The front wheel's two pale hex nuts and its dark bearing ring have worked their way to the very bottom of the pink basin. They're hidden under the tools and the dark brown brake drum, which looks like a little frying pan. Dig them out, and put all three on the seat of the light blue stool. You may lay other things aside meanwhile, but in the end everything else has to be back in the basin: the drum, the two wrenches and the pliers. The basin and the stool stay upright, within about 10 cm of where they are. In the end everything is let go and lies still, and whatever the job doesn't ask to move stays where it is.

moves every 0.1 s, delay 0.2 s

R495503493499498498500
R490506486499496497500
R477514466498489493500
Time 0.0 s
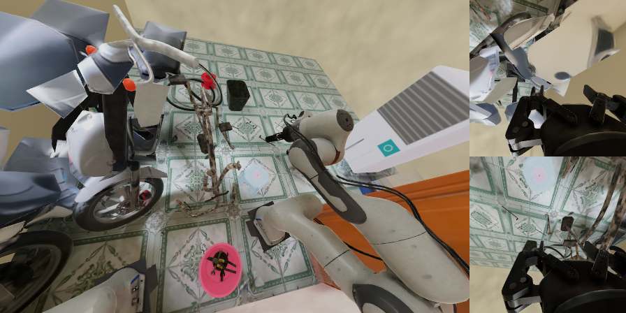C559 R576633358483588544408501462088e618589213 L299597244481588544408501460088e414570160

R467520447497483490500
R462521428496477488481
R461521417496474488481
R464518411496472490484
R467517408497470491494
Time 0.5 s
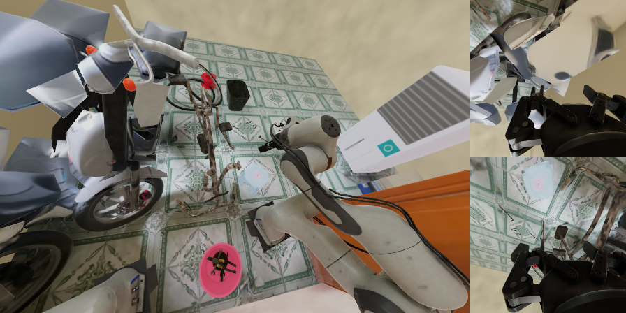C559 R566639345486592537416509447080e623594212 L299597244481588544408501460088e414570160

R471516407496469492500
R474516407495469493500
R476518408494468493500
R477519409493468493500
R476525412491468492500
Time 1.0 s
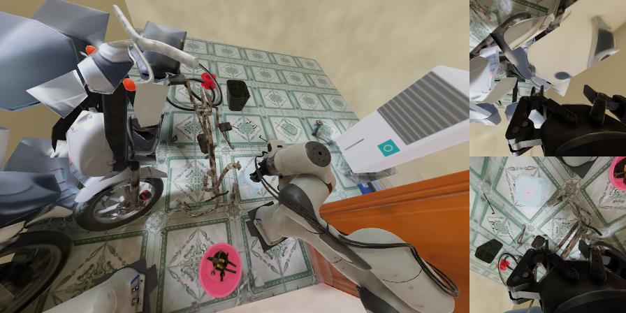C559 R551646309487596524446514417069e644609214 L299597244481588544408501460088e414570160

R475530414489469492500
R473539420487471490500
R471547425486472488500
R468556433485475487500
R464562439485477487500
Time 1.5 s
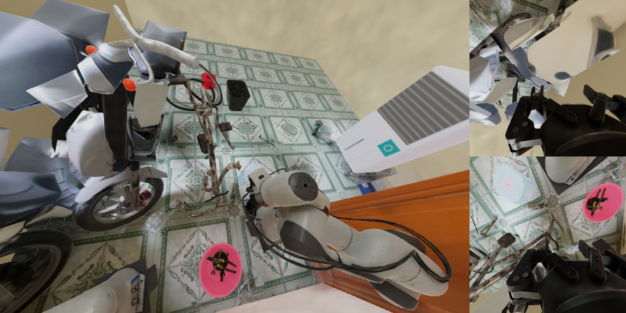C559 R541658277490599507483506402069e655607228 L299597244481588544408501460088e414570160

R463569445485481486500
R463574448485484486500
R464578450486488486500
R465580449487491487500
R467580446488494489500
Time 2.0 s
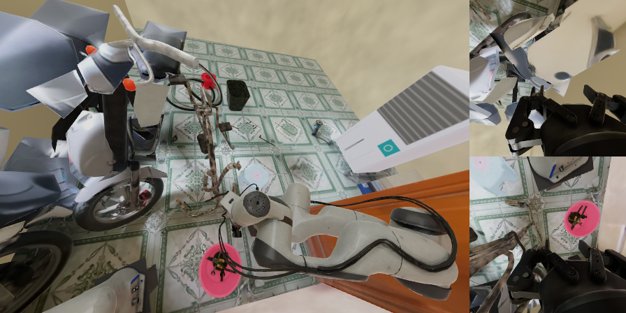C559 R529682258503600492506492400069e638583241 L299597244481588544408501460088e414570160

R468580444488497490500
R472581443489500492500
R474582442491504494500
R479582439493508496500
R483582438495511498500
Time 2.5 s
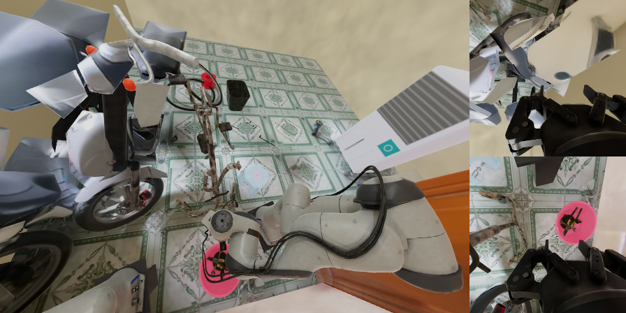C559 R522709244512598487511485402069e601565253 L299597244481588544408501460088e414570160

R488577437497514500500
R494574439499516501500
R499569447503517502500
R500563453508517504500
R501554458511518505500
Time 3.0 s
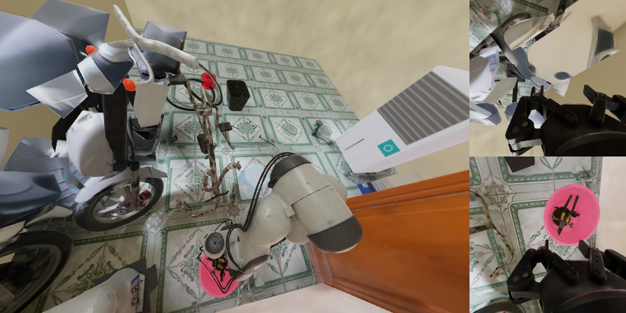C559 R519736225509598484499484401069e557573264 L299597244481588544408501460088e414570160

R500547461513518506500
R498535470512516506500
R496526478510513505500
R492515489506509504500
R489507497503507503500
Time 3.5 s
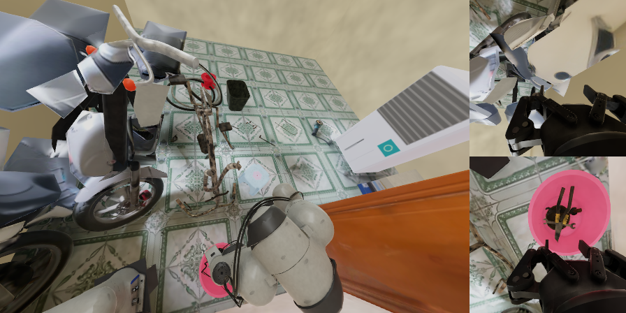C559 R523754210503600496480497402069e548587237 L299597244481588544408501460088e414570160

R489503502501505502500
R490500503501504501500
R492499502500503501500
R494499500
R497500499
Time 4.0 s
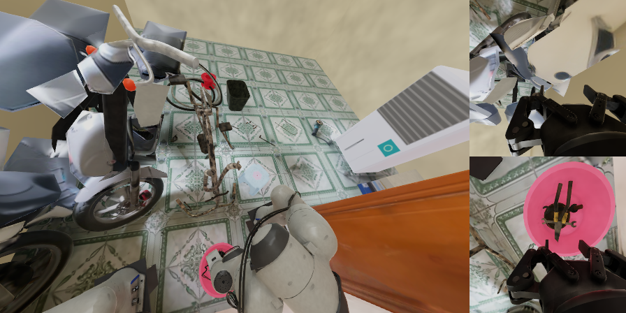C559 R522757209501600500475500403069e551590229 L299597244481588544408501460088e414570160

hold
hold
hold
hold
R503507498
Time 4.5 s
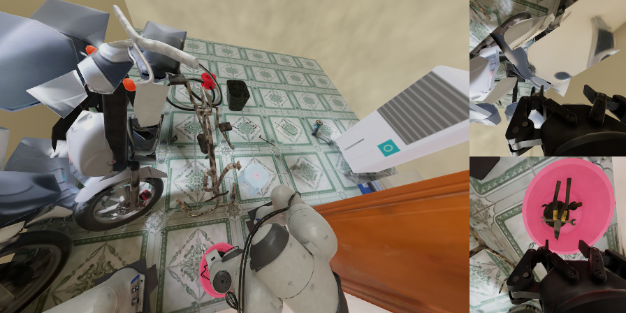C559 R521757209500600500473500404069e550591229 L299597244481588544408501460088e414570160

R506514496
R514532492500499500500
R521549487
R526564484500498500500
R528573483
R521570487
R514564490
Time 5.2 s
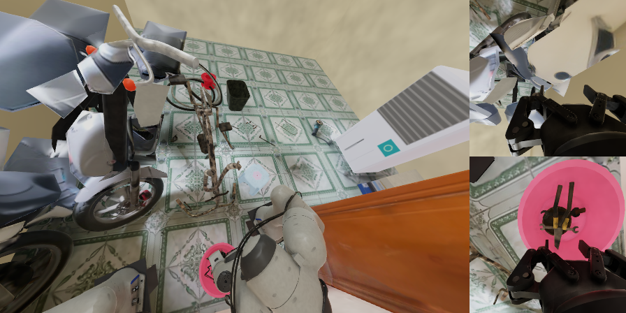C559 R527769206501600500474501403069e546600223 L299597244481588544408501460088e414570160

R506549494
R501537496
R499525496
R500517496
R500510496
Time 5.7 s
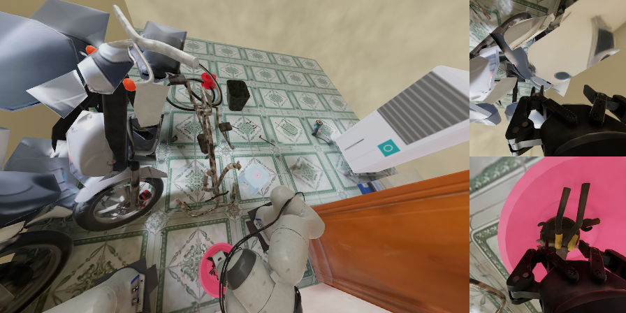C559 R532789205501600501475502403069e542620214 L299597244481588544408501460088e414570160

R500505496
R500501496
R500500497
R501499497
R501499498
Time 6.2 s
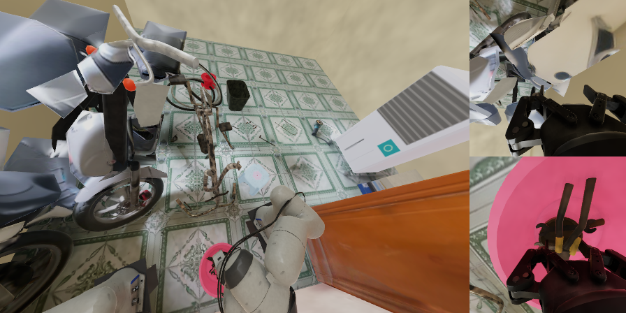C559 R532793205500600501475501403069e541625213 L299597244481588544408501460088e414570160

R501500498499499500460
R501500500499499500460
R501500501500499500460
R501500501500499500460
R500500501500499500460
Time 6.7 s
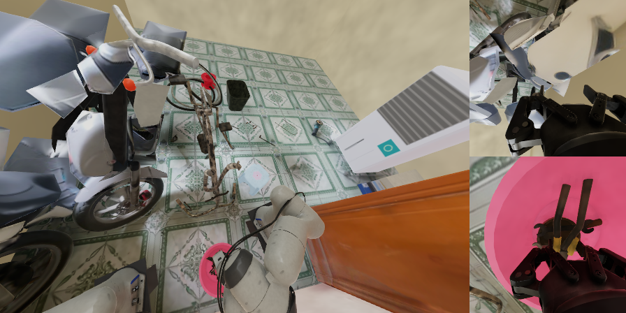C559 R532793204500600500475500403050e541625214 L299597244481588544408501460088e414570160

R500500500500499500463
R500493500500499500463
R500486500500499500463
R500474500
R500461500
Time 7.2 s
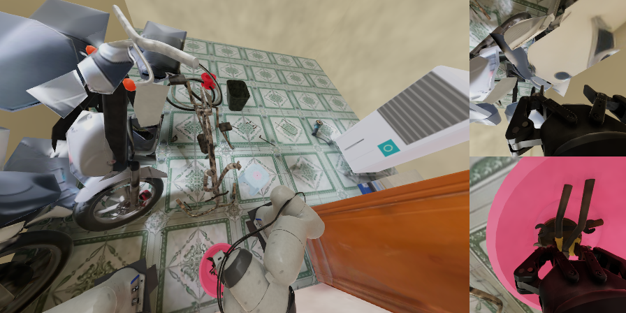C559 R532793204500600500475500403038e541624214 L299597244481588544408501460088e414570160

R501443501
R502428502
R504426504
R507428506502500497490
R509442506502500497490
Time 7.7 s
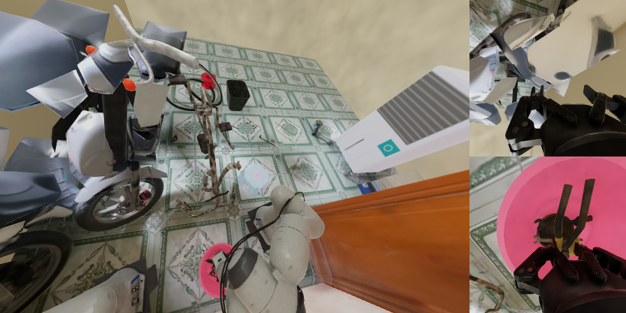C559 R530782203498600498476498403038e543615216 L299597244481588544408501460088e414570160

R510454507502500497490
R510469507502500498490
R510480507503500498490
R509487505503500498490
R507489504502500498490
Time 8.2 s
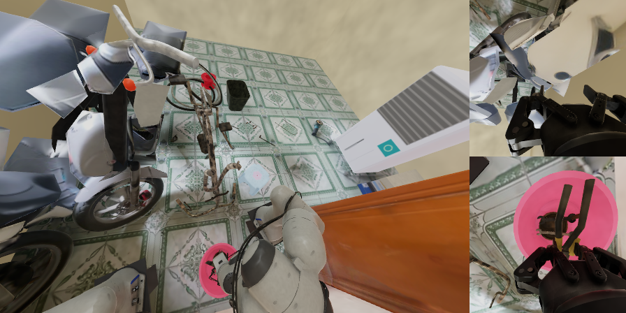C559 R530767203498600498476498403038e548600221 L299597244481588544408501460088e414570160

R506490503
R505490503
R504490502
R502491501
R500494501
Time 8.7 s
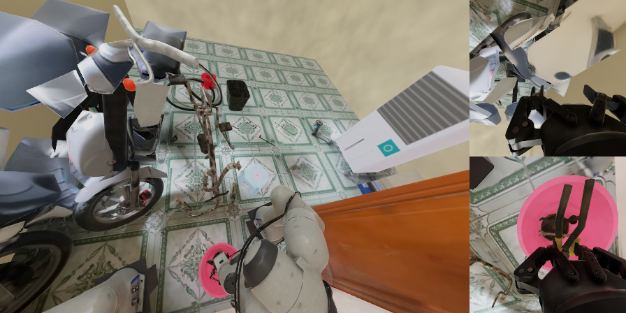C559 R532766204500600499476499403038e549598221 L299597244481588544408501460088e414570160

R499497502
R499501502
R499503502
R499503500
R499503499
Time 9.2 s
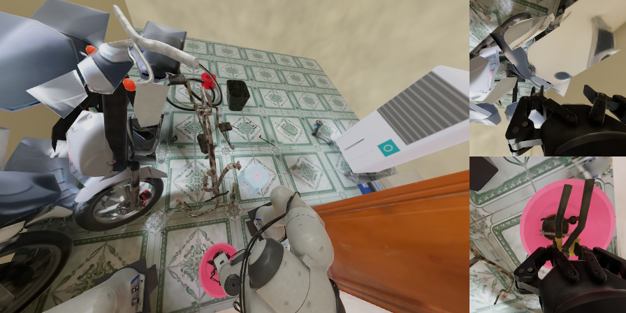C559 R532764204500600500476500403038e551595222 L299597244481588544408501460088e414570160

R500503499
R500503499
R500503499
R500503499
R500503499
R493503505500498500490
R485502510500495500490
R467502526500489500490
R450501540500484500490
R437501553499480500490
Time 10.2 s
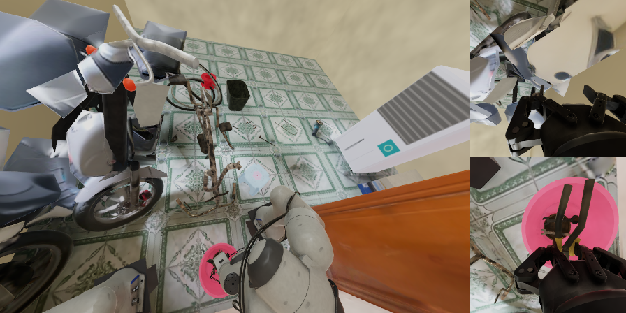C559 R531764206500600501479501402038e550596224 L299597244481588544408501460088e414570160

R430502560499477499490
R430502561499476499490
R432503558499475498490
R442510548499478499490
R450517539499481499490
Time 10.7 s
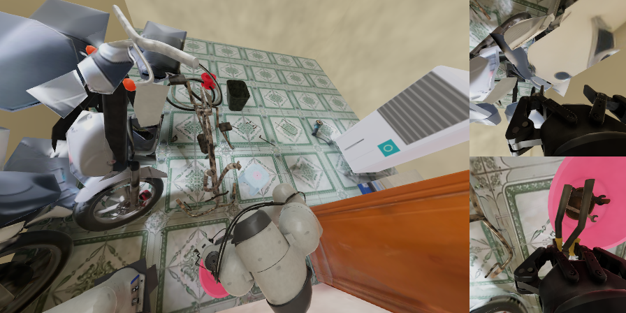C559 R506764229499600501507501400038e537597239 L299597244481588544408501460088e414570160

R467540523500486499490
R481561511500490499490
R491579500500494499490
R495590496499496500490
R494584494498497501490
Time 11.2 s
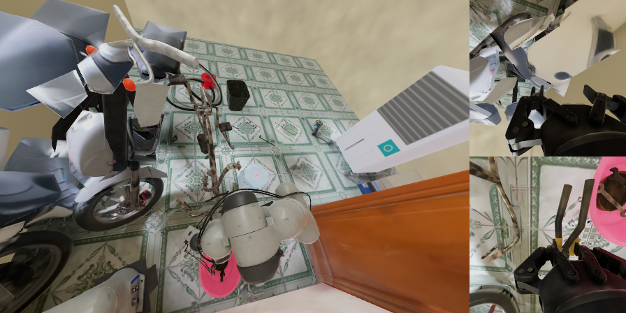C559 R494774241501600501522501403038e527607249 L299597244481588544408501460088e414570160

R493574494498498502490
R492557493498498503490
R491543493498499503490
R491531493498499503490
R492524493498499503490
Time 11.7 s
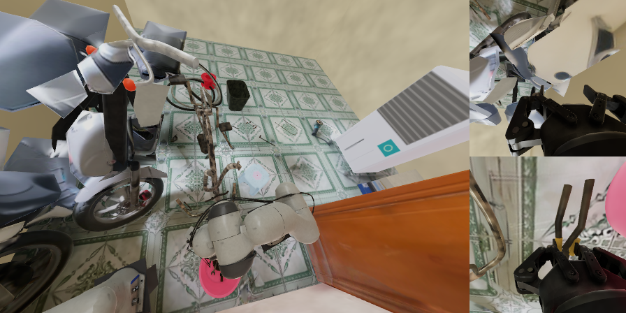C559 R494797242503600502524501403038e520628247 L299597244481588544408501460088e414570160

R494516494498499503490
R495511494498499502490
R497507494498499502490
R497504495
R498503495498499502517
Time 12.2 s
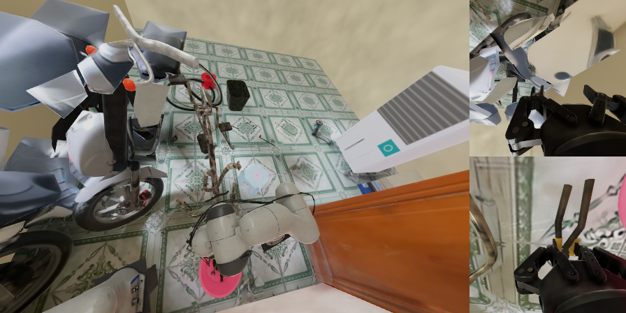C559 R493804241502600502524501403038e519636247 L299597244481588544408501460088e414570160

R499503495498499502517
R500503495498499502517
R501503497499500501510
R502503498
R501502500
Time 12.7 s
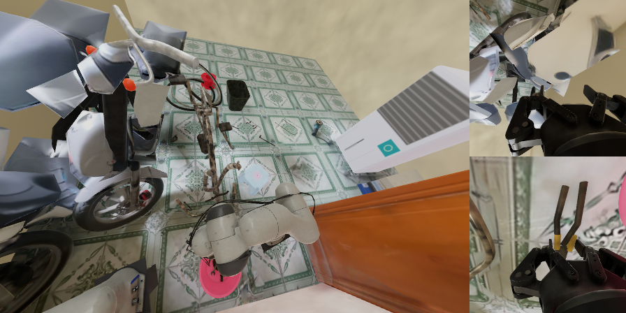C559 R492804240500600501525501403055e519636247 L299597244481588544408501460088e414570160

hold
hold
hold
hold
hold
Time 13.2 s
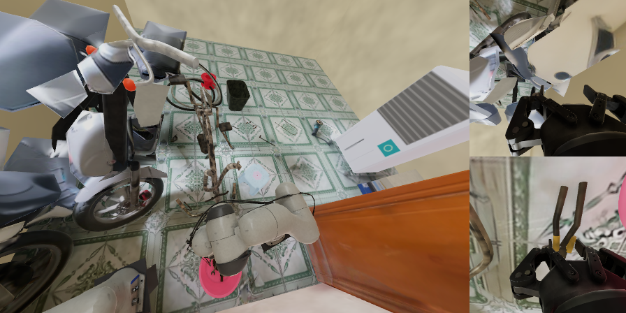C559 R492805240500600500525500403055e519637246 L299597244481588544408501460088e414570160

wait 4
R500492501
R500483501
R500458501
R501434501
R504412501
R509399502
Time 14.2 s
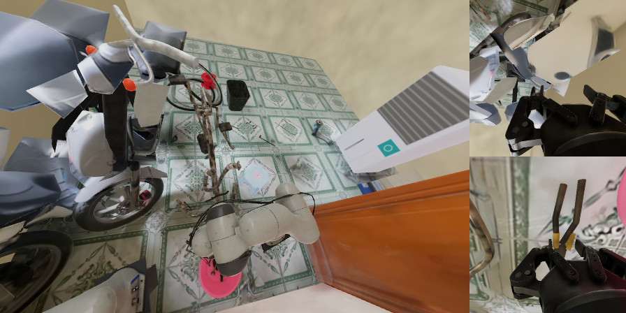C559 R491802239499600500524500403055e519633247 L299597244481588544408501460088e414570160

R520405495501493497493
R530416487501487496493
R544440468502474496495
R554460451503464496500
R560479437503457496500
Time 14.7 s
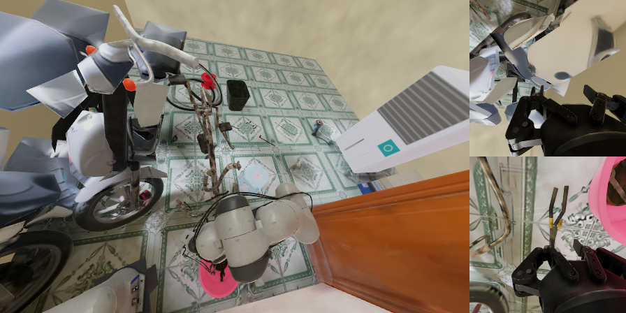C559 R490773234496600498534499406048e527609246 L299597244481588544408501460088e414570160

R561490431504453497500
R557498432504453498500
R552503436503455499500
R543507448503462500500
R533512457503468500500
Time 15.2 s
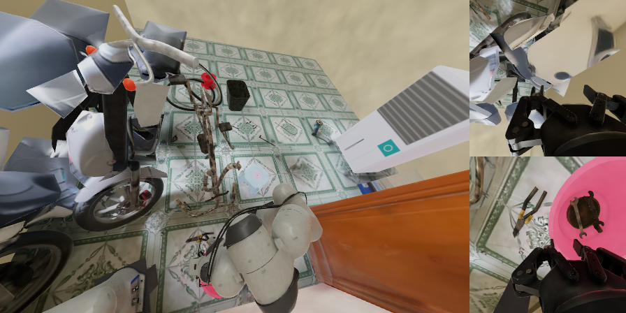C559 R509769209500600497575498434048e536603233 L299597244481588544408501460088e414570160

R520512472503476500500
R510511482503482501500
R502507493503489501500
R498503500503493501500
R497501502503495500500
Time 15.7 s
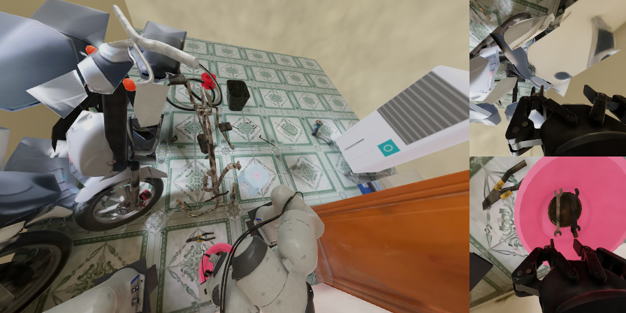C559 R521773193501600497592498461048e543606222 L299597244481588544408501460088e414570160

R497500503503496500500
R498499503503496500500
R499499504503497500500
R500499503502498500500
R500499502
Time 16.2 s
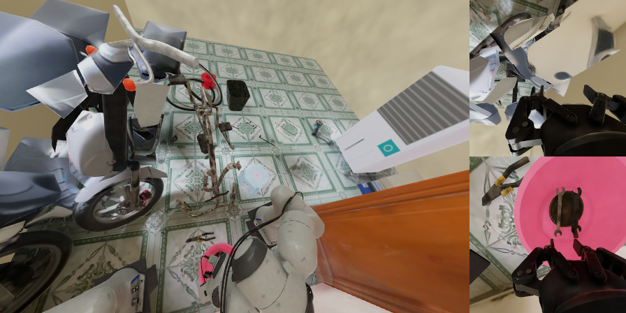C559 R521773192500600498593499464048e543607221 L299597244481588544408501460088e414570160

hold
hold
R500498500
R500498500
R500498500
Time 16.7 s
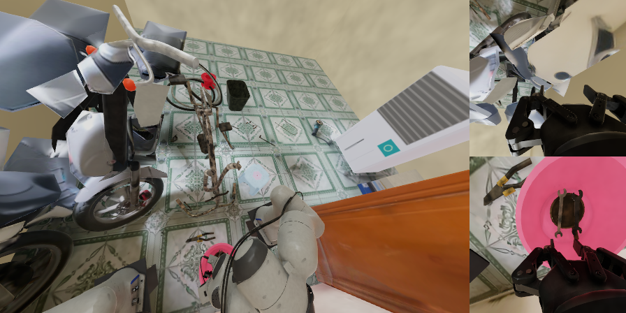C559 R521774193500600500594500466048e543607220 L299597244481588544408501460088e414570160

R500498500
R500498500
R500498500
R502504504
R504510509
R509527521
R514543531
R515554529
R514559523
R510552512
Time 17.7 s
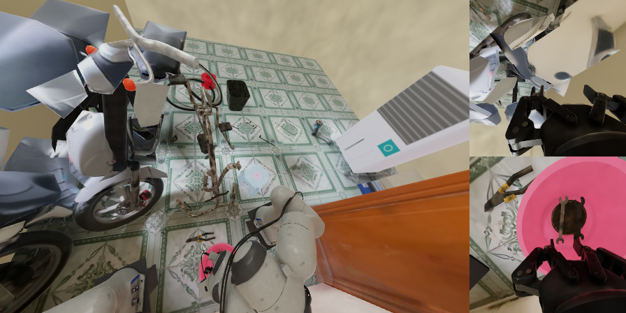C559 R522778199501600502594500466048e542610219 L299597244481588544408501460088e414570160

R504543503497500502500
R501533498497500502500
R500526496497500502500
R499519496497500502500
R499514496497500502500
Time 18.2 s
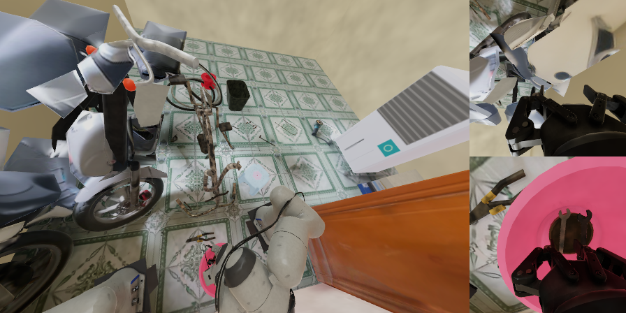C559 R526793205501600503594500466048e540624214 L299597244481588544408501460088e414570160

R499510497497500501500
R500508497497500501500
R500508498497500501500
R501508498497500501500
R501508499497500501460
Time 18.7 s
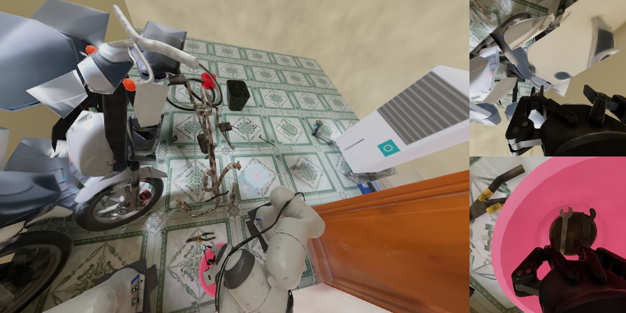C559 R526795205501600503594500466048e540627213 L299597244481588544408501460088e414570160

R501507499498500500460
R500504499499500500460
R499500499500501500466
R500491501500501500474e501491502
R501485501500501500475
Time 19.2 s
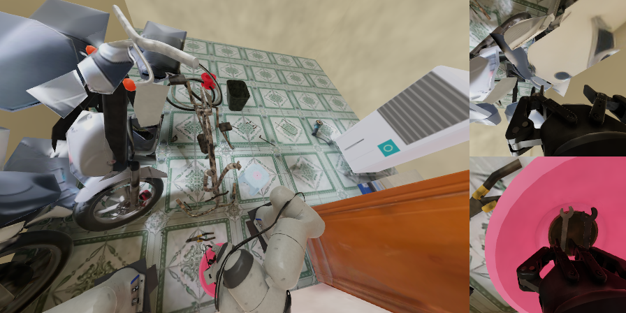C559 R526796204500600500594500466026e540629213 L299597244481588544408501460088e414570160

R501472501500500500475
R502459501
R503441502
R504427503
R506425506
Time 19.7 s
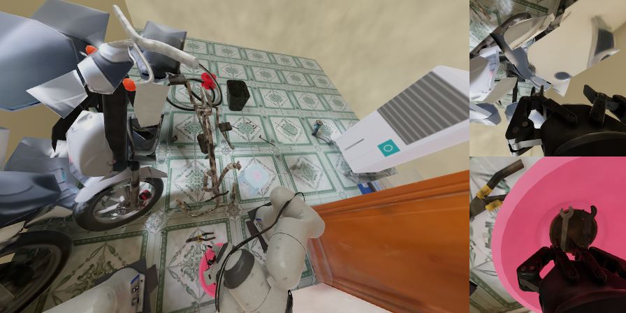C559 R525793203499600499594501466026e541625214 L299597244481588544408501460088e414570160

R508427509503500498490
R510441511503500497490
R511454511503499497490
R511469511503499497490
R510479510502499497490
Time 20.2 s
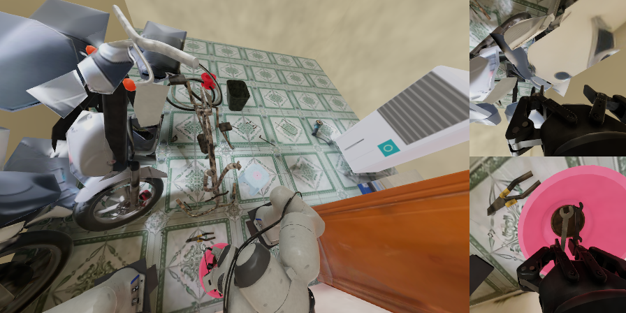C559 R523774202497600498594502465026e545608218 L299597244481588544408501460088e414570160

R509485509502499497490
R508488508502499497490
R507488507502499497490
R507488506502499497490
R506488505
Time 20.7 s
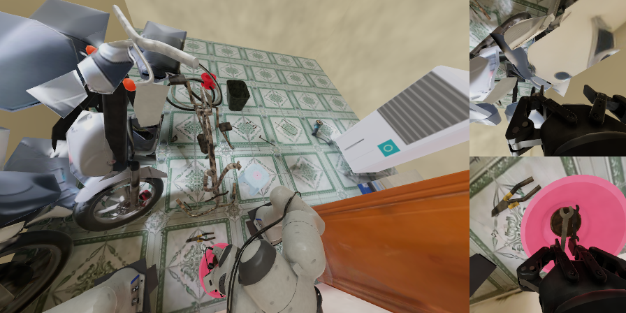C559 R525770203498600499594502465026e546602221 L299597244481588544408501460088e414570160

R504490503
R503494501
R502498500
R502501499
R501503499
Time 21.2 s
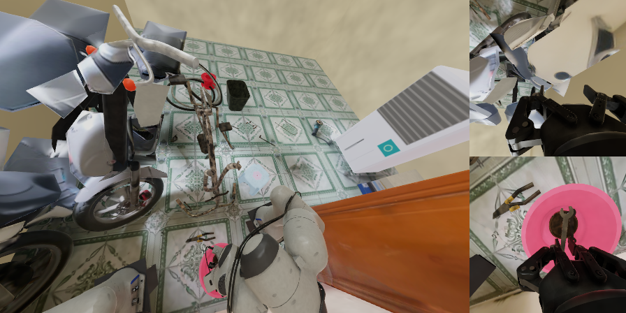C559 R526767205500600500594500466026e546599224 L299597244481588544408501460088e414570160

R500503499
R499503499
R499503499
R499503499
R499503499
R499503499
R499503499
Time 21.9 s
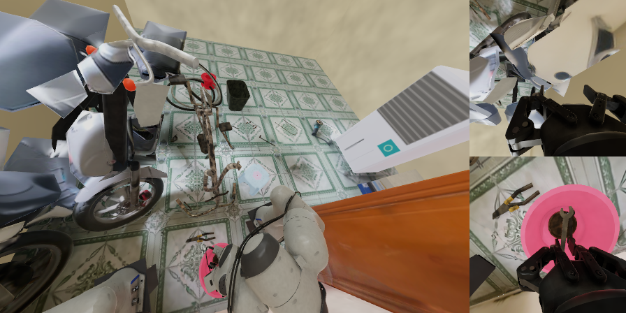C559 R526766205500600500594500466026e546599224 L299597244481588544408501460088e414570160

R491503501500505500490
R482502504500510500490
R461501511500523500490
R442500517500534500490
R428500522499543500490
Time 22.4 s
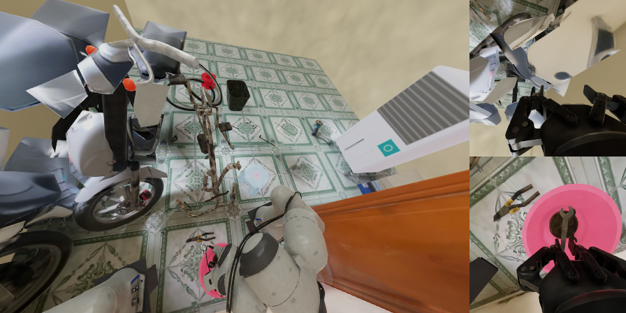C559 R524767205500600500592500460026e545599225 L299597244481588544408501460088e414570160

R421500524499547500490
R420501523499549500490
R421502521499550499490
R429507517499547499490
R435511513499543499490
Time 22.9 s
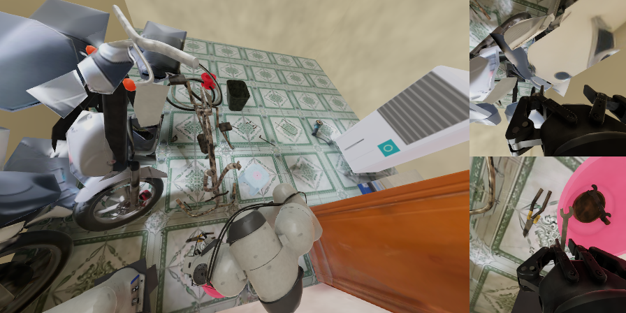C559 R497765216499600501557501418026e536600237 L299597244481588544408501460088e414570160

R453531507498533499490
R468550503498523499490
R483572499499514499490
R492587497499508499490
R494584495499504500490
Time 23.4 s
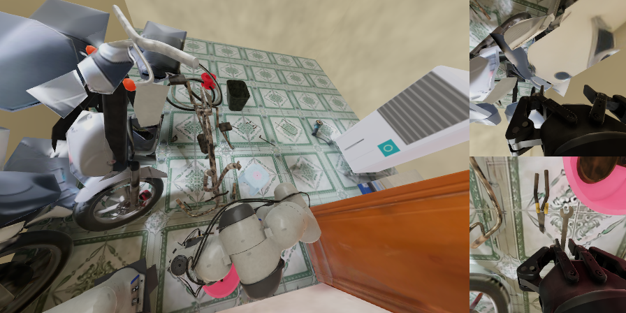C559 R477773222500600501515501401026e528611241 L299597244481588544408501460088e414570160

R493576494498503501490
R491559494498502502490
R489545494498502503490
R489532494498502503490
R490525495498502503490
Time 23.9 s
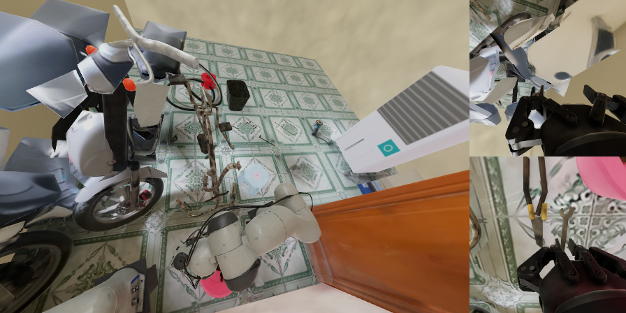C559 R478797222502600502513502401026e522631239 L299597244481588544408501460088e414570160

R492517496498502503490
R493512496498502502490
R495508497498501502490
R495505497498501502490
R497504498498501502517
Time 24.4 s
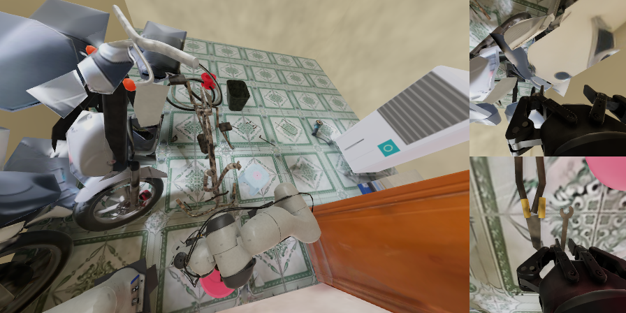C559 R476803222502600502512502401026e521638239 L299597244481588544408501460088e414570160

R497504498498501502517
R498504498498501502517
R499504499499500501509
R500503500
hold
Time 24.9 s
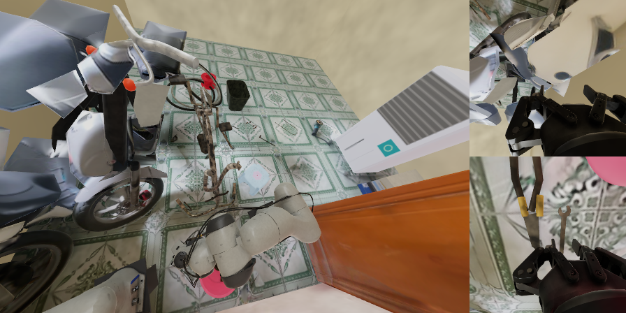C559 R476803221500600500510500401043e521639239 L299597244481588544408501460088e414570160

hold
hold
hold
hold
hold
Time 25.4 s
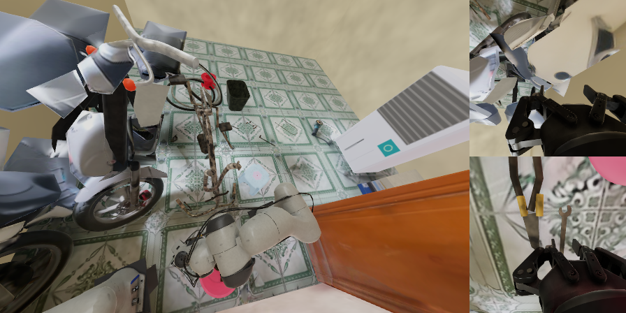C559 R475804221500600500511500401043e521639239 L299597244481588544408501460088e414570160

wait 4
R500490500
R500481500
R500457500
R502434501
R506413502
R512401504
R528408501502493496510
R542420498502486496510
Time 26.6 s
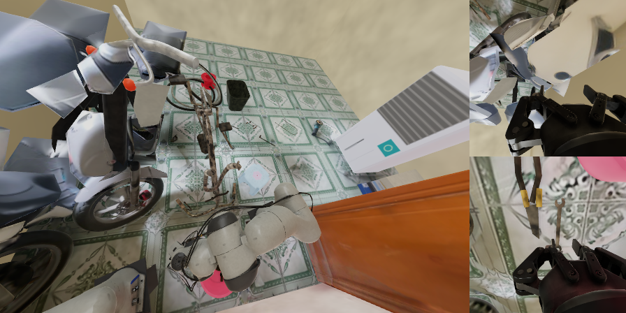C559 R471790219497600499511499401043e523628239 L299597244481588544408501460088e414570160

R564444488503473496506
R580465481503463496500
R590481475503456497500
R591489471502453499500
R590493470502452500500
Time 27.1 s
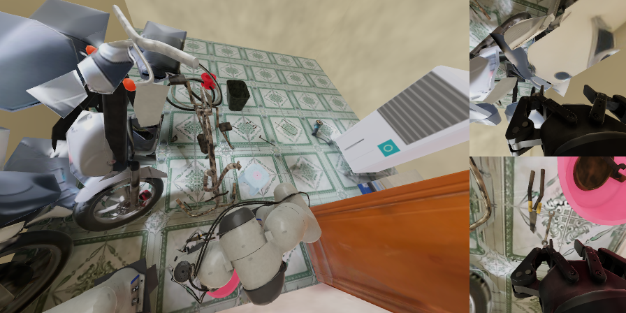C559 R488768211500600499542499409052e532606237 L299597244481588544408501460088e414570160

R588495470501452501500
R583498471501454501500
R579501473501456502500
R567502478501462502500
R557504482501468502500
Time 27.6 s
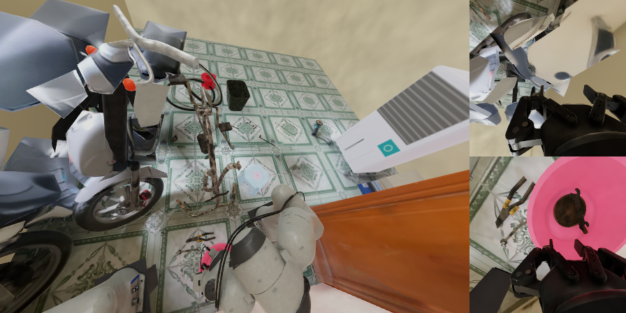C559 R521770196502600499586498449052e543603224 L299597244481588544408501460088e414570160

R540504489501476502500
R526504495501483501500
R512502501501490501500
R503500505500494501500
R499498506500496501500
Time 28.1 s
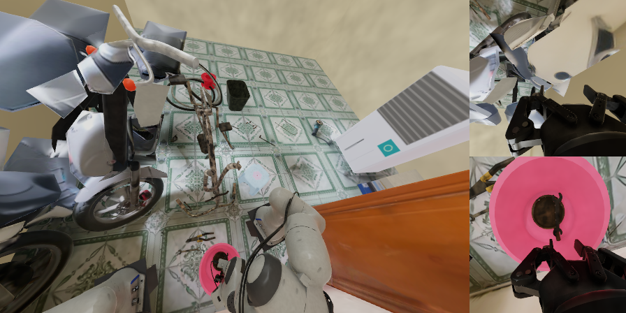C559 R537772189501600500597499475052e552604214 L299597244481588544408501460088e414570160

R498498506
R500498505
R501498504
R501498504
R502498503
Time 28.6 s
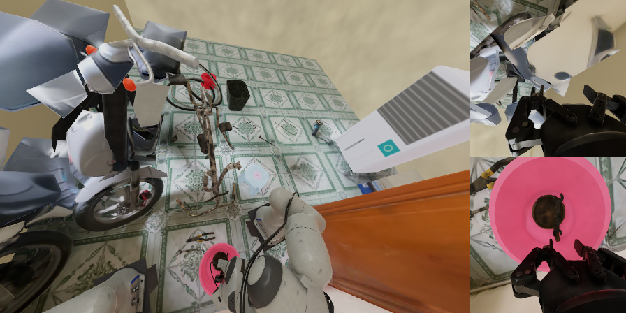C559 R537772190500600500598500479052e553605213 L299597244481588544408501460088e414570160

R502498501
R502498500
R501498499
hold
hold
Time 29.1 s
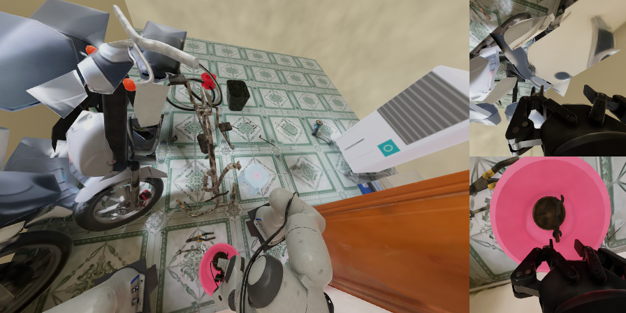C559 R537772191500600500598500480052e553605213 L299597244481588544408501460088e414570160

hold
hold
hold
hold
hold
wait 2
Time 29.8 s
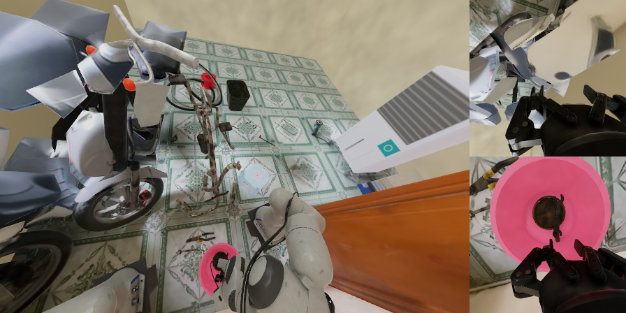C559 R537772191500600500598500479052e553606212 L299597244481588544408501460088e414570160

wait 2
R501507505
R501513509
R501531519500498500500
R502547526
R502559525500497500500
R502564520500496500500
R499557509499496501500
R497548501499496501500
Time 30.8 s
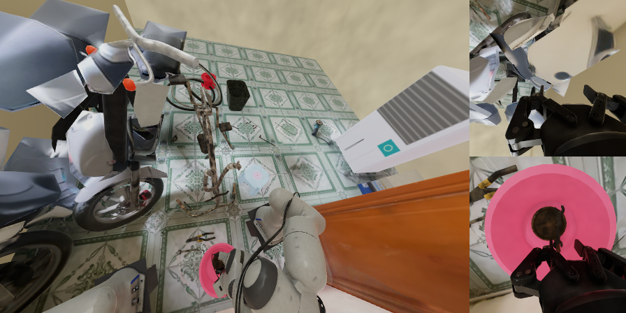C559 R539782200501600501598499479052e551613210 L299597244481588544408501460088e414570160

R496538498499497502500
R496530497499497502500
R496522497
R496517497
R496514497
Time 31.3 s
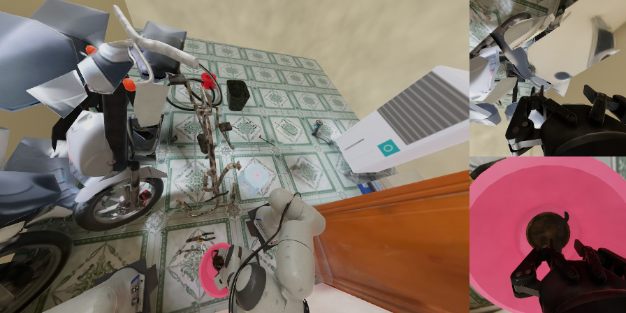C559 R540793201501600501598499481052e549625206 L299597244481588544408501460088e414570160

R495512497
R496511498
R496511498
R497511499499500501460
R498509500499500501460
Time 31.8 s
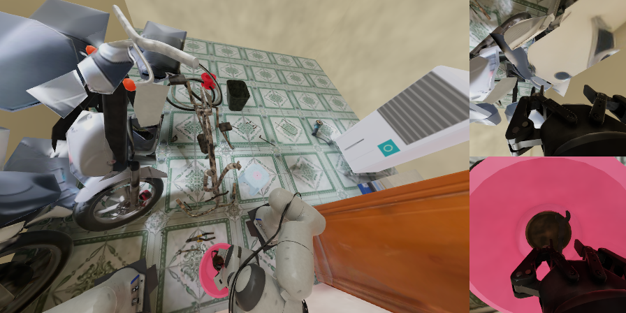C559 R540794201501600501598499482052e550627205 L299597244481588544408501460088e414570160

R498506500500500500460
R499502500500500500463
R500494499500500500468
R500487500500500500469
R500474500500500500469
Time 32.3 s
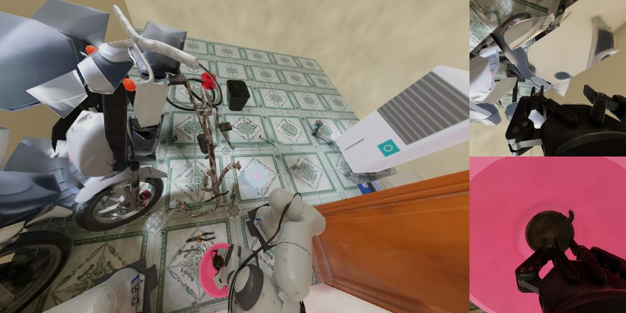C559 R539796201500600500598500482032e549629205 L299597244481588544408501460088e414570160

R500462500
R501442501
R503427503
R505423506
R508425509503500498490
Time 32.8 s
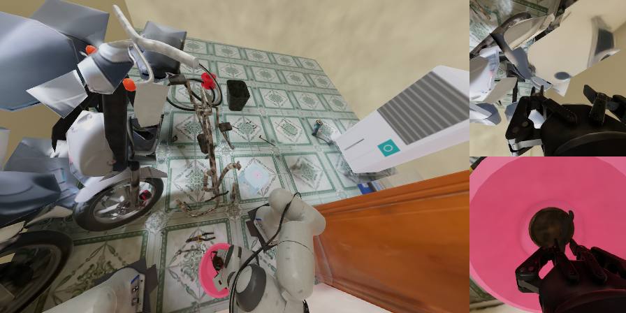C559 R537790199499600498598501482032e550624206 L299597244481588544408501460088e414570160

R509439512504499497490
R510452513503499497490
R510467513503499497490
R509477513503499497490
R508484512503499497490
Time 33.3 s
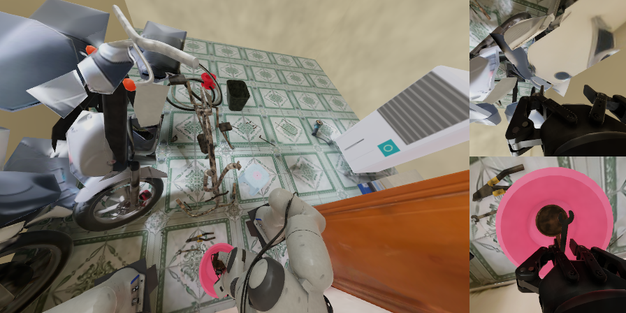C559 R537772198498600498598502481032e554606212 L299597244481588544408501460088e414570160

R506486510502499497490
R505487509502499497490
R505487509502499498490
R504487506
R503489502
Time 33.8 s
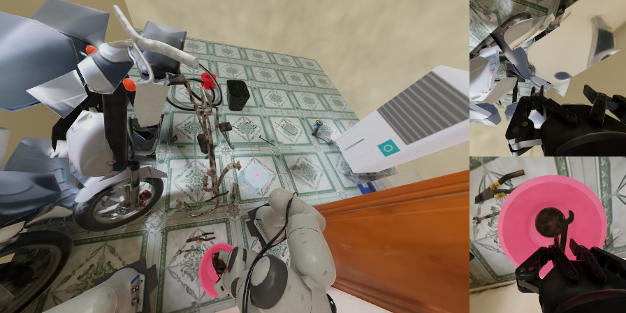C559 R538770200499600500598501482032e554603213 L299597244481588544408501460088e414570160

R503492500
R502496499
hold
R500502499
R500503499
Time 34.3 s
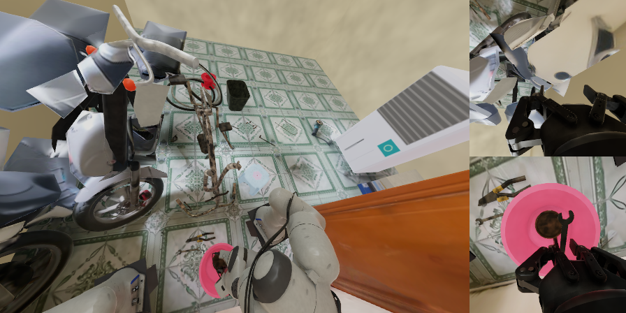C559 R539767201500600500598500483032e554599216 L299597244481588544408501460088e414570160

R499503499
R499503499
R499503499
R499503499
R499503499
R499503499
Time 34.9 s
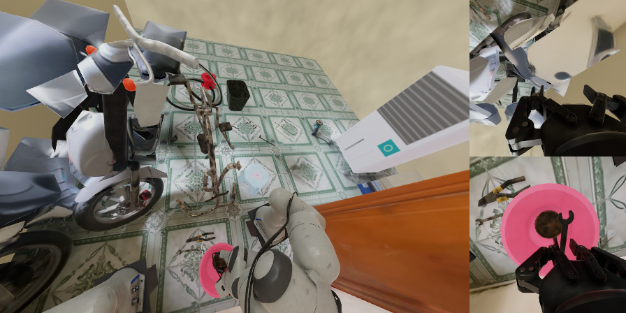C559 R539767201500600500598500482032e554599216 L299597244481588544408501460088e414570160

R491503499500505500490
R482503500500510500490
R459502501500522500490
R439501503500532500490
R421500504500541500490
R413500504499546500490
R412500503499549500490
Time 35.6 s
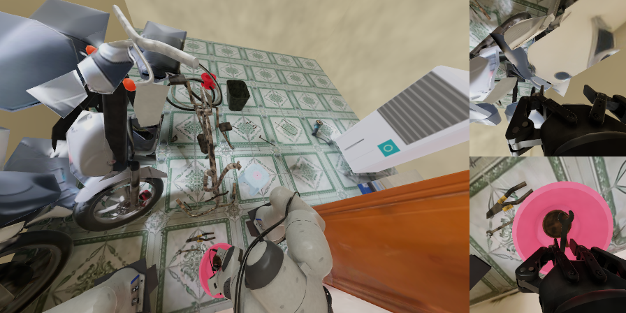C559 R528767202500600501592500460032e548599221 L299597244481588544408501460088e414570160

R415501501499550499490
R418503499499549499490
R420505496499549499490
R429512495499544499490
R437518494499539499490
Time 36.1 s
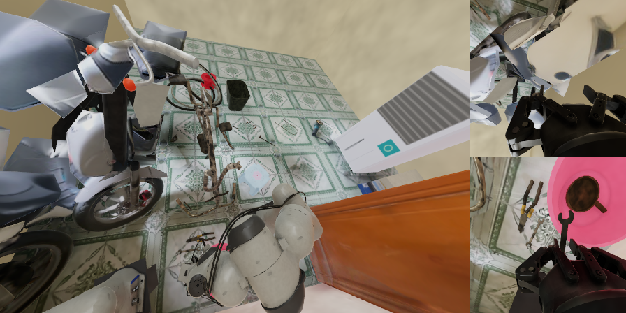C559 R494765206499600500551501414032e537601234 L299597244481588544408501460088e414570160

R456539494499528498490
R471557495500519499490
R485576496500511499490
R493589496500506499490
R494583495500503500490
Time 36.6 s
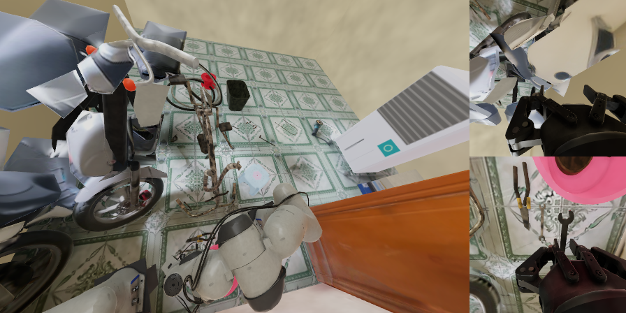C559 R474772206500600500513500401032e530612235 L299597244481588544408501460088e414570160

R492574494
R491557493498502503490
R490543493498501503490
R491532493498501503490
R492526494498501503490
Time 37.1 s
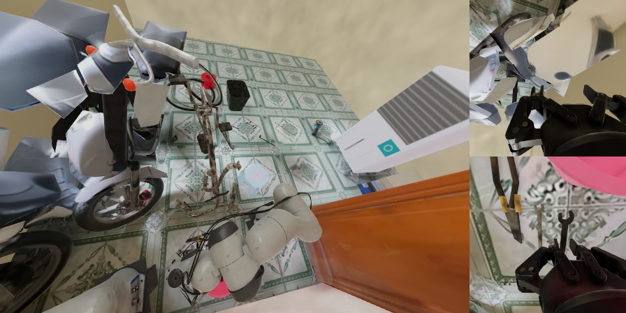C559 R475797207502600502510501401032e525634232 L299597244481588544408501460088e414570160

R493518495498501502490
R495513495
R496509496
R497507496
R498506496499501502517
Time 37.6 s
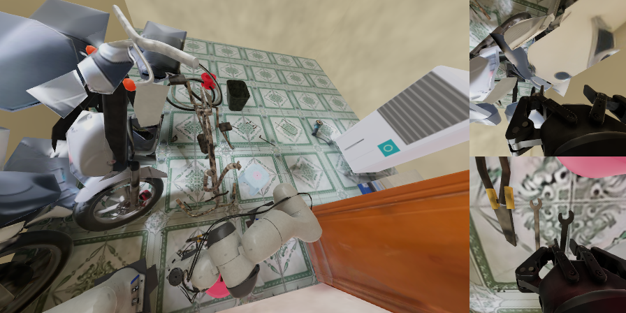C559 R473803206502600501510501401032e524641232 L299597244481588544408501460088e414570160

R499506497499501502517
R500505497499500502517
R501505497499499501509
R501503498
hold
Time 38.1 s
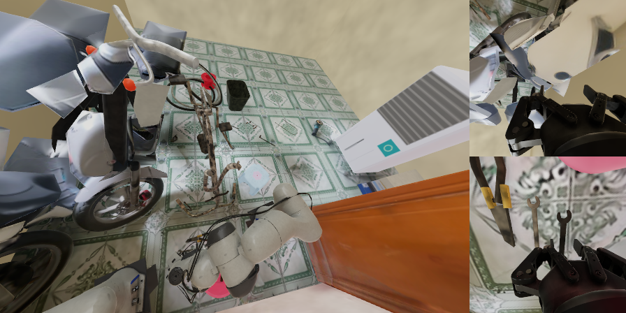C559 R473804206501600500508500400049e524642232 L299597244481588544408501460088e414570160

hold
hold
hold
hold
hold
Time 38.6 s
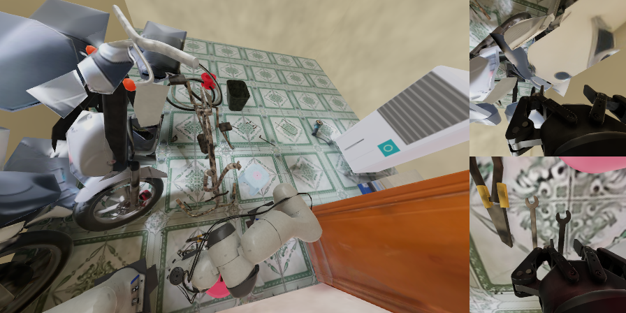C559 R473805205500600499509499400049e525643231 L299597244481588544408501460088e414570160

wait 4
R500489501
R500479501
R501453501
R503428502
R508409503501499499500
R514398505502498498500
R533410503503488497494
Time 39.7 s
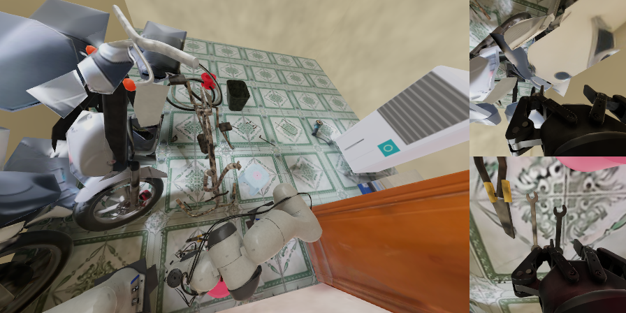C559 R469792203497600498510498400049e526633232 L299597244481588544408501460088e414570160

R549426501503479496494
R569452496504466496495
R581472492504457497500
R585485488503451498500
R584490485501449499500
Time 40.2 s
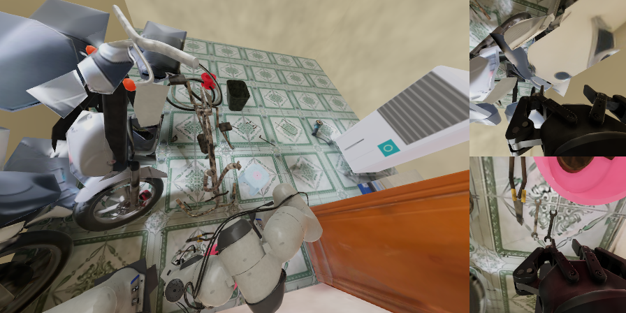C559 R480769199499600499537500407043e533611231 L299597244481588544408501460088e414570160

R583493484501448499500
R581494483500447499500
R582497481500447500500
R583499480500448500500
R576502482500453501500
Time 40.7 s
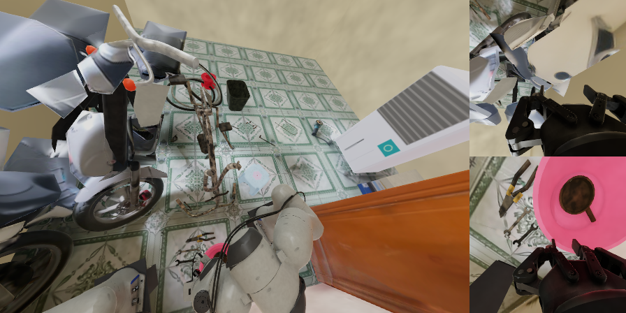C559 R510771190501600500586499449042e541606224 L299597244481588544408501460088e414570160

R567503485500459501500
R549503490500469501500
R533503495500477501500
R517501500500486500500
R507499503500492500500
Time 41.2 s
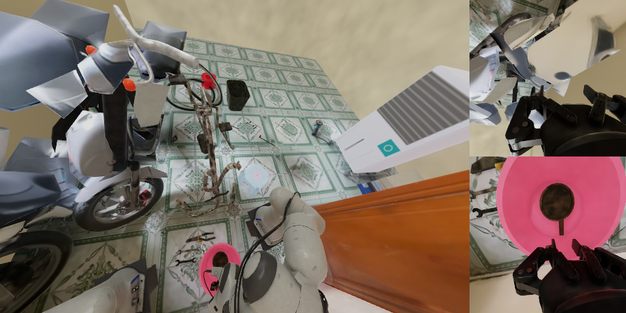C559 R533773183500600500600500493042e550606214 L299597244481588544408501460088e414570160

R502498505499496500500
R502498505499497500500
R503498504
R505498503
R504498502
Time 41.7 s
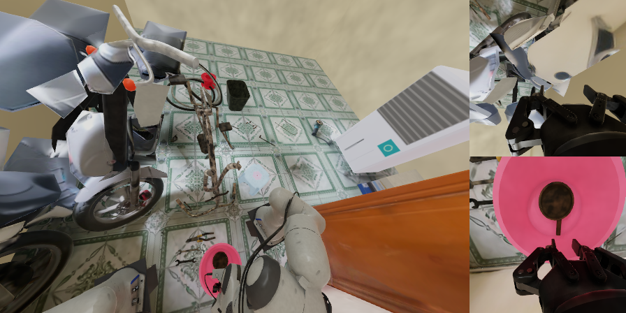C559 R535773183500600500600500500042e552606212 L299597244481588544408501460088e414570160

R503498502
R501498501
R500498500
R500498500
R500498500
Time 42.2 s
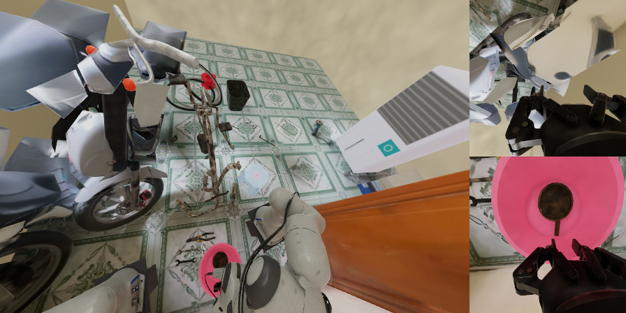C559 R536773184500600500600500503042e552606213 L299597244481588544408501460088e414570160

R499498500
R499498500
R500498500
hold
hold
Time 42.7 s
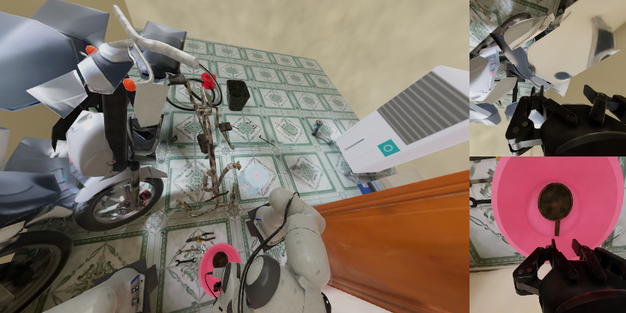C559 R536773184500600500600500502042e552606213 L299597244481588544408501460088e414570160

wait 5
R500509499
R499519500
R497542500
R494566500500501500500
R492577499
R492581499
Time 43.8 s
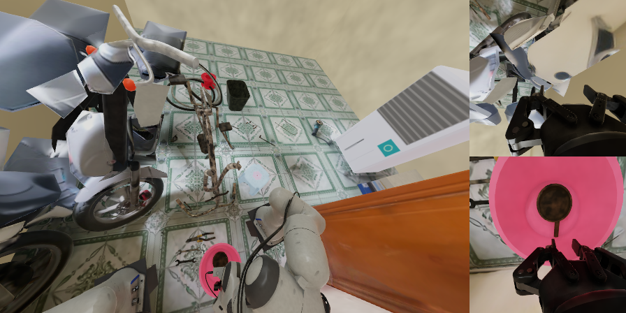C559 R537776185501600500600499502042e551609212 L299597244481588544408501460088e414570160

R493570499
R494556499
R494539503
R493527507500501503500
R493518511500501503500
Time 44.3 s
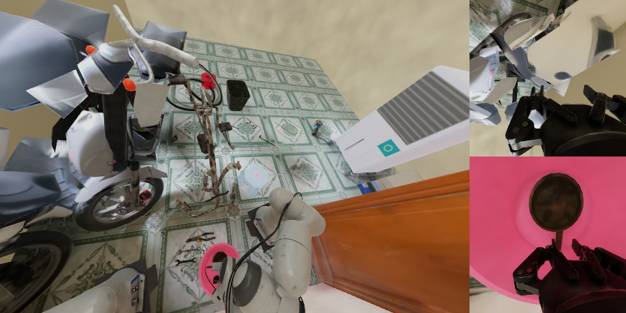C559 R537796187503600500600497502042e547627207 L299597244481588544408501460088e414570160

R493514513500501503500
R494511509
R496510507
R497509505
R497509505
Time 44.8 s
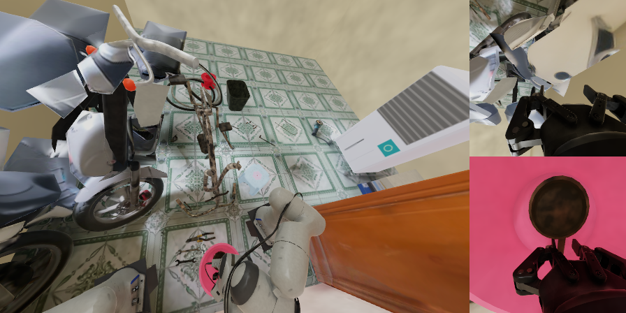C559 R536799189502600499600498501042e547632206 L299597244481588544408501460088e414570160

R497509505501500502460
R497509505501500502460
R498509504501500502462
R499507502501500501472
R498505500500499501482
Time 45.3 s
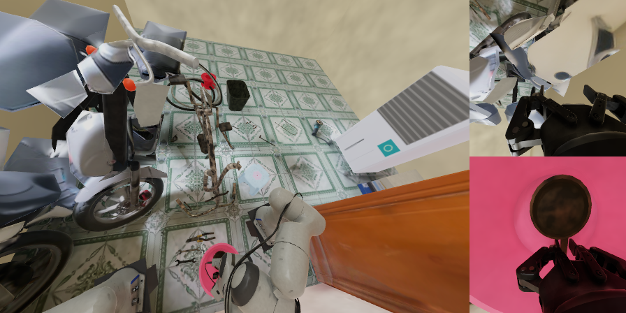C559 R536800190501600500600499500023e548632206 L299597244481588544408501460088e414570160

R498505500500499500483
R499497498500499500483
R499490495
R499475495
R499460494
R499436495
R501415497
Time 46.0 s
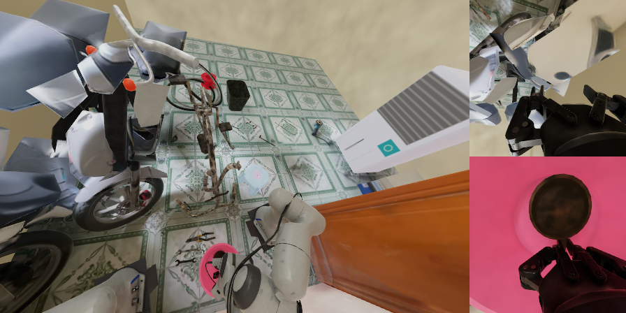C559 R535799190500600499600500500018e550629205 L299597244481588544408501460088e414570160

R503410501
R505411506503499498490
R508428509503499498490
R508443511503498497490
R508461512503498498490
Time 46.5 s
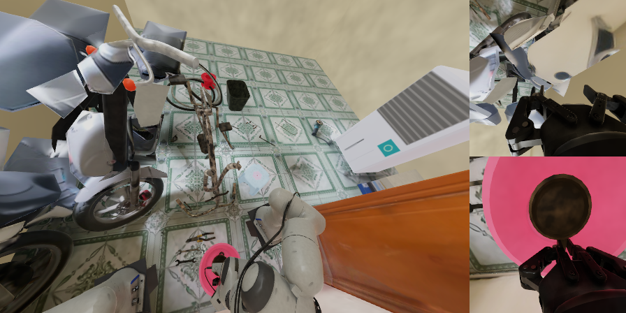C559 R534777186498600498600502499018e552613209 L299597244481588544408501460088e414570160

R507474511502498498490
R505481509502498498490
R504484507502497498490
R502484505502497498490
R502484504502497499490
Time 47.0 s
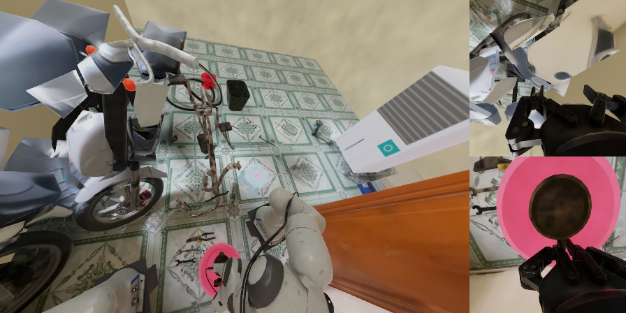C559 R535772188499600499600501499018e553604213 L299597244481588544408501460088e414570160

R500484503
R499487502
R500491500
R501496499
hold
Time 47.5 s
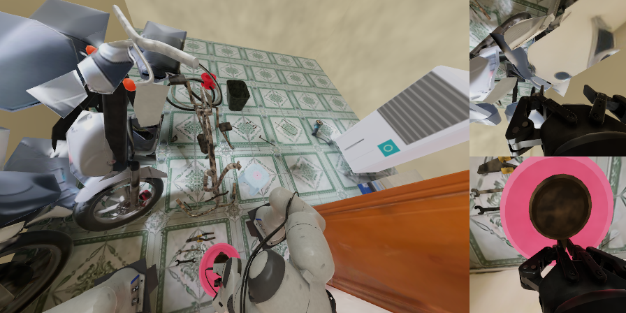C559 R535768189500600500600500501018e553601216 L299597244481588544408501460088e414570160

R501503499
R500504500
R499504499
R499504499
R499504499
R499504499
R499503499
R498503499
R498502498
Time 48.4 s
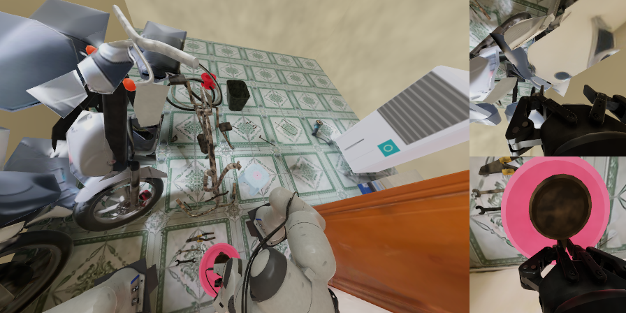C559 R536767190500600501600500501018e553600217 L299597244481588544408501460088e414570160

R498502497
R498501497
R498501498
hold
hold
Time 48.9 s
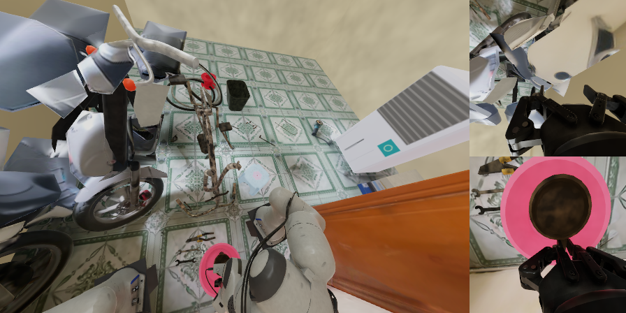C559 R536768189500600501600500501018e553600216 L299597244481588544408501460088e414570160

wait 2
R492499496
R484499492499499500490
R463499482500496500490
R445499476500494499490
R428499469501492498490
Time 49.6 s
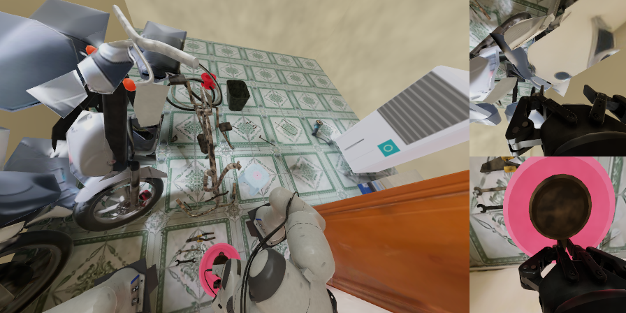C559 R533767187499600500600501502018e551601217 L299597244481588544408501460088e414570160

R418499465500491498490
R415501463500491499490
R417503461500490499490
R430510463500491498490
R440516464500492497490
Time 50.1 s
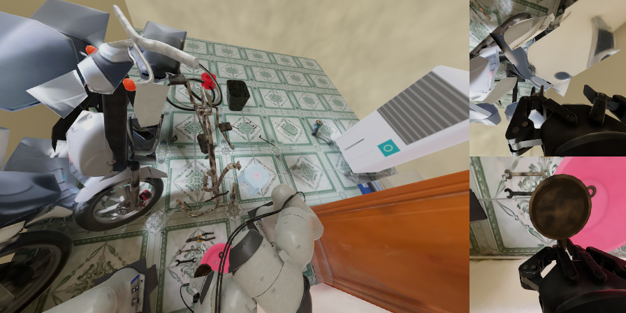C559 R506765177498600500599502511018e539606226 L299597244481588544408501460088e414570160

R459536472500495497490
R473554479500497497490
R488573487500499497490
R496583491500499497490
R497577493
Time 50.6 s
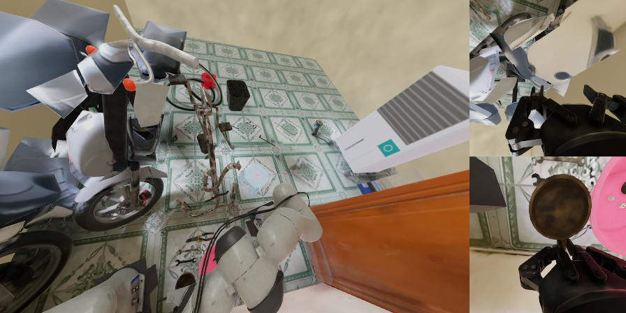C559 R486776168498600500598502519018e531623228 L299597244481588544408501460088e414570160

R495566492
R492549490
R490536489
R490526490
R492520491
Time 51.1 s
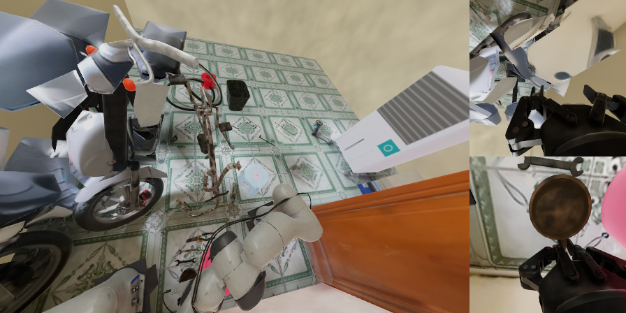C559 R488799168501600501598499520018e528643225 L299597244481588544408501460088e414570160

R493513493
R495508494
R497506495
R498506497
R499505497500501499517
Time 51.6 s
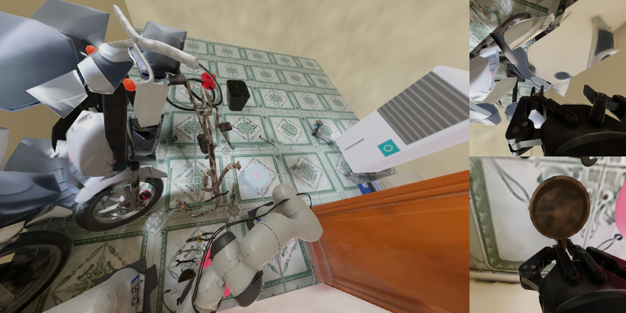C559 R486803167500600500598500520018e529649224 L299597244481588544408501460088e414570160

R500505498500501499517
R501505499500500499517
R501504501500500499508
R501501501
R500498501
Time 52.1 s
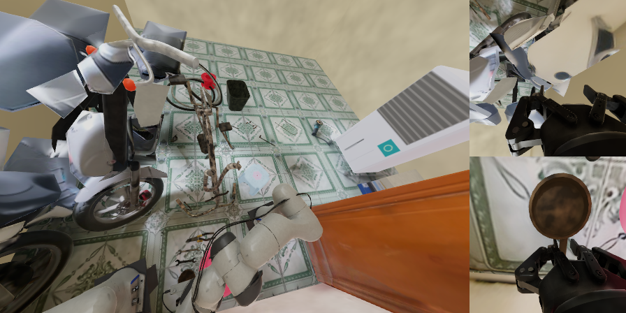C559 R486805166500600500598500520035e529651224 L299597244481588544408501460088e414570160

R500497501
R500497501
R501497501
R501497501
R501497501
R501497502
R501497501
R501497501
R501498501
R502498501
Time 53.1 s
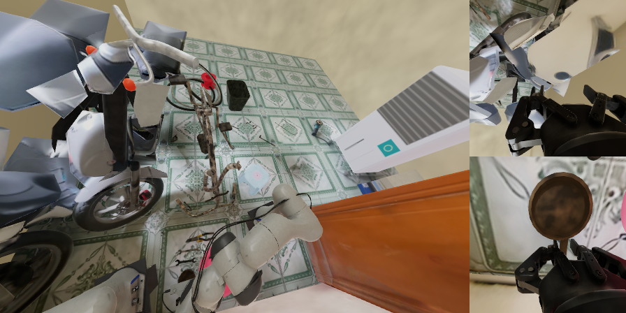C559 R485805166500600500598500520035e529652224 L299597244481588544408501460088e414570160

R502499501
R503499501
R503499501
R502499501
hold
hold
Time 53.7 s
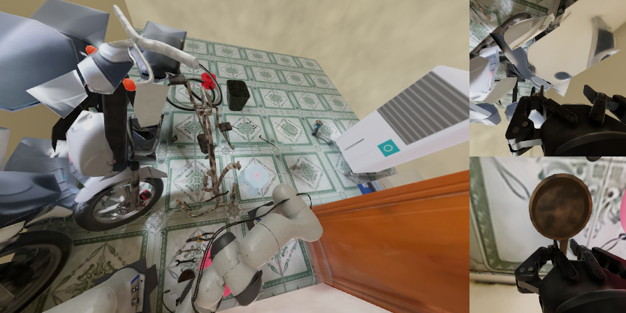C559 R485805166500600500598500520035e529651224 L299597244481588544408501460088e414570160

hold
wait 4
R500493499
R500484500
R500462500
R500442500
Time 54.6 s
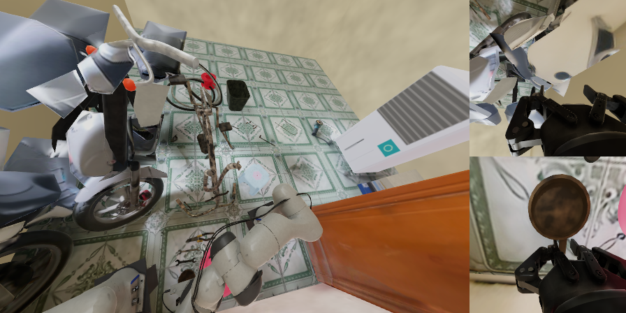C559 R486803166501600500598499520035e529647225 L299597244481588544408501460088e414570160

R501424502
R503413504
R514418512502503500500
R523428519502506499500
R544450531502512499500
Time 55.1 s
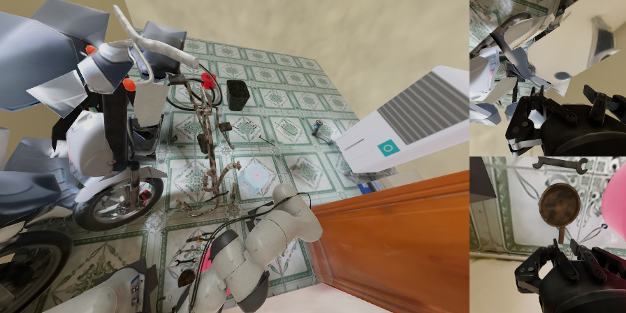C559 R484783164500600498598501521035e529632226 L299597244481588544408501460088e414570160

R559469539502517499500
R571485545501520500500
R574494548500522501500
R573501546500522502500
R570504543500521503500
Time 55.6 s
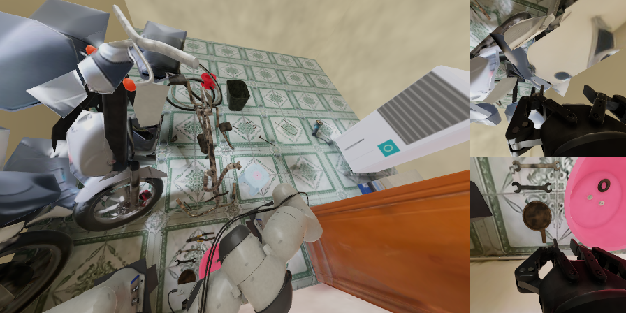C559 R501769174502600501600498506035e535611228 L299597244481588544408501460088e414570160

R558505534499518503500
R547505527499516503500
R530503516498512503500
R517501509498509504500
R504499501498506504500
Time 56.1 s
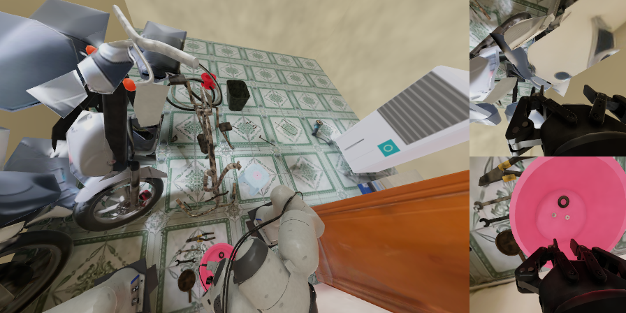C559 R529773192503600502599497484035e544605220 L299597244481588544408501460088e414570160

R497498496498504503500
R494497493498503503500
R492497492498503503500
R492497492498503503500
R493497492498502503500
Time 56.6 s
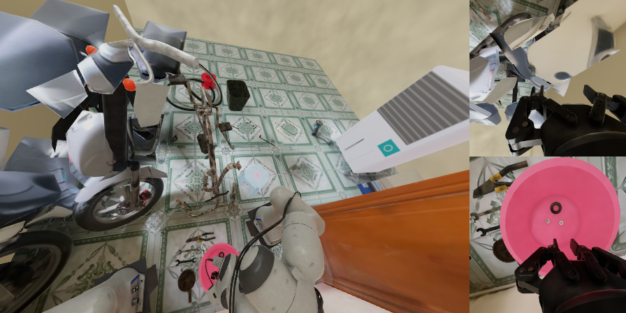C559 R532773194503600502598498481035e548605217 L299597244481588544408501460088e414570160

R494498492498502502500
R497499494
R498500496
R498501499
R498501499
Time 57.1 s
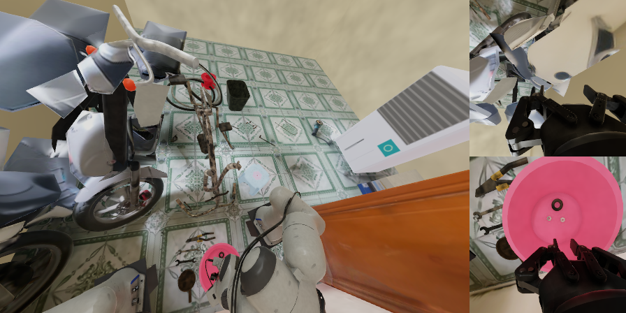C559 R530772192500600500598500478035e548605217 L299597244481588544408501460088e414570160

R498501499
hold
hold
hold
hold
R501502501
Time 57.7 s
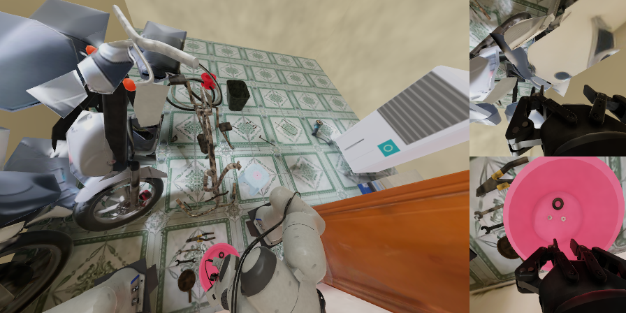C559 R530772192500600500598500478035e548607215 L299597244481588544408501460088e414570160

R501502501
R501502501
R503510503501498500500
R506518506501497500500
R512540512500493500500
R517559516500490500500
R517571517499489500500
R515576515499490501500
R508565509499492501500
R502552504499495501500
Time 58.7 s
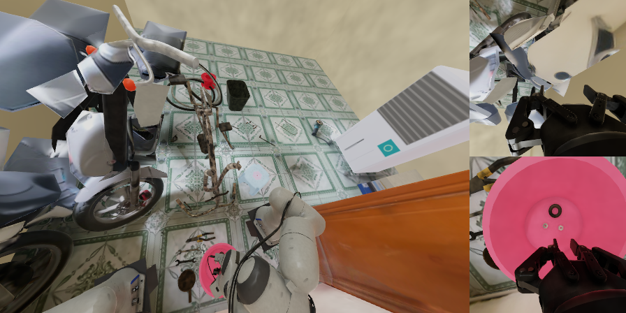C559 R535786197501600501599499484035e548617210 L299597244481588544408501460088e414570160

R498537500499496502500
R496526499499498502500
R496515498499498502500
R497509498
R498505498
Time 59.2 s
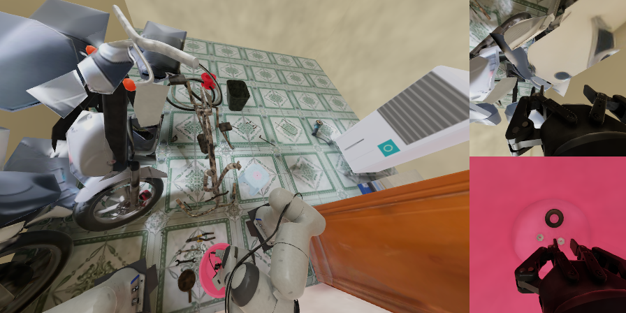C559 R538802200501600501599499488035e548634205 L299597244481588544408501460088e414570160

R498503499
R498503500
R498503501
R499503501499498501466
R500503500499499500466
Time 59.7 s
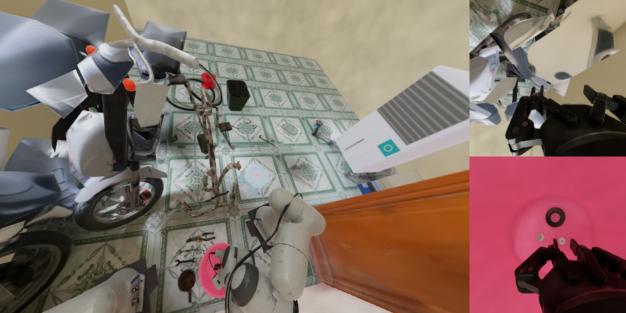C559 R537803199501600501599499488035e548636205 L299597244481588544408501460088e414570160

R500502500500499500470
R500501500500500500480
R500493500500500500487
R500486500500500500487
R500472500500500500487
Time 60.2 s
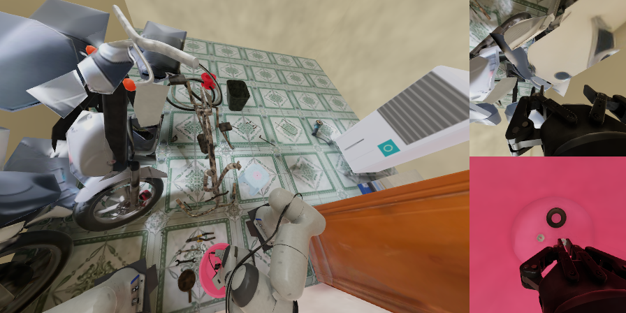C559 R537804199500600500599500490014e548636204 L299597244481588544408501460088e414570160

R501459501
R503438502
R505423504
R506420506
R508423509503500498490
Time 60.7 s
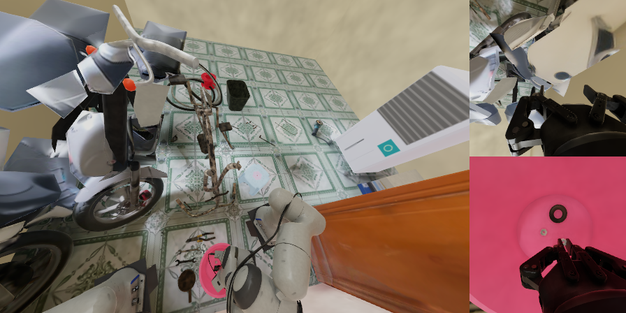C559 R535794197498600498599501489014e549628206 L299597244481588544408501460088e414570160

R510438512504499497490
R511452513504499497490
R510468514503499497490
R509480513503499497490
R507487513503499497490
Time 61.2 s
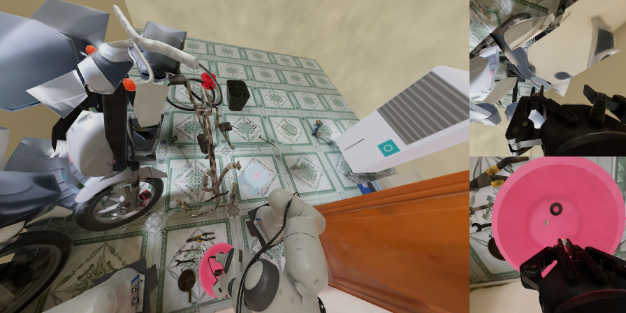C559 R535777196498600497599502489014e552611210 L299597244481588544408501460088e414570160

R506489511503499497490
R505490510503499498490
R505489509503499498490
R504490507
R502491505
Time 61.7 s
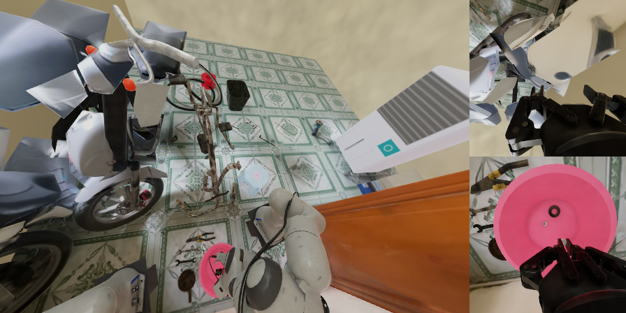C559 R537775198499600499599501489014e553608211 L299597244481588544408501460088e414570160

R502494502
R502498500
R502501499
R502503498
R502503498
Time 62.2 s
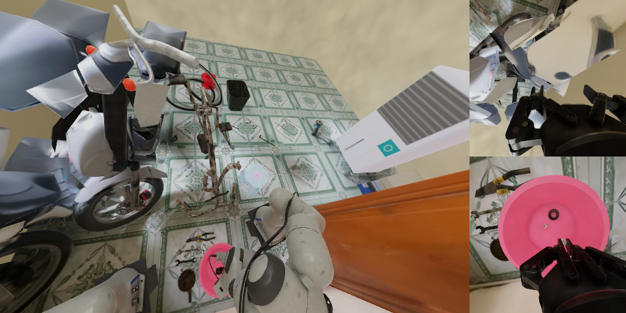C559 R537772200500600501600500490014e552604214 L299597244481588544408501460088e414570160

R501503498
R500503498
R500503499
R499503499
R499503499
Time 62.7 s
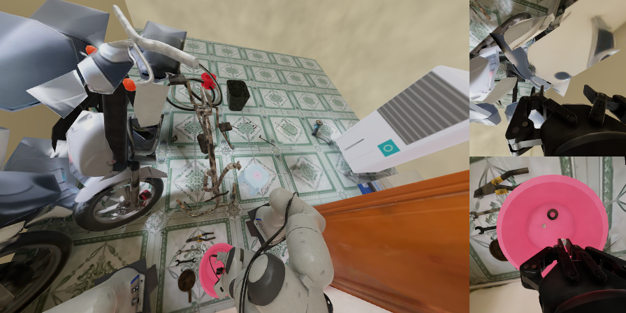C559 R538772200500600500599500489014e552604214 L299597244481588544408501460088e414570160

R499503499
R497495504501502498490
R495487508502503496490
R490465519505508493490
R485443529507512490490
R482421537507515489490
R484406545506516489490
R492400551505517490490
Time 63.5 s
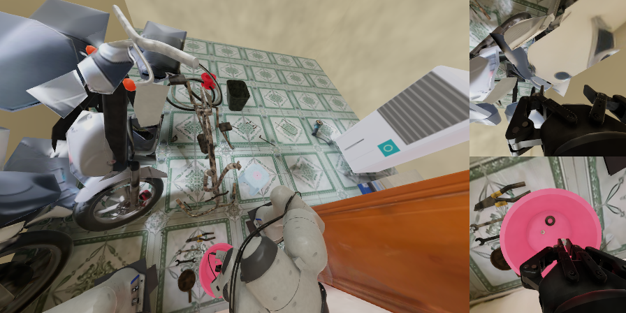C559 R536767204509599507598493480014e548597226 L299597244481588544408501460088e414570160

R503400553504518491490
R513403551503518493490
R518405550503517495490
R521407550502517498490
R521408550502518501490
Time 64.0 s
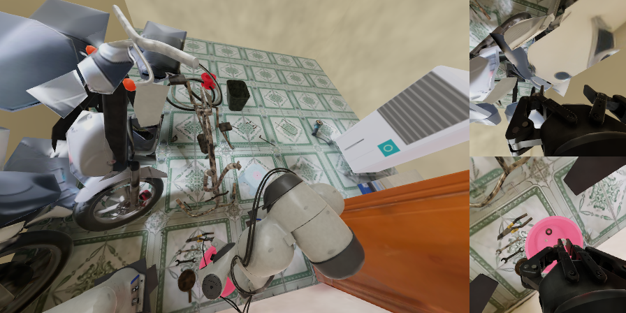C559 R532731220527596507585479452014e564572257 L299597244481588544408501460088e414570160

R523409551501519504490
R524411551500520506490e665509501
R527414551499521508490e663530501
R528417551498522509490
R530422553498524511490
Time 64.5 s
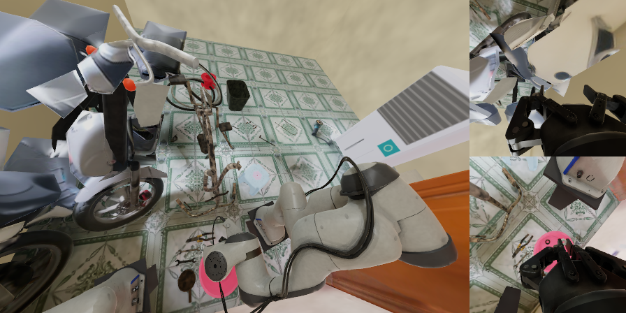C559 R538702236532595505571480433014e604564260 L299597244481588544408501460088e414570160

R532427553498526511490
R534436558500527511490
R535443564502528511490
R536454569503529510490
R536462572503531509490
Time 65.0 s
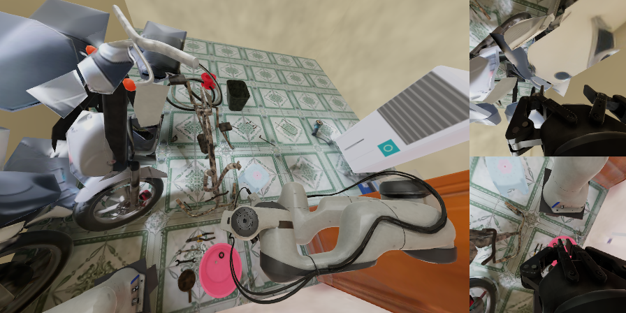C559 R551671259527596498544486411014e647583255 L299597244481588544408501460088e414570160

R536475575504532507490
R536484577504532506490
R535498577504532504490
R534508577503532502490
R531522575503532501490
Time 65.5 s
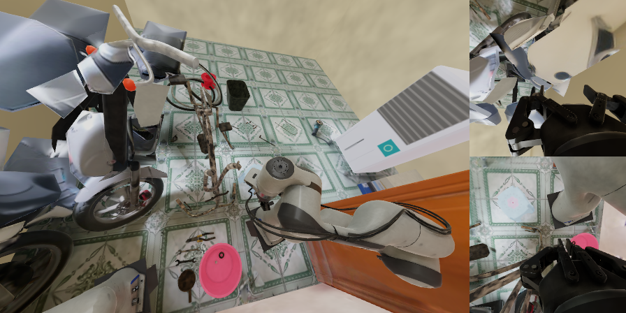C559 R565660290520598497504496400014e656598239 L299597244481588544408501460088e414570160

R525532576503531500490
R521545574502530499490
R519553572501529498490
R518563568500528497490
R519569565500527496490
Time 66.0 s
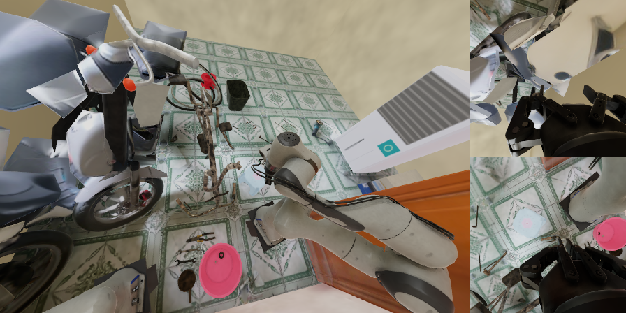C559 R578667315519598496466503406014e643592229 L299597244481588544408501460088e414570160

R520575561499526497490
R521579557499525497490
R524582554499524499490
R527583553500523499490
R532585550501522501490
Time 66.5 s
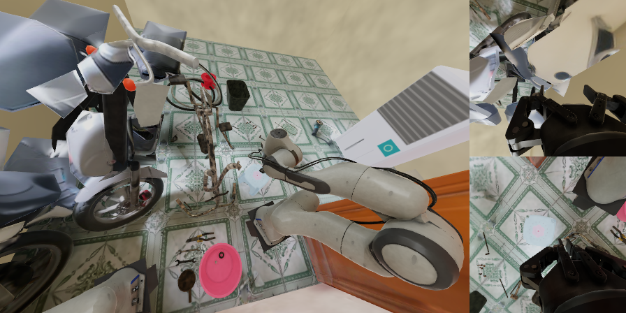C559 R587694338519598492433507426014e617569252 L299597244481588544408501460088e414570160

R536586547502521502490
R539585541503520503490
R540583537504519505490
R541577532506516505490
R543571529507513505490
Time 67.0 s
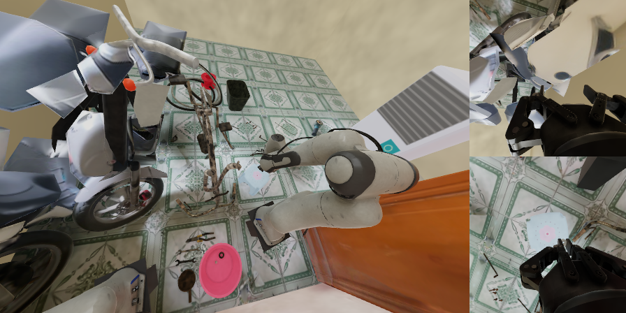C559 R597720350512599490416505446014e600564286 L299597244481588544408501460088e414570160

R542563524508510505490
R539557520508509506490
R531543516507507506490
R524531513506505505490
R515518512505502503490
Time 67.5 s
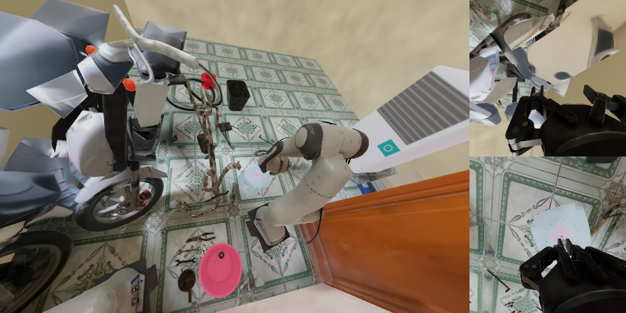C559 R610743357503600495408501462014e596576316 L299597244481588544408501460088e414570160

R507509510505501501490
R503503509504500500490
R501501507503499499490
R503500506503499499490
R504500505503499499490
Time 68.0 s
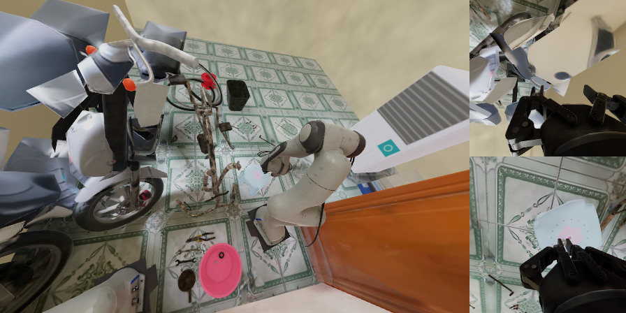C559 R614749359499600497406498465014e605582323 L299597244481588544408501460088e414570160

R504501504
R502501502
hold
hold
hold
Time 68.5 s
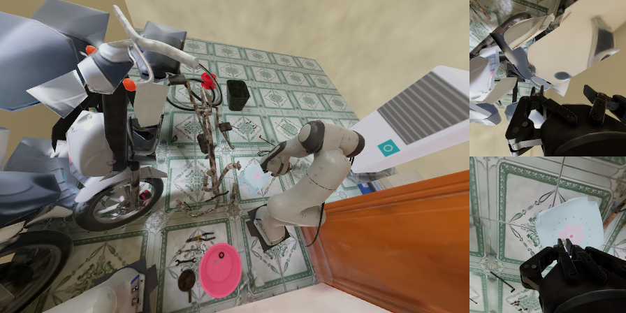C559 R615749360500600500407500464014e605582323 L299597244481588544408501460088e414570160

hold
hold
R500508499
R500516499
R501530498
R502543497
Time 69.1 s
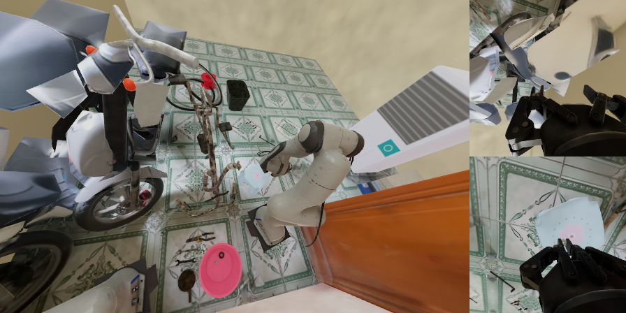C559 R615750360500600500407500464014e606584325 L299597244481588544408501460088e414570160

R502544498
R503541499
R503533501
R502525503
R502515503
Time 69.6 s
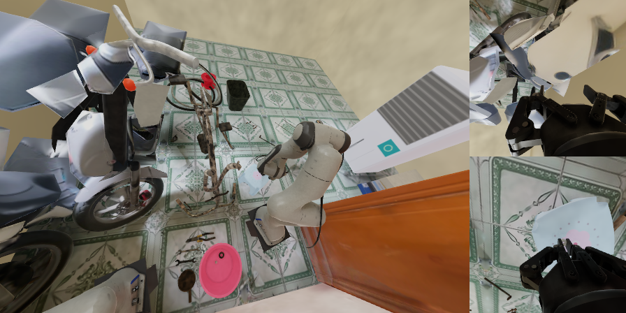C559 R615763358501600500407500464014e608594334 L299597244481588544408501460088e414570160

R501508503
R501503502
R501500502
R501500501500501501517
R501500501500501501517
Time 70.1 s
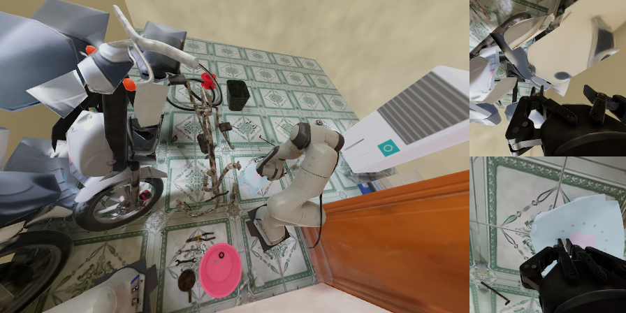C559 R615767359501600500407501464014e609599337 L299597244481588544408501460088e414570160

R501500500500501501517
R501500500500500501507
hold
hold
hold
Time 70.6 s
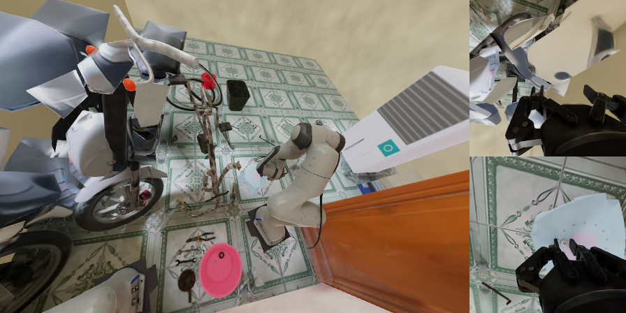C559 R616767359500600500406500465031e610599337 L299597244481588544408501460088e414570160

hold
hold
hold
hold
hold
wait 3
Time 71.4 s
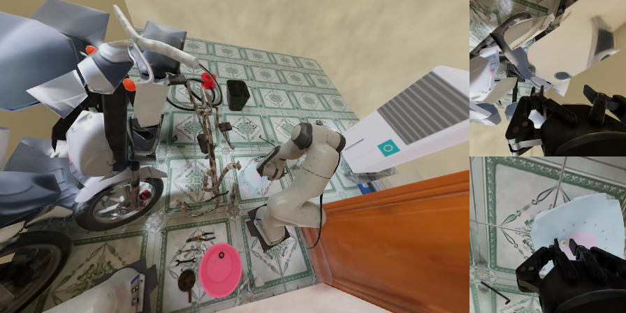C559 R615767359500600500407500464030e610598337 L299597244481588544408501460088e414570160

R500490499
R499481498
R490456494497498499500
R481433488494495498500
R469412480491491497506
R458400474490489496506
R448396467489489496500
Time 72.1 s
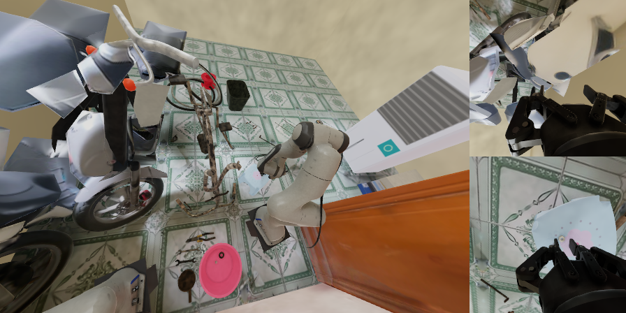C559 R614760359501600497408499461031e606591331 L299597244481588544408501460088e414570160

R443399460490488496500
R443404453491487497500
R446408449491487498500
R450411447493486499500
R453412446495485499500
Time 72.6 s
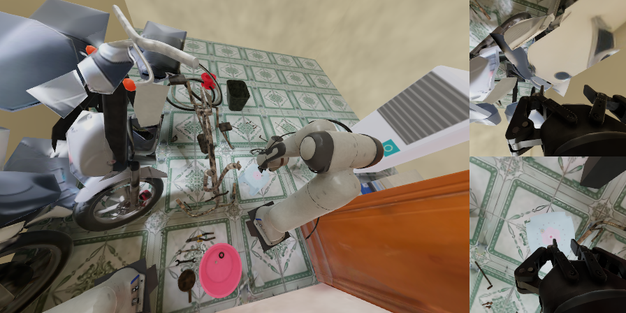C559 R597724350513597482419500442037e595567294 L299597244481588544408501460088e414570160

R455415443497483500500
R458417439499481500500
R463421435501480502500
R466425431503479503500
R467430424504478506500
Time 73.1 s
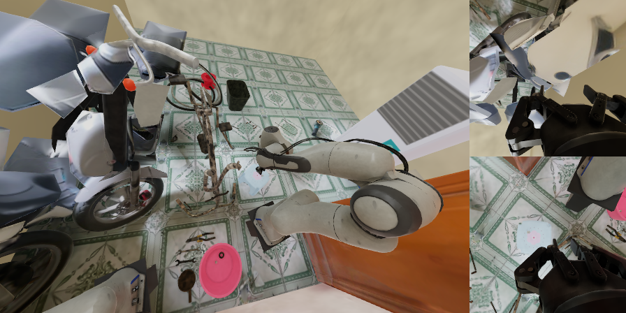C559 R584696335522595478432498427037e611565261 L299597244481588544408501460088e414570160

R467435419503476509500
R468443414503473511500
R468450411502471513500
R466463408501469513500
R464473406500468513500
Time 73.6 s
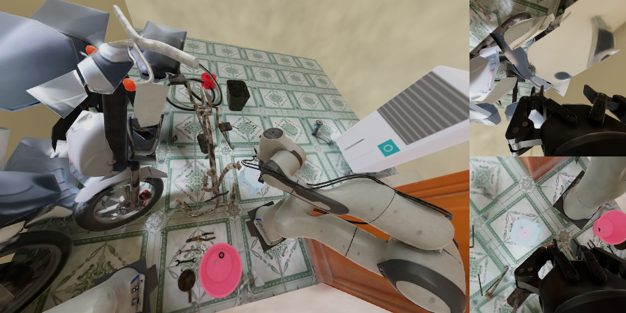C559 R572667308525596489458500409037e638584235 L299597244481588544408501460088e414570160

R459491406498467511500
R456505407495467509500
R455522412493468505500
R452534417492469503500
R450548423491471501500
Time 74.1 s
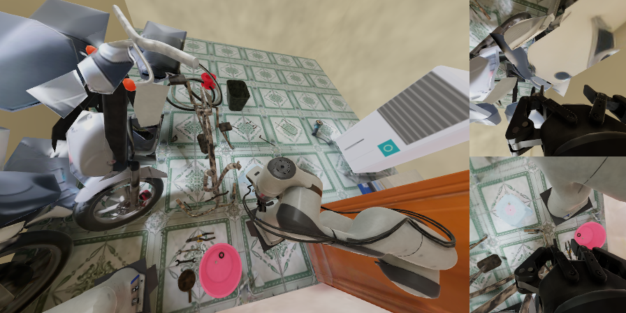C559 R557661277517599497497497400037e655597239 L299597244481588544408501460088e414570160

R451557427490472499500e449432535
R455565430490474497500e429425528
R459570432490476496500
R464576434489477496500
R469579433489478496500
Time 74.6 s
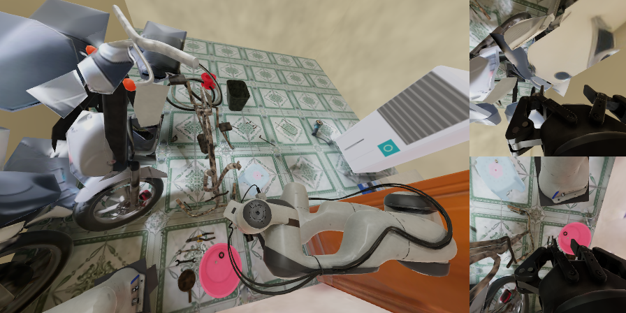C559 R542677255514599497528493404037e648585251 L299597244481588544408501460088e414570160

R475583433489480496500
R478584433488481496500
R483587433488482497500
R486589433488483498500
R489590436490485499500
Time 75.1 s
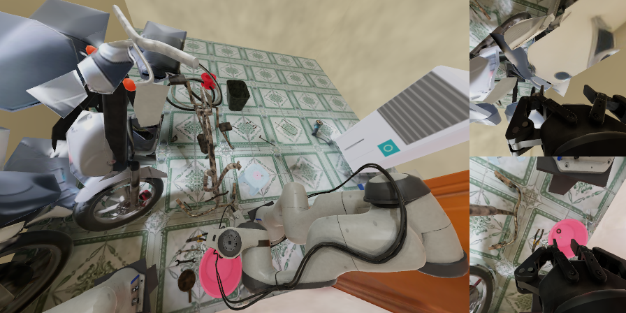C559 R530708236515599495556487418037e605567256 L299597244481588544408501460088e414570160

R491591438491486500500
R492593438493489501500
R494596440495490502500
R494597444500490504500
R491596447504490507500
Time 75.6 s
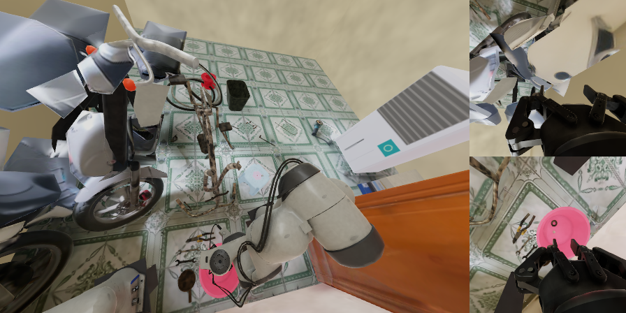C559 R526735219513599492572485432037e561572258 L299597244481588544408501460088e414570160

R488584453506491510500
R486573458507492511500
R486554469506494510500
R486539478504497508500
R488522487502499506500
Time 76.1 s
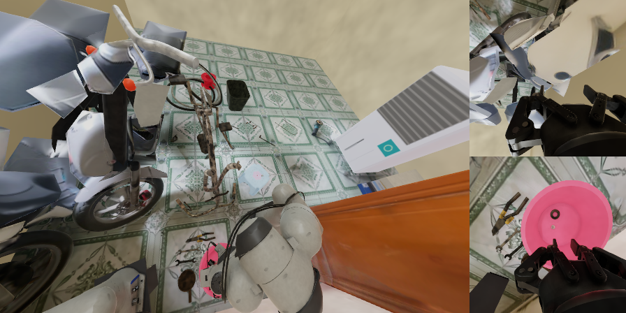C559 R525765202506600497581493442037e542596232 L299597244481588544408501460088e414570160

R490511494501501504500
R492504497500502503500
R495501498500503503500
R498500497500502502500
R499500497500502502500
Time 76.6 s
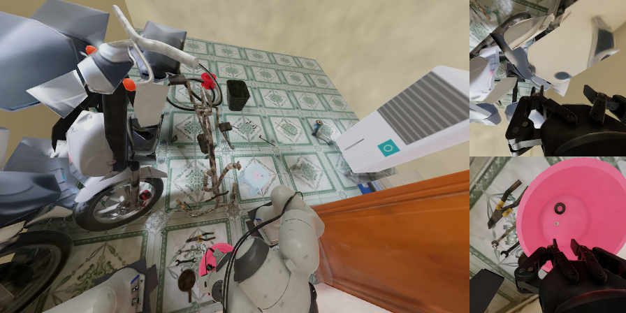C559 R522773199502600500584498445037e544605221 L299597244481588544408501460088e414570160

R500501497
R501501498
hold
hold
hold
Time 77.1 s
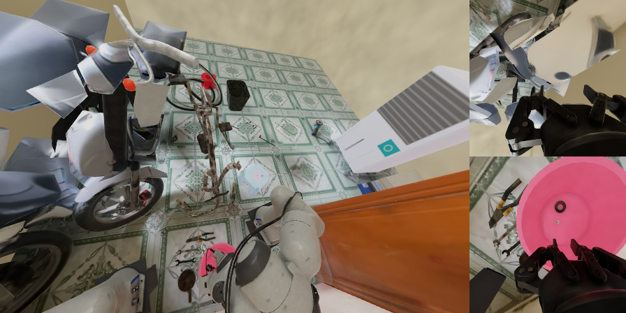C559 R522772198500600500583500444037e545605220 L299597244481588544408501460088e414570160

hold
hold
hold
hold
hold
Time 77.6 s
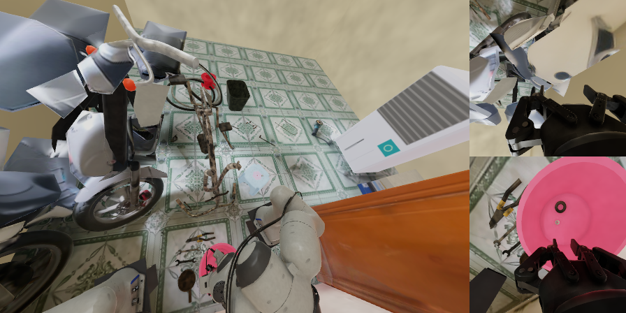C559 R522773198500600501583500444037e545607219 L299597244481588544408501460088e414570160

R501508501
R502516503
R504539507499501500500
R505559510499502500500
R505570511
R504575510
R501563505
R499550501
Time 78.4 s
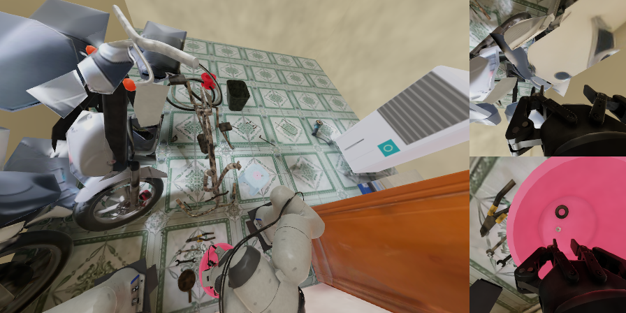C559 R525789202500600501582500443037e541619216 L299597244481588544408501460088e414570160

R497535498
R497524498
R497514497
R497507497
R498503497
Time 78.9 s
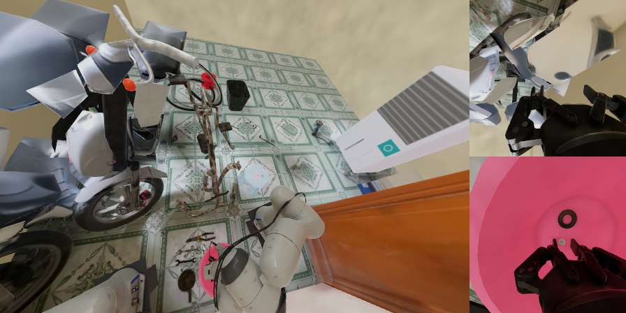C559 R526802204500600501582500442036e539634213 L299597244481588544408501460088e414570160

R498502498
R499501498
R499501499
R500502499500501499464
R500502499500501499464
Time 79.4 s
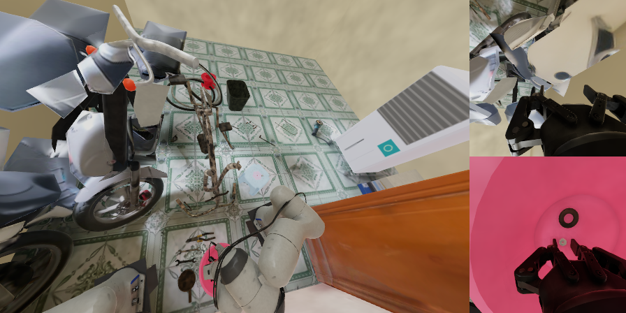C559 R525803203500600500582501442036e538635213 L299597244481588544408501460088e414570160

R501502499500500499468
R502501499500500499478
R502494500500499499487
R502486500500499500487
R502473500500499500487
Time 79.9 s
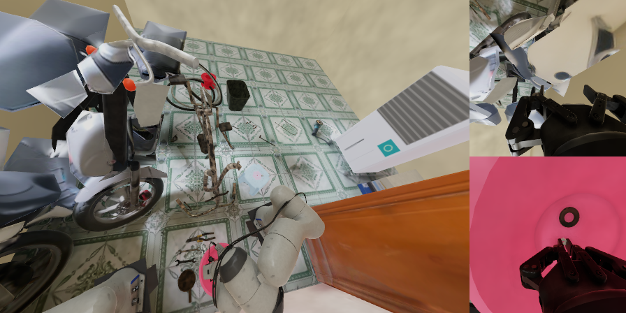C559 R525803203500600500581500441014e538635214 L299597244481588544408501460088e414570160

R502459501
R503438502
R504423504
R506420506
R509423508502500498490
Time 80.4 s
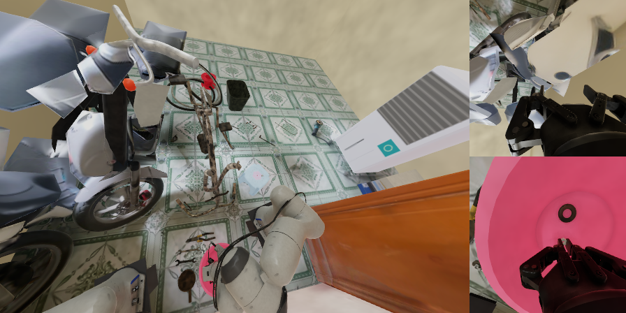C559 R523796202499600498581500442014e539629215 L299597244481588544408501460088e414570160

R511439510503500497490
R511453511503500497490
R511469511503500497490
R510480510503500498490
R509487509
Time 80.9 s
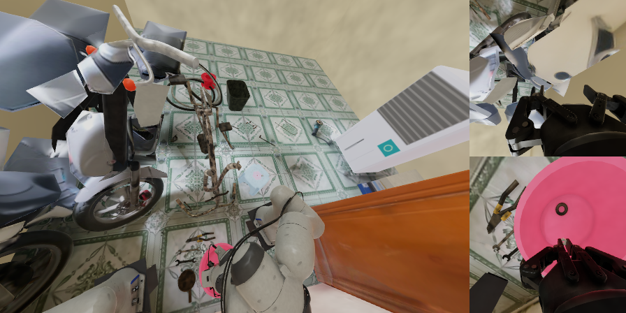C559 R523777201498600498581500442014e543610219 L299597244481588544408501460088e414570160

R508489507
R507490506
R507490506
R505490504
R504492503
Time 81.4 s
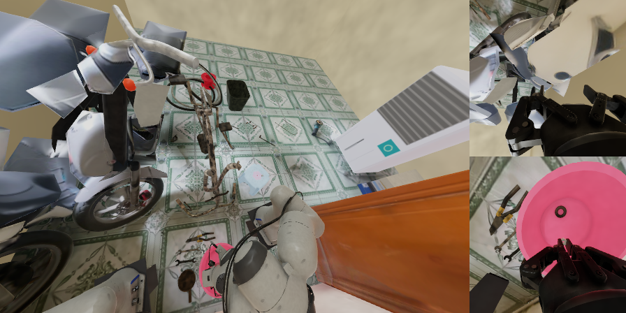C559 R524775203499600499581500441014e544607220 L299597244481588544408501460088e414570160

R502494501
R501498501
hold
R498502501
R497503501
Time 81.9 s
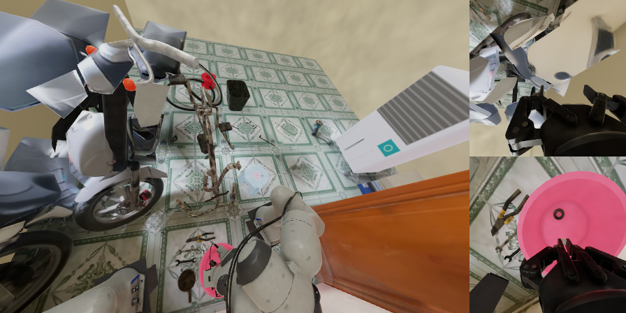C559 R526772203500600500581500442014e545604220 L299597244481588544408501460088e414570160

R497502501
R498503500
R499503499
R499503499
R499503499
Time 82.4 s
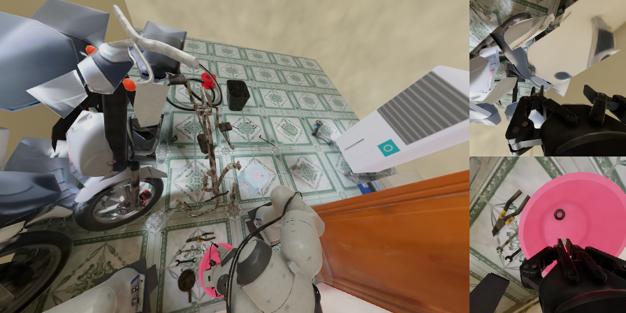C559 R525772204500600501581500442014e545603222 L299597244481588544408501460088e414570160

R499503499
R499503499
R501495503499500498490
R502487508499500495490
R506465520498502490490
R509443530497503485490
R509420540497504484490
R508405547497505485490
R509398551498505489490
R513397552499506491490
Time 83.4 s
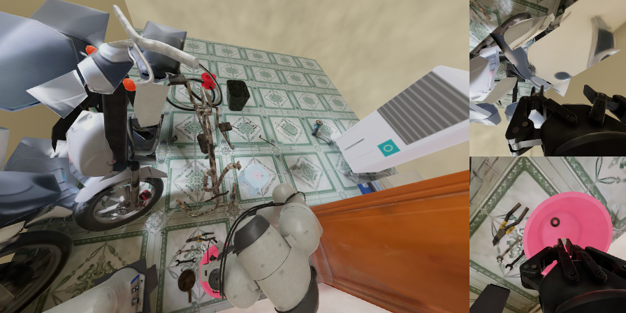C559 R527762210515599499577488437014e543593237 L299597244481588544408501460088e414570160

R516400553501507494490
R517402553502508496490
R517405554503509499490
R517406555504509501490
R519409557505511504490
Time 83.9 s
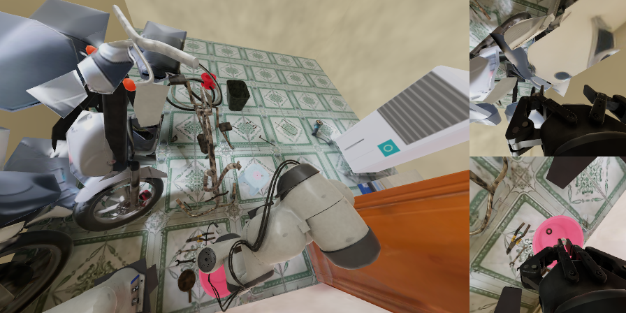C559 R529728225530595493567474430014e567570260 L299597244481588544408501460088e414570160

R521411558505512505490e656508485
R526414560505515507490e654526483
R529418562506516508490
R535424564506518510490
R539429566507520510490
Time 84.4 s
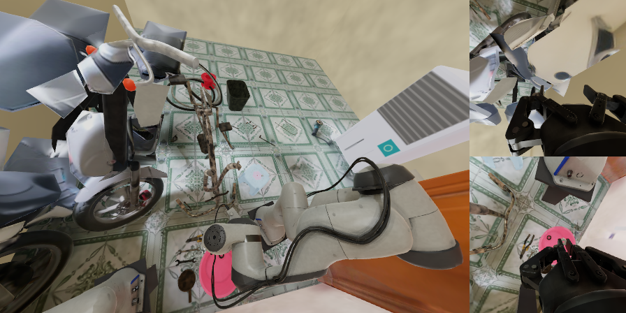C559 R536695241531595492556475421014e612566259 L299597244481588544408501460088e414570160

R543436571510522510490
R546442574511525510490
R548452579513528509490
R549461582513531508490
R546477588513533505490
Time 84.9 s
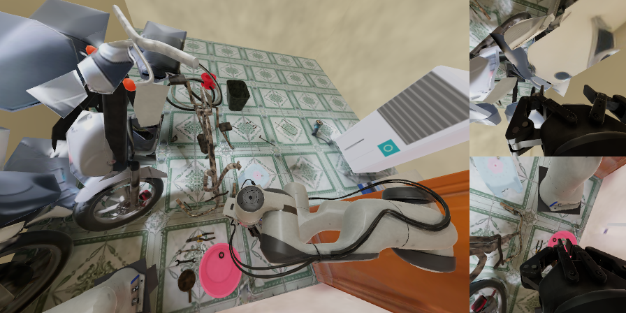C559 R549668261523597489538481410014e649585252 L299597244481588544408501460088e414570160

R544490591513535502490
R538508593511536498490
R534521593509536494490
R527536590506534492490
R522547589504532491490
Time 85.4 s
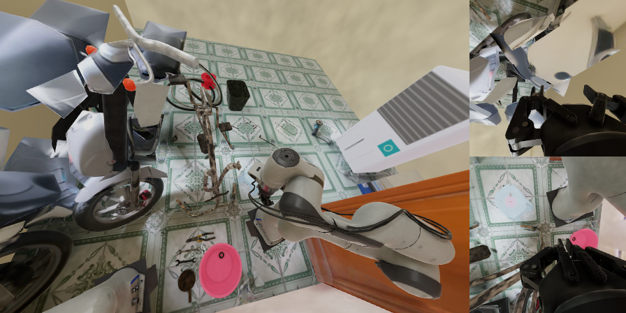C559 R565661291515599493503492400014e655599236 L299597244481588544408501460088e414570160

R521558583502530491490
R522565579501528491490
R525572573501526493490
R527576568502525494490
R531580561502523496490
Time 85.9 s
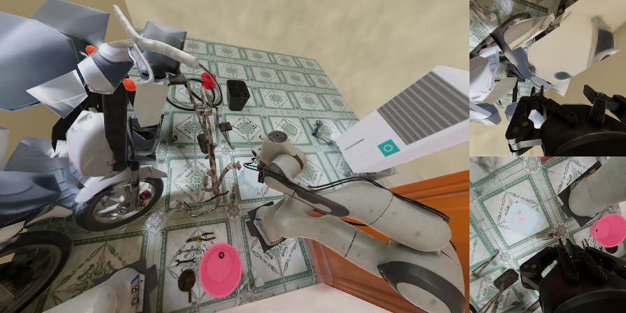C559 R571678318516598489467495406014e633580236 L299597244481588544408501460088e414570160

R535583556503521498490
R538585550504519499490
R541586546506518500490
R541584539506516501490
R540582535506514501490
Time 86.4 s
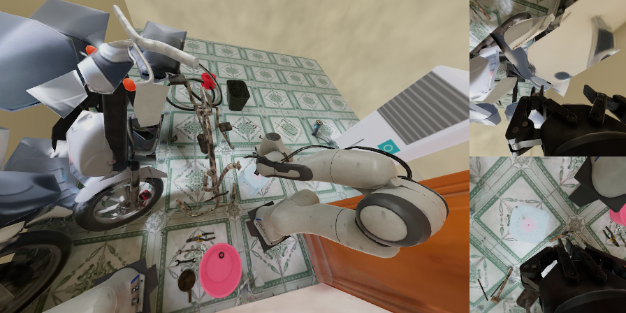C559 R580706337511599487443496418014e609564264 L299597244481588544408501460088e414570160

R537575530506511501490
R534570528506509501490
R533570526506507501490
R531573523507506502490
R528577520506506504490
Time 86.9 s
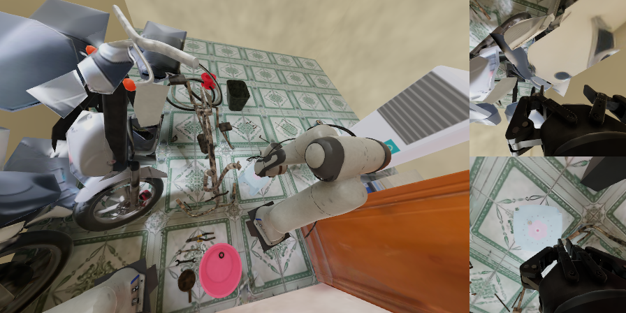C559 R592732346504600493429498430014e592568299 L299597244481588544408501460088e414570160

R524579517506506505490
R515570514505504504490
R506560512504502503490
R497545511503501502490
R493532511503500502490
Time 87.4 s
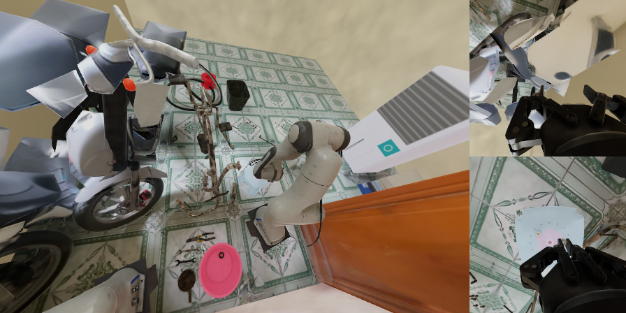C559 R603756350502600497424500435014e597587329 L299597244481588544408501460088e414570160

R494518510503500502490
R496508509504500502490
R497502508504500502490
R497499507504500502490
R497499507503500502517
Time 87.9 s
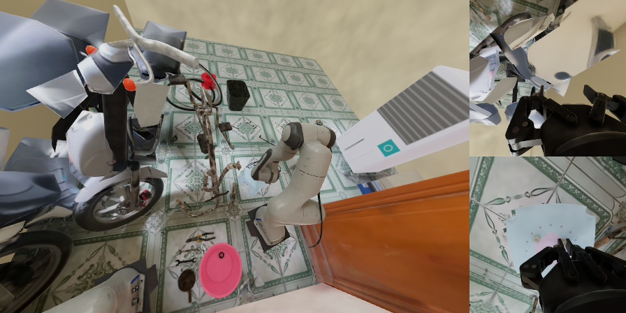C559 R602767351501600497424499435014e599598338 L299597244481588544408501460088e414570160

R497499506503500502517
R497500505503500502517
R498500503502500501507
hold
hold
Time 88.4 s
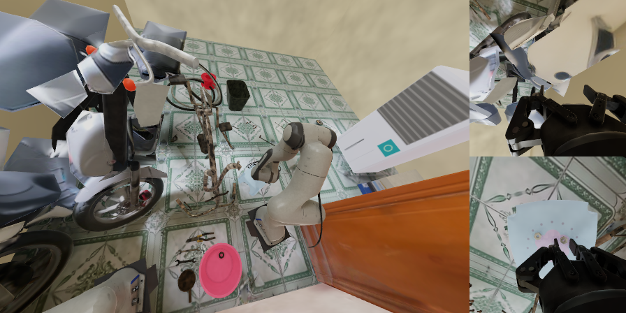C559 R602766353500600500424500435031e600599338 L299597244481588544408501460088e414570160

hold
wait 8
R499490499
R498480498499500500500
R491455495497497499500
R483431491494494498500
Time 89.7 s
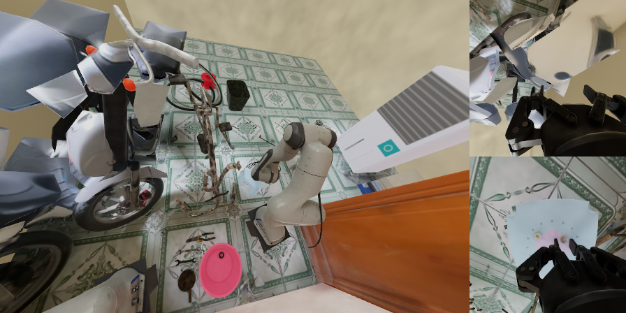C559 R602766353500600500424500435030e600597337 L299597244481588544408501460088e414570160

R474411484491490496529
R467397478490488495529
R459392470489486495526
R453393463489485497516
R453397455489484498507
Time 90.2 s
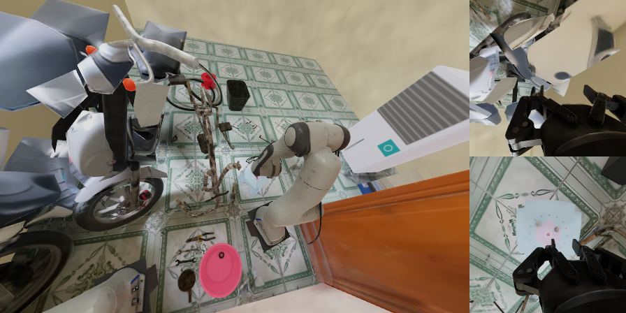C559 R597746353506600493432499427048e591580319 L299597244481588544408501460088e414570160

R458400452490484498500
R465403449492483498500
R469405448494481498500
R473408444497479499500e576517385
R477411440499478500500e578531392
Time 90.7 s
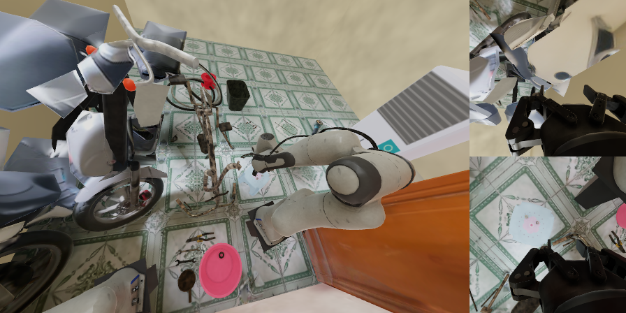C559 R580712341516597482451492413060e601564277 L299597244481588544408501460088e414570160

R482416434500476502500
R484420428500475505500
R485426421500472508500
R485432416500471510500
R484443410499468511500
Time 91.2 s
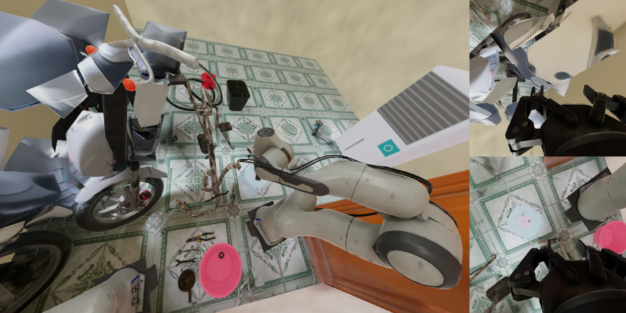C559 R571678320525596488480492402060e629575245 L299597244481588544408501460088e414570160

R483453406499466512500
R477471404497465510500
R472486403496464508500
R466506407494464504500
R463521411493465501500
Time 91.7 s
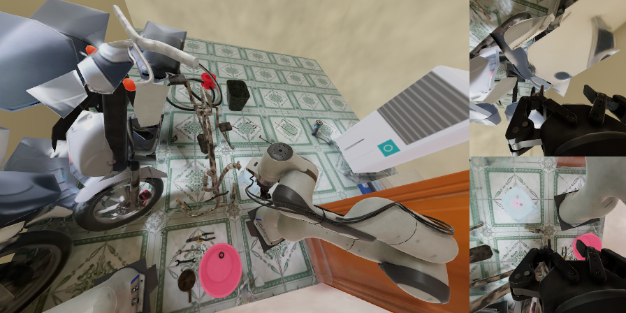C559 R563661292518598496516493402060e653595237 L299597244481588544408501460088e414570160

R461537419492467498500
R458548425492469496500
R460559431491471494500
R463567434491473492500
R469574437491475492500
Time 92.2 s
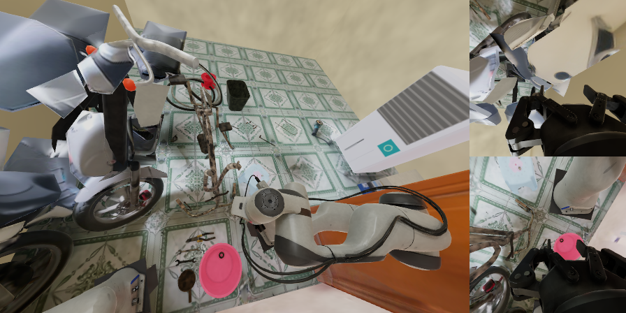C559 R546672261515599500558491419060e653589254 L299597244481588544408501460088e414570160

R474580438491476492500
R481585440491477492500e370443502
R486587441491479493500e359457499
R491589442490481494500
R493590441490482495500
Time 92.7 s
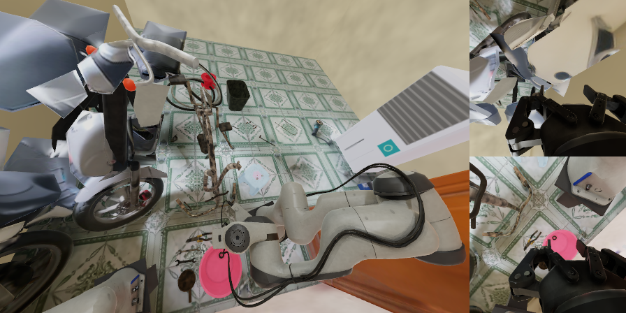C559 R537698245517598501577487438060e624569259 L299597244481588544408501460088e414570160

R496590443490484496500
R498589446491485498500
R499591447492488499500
R500593448493490501500
R500596451497491503500
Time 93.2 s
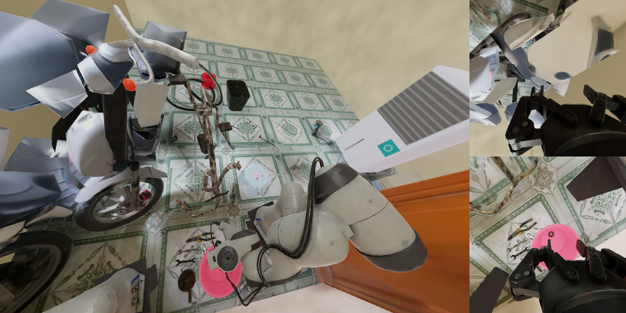C559 R534728229515599500590486460060e576567257 L299597244481588544408501460088e414570160

R499598455500491507500
R495589461503491509500
R492579466504492511500
R489560476504495510500
R486543484503497508500
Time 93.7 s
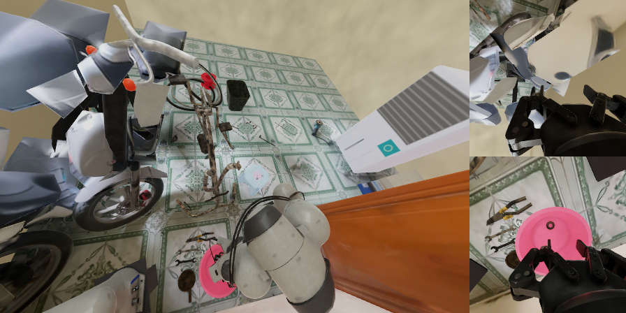C559 R536762211507600497596492474060e546591235 L299597244481588544408501460088e414570160

R486526492502499506500
R487513498502501504500
R488505501501502503500
R491502502501502502500
R493501501
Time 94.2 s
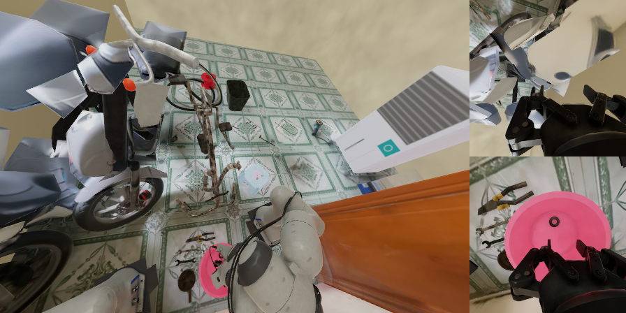C559 R535772207502600499598498478060e546604220 L299597244481588544408501460088e414570160

R494501501
R495501501
R497501501
R499502501
hold
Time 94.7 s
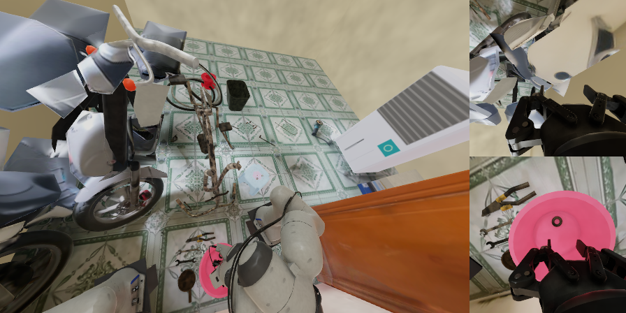C559 R533772207500600499597500476060e546604219 L299597244481588544408501460088e414570160

hold
hold
hold
hold
hold
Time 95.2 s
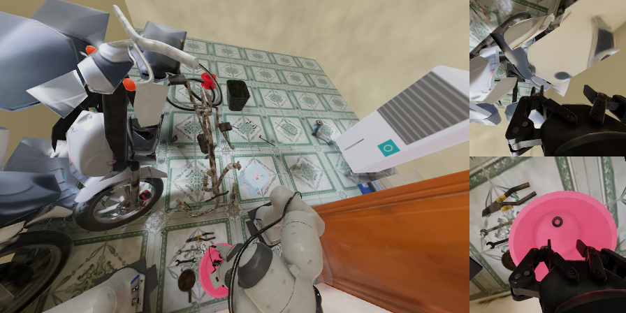C559 R533773207500600500597500476060e546605219 L299597244481588544408501460088e414570160

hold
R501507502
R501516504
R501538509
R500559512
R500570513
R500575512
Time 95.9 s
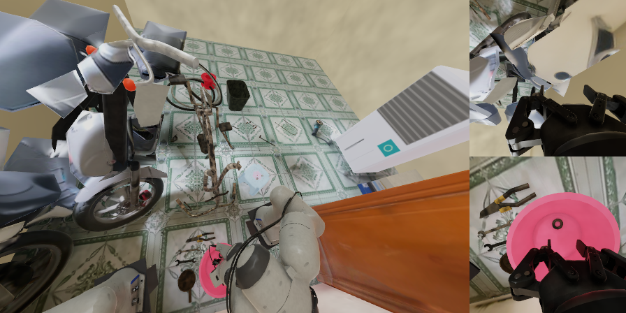C559 R533777209500600501597500477060e545610217 L299597244481588544408501460088e414570160

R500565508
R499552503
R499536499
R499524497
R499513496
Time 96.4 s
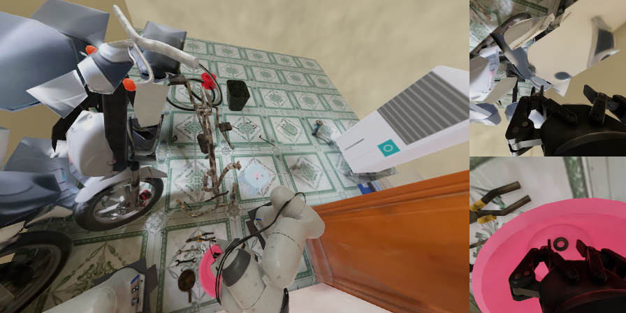C559 R534800214500600502597500477060e539632213 L299597244481588544408501460088e414570160

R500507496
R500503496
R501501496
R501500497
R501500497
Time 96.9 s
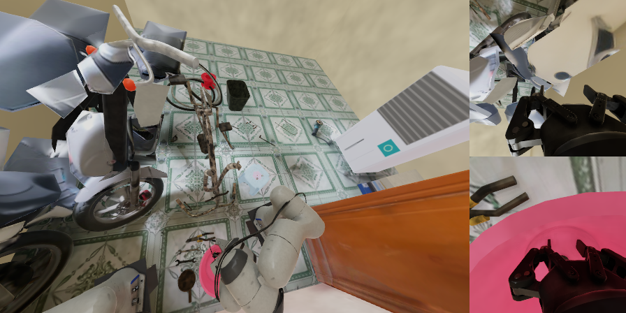C559 R534804214500600502597501477060e539637213 L299597244481588544408501460088e414570160

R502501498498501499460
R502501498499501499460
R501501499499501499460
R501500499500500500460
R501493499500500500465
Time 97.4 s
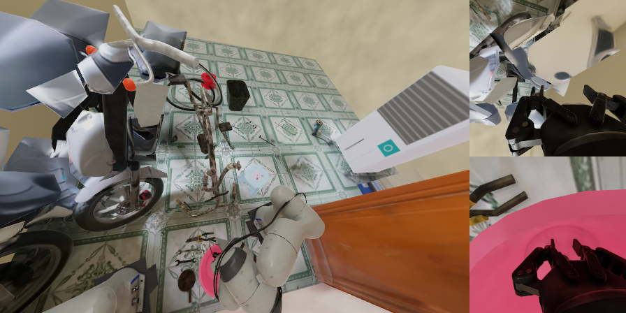C559 R534804213500600500597500476041e538638214 L299597244481588544408501460088e414570160

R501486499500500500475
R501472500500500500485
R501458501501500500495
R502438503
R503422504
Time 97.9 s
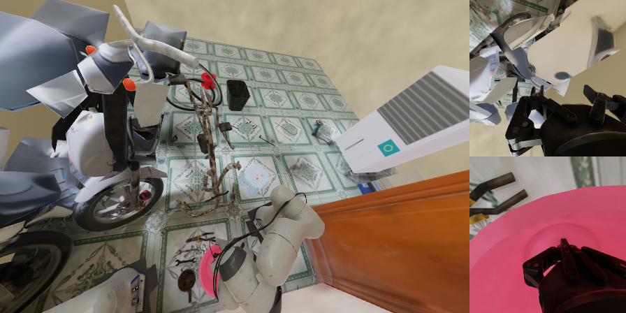C559 R534802213500600499597500476000e538635214 L299597244481588544408501460088e414570160

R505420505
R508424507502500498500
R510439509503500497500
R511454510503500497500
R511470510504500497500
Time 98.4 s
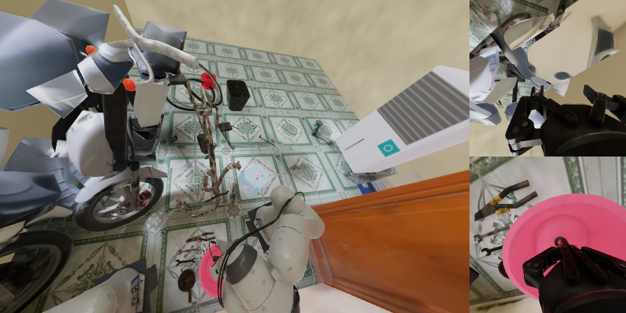C559 R532782211497600497597502476000e540617217 L299597244481588544408501460088e414570160

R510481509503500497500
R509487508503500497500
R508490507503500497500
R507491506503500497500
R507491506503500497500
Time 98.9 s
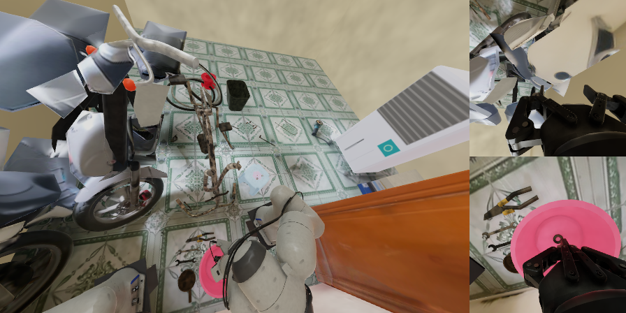C559 R533775212498600498597502477000e543608220 L299597244481588544408501460088e414570160

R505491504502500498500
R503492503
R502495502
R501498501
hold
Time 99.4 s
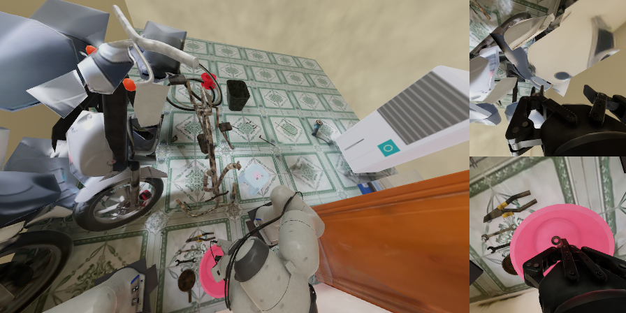C559 R534773213500600500597500477001e544605221 L299597244481588544408501460088e414570160

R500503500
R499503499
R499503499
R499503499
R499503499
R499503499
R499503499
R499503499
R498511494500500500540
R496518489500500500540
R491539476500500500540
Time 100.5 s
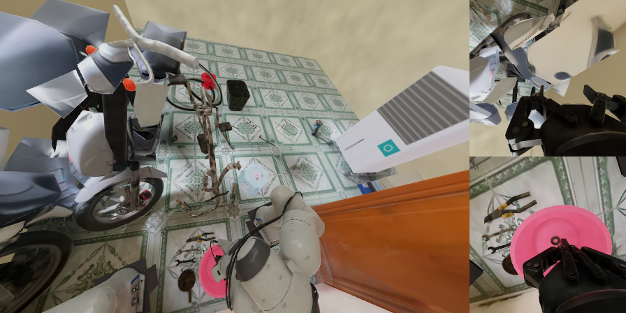C559 R535772213500600500597500477004e544606220 L299597244481588544408501460088e414570160

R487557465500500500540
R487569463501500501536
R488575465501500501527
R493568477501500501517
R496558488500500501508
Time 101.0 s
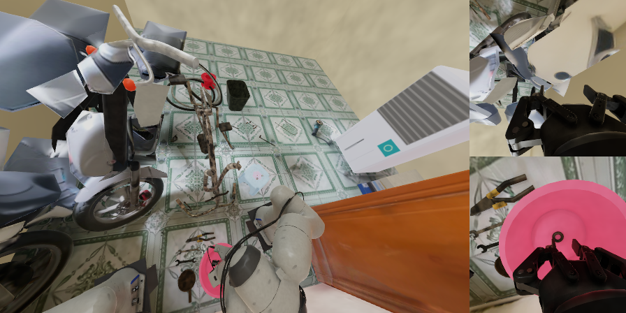C559 R532785205501600500597499476047e542616216 L299597244481588544408501460088e414570160

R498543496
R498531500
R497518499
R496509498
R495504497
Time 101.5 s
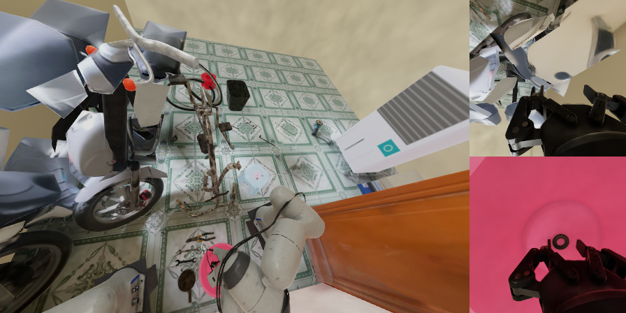C559 R532802201502600501597498477060e541633211 L299597244481588544408501460088e414570160

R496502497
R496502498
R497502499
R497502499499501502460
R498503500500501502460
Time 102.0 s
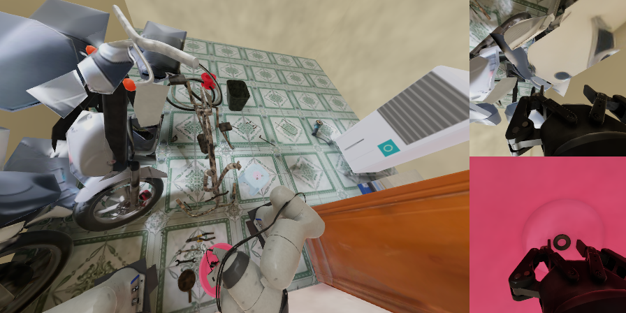C559 R531803201502600500597498477060e541635211 L299597244481588544408501460088e414570160

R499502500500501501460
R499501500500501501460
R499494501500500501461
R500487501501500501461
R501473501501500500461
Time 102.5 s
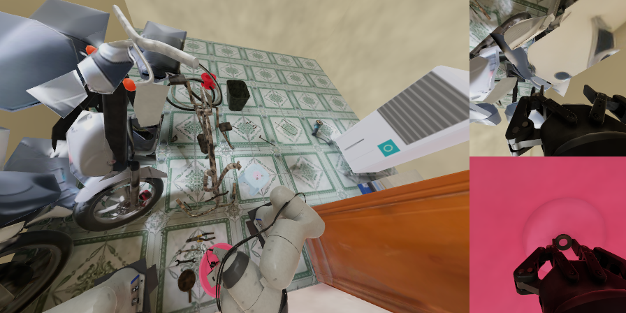C559 R531804201500600500597499476040e541635211 L299597244481588544408501460088e414570160

R502459502
R502438502
R503421504
R506419507
R509422510502499497490
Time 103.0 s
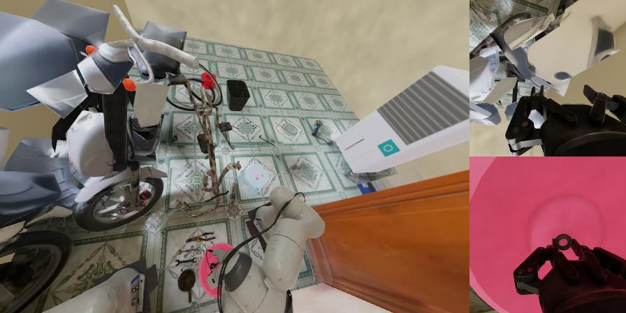C559 R529794198498600498597502476040e542627212 L299597244481588544408501460088e414570160

R512438512503499497490
R512452513503499497490
R512468512504499497490
R511479511504499497490
R510486510503499497490
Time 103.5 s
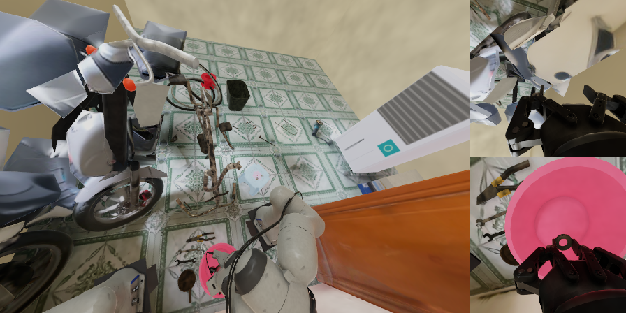C559 R529776198497600497597502475040e546610215 L299597244481588544408501460088e414570160

R508489509503499497490
R507490509503499497490
R505490507502499498490
R502491504
R501494503
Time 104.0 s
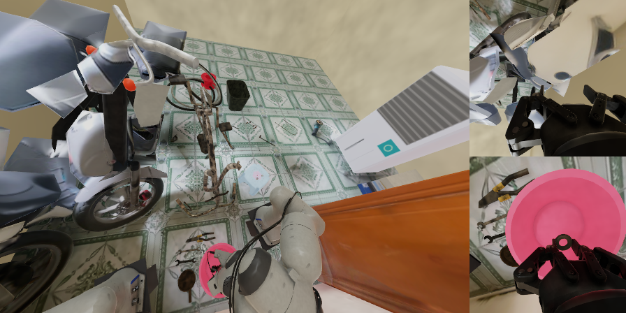C559 R531774200499600499597501475040e547607216 L299597244481588544408501460088e414570160

R500497502
hold
R499502500
R499503499
R499503499
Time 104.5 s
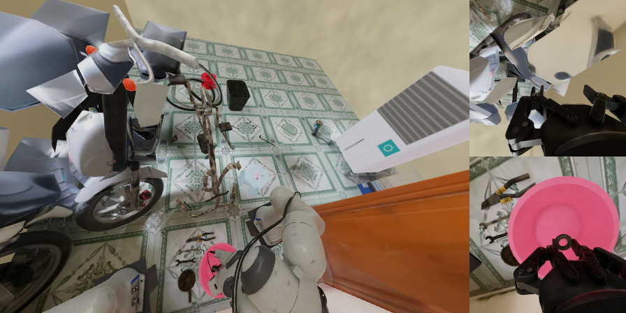C559 R531772201500600500597500476040e548604218 L299597244481588544408501460088e414570160

R499503499
R499503499
R499503499
R499503499
R499503499
R501495504500500497490
R503486509499500494490
R506463522499500488490
R509440532498501484490
R509417542498501483490
R509402549498502484490
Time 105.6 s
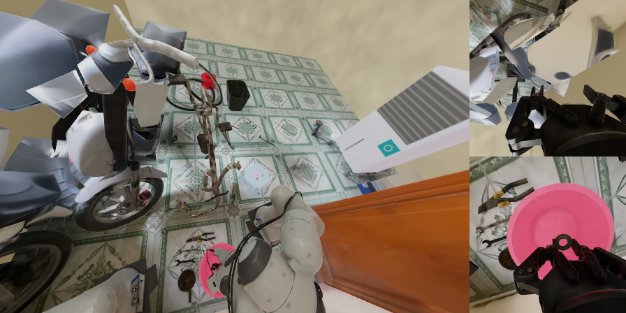C559 R533769205509600501596491475040e547598228 L299597244481588544408501460088e414570160

R509396553499503487490
R511396556500503490490
R513399557501505494490
R514402556503506497490
R515404557504507500490
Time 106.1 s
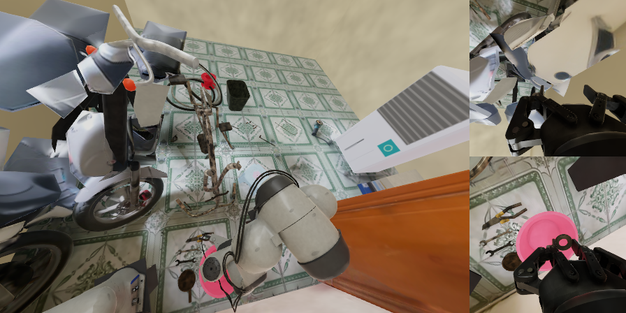C559 R533739218529596495591471470040e555576256 L299597244481588544408501460088e414570160

R515405558505508503490
R516407559506510505490e666501482
R518409560506512507490e662521480
R522412563506515509490
R526416564506516510490
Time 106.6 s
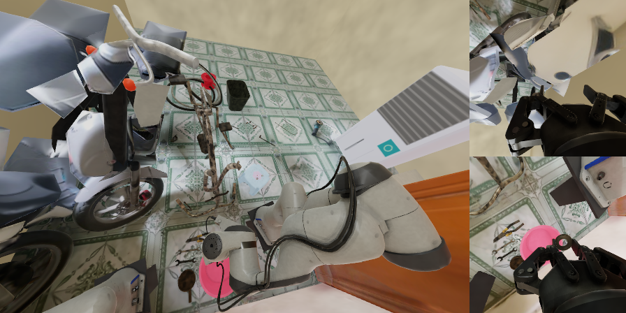C559 R538706235535593492585465461040e599564259 L299597244481588544408501460088e414570160

R532422566507518511490
R537427570509519512490
R541436575511522511490
R544443577512525511490
R546456582513529509490
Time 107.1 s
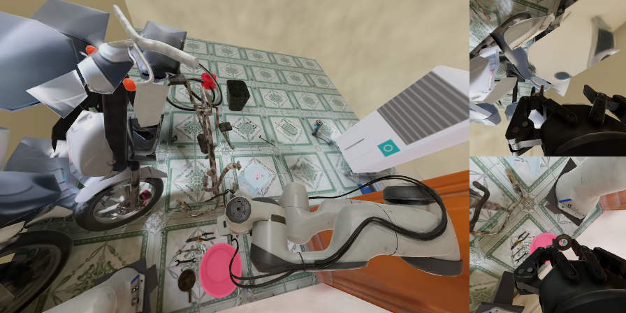C559 R547675256528595490578471444040e642579252 L299597244481588544408501460088e414570160

R547466586514531507490
R544484590514533503490
R541498593513535499490
R536518592510534495490
R530531592508533493490
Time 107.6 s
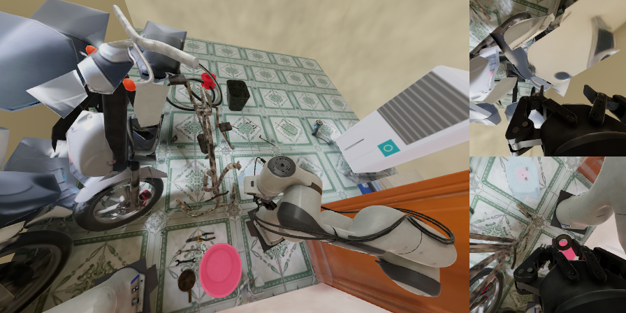C559 R562660285518598494557485419040e655599236 L299597244481588544408501460088e414570160

R523546590506531492490
R520555587504530492490
R520563582502528492490
R521568578500526493490
R524573574500524495490
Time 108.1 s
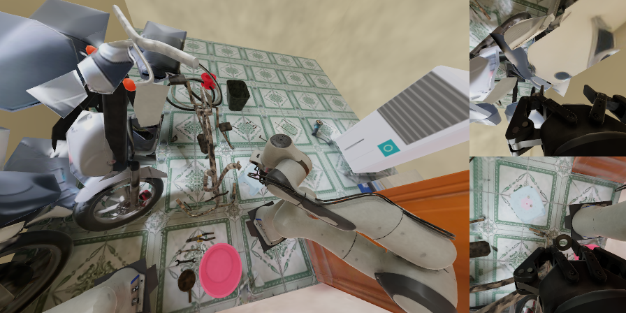C559 R573672315519598495523490403040e636587230 L299597244481588544408501460088e414570160

R526576572501523496490
R529578569502521498490
R531580567503519499490
R534583563504517501490
R536586560504516502490
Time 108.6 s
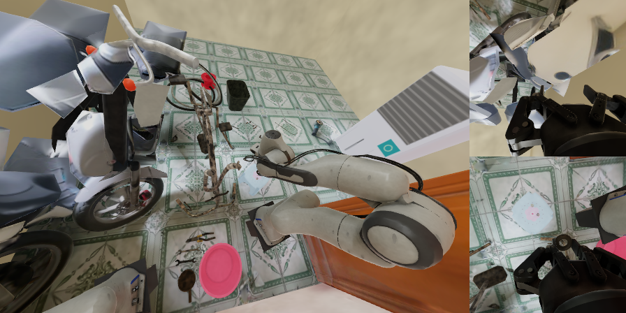C559 R581701340515598489493490401040e609566260 L299597244481588544408501460088e414570160

R537587555505514502490
R536588552505513503490
R536591549506511504490
R536594547507510504490
R531593540507508504490
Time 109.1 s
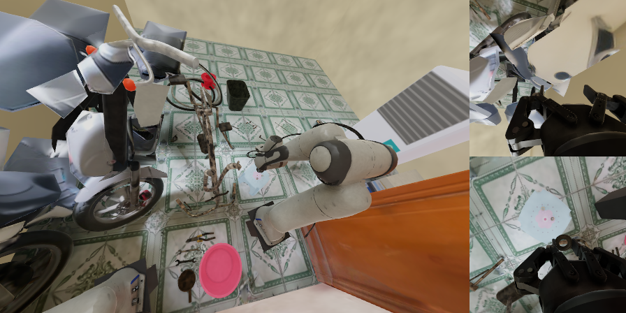C559 R593729356506600493473494404040e594570300 L299597244481588544408501460088e414570160

R525591534506507505490
R514578525505505504490
R505564520504503503490
R498547516504501502490
R494533514504500501490
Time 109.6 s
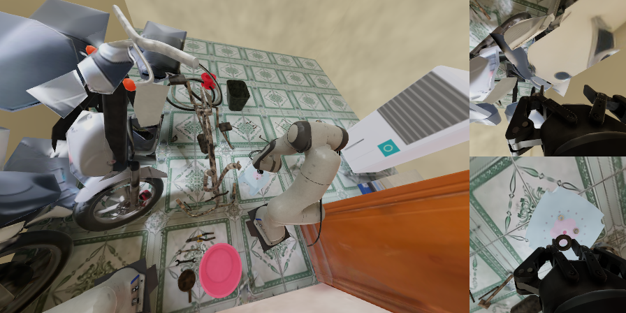C559 R604756364501600497466497406040e597588330 L299597244481588544408501460088e414570160

R494519512504500501490
R496509511503500500490
R497503509503500500490
R498501509503500500490
R498500507503500500517
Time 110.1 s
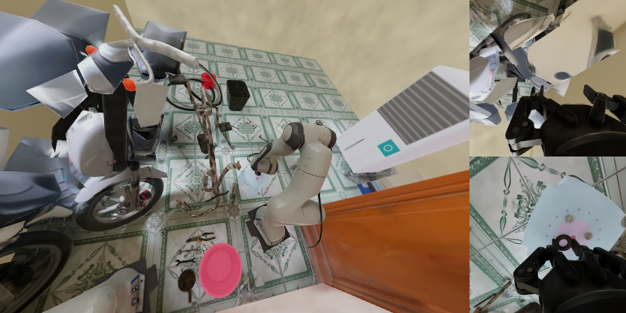C559 R603767366500600497466497406040e600599338 L299597244481588544408501460088e414570160

R498501506503500500517
R498501505502501500517
R499501503501501500510
R499501501
R500501501
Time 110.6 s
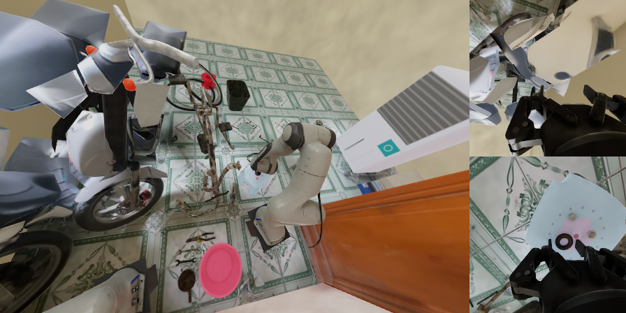C559 R603767368500600499465499406057e600599338 L299597244481588544408501460088e414570160

hold
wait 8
R499490499
R498481498
R492456492498497499500
R486432484495495498500
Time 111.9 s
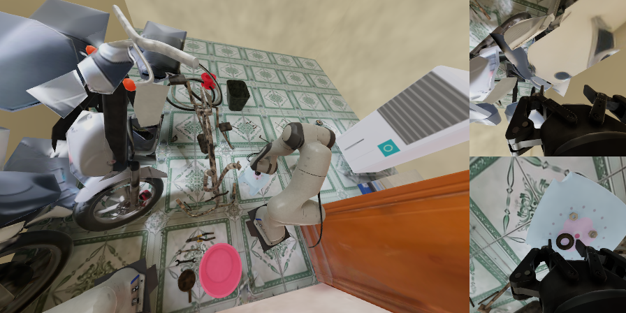C559 R603767368500600500465500406057e598596336 L299597244481588544408501460088e414570160

R478411471492492497486
R472398463491490496486
R465394453490488496489
R462396445490487496500
R464400438490487496500
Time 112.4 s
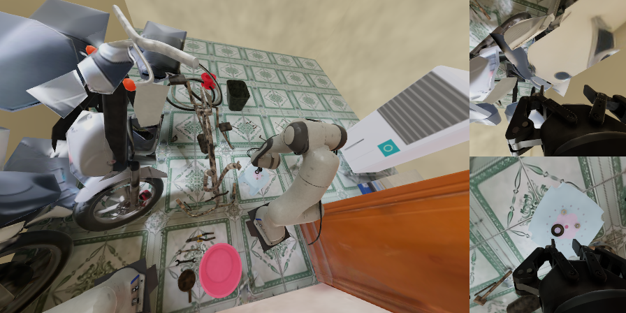C559 R599747366504600495472496404043e592582322 L299597244481588544408501460088e414570160

R467405435491487496500
R472408434493486497500
R474410434494484497500
R476413432496483498500
R478416430498482498500e566519377
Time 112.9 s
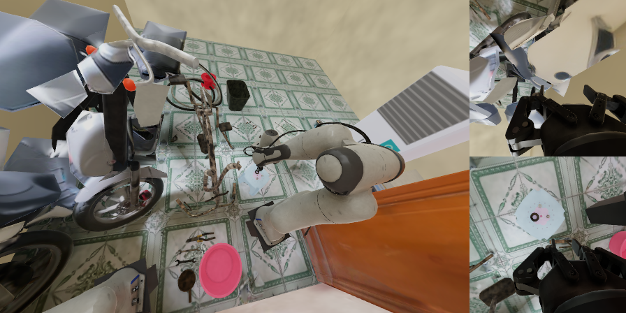C559 R585714350512598483489485402043e597564283 L299597244481588544408501460088e414570160

R482421427500480499500e571535381
R484425425501480500500
R483431420501478503500
R483436417501476505500
R483444414502474507500
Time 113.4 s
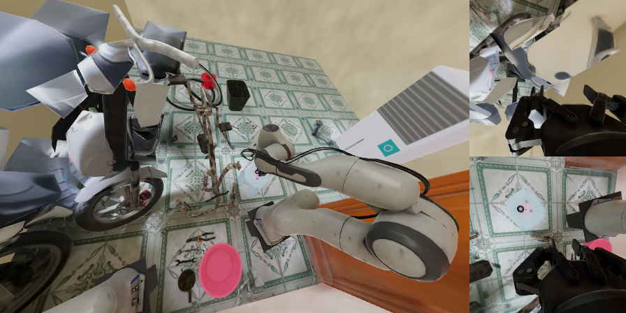C559 R575684328520596482511480403043e617569247 L299597244481588544408501460088e414570160

R483451412502473509500
R481463410501472510500
R479473409500471510500
R475489411499471509500
R471500413497471507500
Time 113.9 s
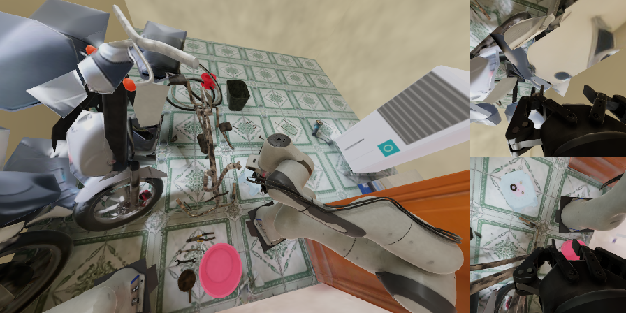C559 R563661294516598488545482412043e644592231 L299597244481588544408501460088e414570160

R467516417496472505500
R464526421495473502500
R459537428495475501500
R456544432494476499500
R455551435494477498500
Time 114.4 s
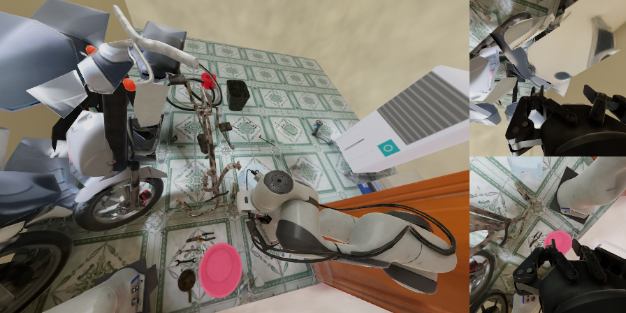C559 R549663264510599489573485433043e656598239 L299597244481588544408501460088e414570160

R455555436493477496500
R455559437493478495500
R455560436493478495500
R455562434493479495500
R456565432492480495500
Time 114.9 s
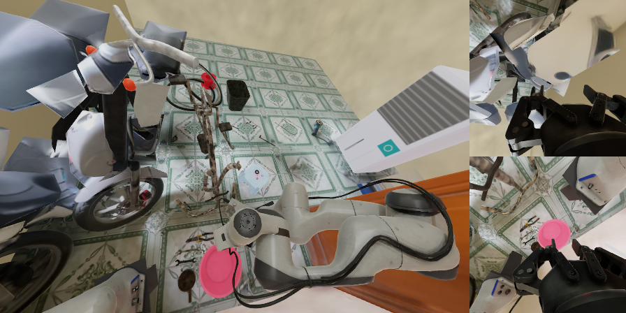C559 R532682242510599487589485456043e638578251 L299597244481588544408501460088e414570160

R458568430492481496500
R459570430491482496500
R460572433492482497500
R460574434493483498500
R462576433493485498500
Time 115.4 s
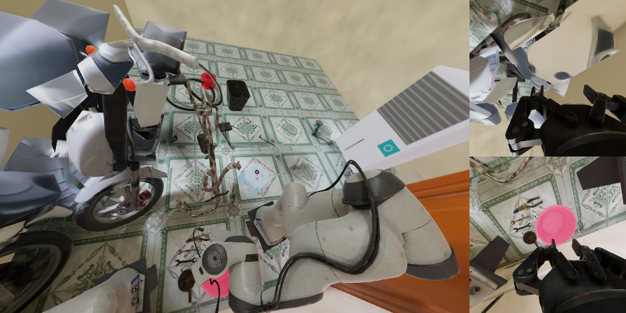C559 R516707217513598486597484482043e590566257 L299597244481588544408501460088e414570160

R465579432494487499500
R467582433496488500500
R468583435500488502500
R468583437503487504500
R467582439506487506500e449576438
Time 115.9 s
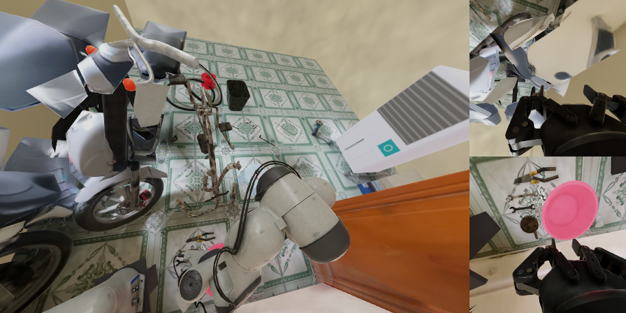C559 R505730197514597482599485499043e549579260 L299597244481588544408501460088e414570160

R465581441508488508500
R463580444510488510500
R464572452511489511500
R466565458512490511500
R472549471511492510500
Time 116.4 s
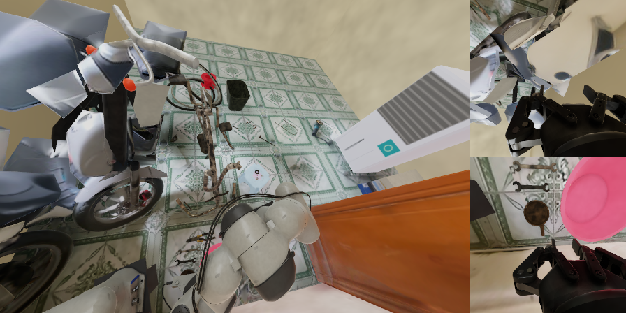C559 R495757175510599489599491511043e532603241 L299597244481588544408501460088e414570160

R477536481510494508500
R482521493508495505500
R487511500507496504500
R490505505506497503500
R493502507506498502500
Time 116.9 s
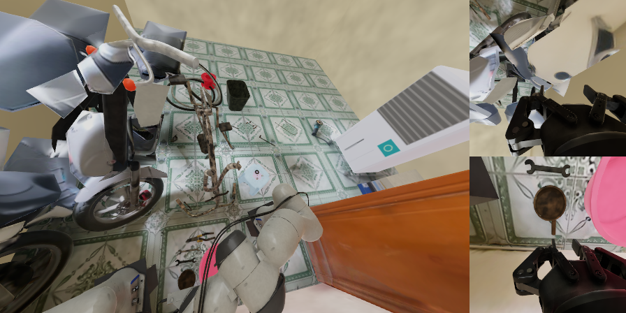C559 R489772163502600495598499517043e532619226 L299597244481588544408501460088e414570160

R496502507506498502500
R498502506506497502500
R499502504504498502500
R500502502503499501500
hold
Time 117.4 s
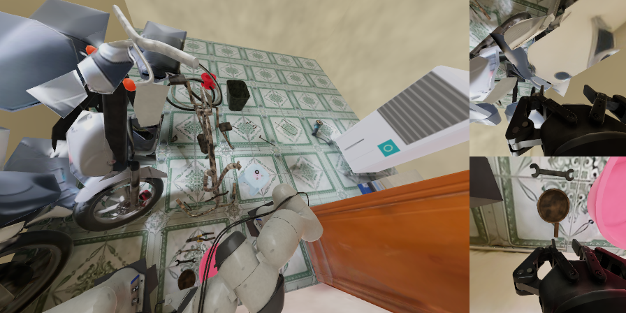C559 R486772164501600498598500519043e533621225 L299597244481588544408501460088e414570160

hold
hold
hold
hold
hold
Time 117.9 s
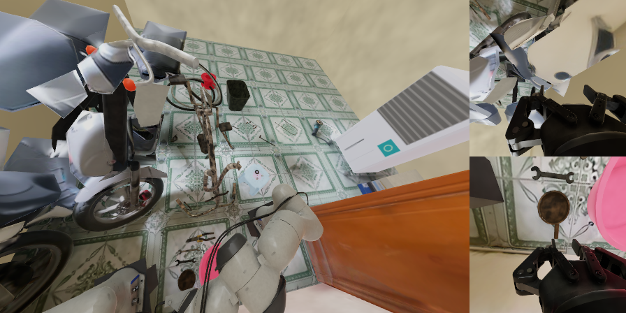C559 R486773165500600501598500519043e533622223 L299597244481588544408501460088e414570160

hold
R500509498
R499519497
R497544494499498500500
R495566490
R495577490
R494579489499497501500
R494565491498497501500
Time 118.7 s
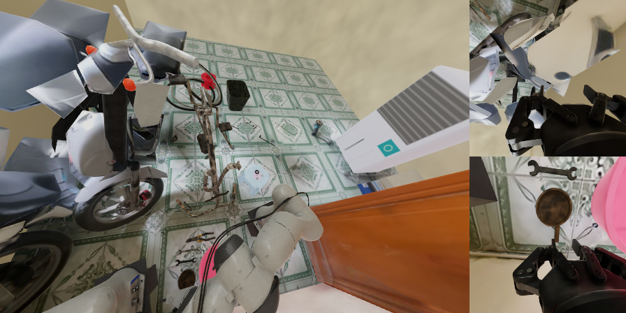C559 R487783165501600501598499519043e532630222 L299597244481588544408501460088e414570160

R493549492498497502500
R491530498497497502500
R490517504497497502500
R490507508497498502500
R491502510497498502500
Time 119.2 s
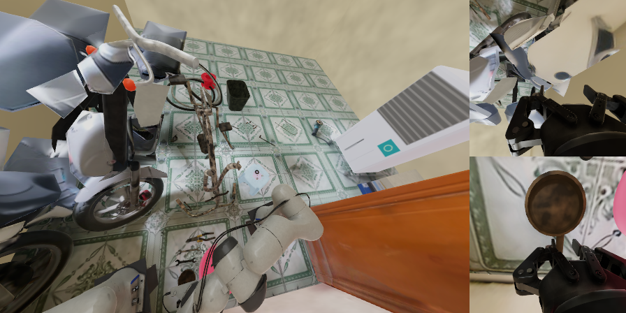C559 R487805165502600503598498520043e532650221 L299597244481588544408501460088e414570160

R493500507497498502500
R496500504497498501500
R499500503497498501500
R500500501497498500500
R500500501497498500460
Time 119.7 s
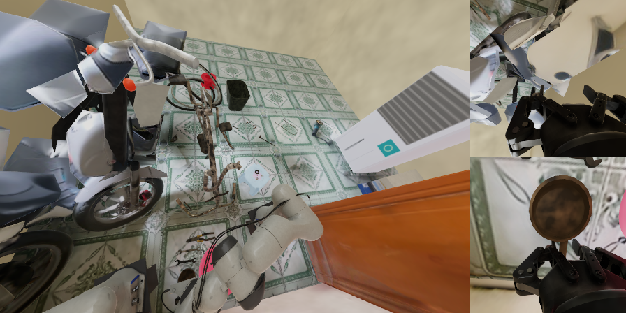C559 R485805168500600503598499520043e531651221 L299597244481588544408501460088e414570160

R500501501497498500460
R501500501497498500461
R502500502498499500472
R503501502499500500482
R503501502499500499482
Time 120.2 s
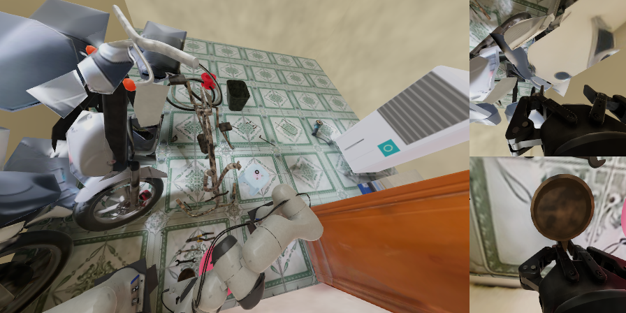C559 R484805168500600501598500522019e531651222 L299597244481588544408501460088e414570160

R504493499500500499482
R504485497
R505469496
R504452495
R503427496
R503408498
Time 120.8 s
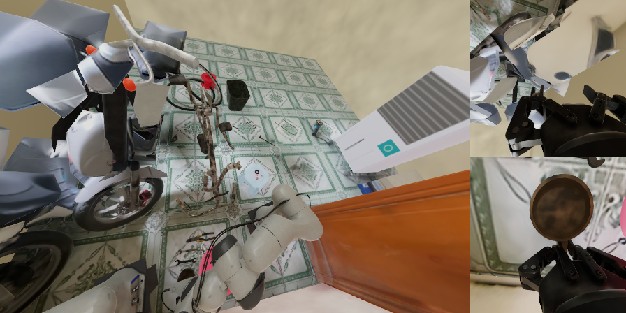C559 R485803167500600500598500522019e531646222 L299597244481588544408501460088e414570160

R505406501
R509410506
R512430510503501498490
R514448511503501497490
R514467510503501497490
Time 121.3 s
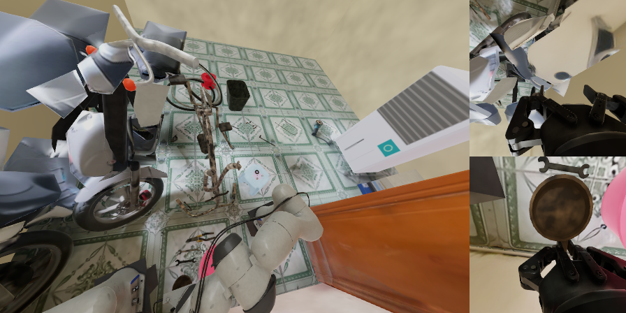C559 R482776164498600497597503523019e531628224 L299597244481588544408501460088e414570160

R512480508503501497490
R509486506503501497490
R507488503503501498490
R505487501503501498490
R504487501503501498490
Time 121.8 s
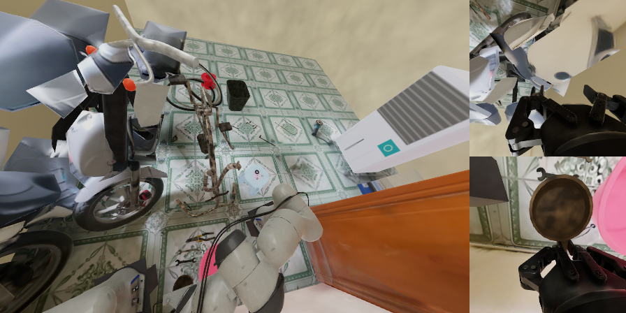C559 R484771166499600498597502523019e532619226 L299597244481588544408501460088e414570160

R503487500
R502490500
R502495501
R502499501
R502502501
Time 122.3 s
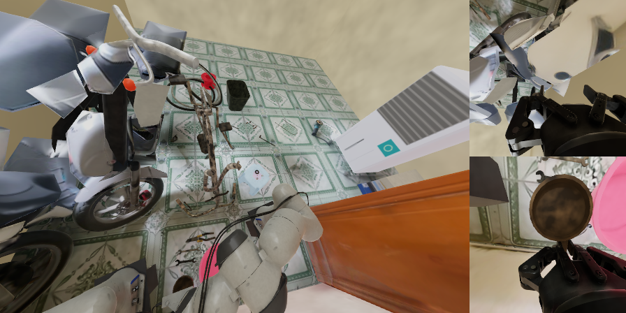C559 R485768166500600500597500523019e533617226 L299597244481588544408501460088e414570160

R501503500
R500502499
R499502498
R498502498
R498502498
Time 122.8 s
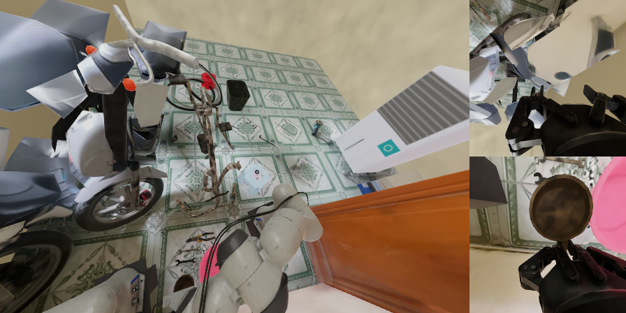C559 R486768167501600501598499522019e533616226 L299597244481588544408501460088e414570160

R498502498
R498502498
R498502498
R506501502
R514501506
R537501516
R557499525
R574495534
R583489541
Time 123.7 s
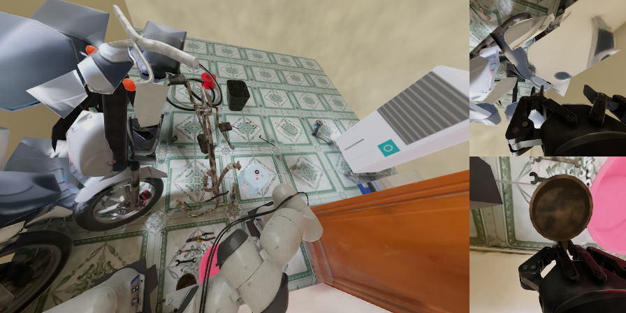C559 R491770168502600500598498522019e534615226 L299597244481588544408501460088e414570160

R585485545500499503490
R585482546500499503490
R575487542500499503490
R565493537
R544513526
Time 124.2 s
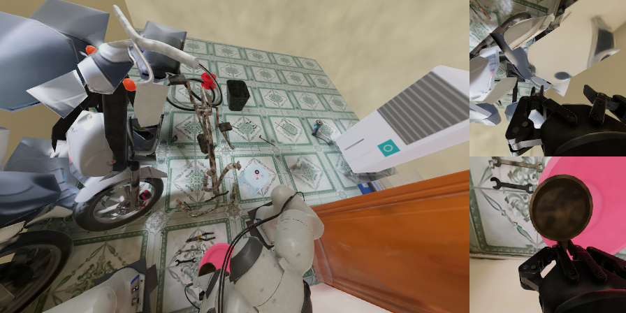C559 R523771182502600501598497521019e543608220 L299597244481588544408501460088e414570160

R528532517
R512551508
R503566503
R497568499
R494565496
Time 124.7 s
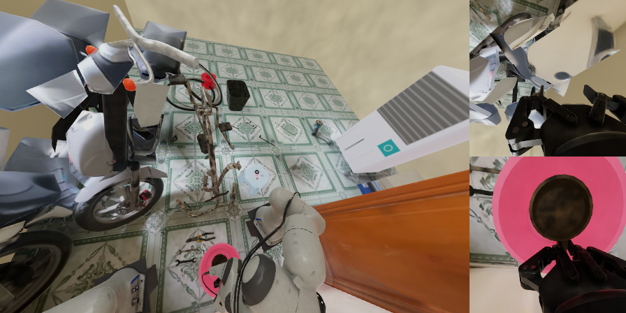C559 R536781190502600502598498522019e550613211 L299597244481588544408501460088e414570160

R493553494498500502490
R494542494498500503490
R494532493498499503490
R495525494498499503490
R496517495498499502490
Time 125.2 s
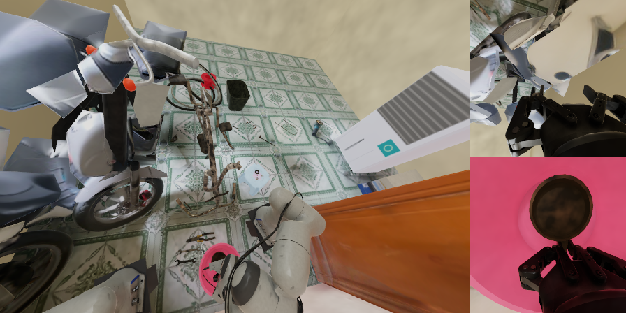C559 R536798191502600502598497521019e547629207 L299597244481588544408501460088e414570160

R496510496
R496506497
R497503497
R497502498498500502517
R498502499498500502517
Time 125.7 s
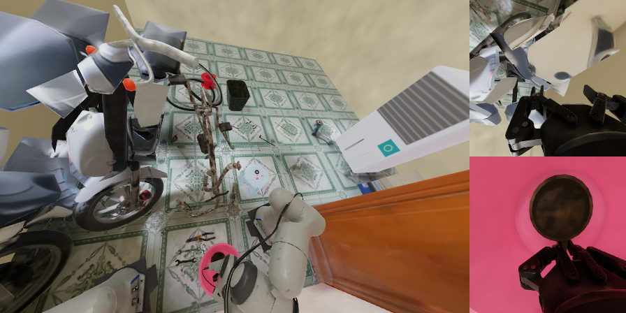C559 R536803190502600502598498521019e547634205 L299597244481588544408501460088e414570160

R498503500499500502517
R500503501500499501508
R502503500
R502502500
hold
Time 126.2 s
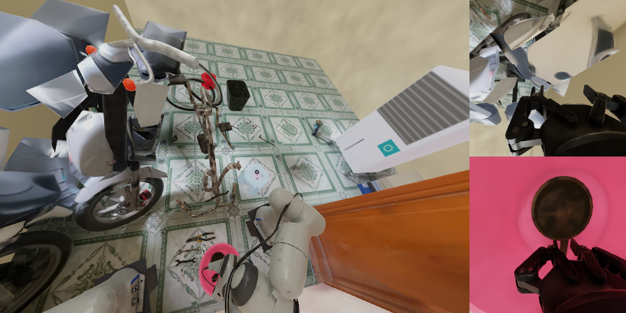C559 R535803189500600500598500522036e548635205 L299597244481588544408501460088e414570160

hold
hold
hold
hold
hold
hold
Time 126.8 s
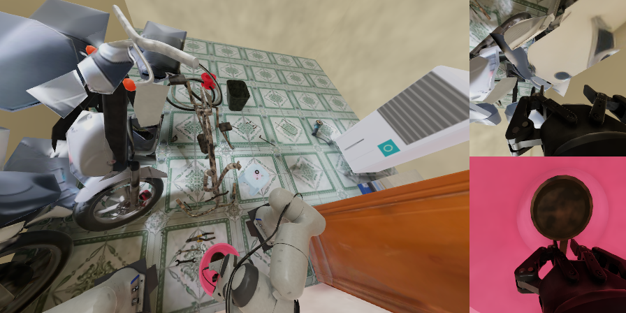C559 R535803189500600500598500522036e549634205 L299597244481588544408501460088e414570160

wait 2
R500491500
R500481500
R500456500
R501431501
R501410504500501499500
R502398508501502499500
R492408516503511498517
R484422522503520497517
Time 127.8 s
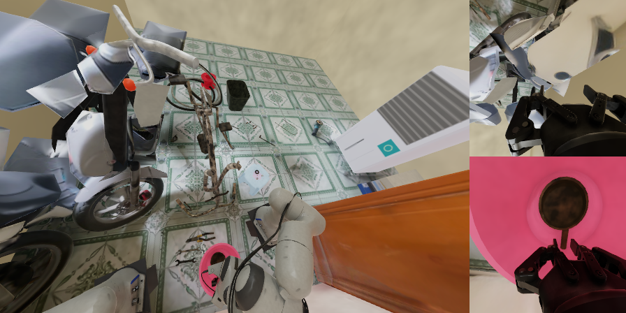C559 R533790186498600497598503521036e549624207 L299597244481588544408501460088e414570160

R470446526503532496514
R460466528502540496500
R454481527502545496500
R451490523501548496500
R448495518501549496500
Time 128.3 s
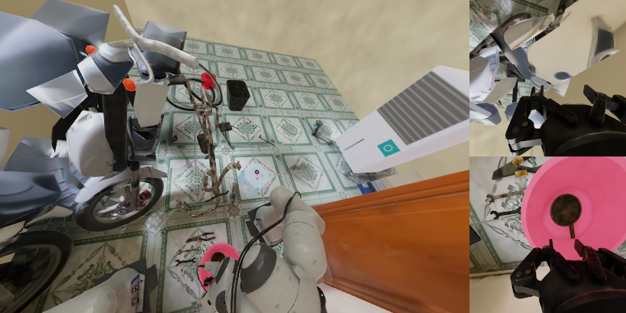C559 R520769191497600498599503487053e547603219 L299597244481588544408501460088e414570160

R446497514501550497500
R443501513500550497500
R441506512500550497500
R438512514500549496500
R434516516500549496500
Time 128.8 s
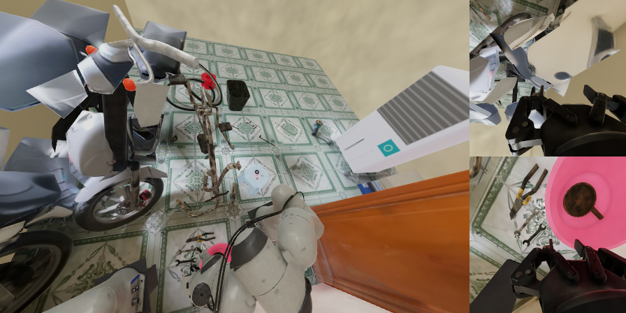C559 R497767199497600499572502430053e540604227 L299597244481588544408501460088e414570160

R439518514500543496500
R445518512500538497500
R461516507500528497500
R474513503500520497500
R488509500500512496500
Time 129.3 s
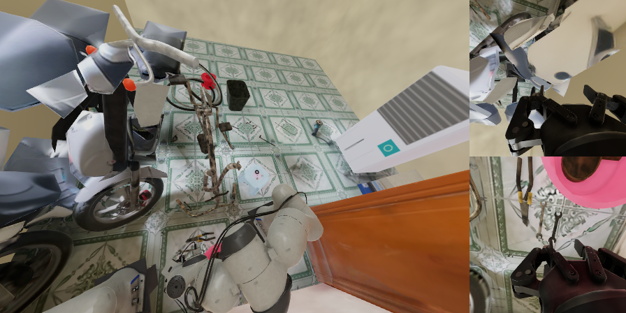C559 R472771205497600500519501402053e533612229 L299597244481588544408501460088e414570160

R496505499500506496500e494507505
R500502500500503496500
R502501501500502496500
R503500501500501496500
R504500501500500496500
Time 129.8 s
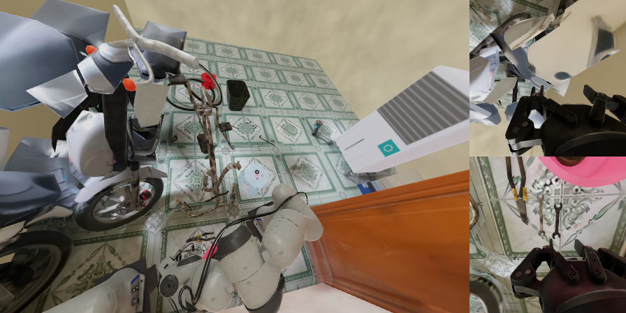C559 R468773205497600500510501400053e532616229 L299597244481588544408501460088e414570160

R503500501500500497500
R502500501
hold
hold
hold
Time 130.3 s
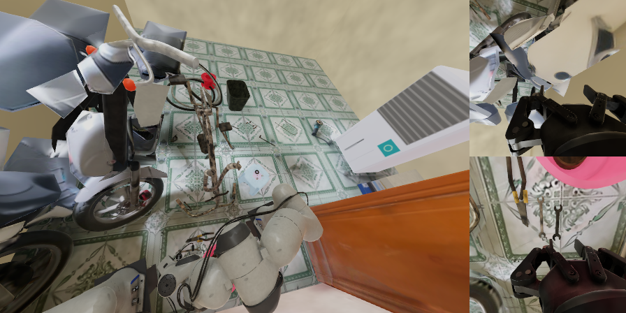C559 R468773206500600500509500400053e531616230 L299597244481588544408501460088e414570160

hold
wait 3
R501508500
R502517500
R504541500
R505563499
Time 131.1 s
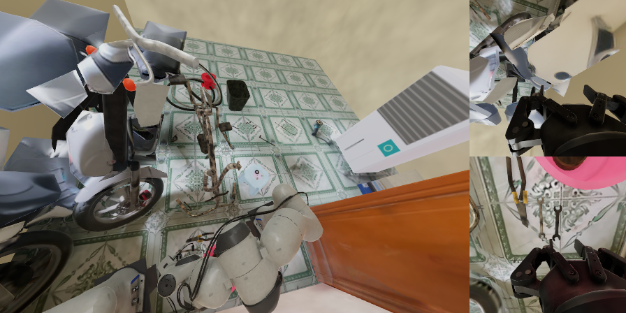C559 R469774205500600500509500400053e530617230 L299597244481588544408501460088e414570160

R503575498
R500578498499500503500
R496566498498500503500
R493551497498500504500
R491535497498500504500
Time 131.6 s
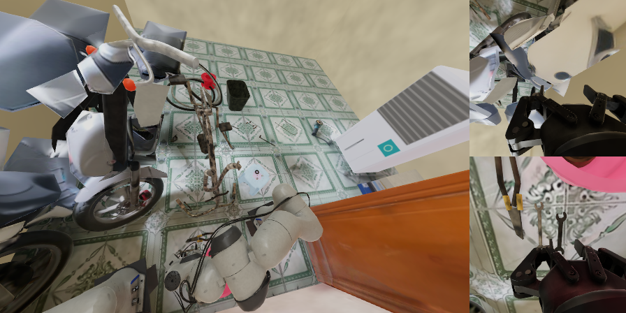C559 R474793206503600502509502400053e528631228 L299597244481588544408501460088e414570160

R491524497498500504500
R491515497498500504500
R492509497498500503500
R493506498498500503500
R494504498498500503500
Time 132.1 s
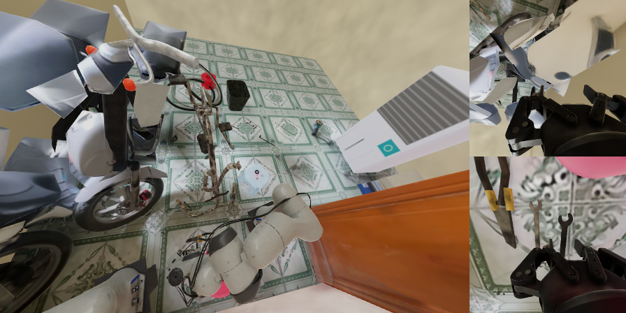C559 R474804206503600502509502400053e526642228 L299597244481588544408501460088e414570160

R495504499498500503500
R496504499498500503500
R497504500499500502460
R498504500499500502460
R498502500500499501460
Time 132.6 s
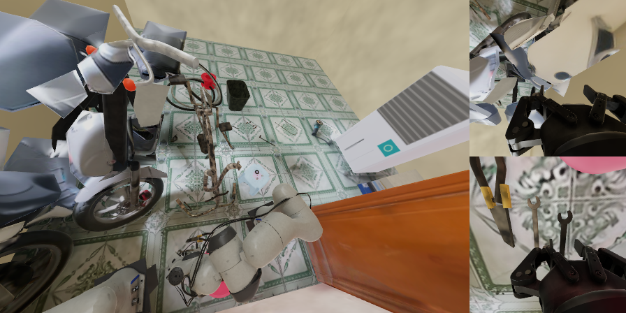C559 R473805206501600501509500400051e526643228 L299597244481588544408501460088e414570160

R499501499500499501462
R500492501500499500468
R500484501500499500468
R501467501500499500468
R502451502
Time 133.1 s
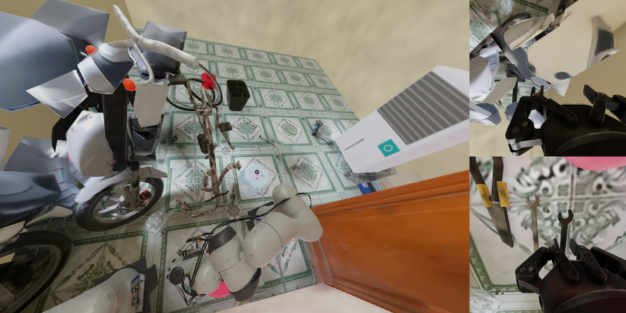C559 R472805205500600500509500400032e526642229 L299597244481588544408501460088e414570160

R504427503
R507408505
R511406507
R516410510502500496490
R521430513503500495490
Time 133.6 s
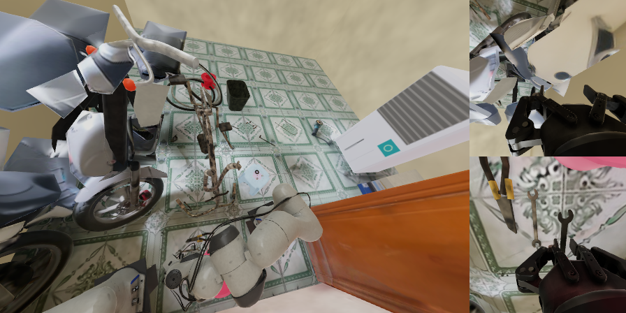C559 R468790203496600498509498400032e527632229 L299597244481588544408501460088e414570160

R523447513503499495490
R522467513504499496490
R520480511504499496490
R518487510503499497490
R515489509503499497490
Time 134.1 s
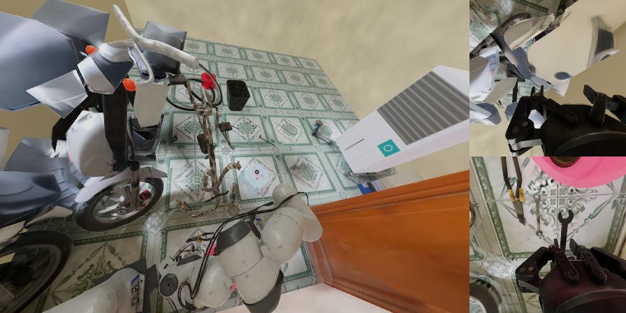C559 R469771204497600497508498400032e531614231 L299597244481588544408501460088e414570160

R513488508503499497490
R511487507503499498490
R510487505502499498490
R508490503
R505494502
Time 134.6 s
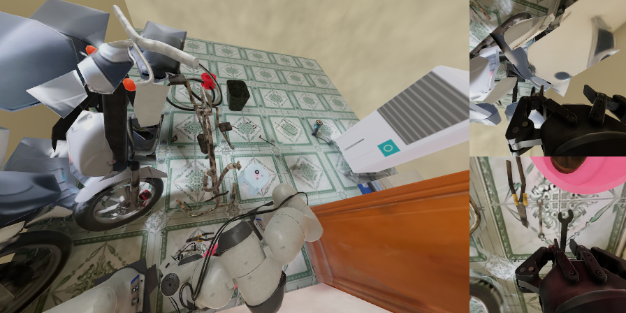C559 R471770205499600499509499400032e532612231 L299597244481588544408501460088e414570160

R502498502
hold
R499503500
R498503499
R498503498
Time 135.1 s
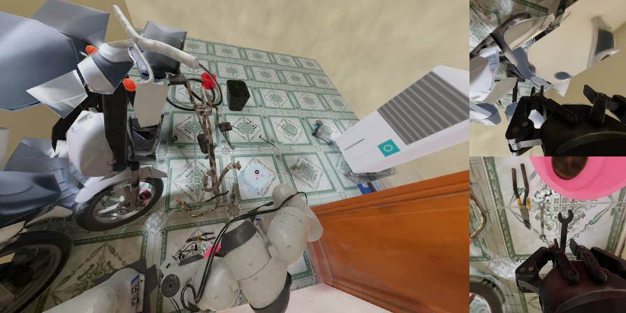C559 R473767206500600500509500400032e534609231 L299597244481588544408501460088e414570160

R498503498
R498503498
R498503498
R498503498
R498503498
R506503498
R515502499
R539501499
R560499500
R579495502
R590490503499503501490
R594485505499503502490
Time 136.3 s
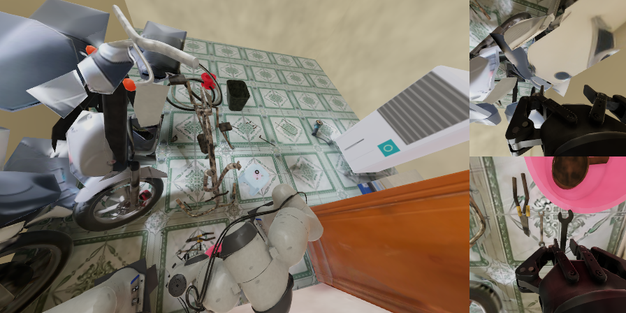C559 R483770206501600501512501401032e535609229 L299597244481588544408501460088e414570160

R594482506499503502490
R587483507499503502490
R579485508499504502490
R559500507499504502490
R542514507499504503490
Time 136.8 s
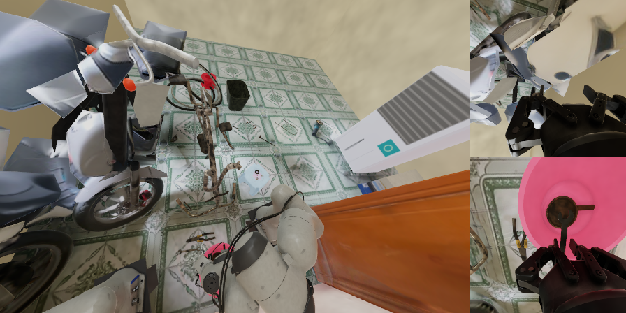C559 R516771206502600501512500401032e542604224 L299597244481588544408501460088e414570160

R522535505499504503490
R509553504500504503490
R501559502500504503490
R497559498499503503490
R495549496498503503490
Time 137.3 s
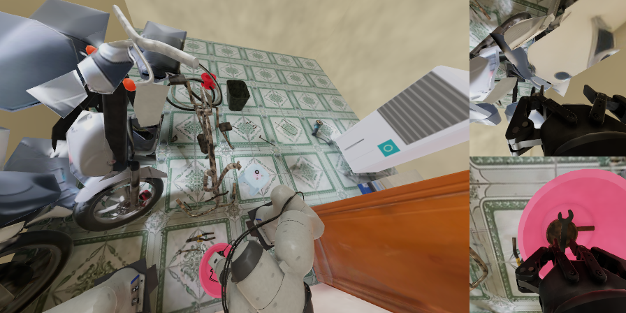C559 R531779208502600501512501401032e542610220 L299597244481588544408501460088e414570160

R494539495498503503490
R494528495498503503490
R493521495498503503490
R494513495498502502490
R495507496498502502490
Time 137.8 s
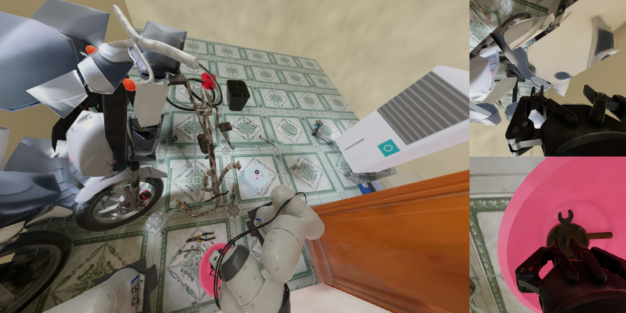C559 R532795209502600502511502401032e538627216 L299597244481588544408501460088e414570160

R495502497498502502490
R496500498498502502490
R496499498498502502517
R497499499498502502517
R498499499499502502517
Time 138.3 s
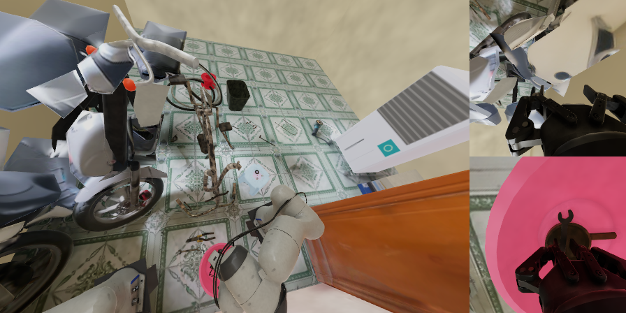C559 R531798208502600501511501401032e537630215 L299597244481588544408501460088e414570160

R500500500499502501509
hold
R502500500
hold
hold
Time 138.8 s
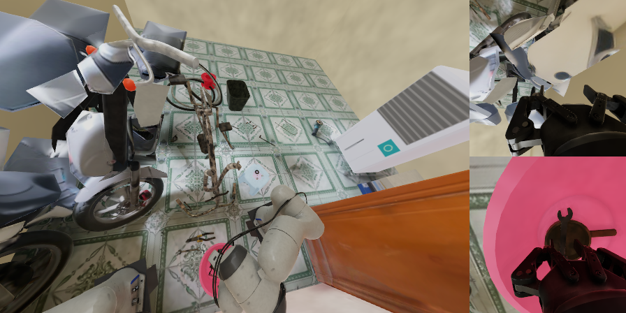C559 R530798208500600500509500400049e537630216 L299597244481588544408501460088e414570160

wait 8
R500490500
R500481500
R500457499
R500434499
R496419501
R494412504
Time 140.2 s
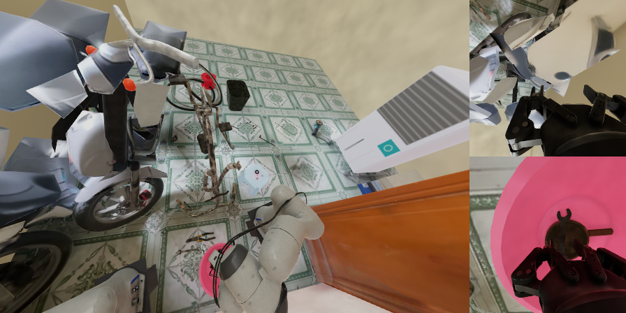C559 R529792207499600499509499400049e538623217 L299597244481588544408501460088e414570160

R479426510502500497500
R462442516502500497500
R441464521502500497500
R427481524502499497500
R417495524502498497500
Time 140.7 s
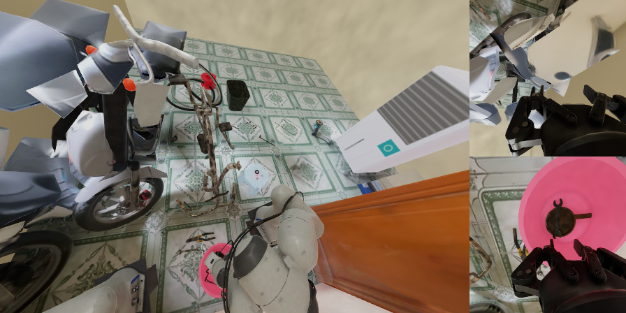C559 R521770208497600498508499400049e542604224 L299597244481588544408501460088e414570160

R412504520502497497500
R412511516501497497500
R413518513501496498500
R424523510501496498500
R433526508501496498500
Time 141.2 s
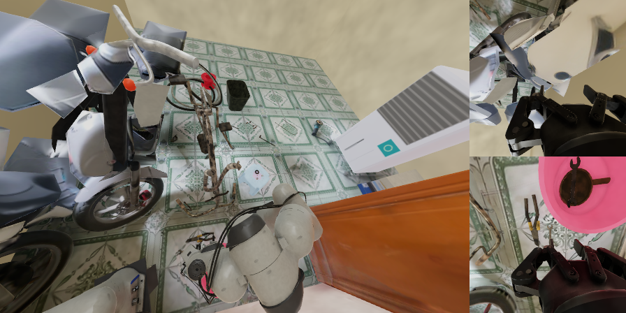C559 R488766218498600499508499400049e535602236 L299597244481588544408501460088e414570160

R451524504501496497500
R464520500501497497500
R478514497501497497500
R487509495501497498500
R493506495501497498500
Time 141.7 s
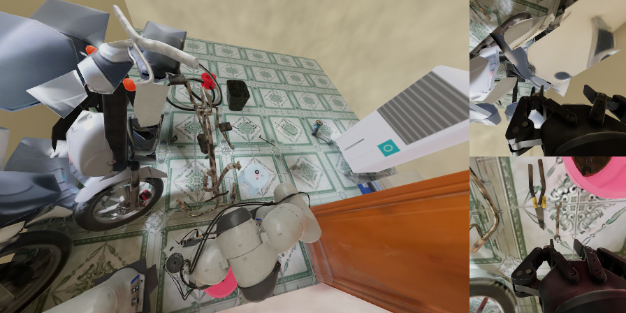C559 R471771222498600499508499400049e528610240 L299597244481588544408501460088e414570160

R496504496501497498500
R497503497501497498500
R497503497501497498500
R497503497501497498500
R498503498
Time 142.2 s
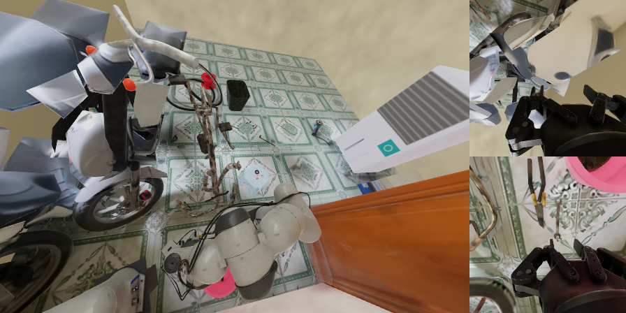C559 R469772221498600499509499400049e527612240 L299597244481588544408501460088e414570160

R499502499
hold
hold
hold
hold
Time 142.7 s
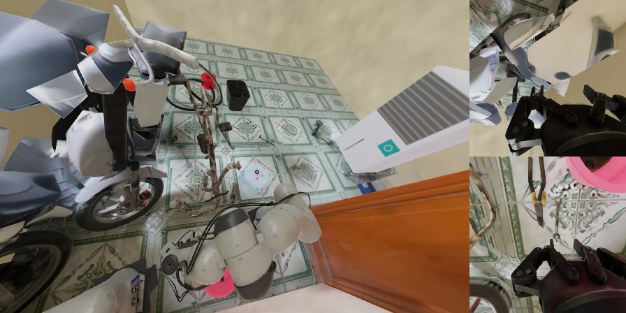C559 R468773220500600500511500401049e527613239 L299597244481588544408501460088e414570160

hold
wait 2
R503508500
R505517500
R511540500
R515561499
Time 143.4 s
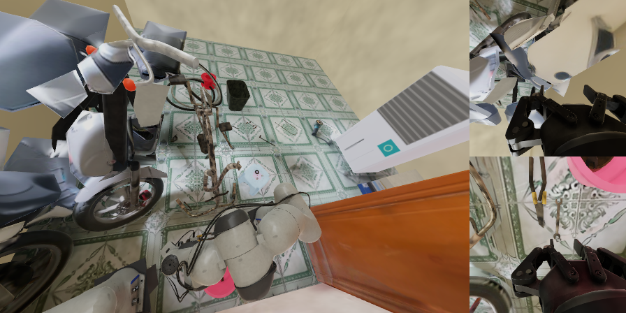C559 R469774221500600500511500401049e527615239 L299597244481588544408501460088e414570160

R513572497
R510576496499501503500
R504564494498501503500
R498550494498502504500
R495534493497502504500
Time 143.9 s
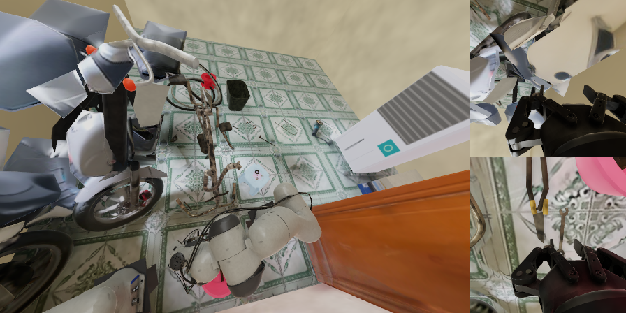C559 R476793223503600502513502401049e524628237 L299597244481588544408501460088e414570160

R494523493497502504500
R494514493497503503500
R494508493497503503500
R495504493497503503500
R496502494497503503500
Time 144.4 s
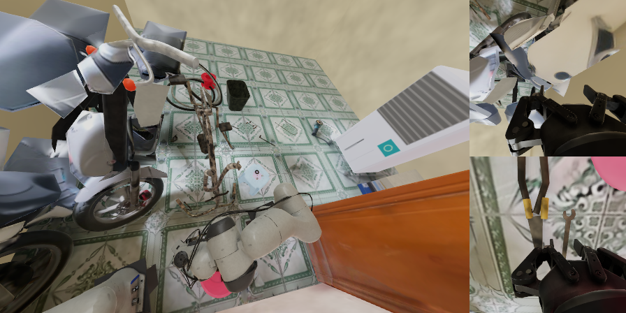C559 R477805223502600502514502401049e522639236 L299597244481588544408501460088e414570160

R497502494497503503500
R497502494497503502500
R498503496498503502460
R499503498498502501460
R499502499499501501460
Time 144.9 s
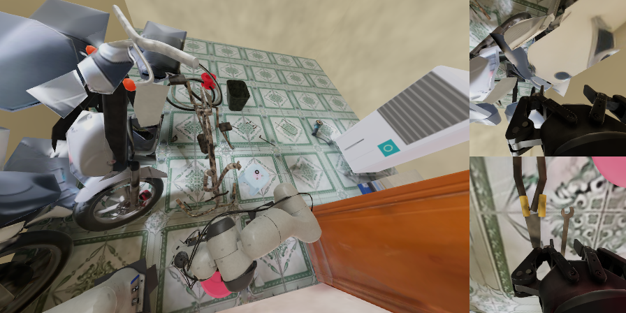C559 R476805222501600501513501401048e522640236 L299597244481588544408501460088e414570160

R499501500499501500465
R500492501500500500474
R500484501500500500475
R501467501500500500475
R502451500
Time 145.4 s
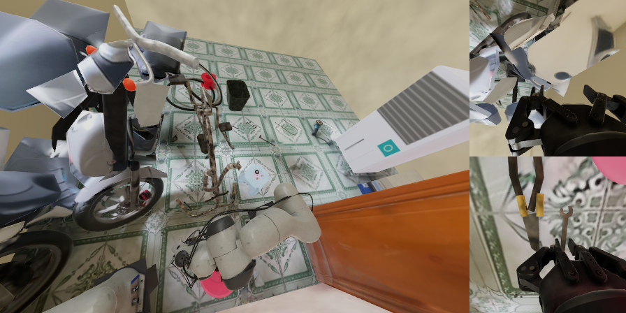C559 R475805221500600500511500401026e522640237 L299597244481588544408501460088e414570160

R505427501
R508409502
R512407504501500497490
R518411506502499496490
R521430509503499495490
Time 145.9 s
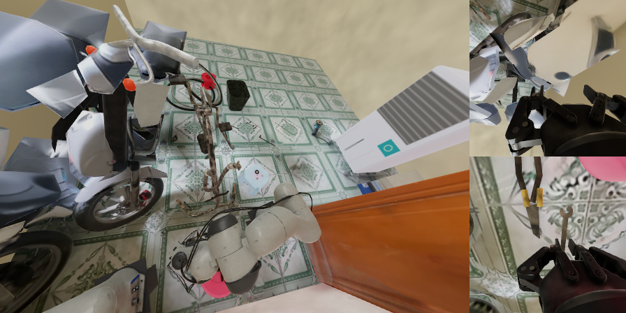C559 R471790219496600498511498401026e523628238 L299597244481588544408501460088e414570160

R522447510503499495490
R522467510503499496490
R520480509503499496490
R518487507503499496490
R515489506503499497490
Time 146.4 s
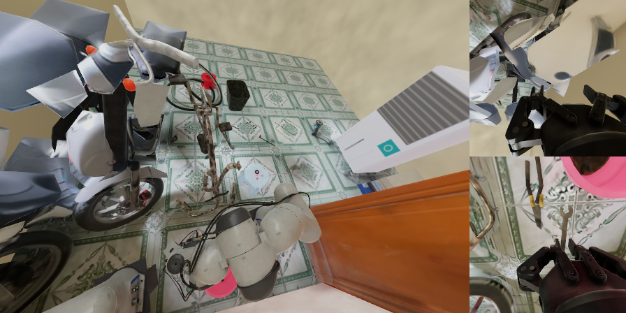C559 R472771220497600497510498401026e528611240 L299597244481588544408501460088e414570160

R513489505503499497490
R512488505503499497490
R510489503502499498490
R507490502
R504494501
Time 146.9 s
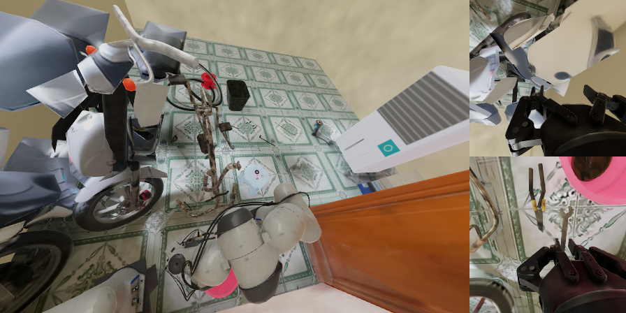C559 R474770221499600499511499401026e529609239 L299597244481588544408501460088e414570160

R502498501
hold
R499503500
R498503500
R498503499
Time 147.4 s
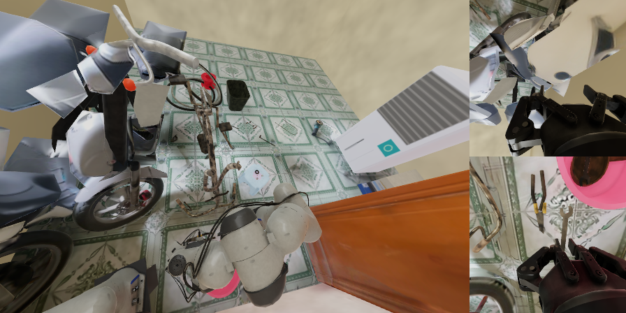C559 R476767221500600500511500401026e531606239 L299597244481588544408501460088e414570160

R498503499
R498503499
R498503499
R498503499
R498503499
R506503495
R514502491
R536501480
R556499471
R574497463
R583492460500502501490
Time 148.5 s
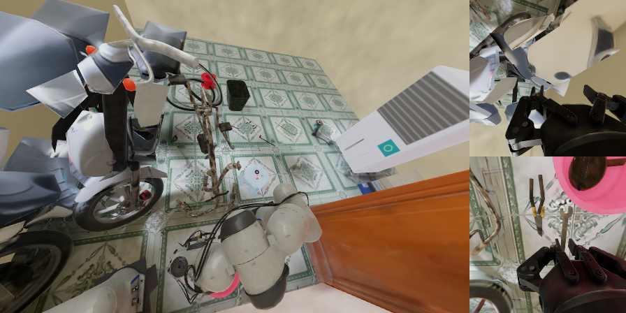C559 R481769219501600500512500401026e533606236 L299597244481588544408501460088e414570160

R586488461
R585485462499503502490
R580485466499502503490
R575486470499502502490
R558499477499502502490
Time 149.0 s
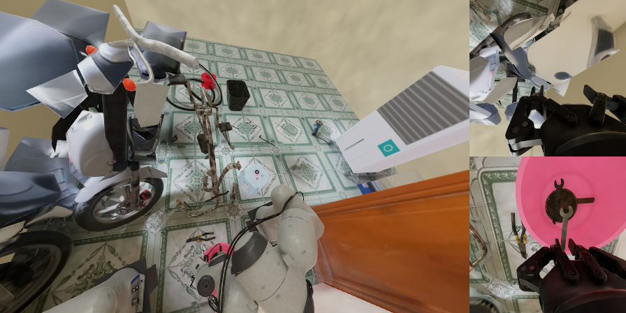C559 R511771203502600501511501401026e543604223 L299597244481588544408501460088e414570160

R544511483499502502490
R523533492499502502490
R509553498499502502490
R500561500499502502490
R496563497498502502490
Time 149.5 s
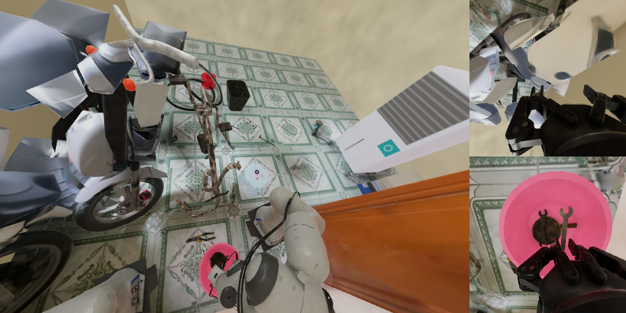C559 R532774195502600502511501401026e551606214 L299597244481588544408501460088e414570160

R495553494497502502490
R495543491497502502490
R496532490497502501490
R496524490496501501490
R497515490496501501490
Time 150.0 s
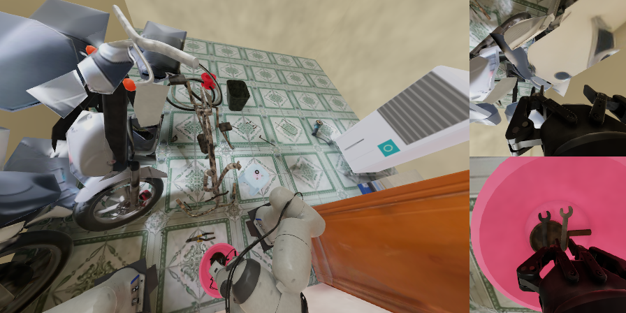C559 R532793197501600503511503401026e547623209 L299597244481588544408501460088e414570160

R498508492496501501490
R498504492497501501490
R498501493497501501490
R499500493497501501517
R499500494497501501517
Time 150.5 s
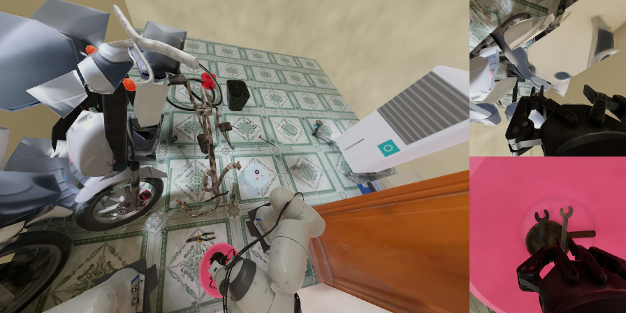C559 R532797196501600503510503401026e546629208 L299597244481588544408501460088e414570160

R500500495498501500517
R501501497498500500509
hold
hold
hold
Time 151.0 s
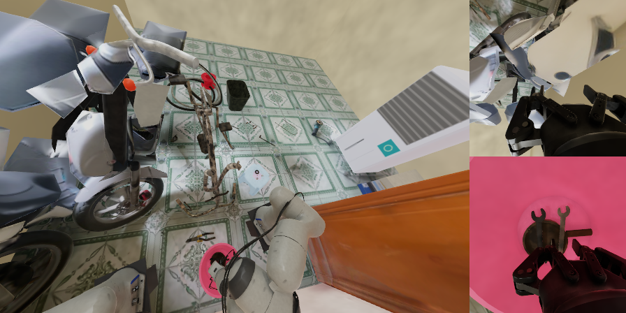C559 R531797194500600500509500400043e545629209 L299597244481588544408501460088e414570160

hold
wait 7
R499490500
R499481500
R500456501
R501432502
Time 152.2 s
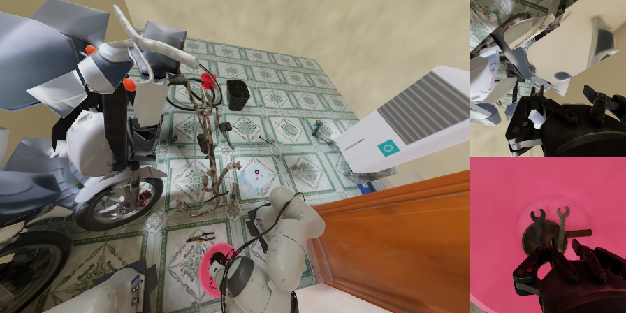C559 R531797194500600499509500400043e544628209 L299597244481588544408501460088e414570160

R499417507
R498410513
R486425531503498497526
R474442546504497497526
R459464561503495497522
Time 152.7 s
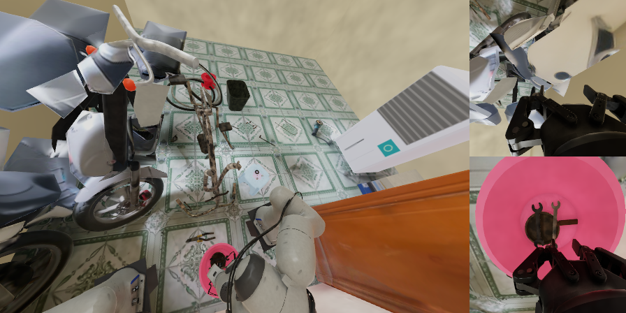C559 R527779192497600497510497401045e546613214 L299597244481588544408501460088e414570160

R448480569503493497512
R442492572502492496500
R440498570502492496500
R440504564502492497500
R439508558501492497500
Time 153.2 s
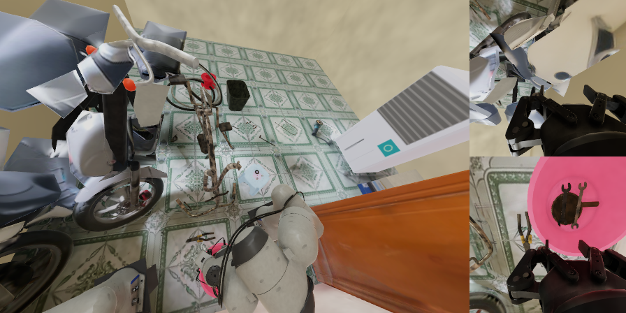C559 R507768216497600499515499401068e539602231 L299597244481588544408501460088e414570160

R447513548501492497500
R453517541501493497500
R466516529501494497500
R477514519501495497500
R488510508501496497500
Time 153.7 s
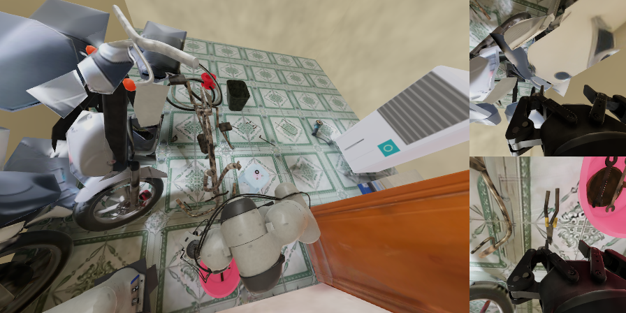C559 R488770235497600499521500402068e529604246 L299597244481588544408501460088e414570160

R495506502501497497500
R499503499501497497500
R500501499501497497500
R501501500501497497500
R501501500501497497500
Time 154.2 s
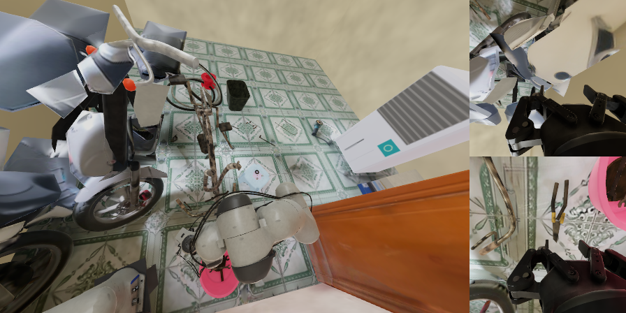C559 R483773238498600499522500403068e526607249 L299597244481588544408501460088e414570160

hold
hold
hold
hold
hold
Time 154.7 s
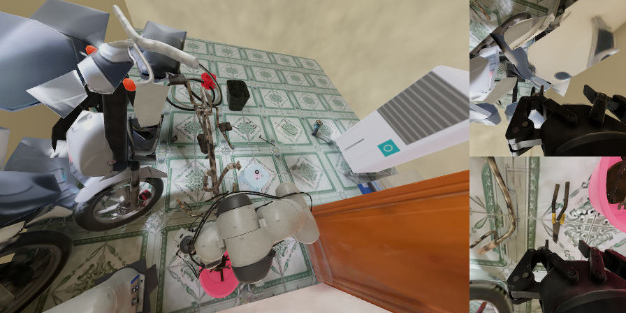C559 R483773238500600500525500403068e526608249 L299597244481588544408501460088e414570160

hold
R504509501
R507517502
R514540504
R519560506
R518571506
R516576505499500503500
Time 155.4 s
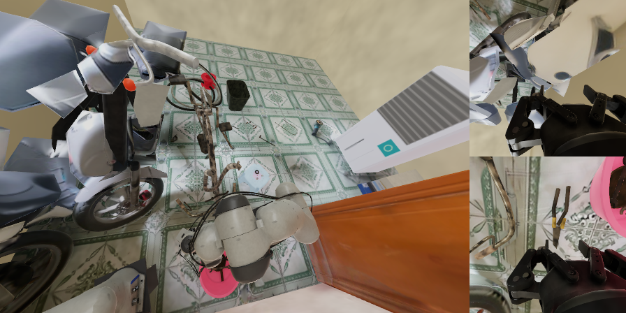C559 R487778239503600501525500403068e525612249 L299597244481588544408501460088e414570160

R508564503499500504500
R500551500499500504500
R495534499498500504500
R493523498498501504500
R493512498498501504500
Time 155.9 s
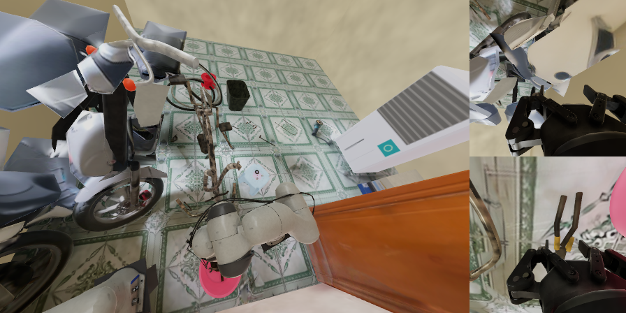C559 R494801242504600501526500403068e519631247 L299597244481588544408501460088e414570160

R493506498498501504500
R494502498499501504500
R495500498499501503500
R496500499499501503500
R496500499499501503500
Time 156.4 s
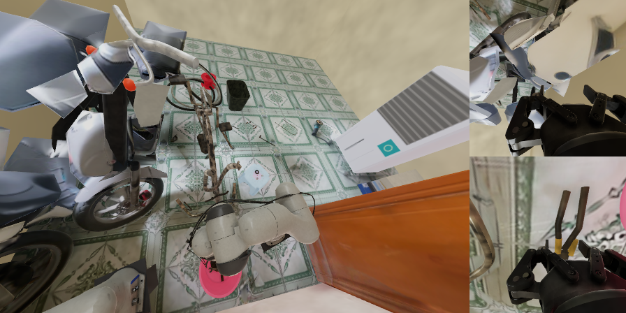C559 R494805241503600501526500403068e518637247 L299597244481588544408501460088e414570160

R497501499499501503460
R499501500499501502460
R501501500499501501460
R501500500500501500460
R501500501500501500460
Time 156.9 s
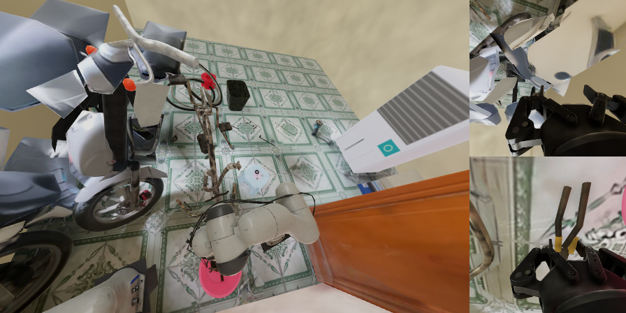C559 R492805241500600500526500403049e518637247 L299597244481588544408501460088e414570160

R501499503500501499463
R502490503500501499463
R502481503500501499463
R502461503
R502442503
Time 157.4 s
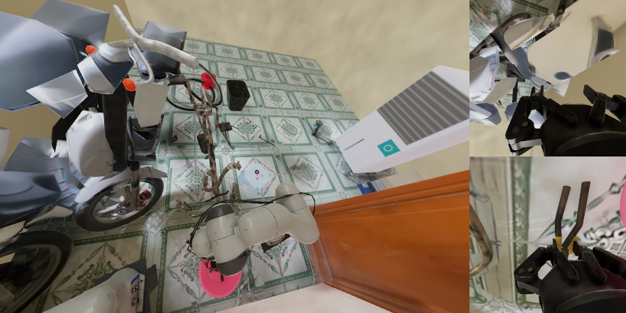C559 R492805240499600500526500403038e519636247 L299597244481588544408501460088e414570160

R503417503
R505398504
R509396505
R514401507501501496490
R517421508502501496490
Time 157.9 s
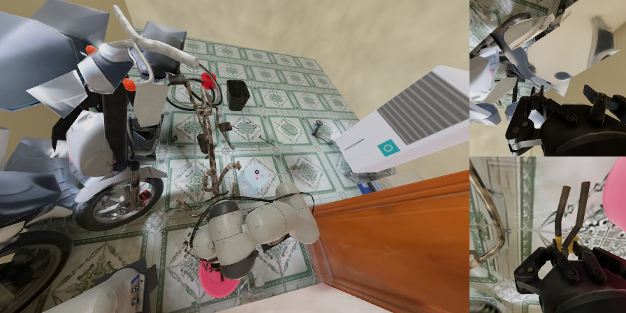C559 R489788239496600499526500403038e521622247 L299597244481588544408501460088e414570160

R518440509502501496490
R517461509502500496490
R515476508502500496490
R513485507502500496490
R510488506501500497490
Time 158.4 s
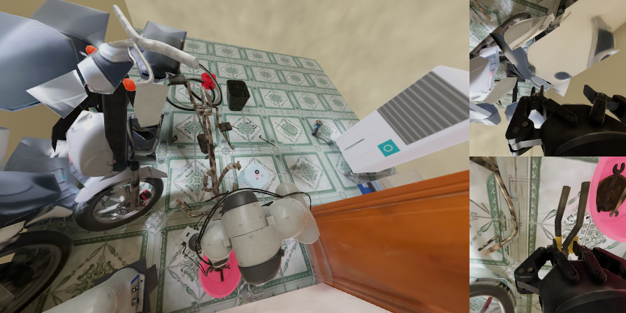C559 R490767239497600499525500403038e529601250 L299597244481588544408501460088e414570160

R508489506501500497490
R507488505501500497490
R505488505
R503490504
R502493502
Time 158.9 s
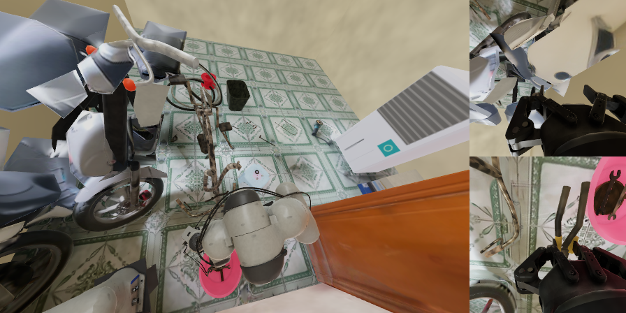C559 R492765240500600500525500403038e531599250 L299597244481588544408501460088e414570160

R501497501
hold
R500503500
R499503500
R499503500
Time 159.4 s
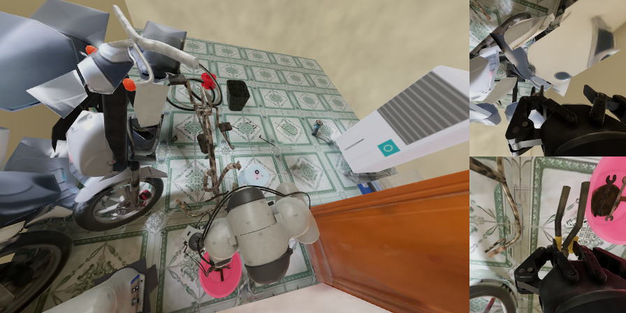C559 R493763241500600500525500403038e533597251 L299597244481588544408501460088e414570160

R499503499
R499503499
R499503499
R499503499
R499503499
R504502493
R510501487
R525499470
R540496456
R553494443
R561490436500503503490
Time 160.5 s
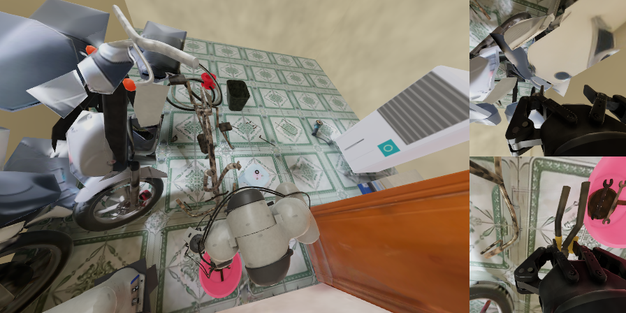C559 R497764238502600500527499404038e533597249 L299597244481588544408501460088e414570160

R562487436500503503490
R561484439500503503490
R551489450500504503490
R542494459500504503490
R526511474500504503490
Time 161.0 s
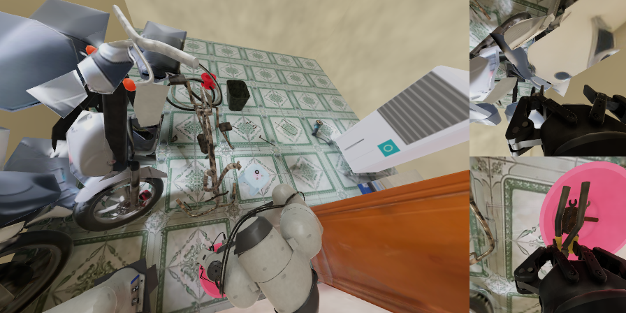C559 R519764213503600500529499404038e542596232 L299597244481588544408501460088e414570160

R515526485500504503490
R504541495500504503490
R498553499500504503490
R495555498500504503490
R494554497499504503490
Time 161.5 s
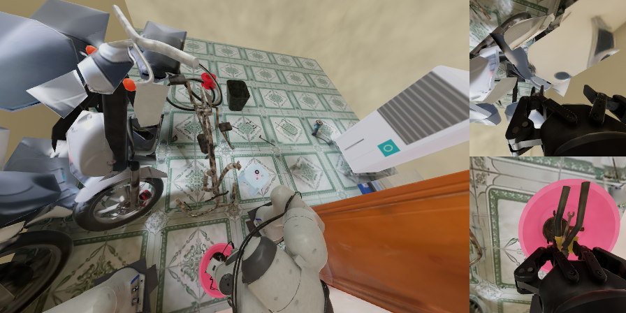C559 R530769205503600501529500404038e547600222 L299597244481588544408501460088e414570160

R493546496499504503490
R493538495499504503490
R493530495499504503490
R494523495499504503490
R494515496499504503490
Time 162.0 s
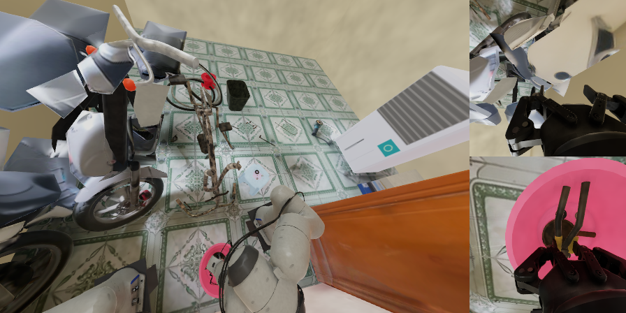C559 R530785205503600501528501404038e541616217 L299597244481588544408501460088e414570160

R495509497499503503490
R496505498499503503490
R497503498499503503490
R497502499499503503517
R497502499499503503517
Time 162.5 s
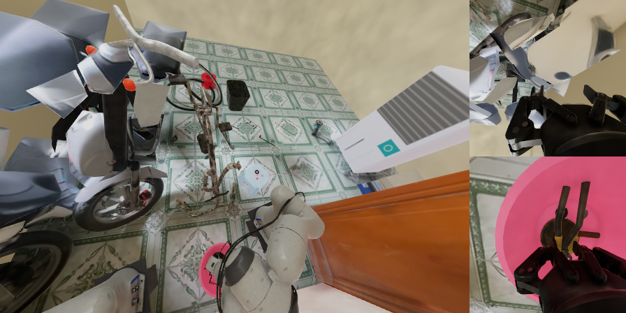C559 R530790205502600501528500404038e540621215 L299597244481588544408501460088e414570160

R498502499499503502517
R500502500500502501510
hold
hold
hold
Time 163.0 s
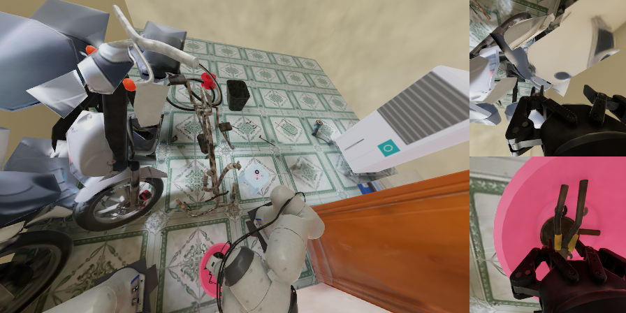C559 R529790204500600500526500403055e540622215 L299597244481588544408501460088e414570160

hold
hold
hold
hold
hold
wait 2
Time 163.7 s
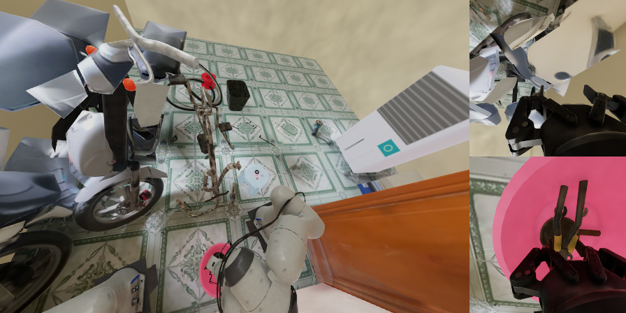C559 R529790204500600500525500403055e541620215 L299597244481588544408501460088e414570160

hold
R499489501
R499479501
R498452500
R498425501
R494403502501500499534
R491391503501500498534
R490395504502500497530
R492405506502499497520
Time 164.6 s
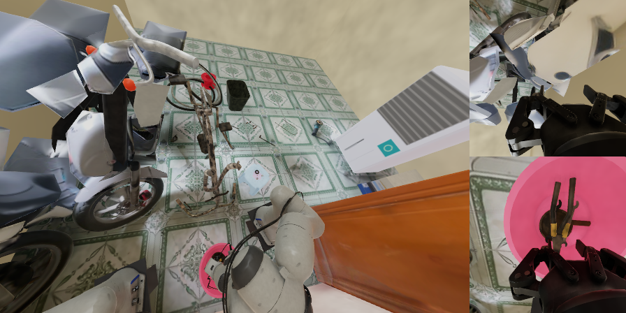C559 R524775201497600499525499403063e545609218 L299597244481588544408501460088e414570160

R498428508502499497511
R503448510502499497500
R508469511502498497500
R510483512502498497500
R510491511502498497500
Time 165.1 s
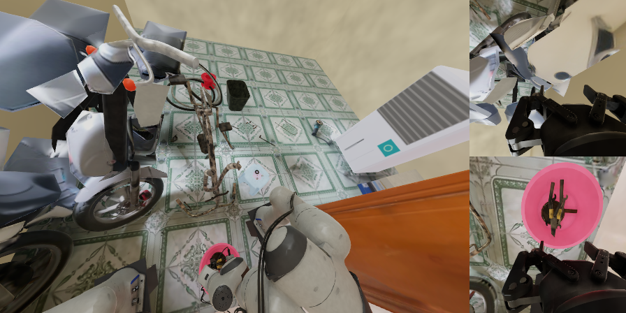C559 R518747199497600499524499403088e558585229 L299597244481588544408501460088e414570160

R509494511502498497500
R507494510501498497500
R506493509501498498500
R505493507
R503493506
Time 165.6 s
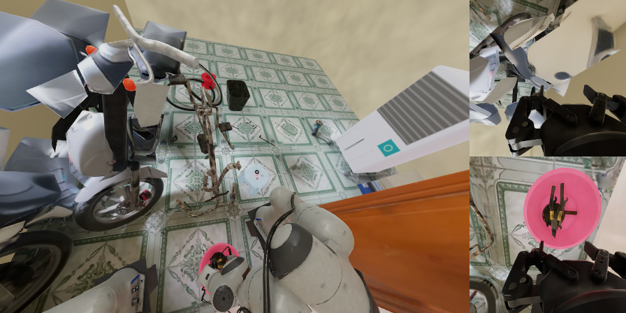C559 R520747200499600500524500403088e560582230 L299597244481588544408501460088e414570160

R501495504
R500497502
hold
R499502500
R499502500
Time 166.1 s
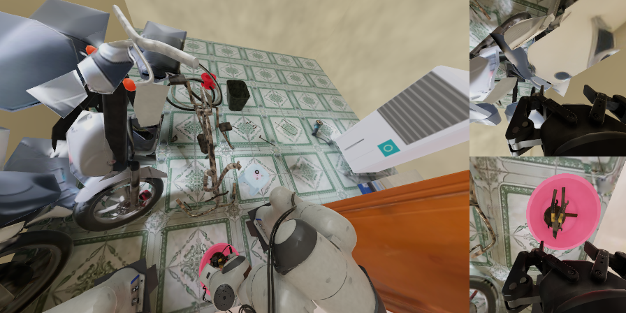C559 R521744202500600500525500403088e561581232 L299597244481588544408501460088e414570160

R499502499
R499502499
R500502499
R500502499
R500502498
R500502498
R500502498
R500502498
R499502499
R499502499
R499502499
R498502499
R498501498
R498501498
R498500498
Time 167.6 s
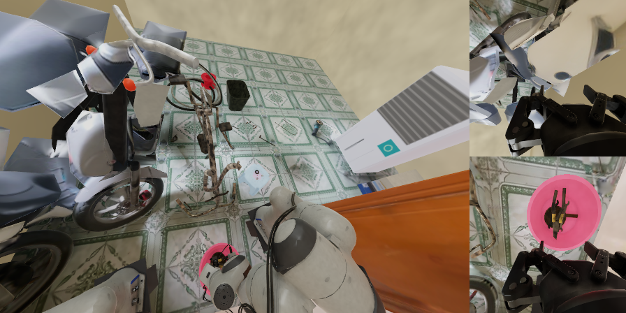C559 R521745202500600500526500403088e561581232 L299597244481588544408501460088e414570160

hold
hold
hold
hold
hold
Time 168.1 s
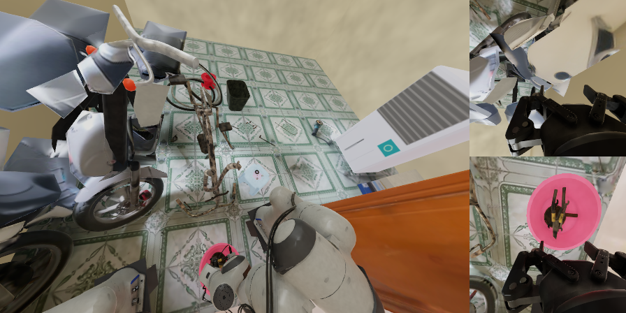C559 R520745202500600500526500403088e561581232 L299597244481588544408501460088e414570160

done
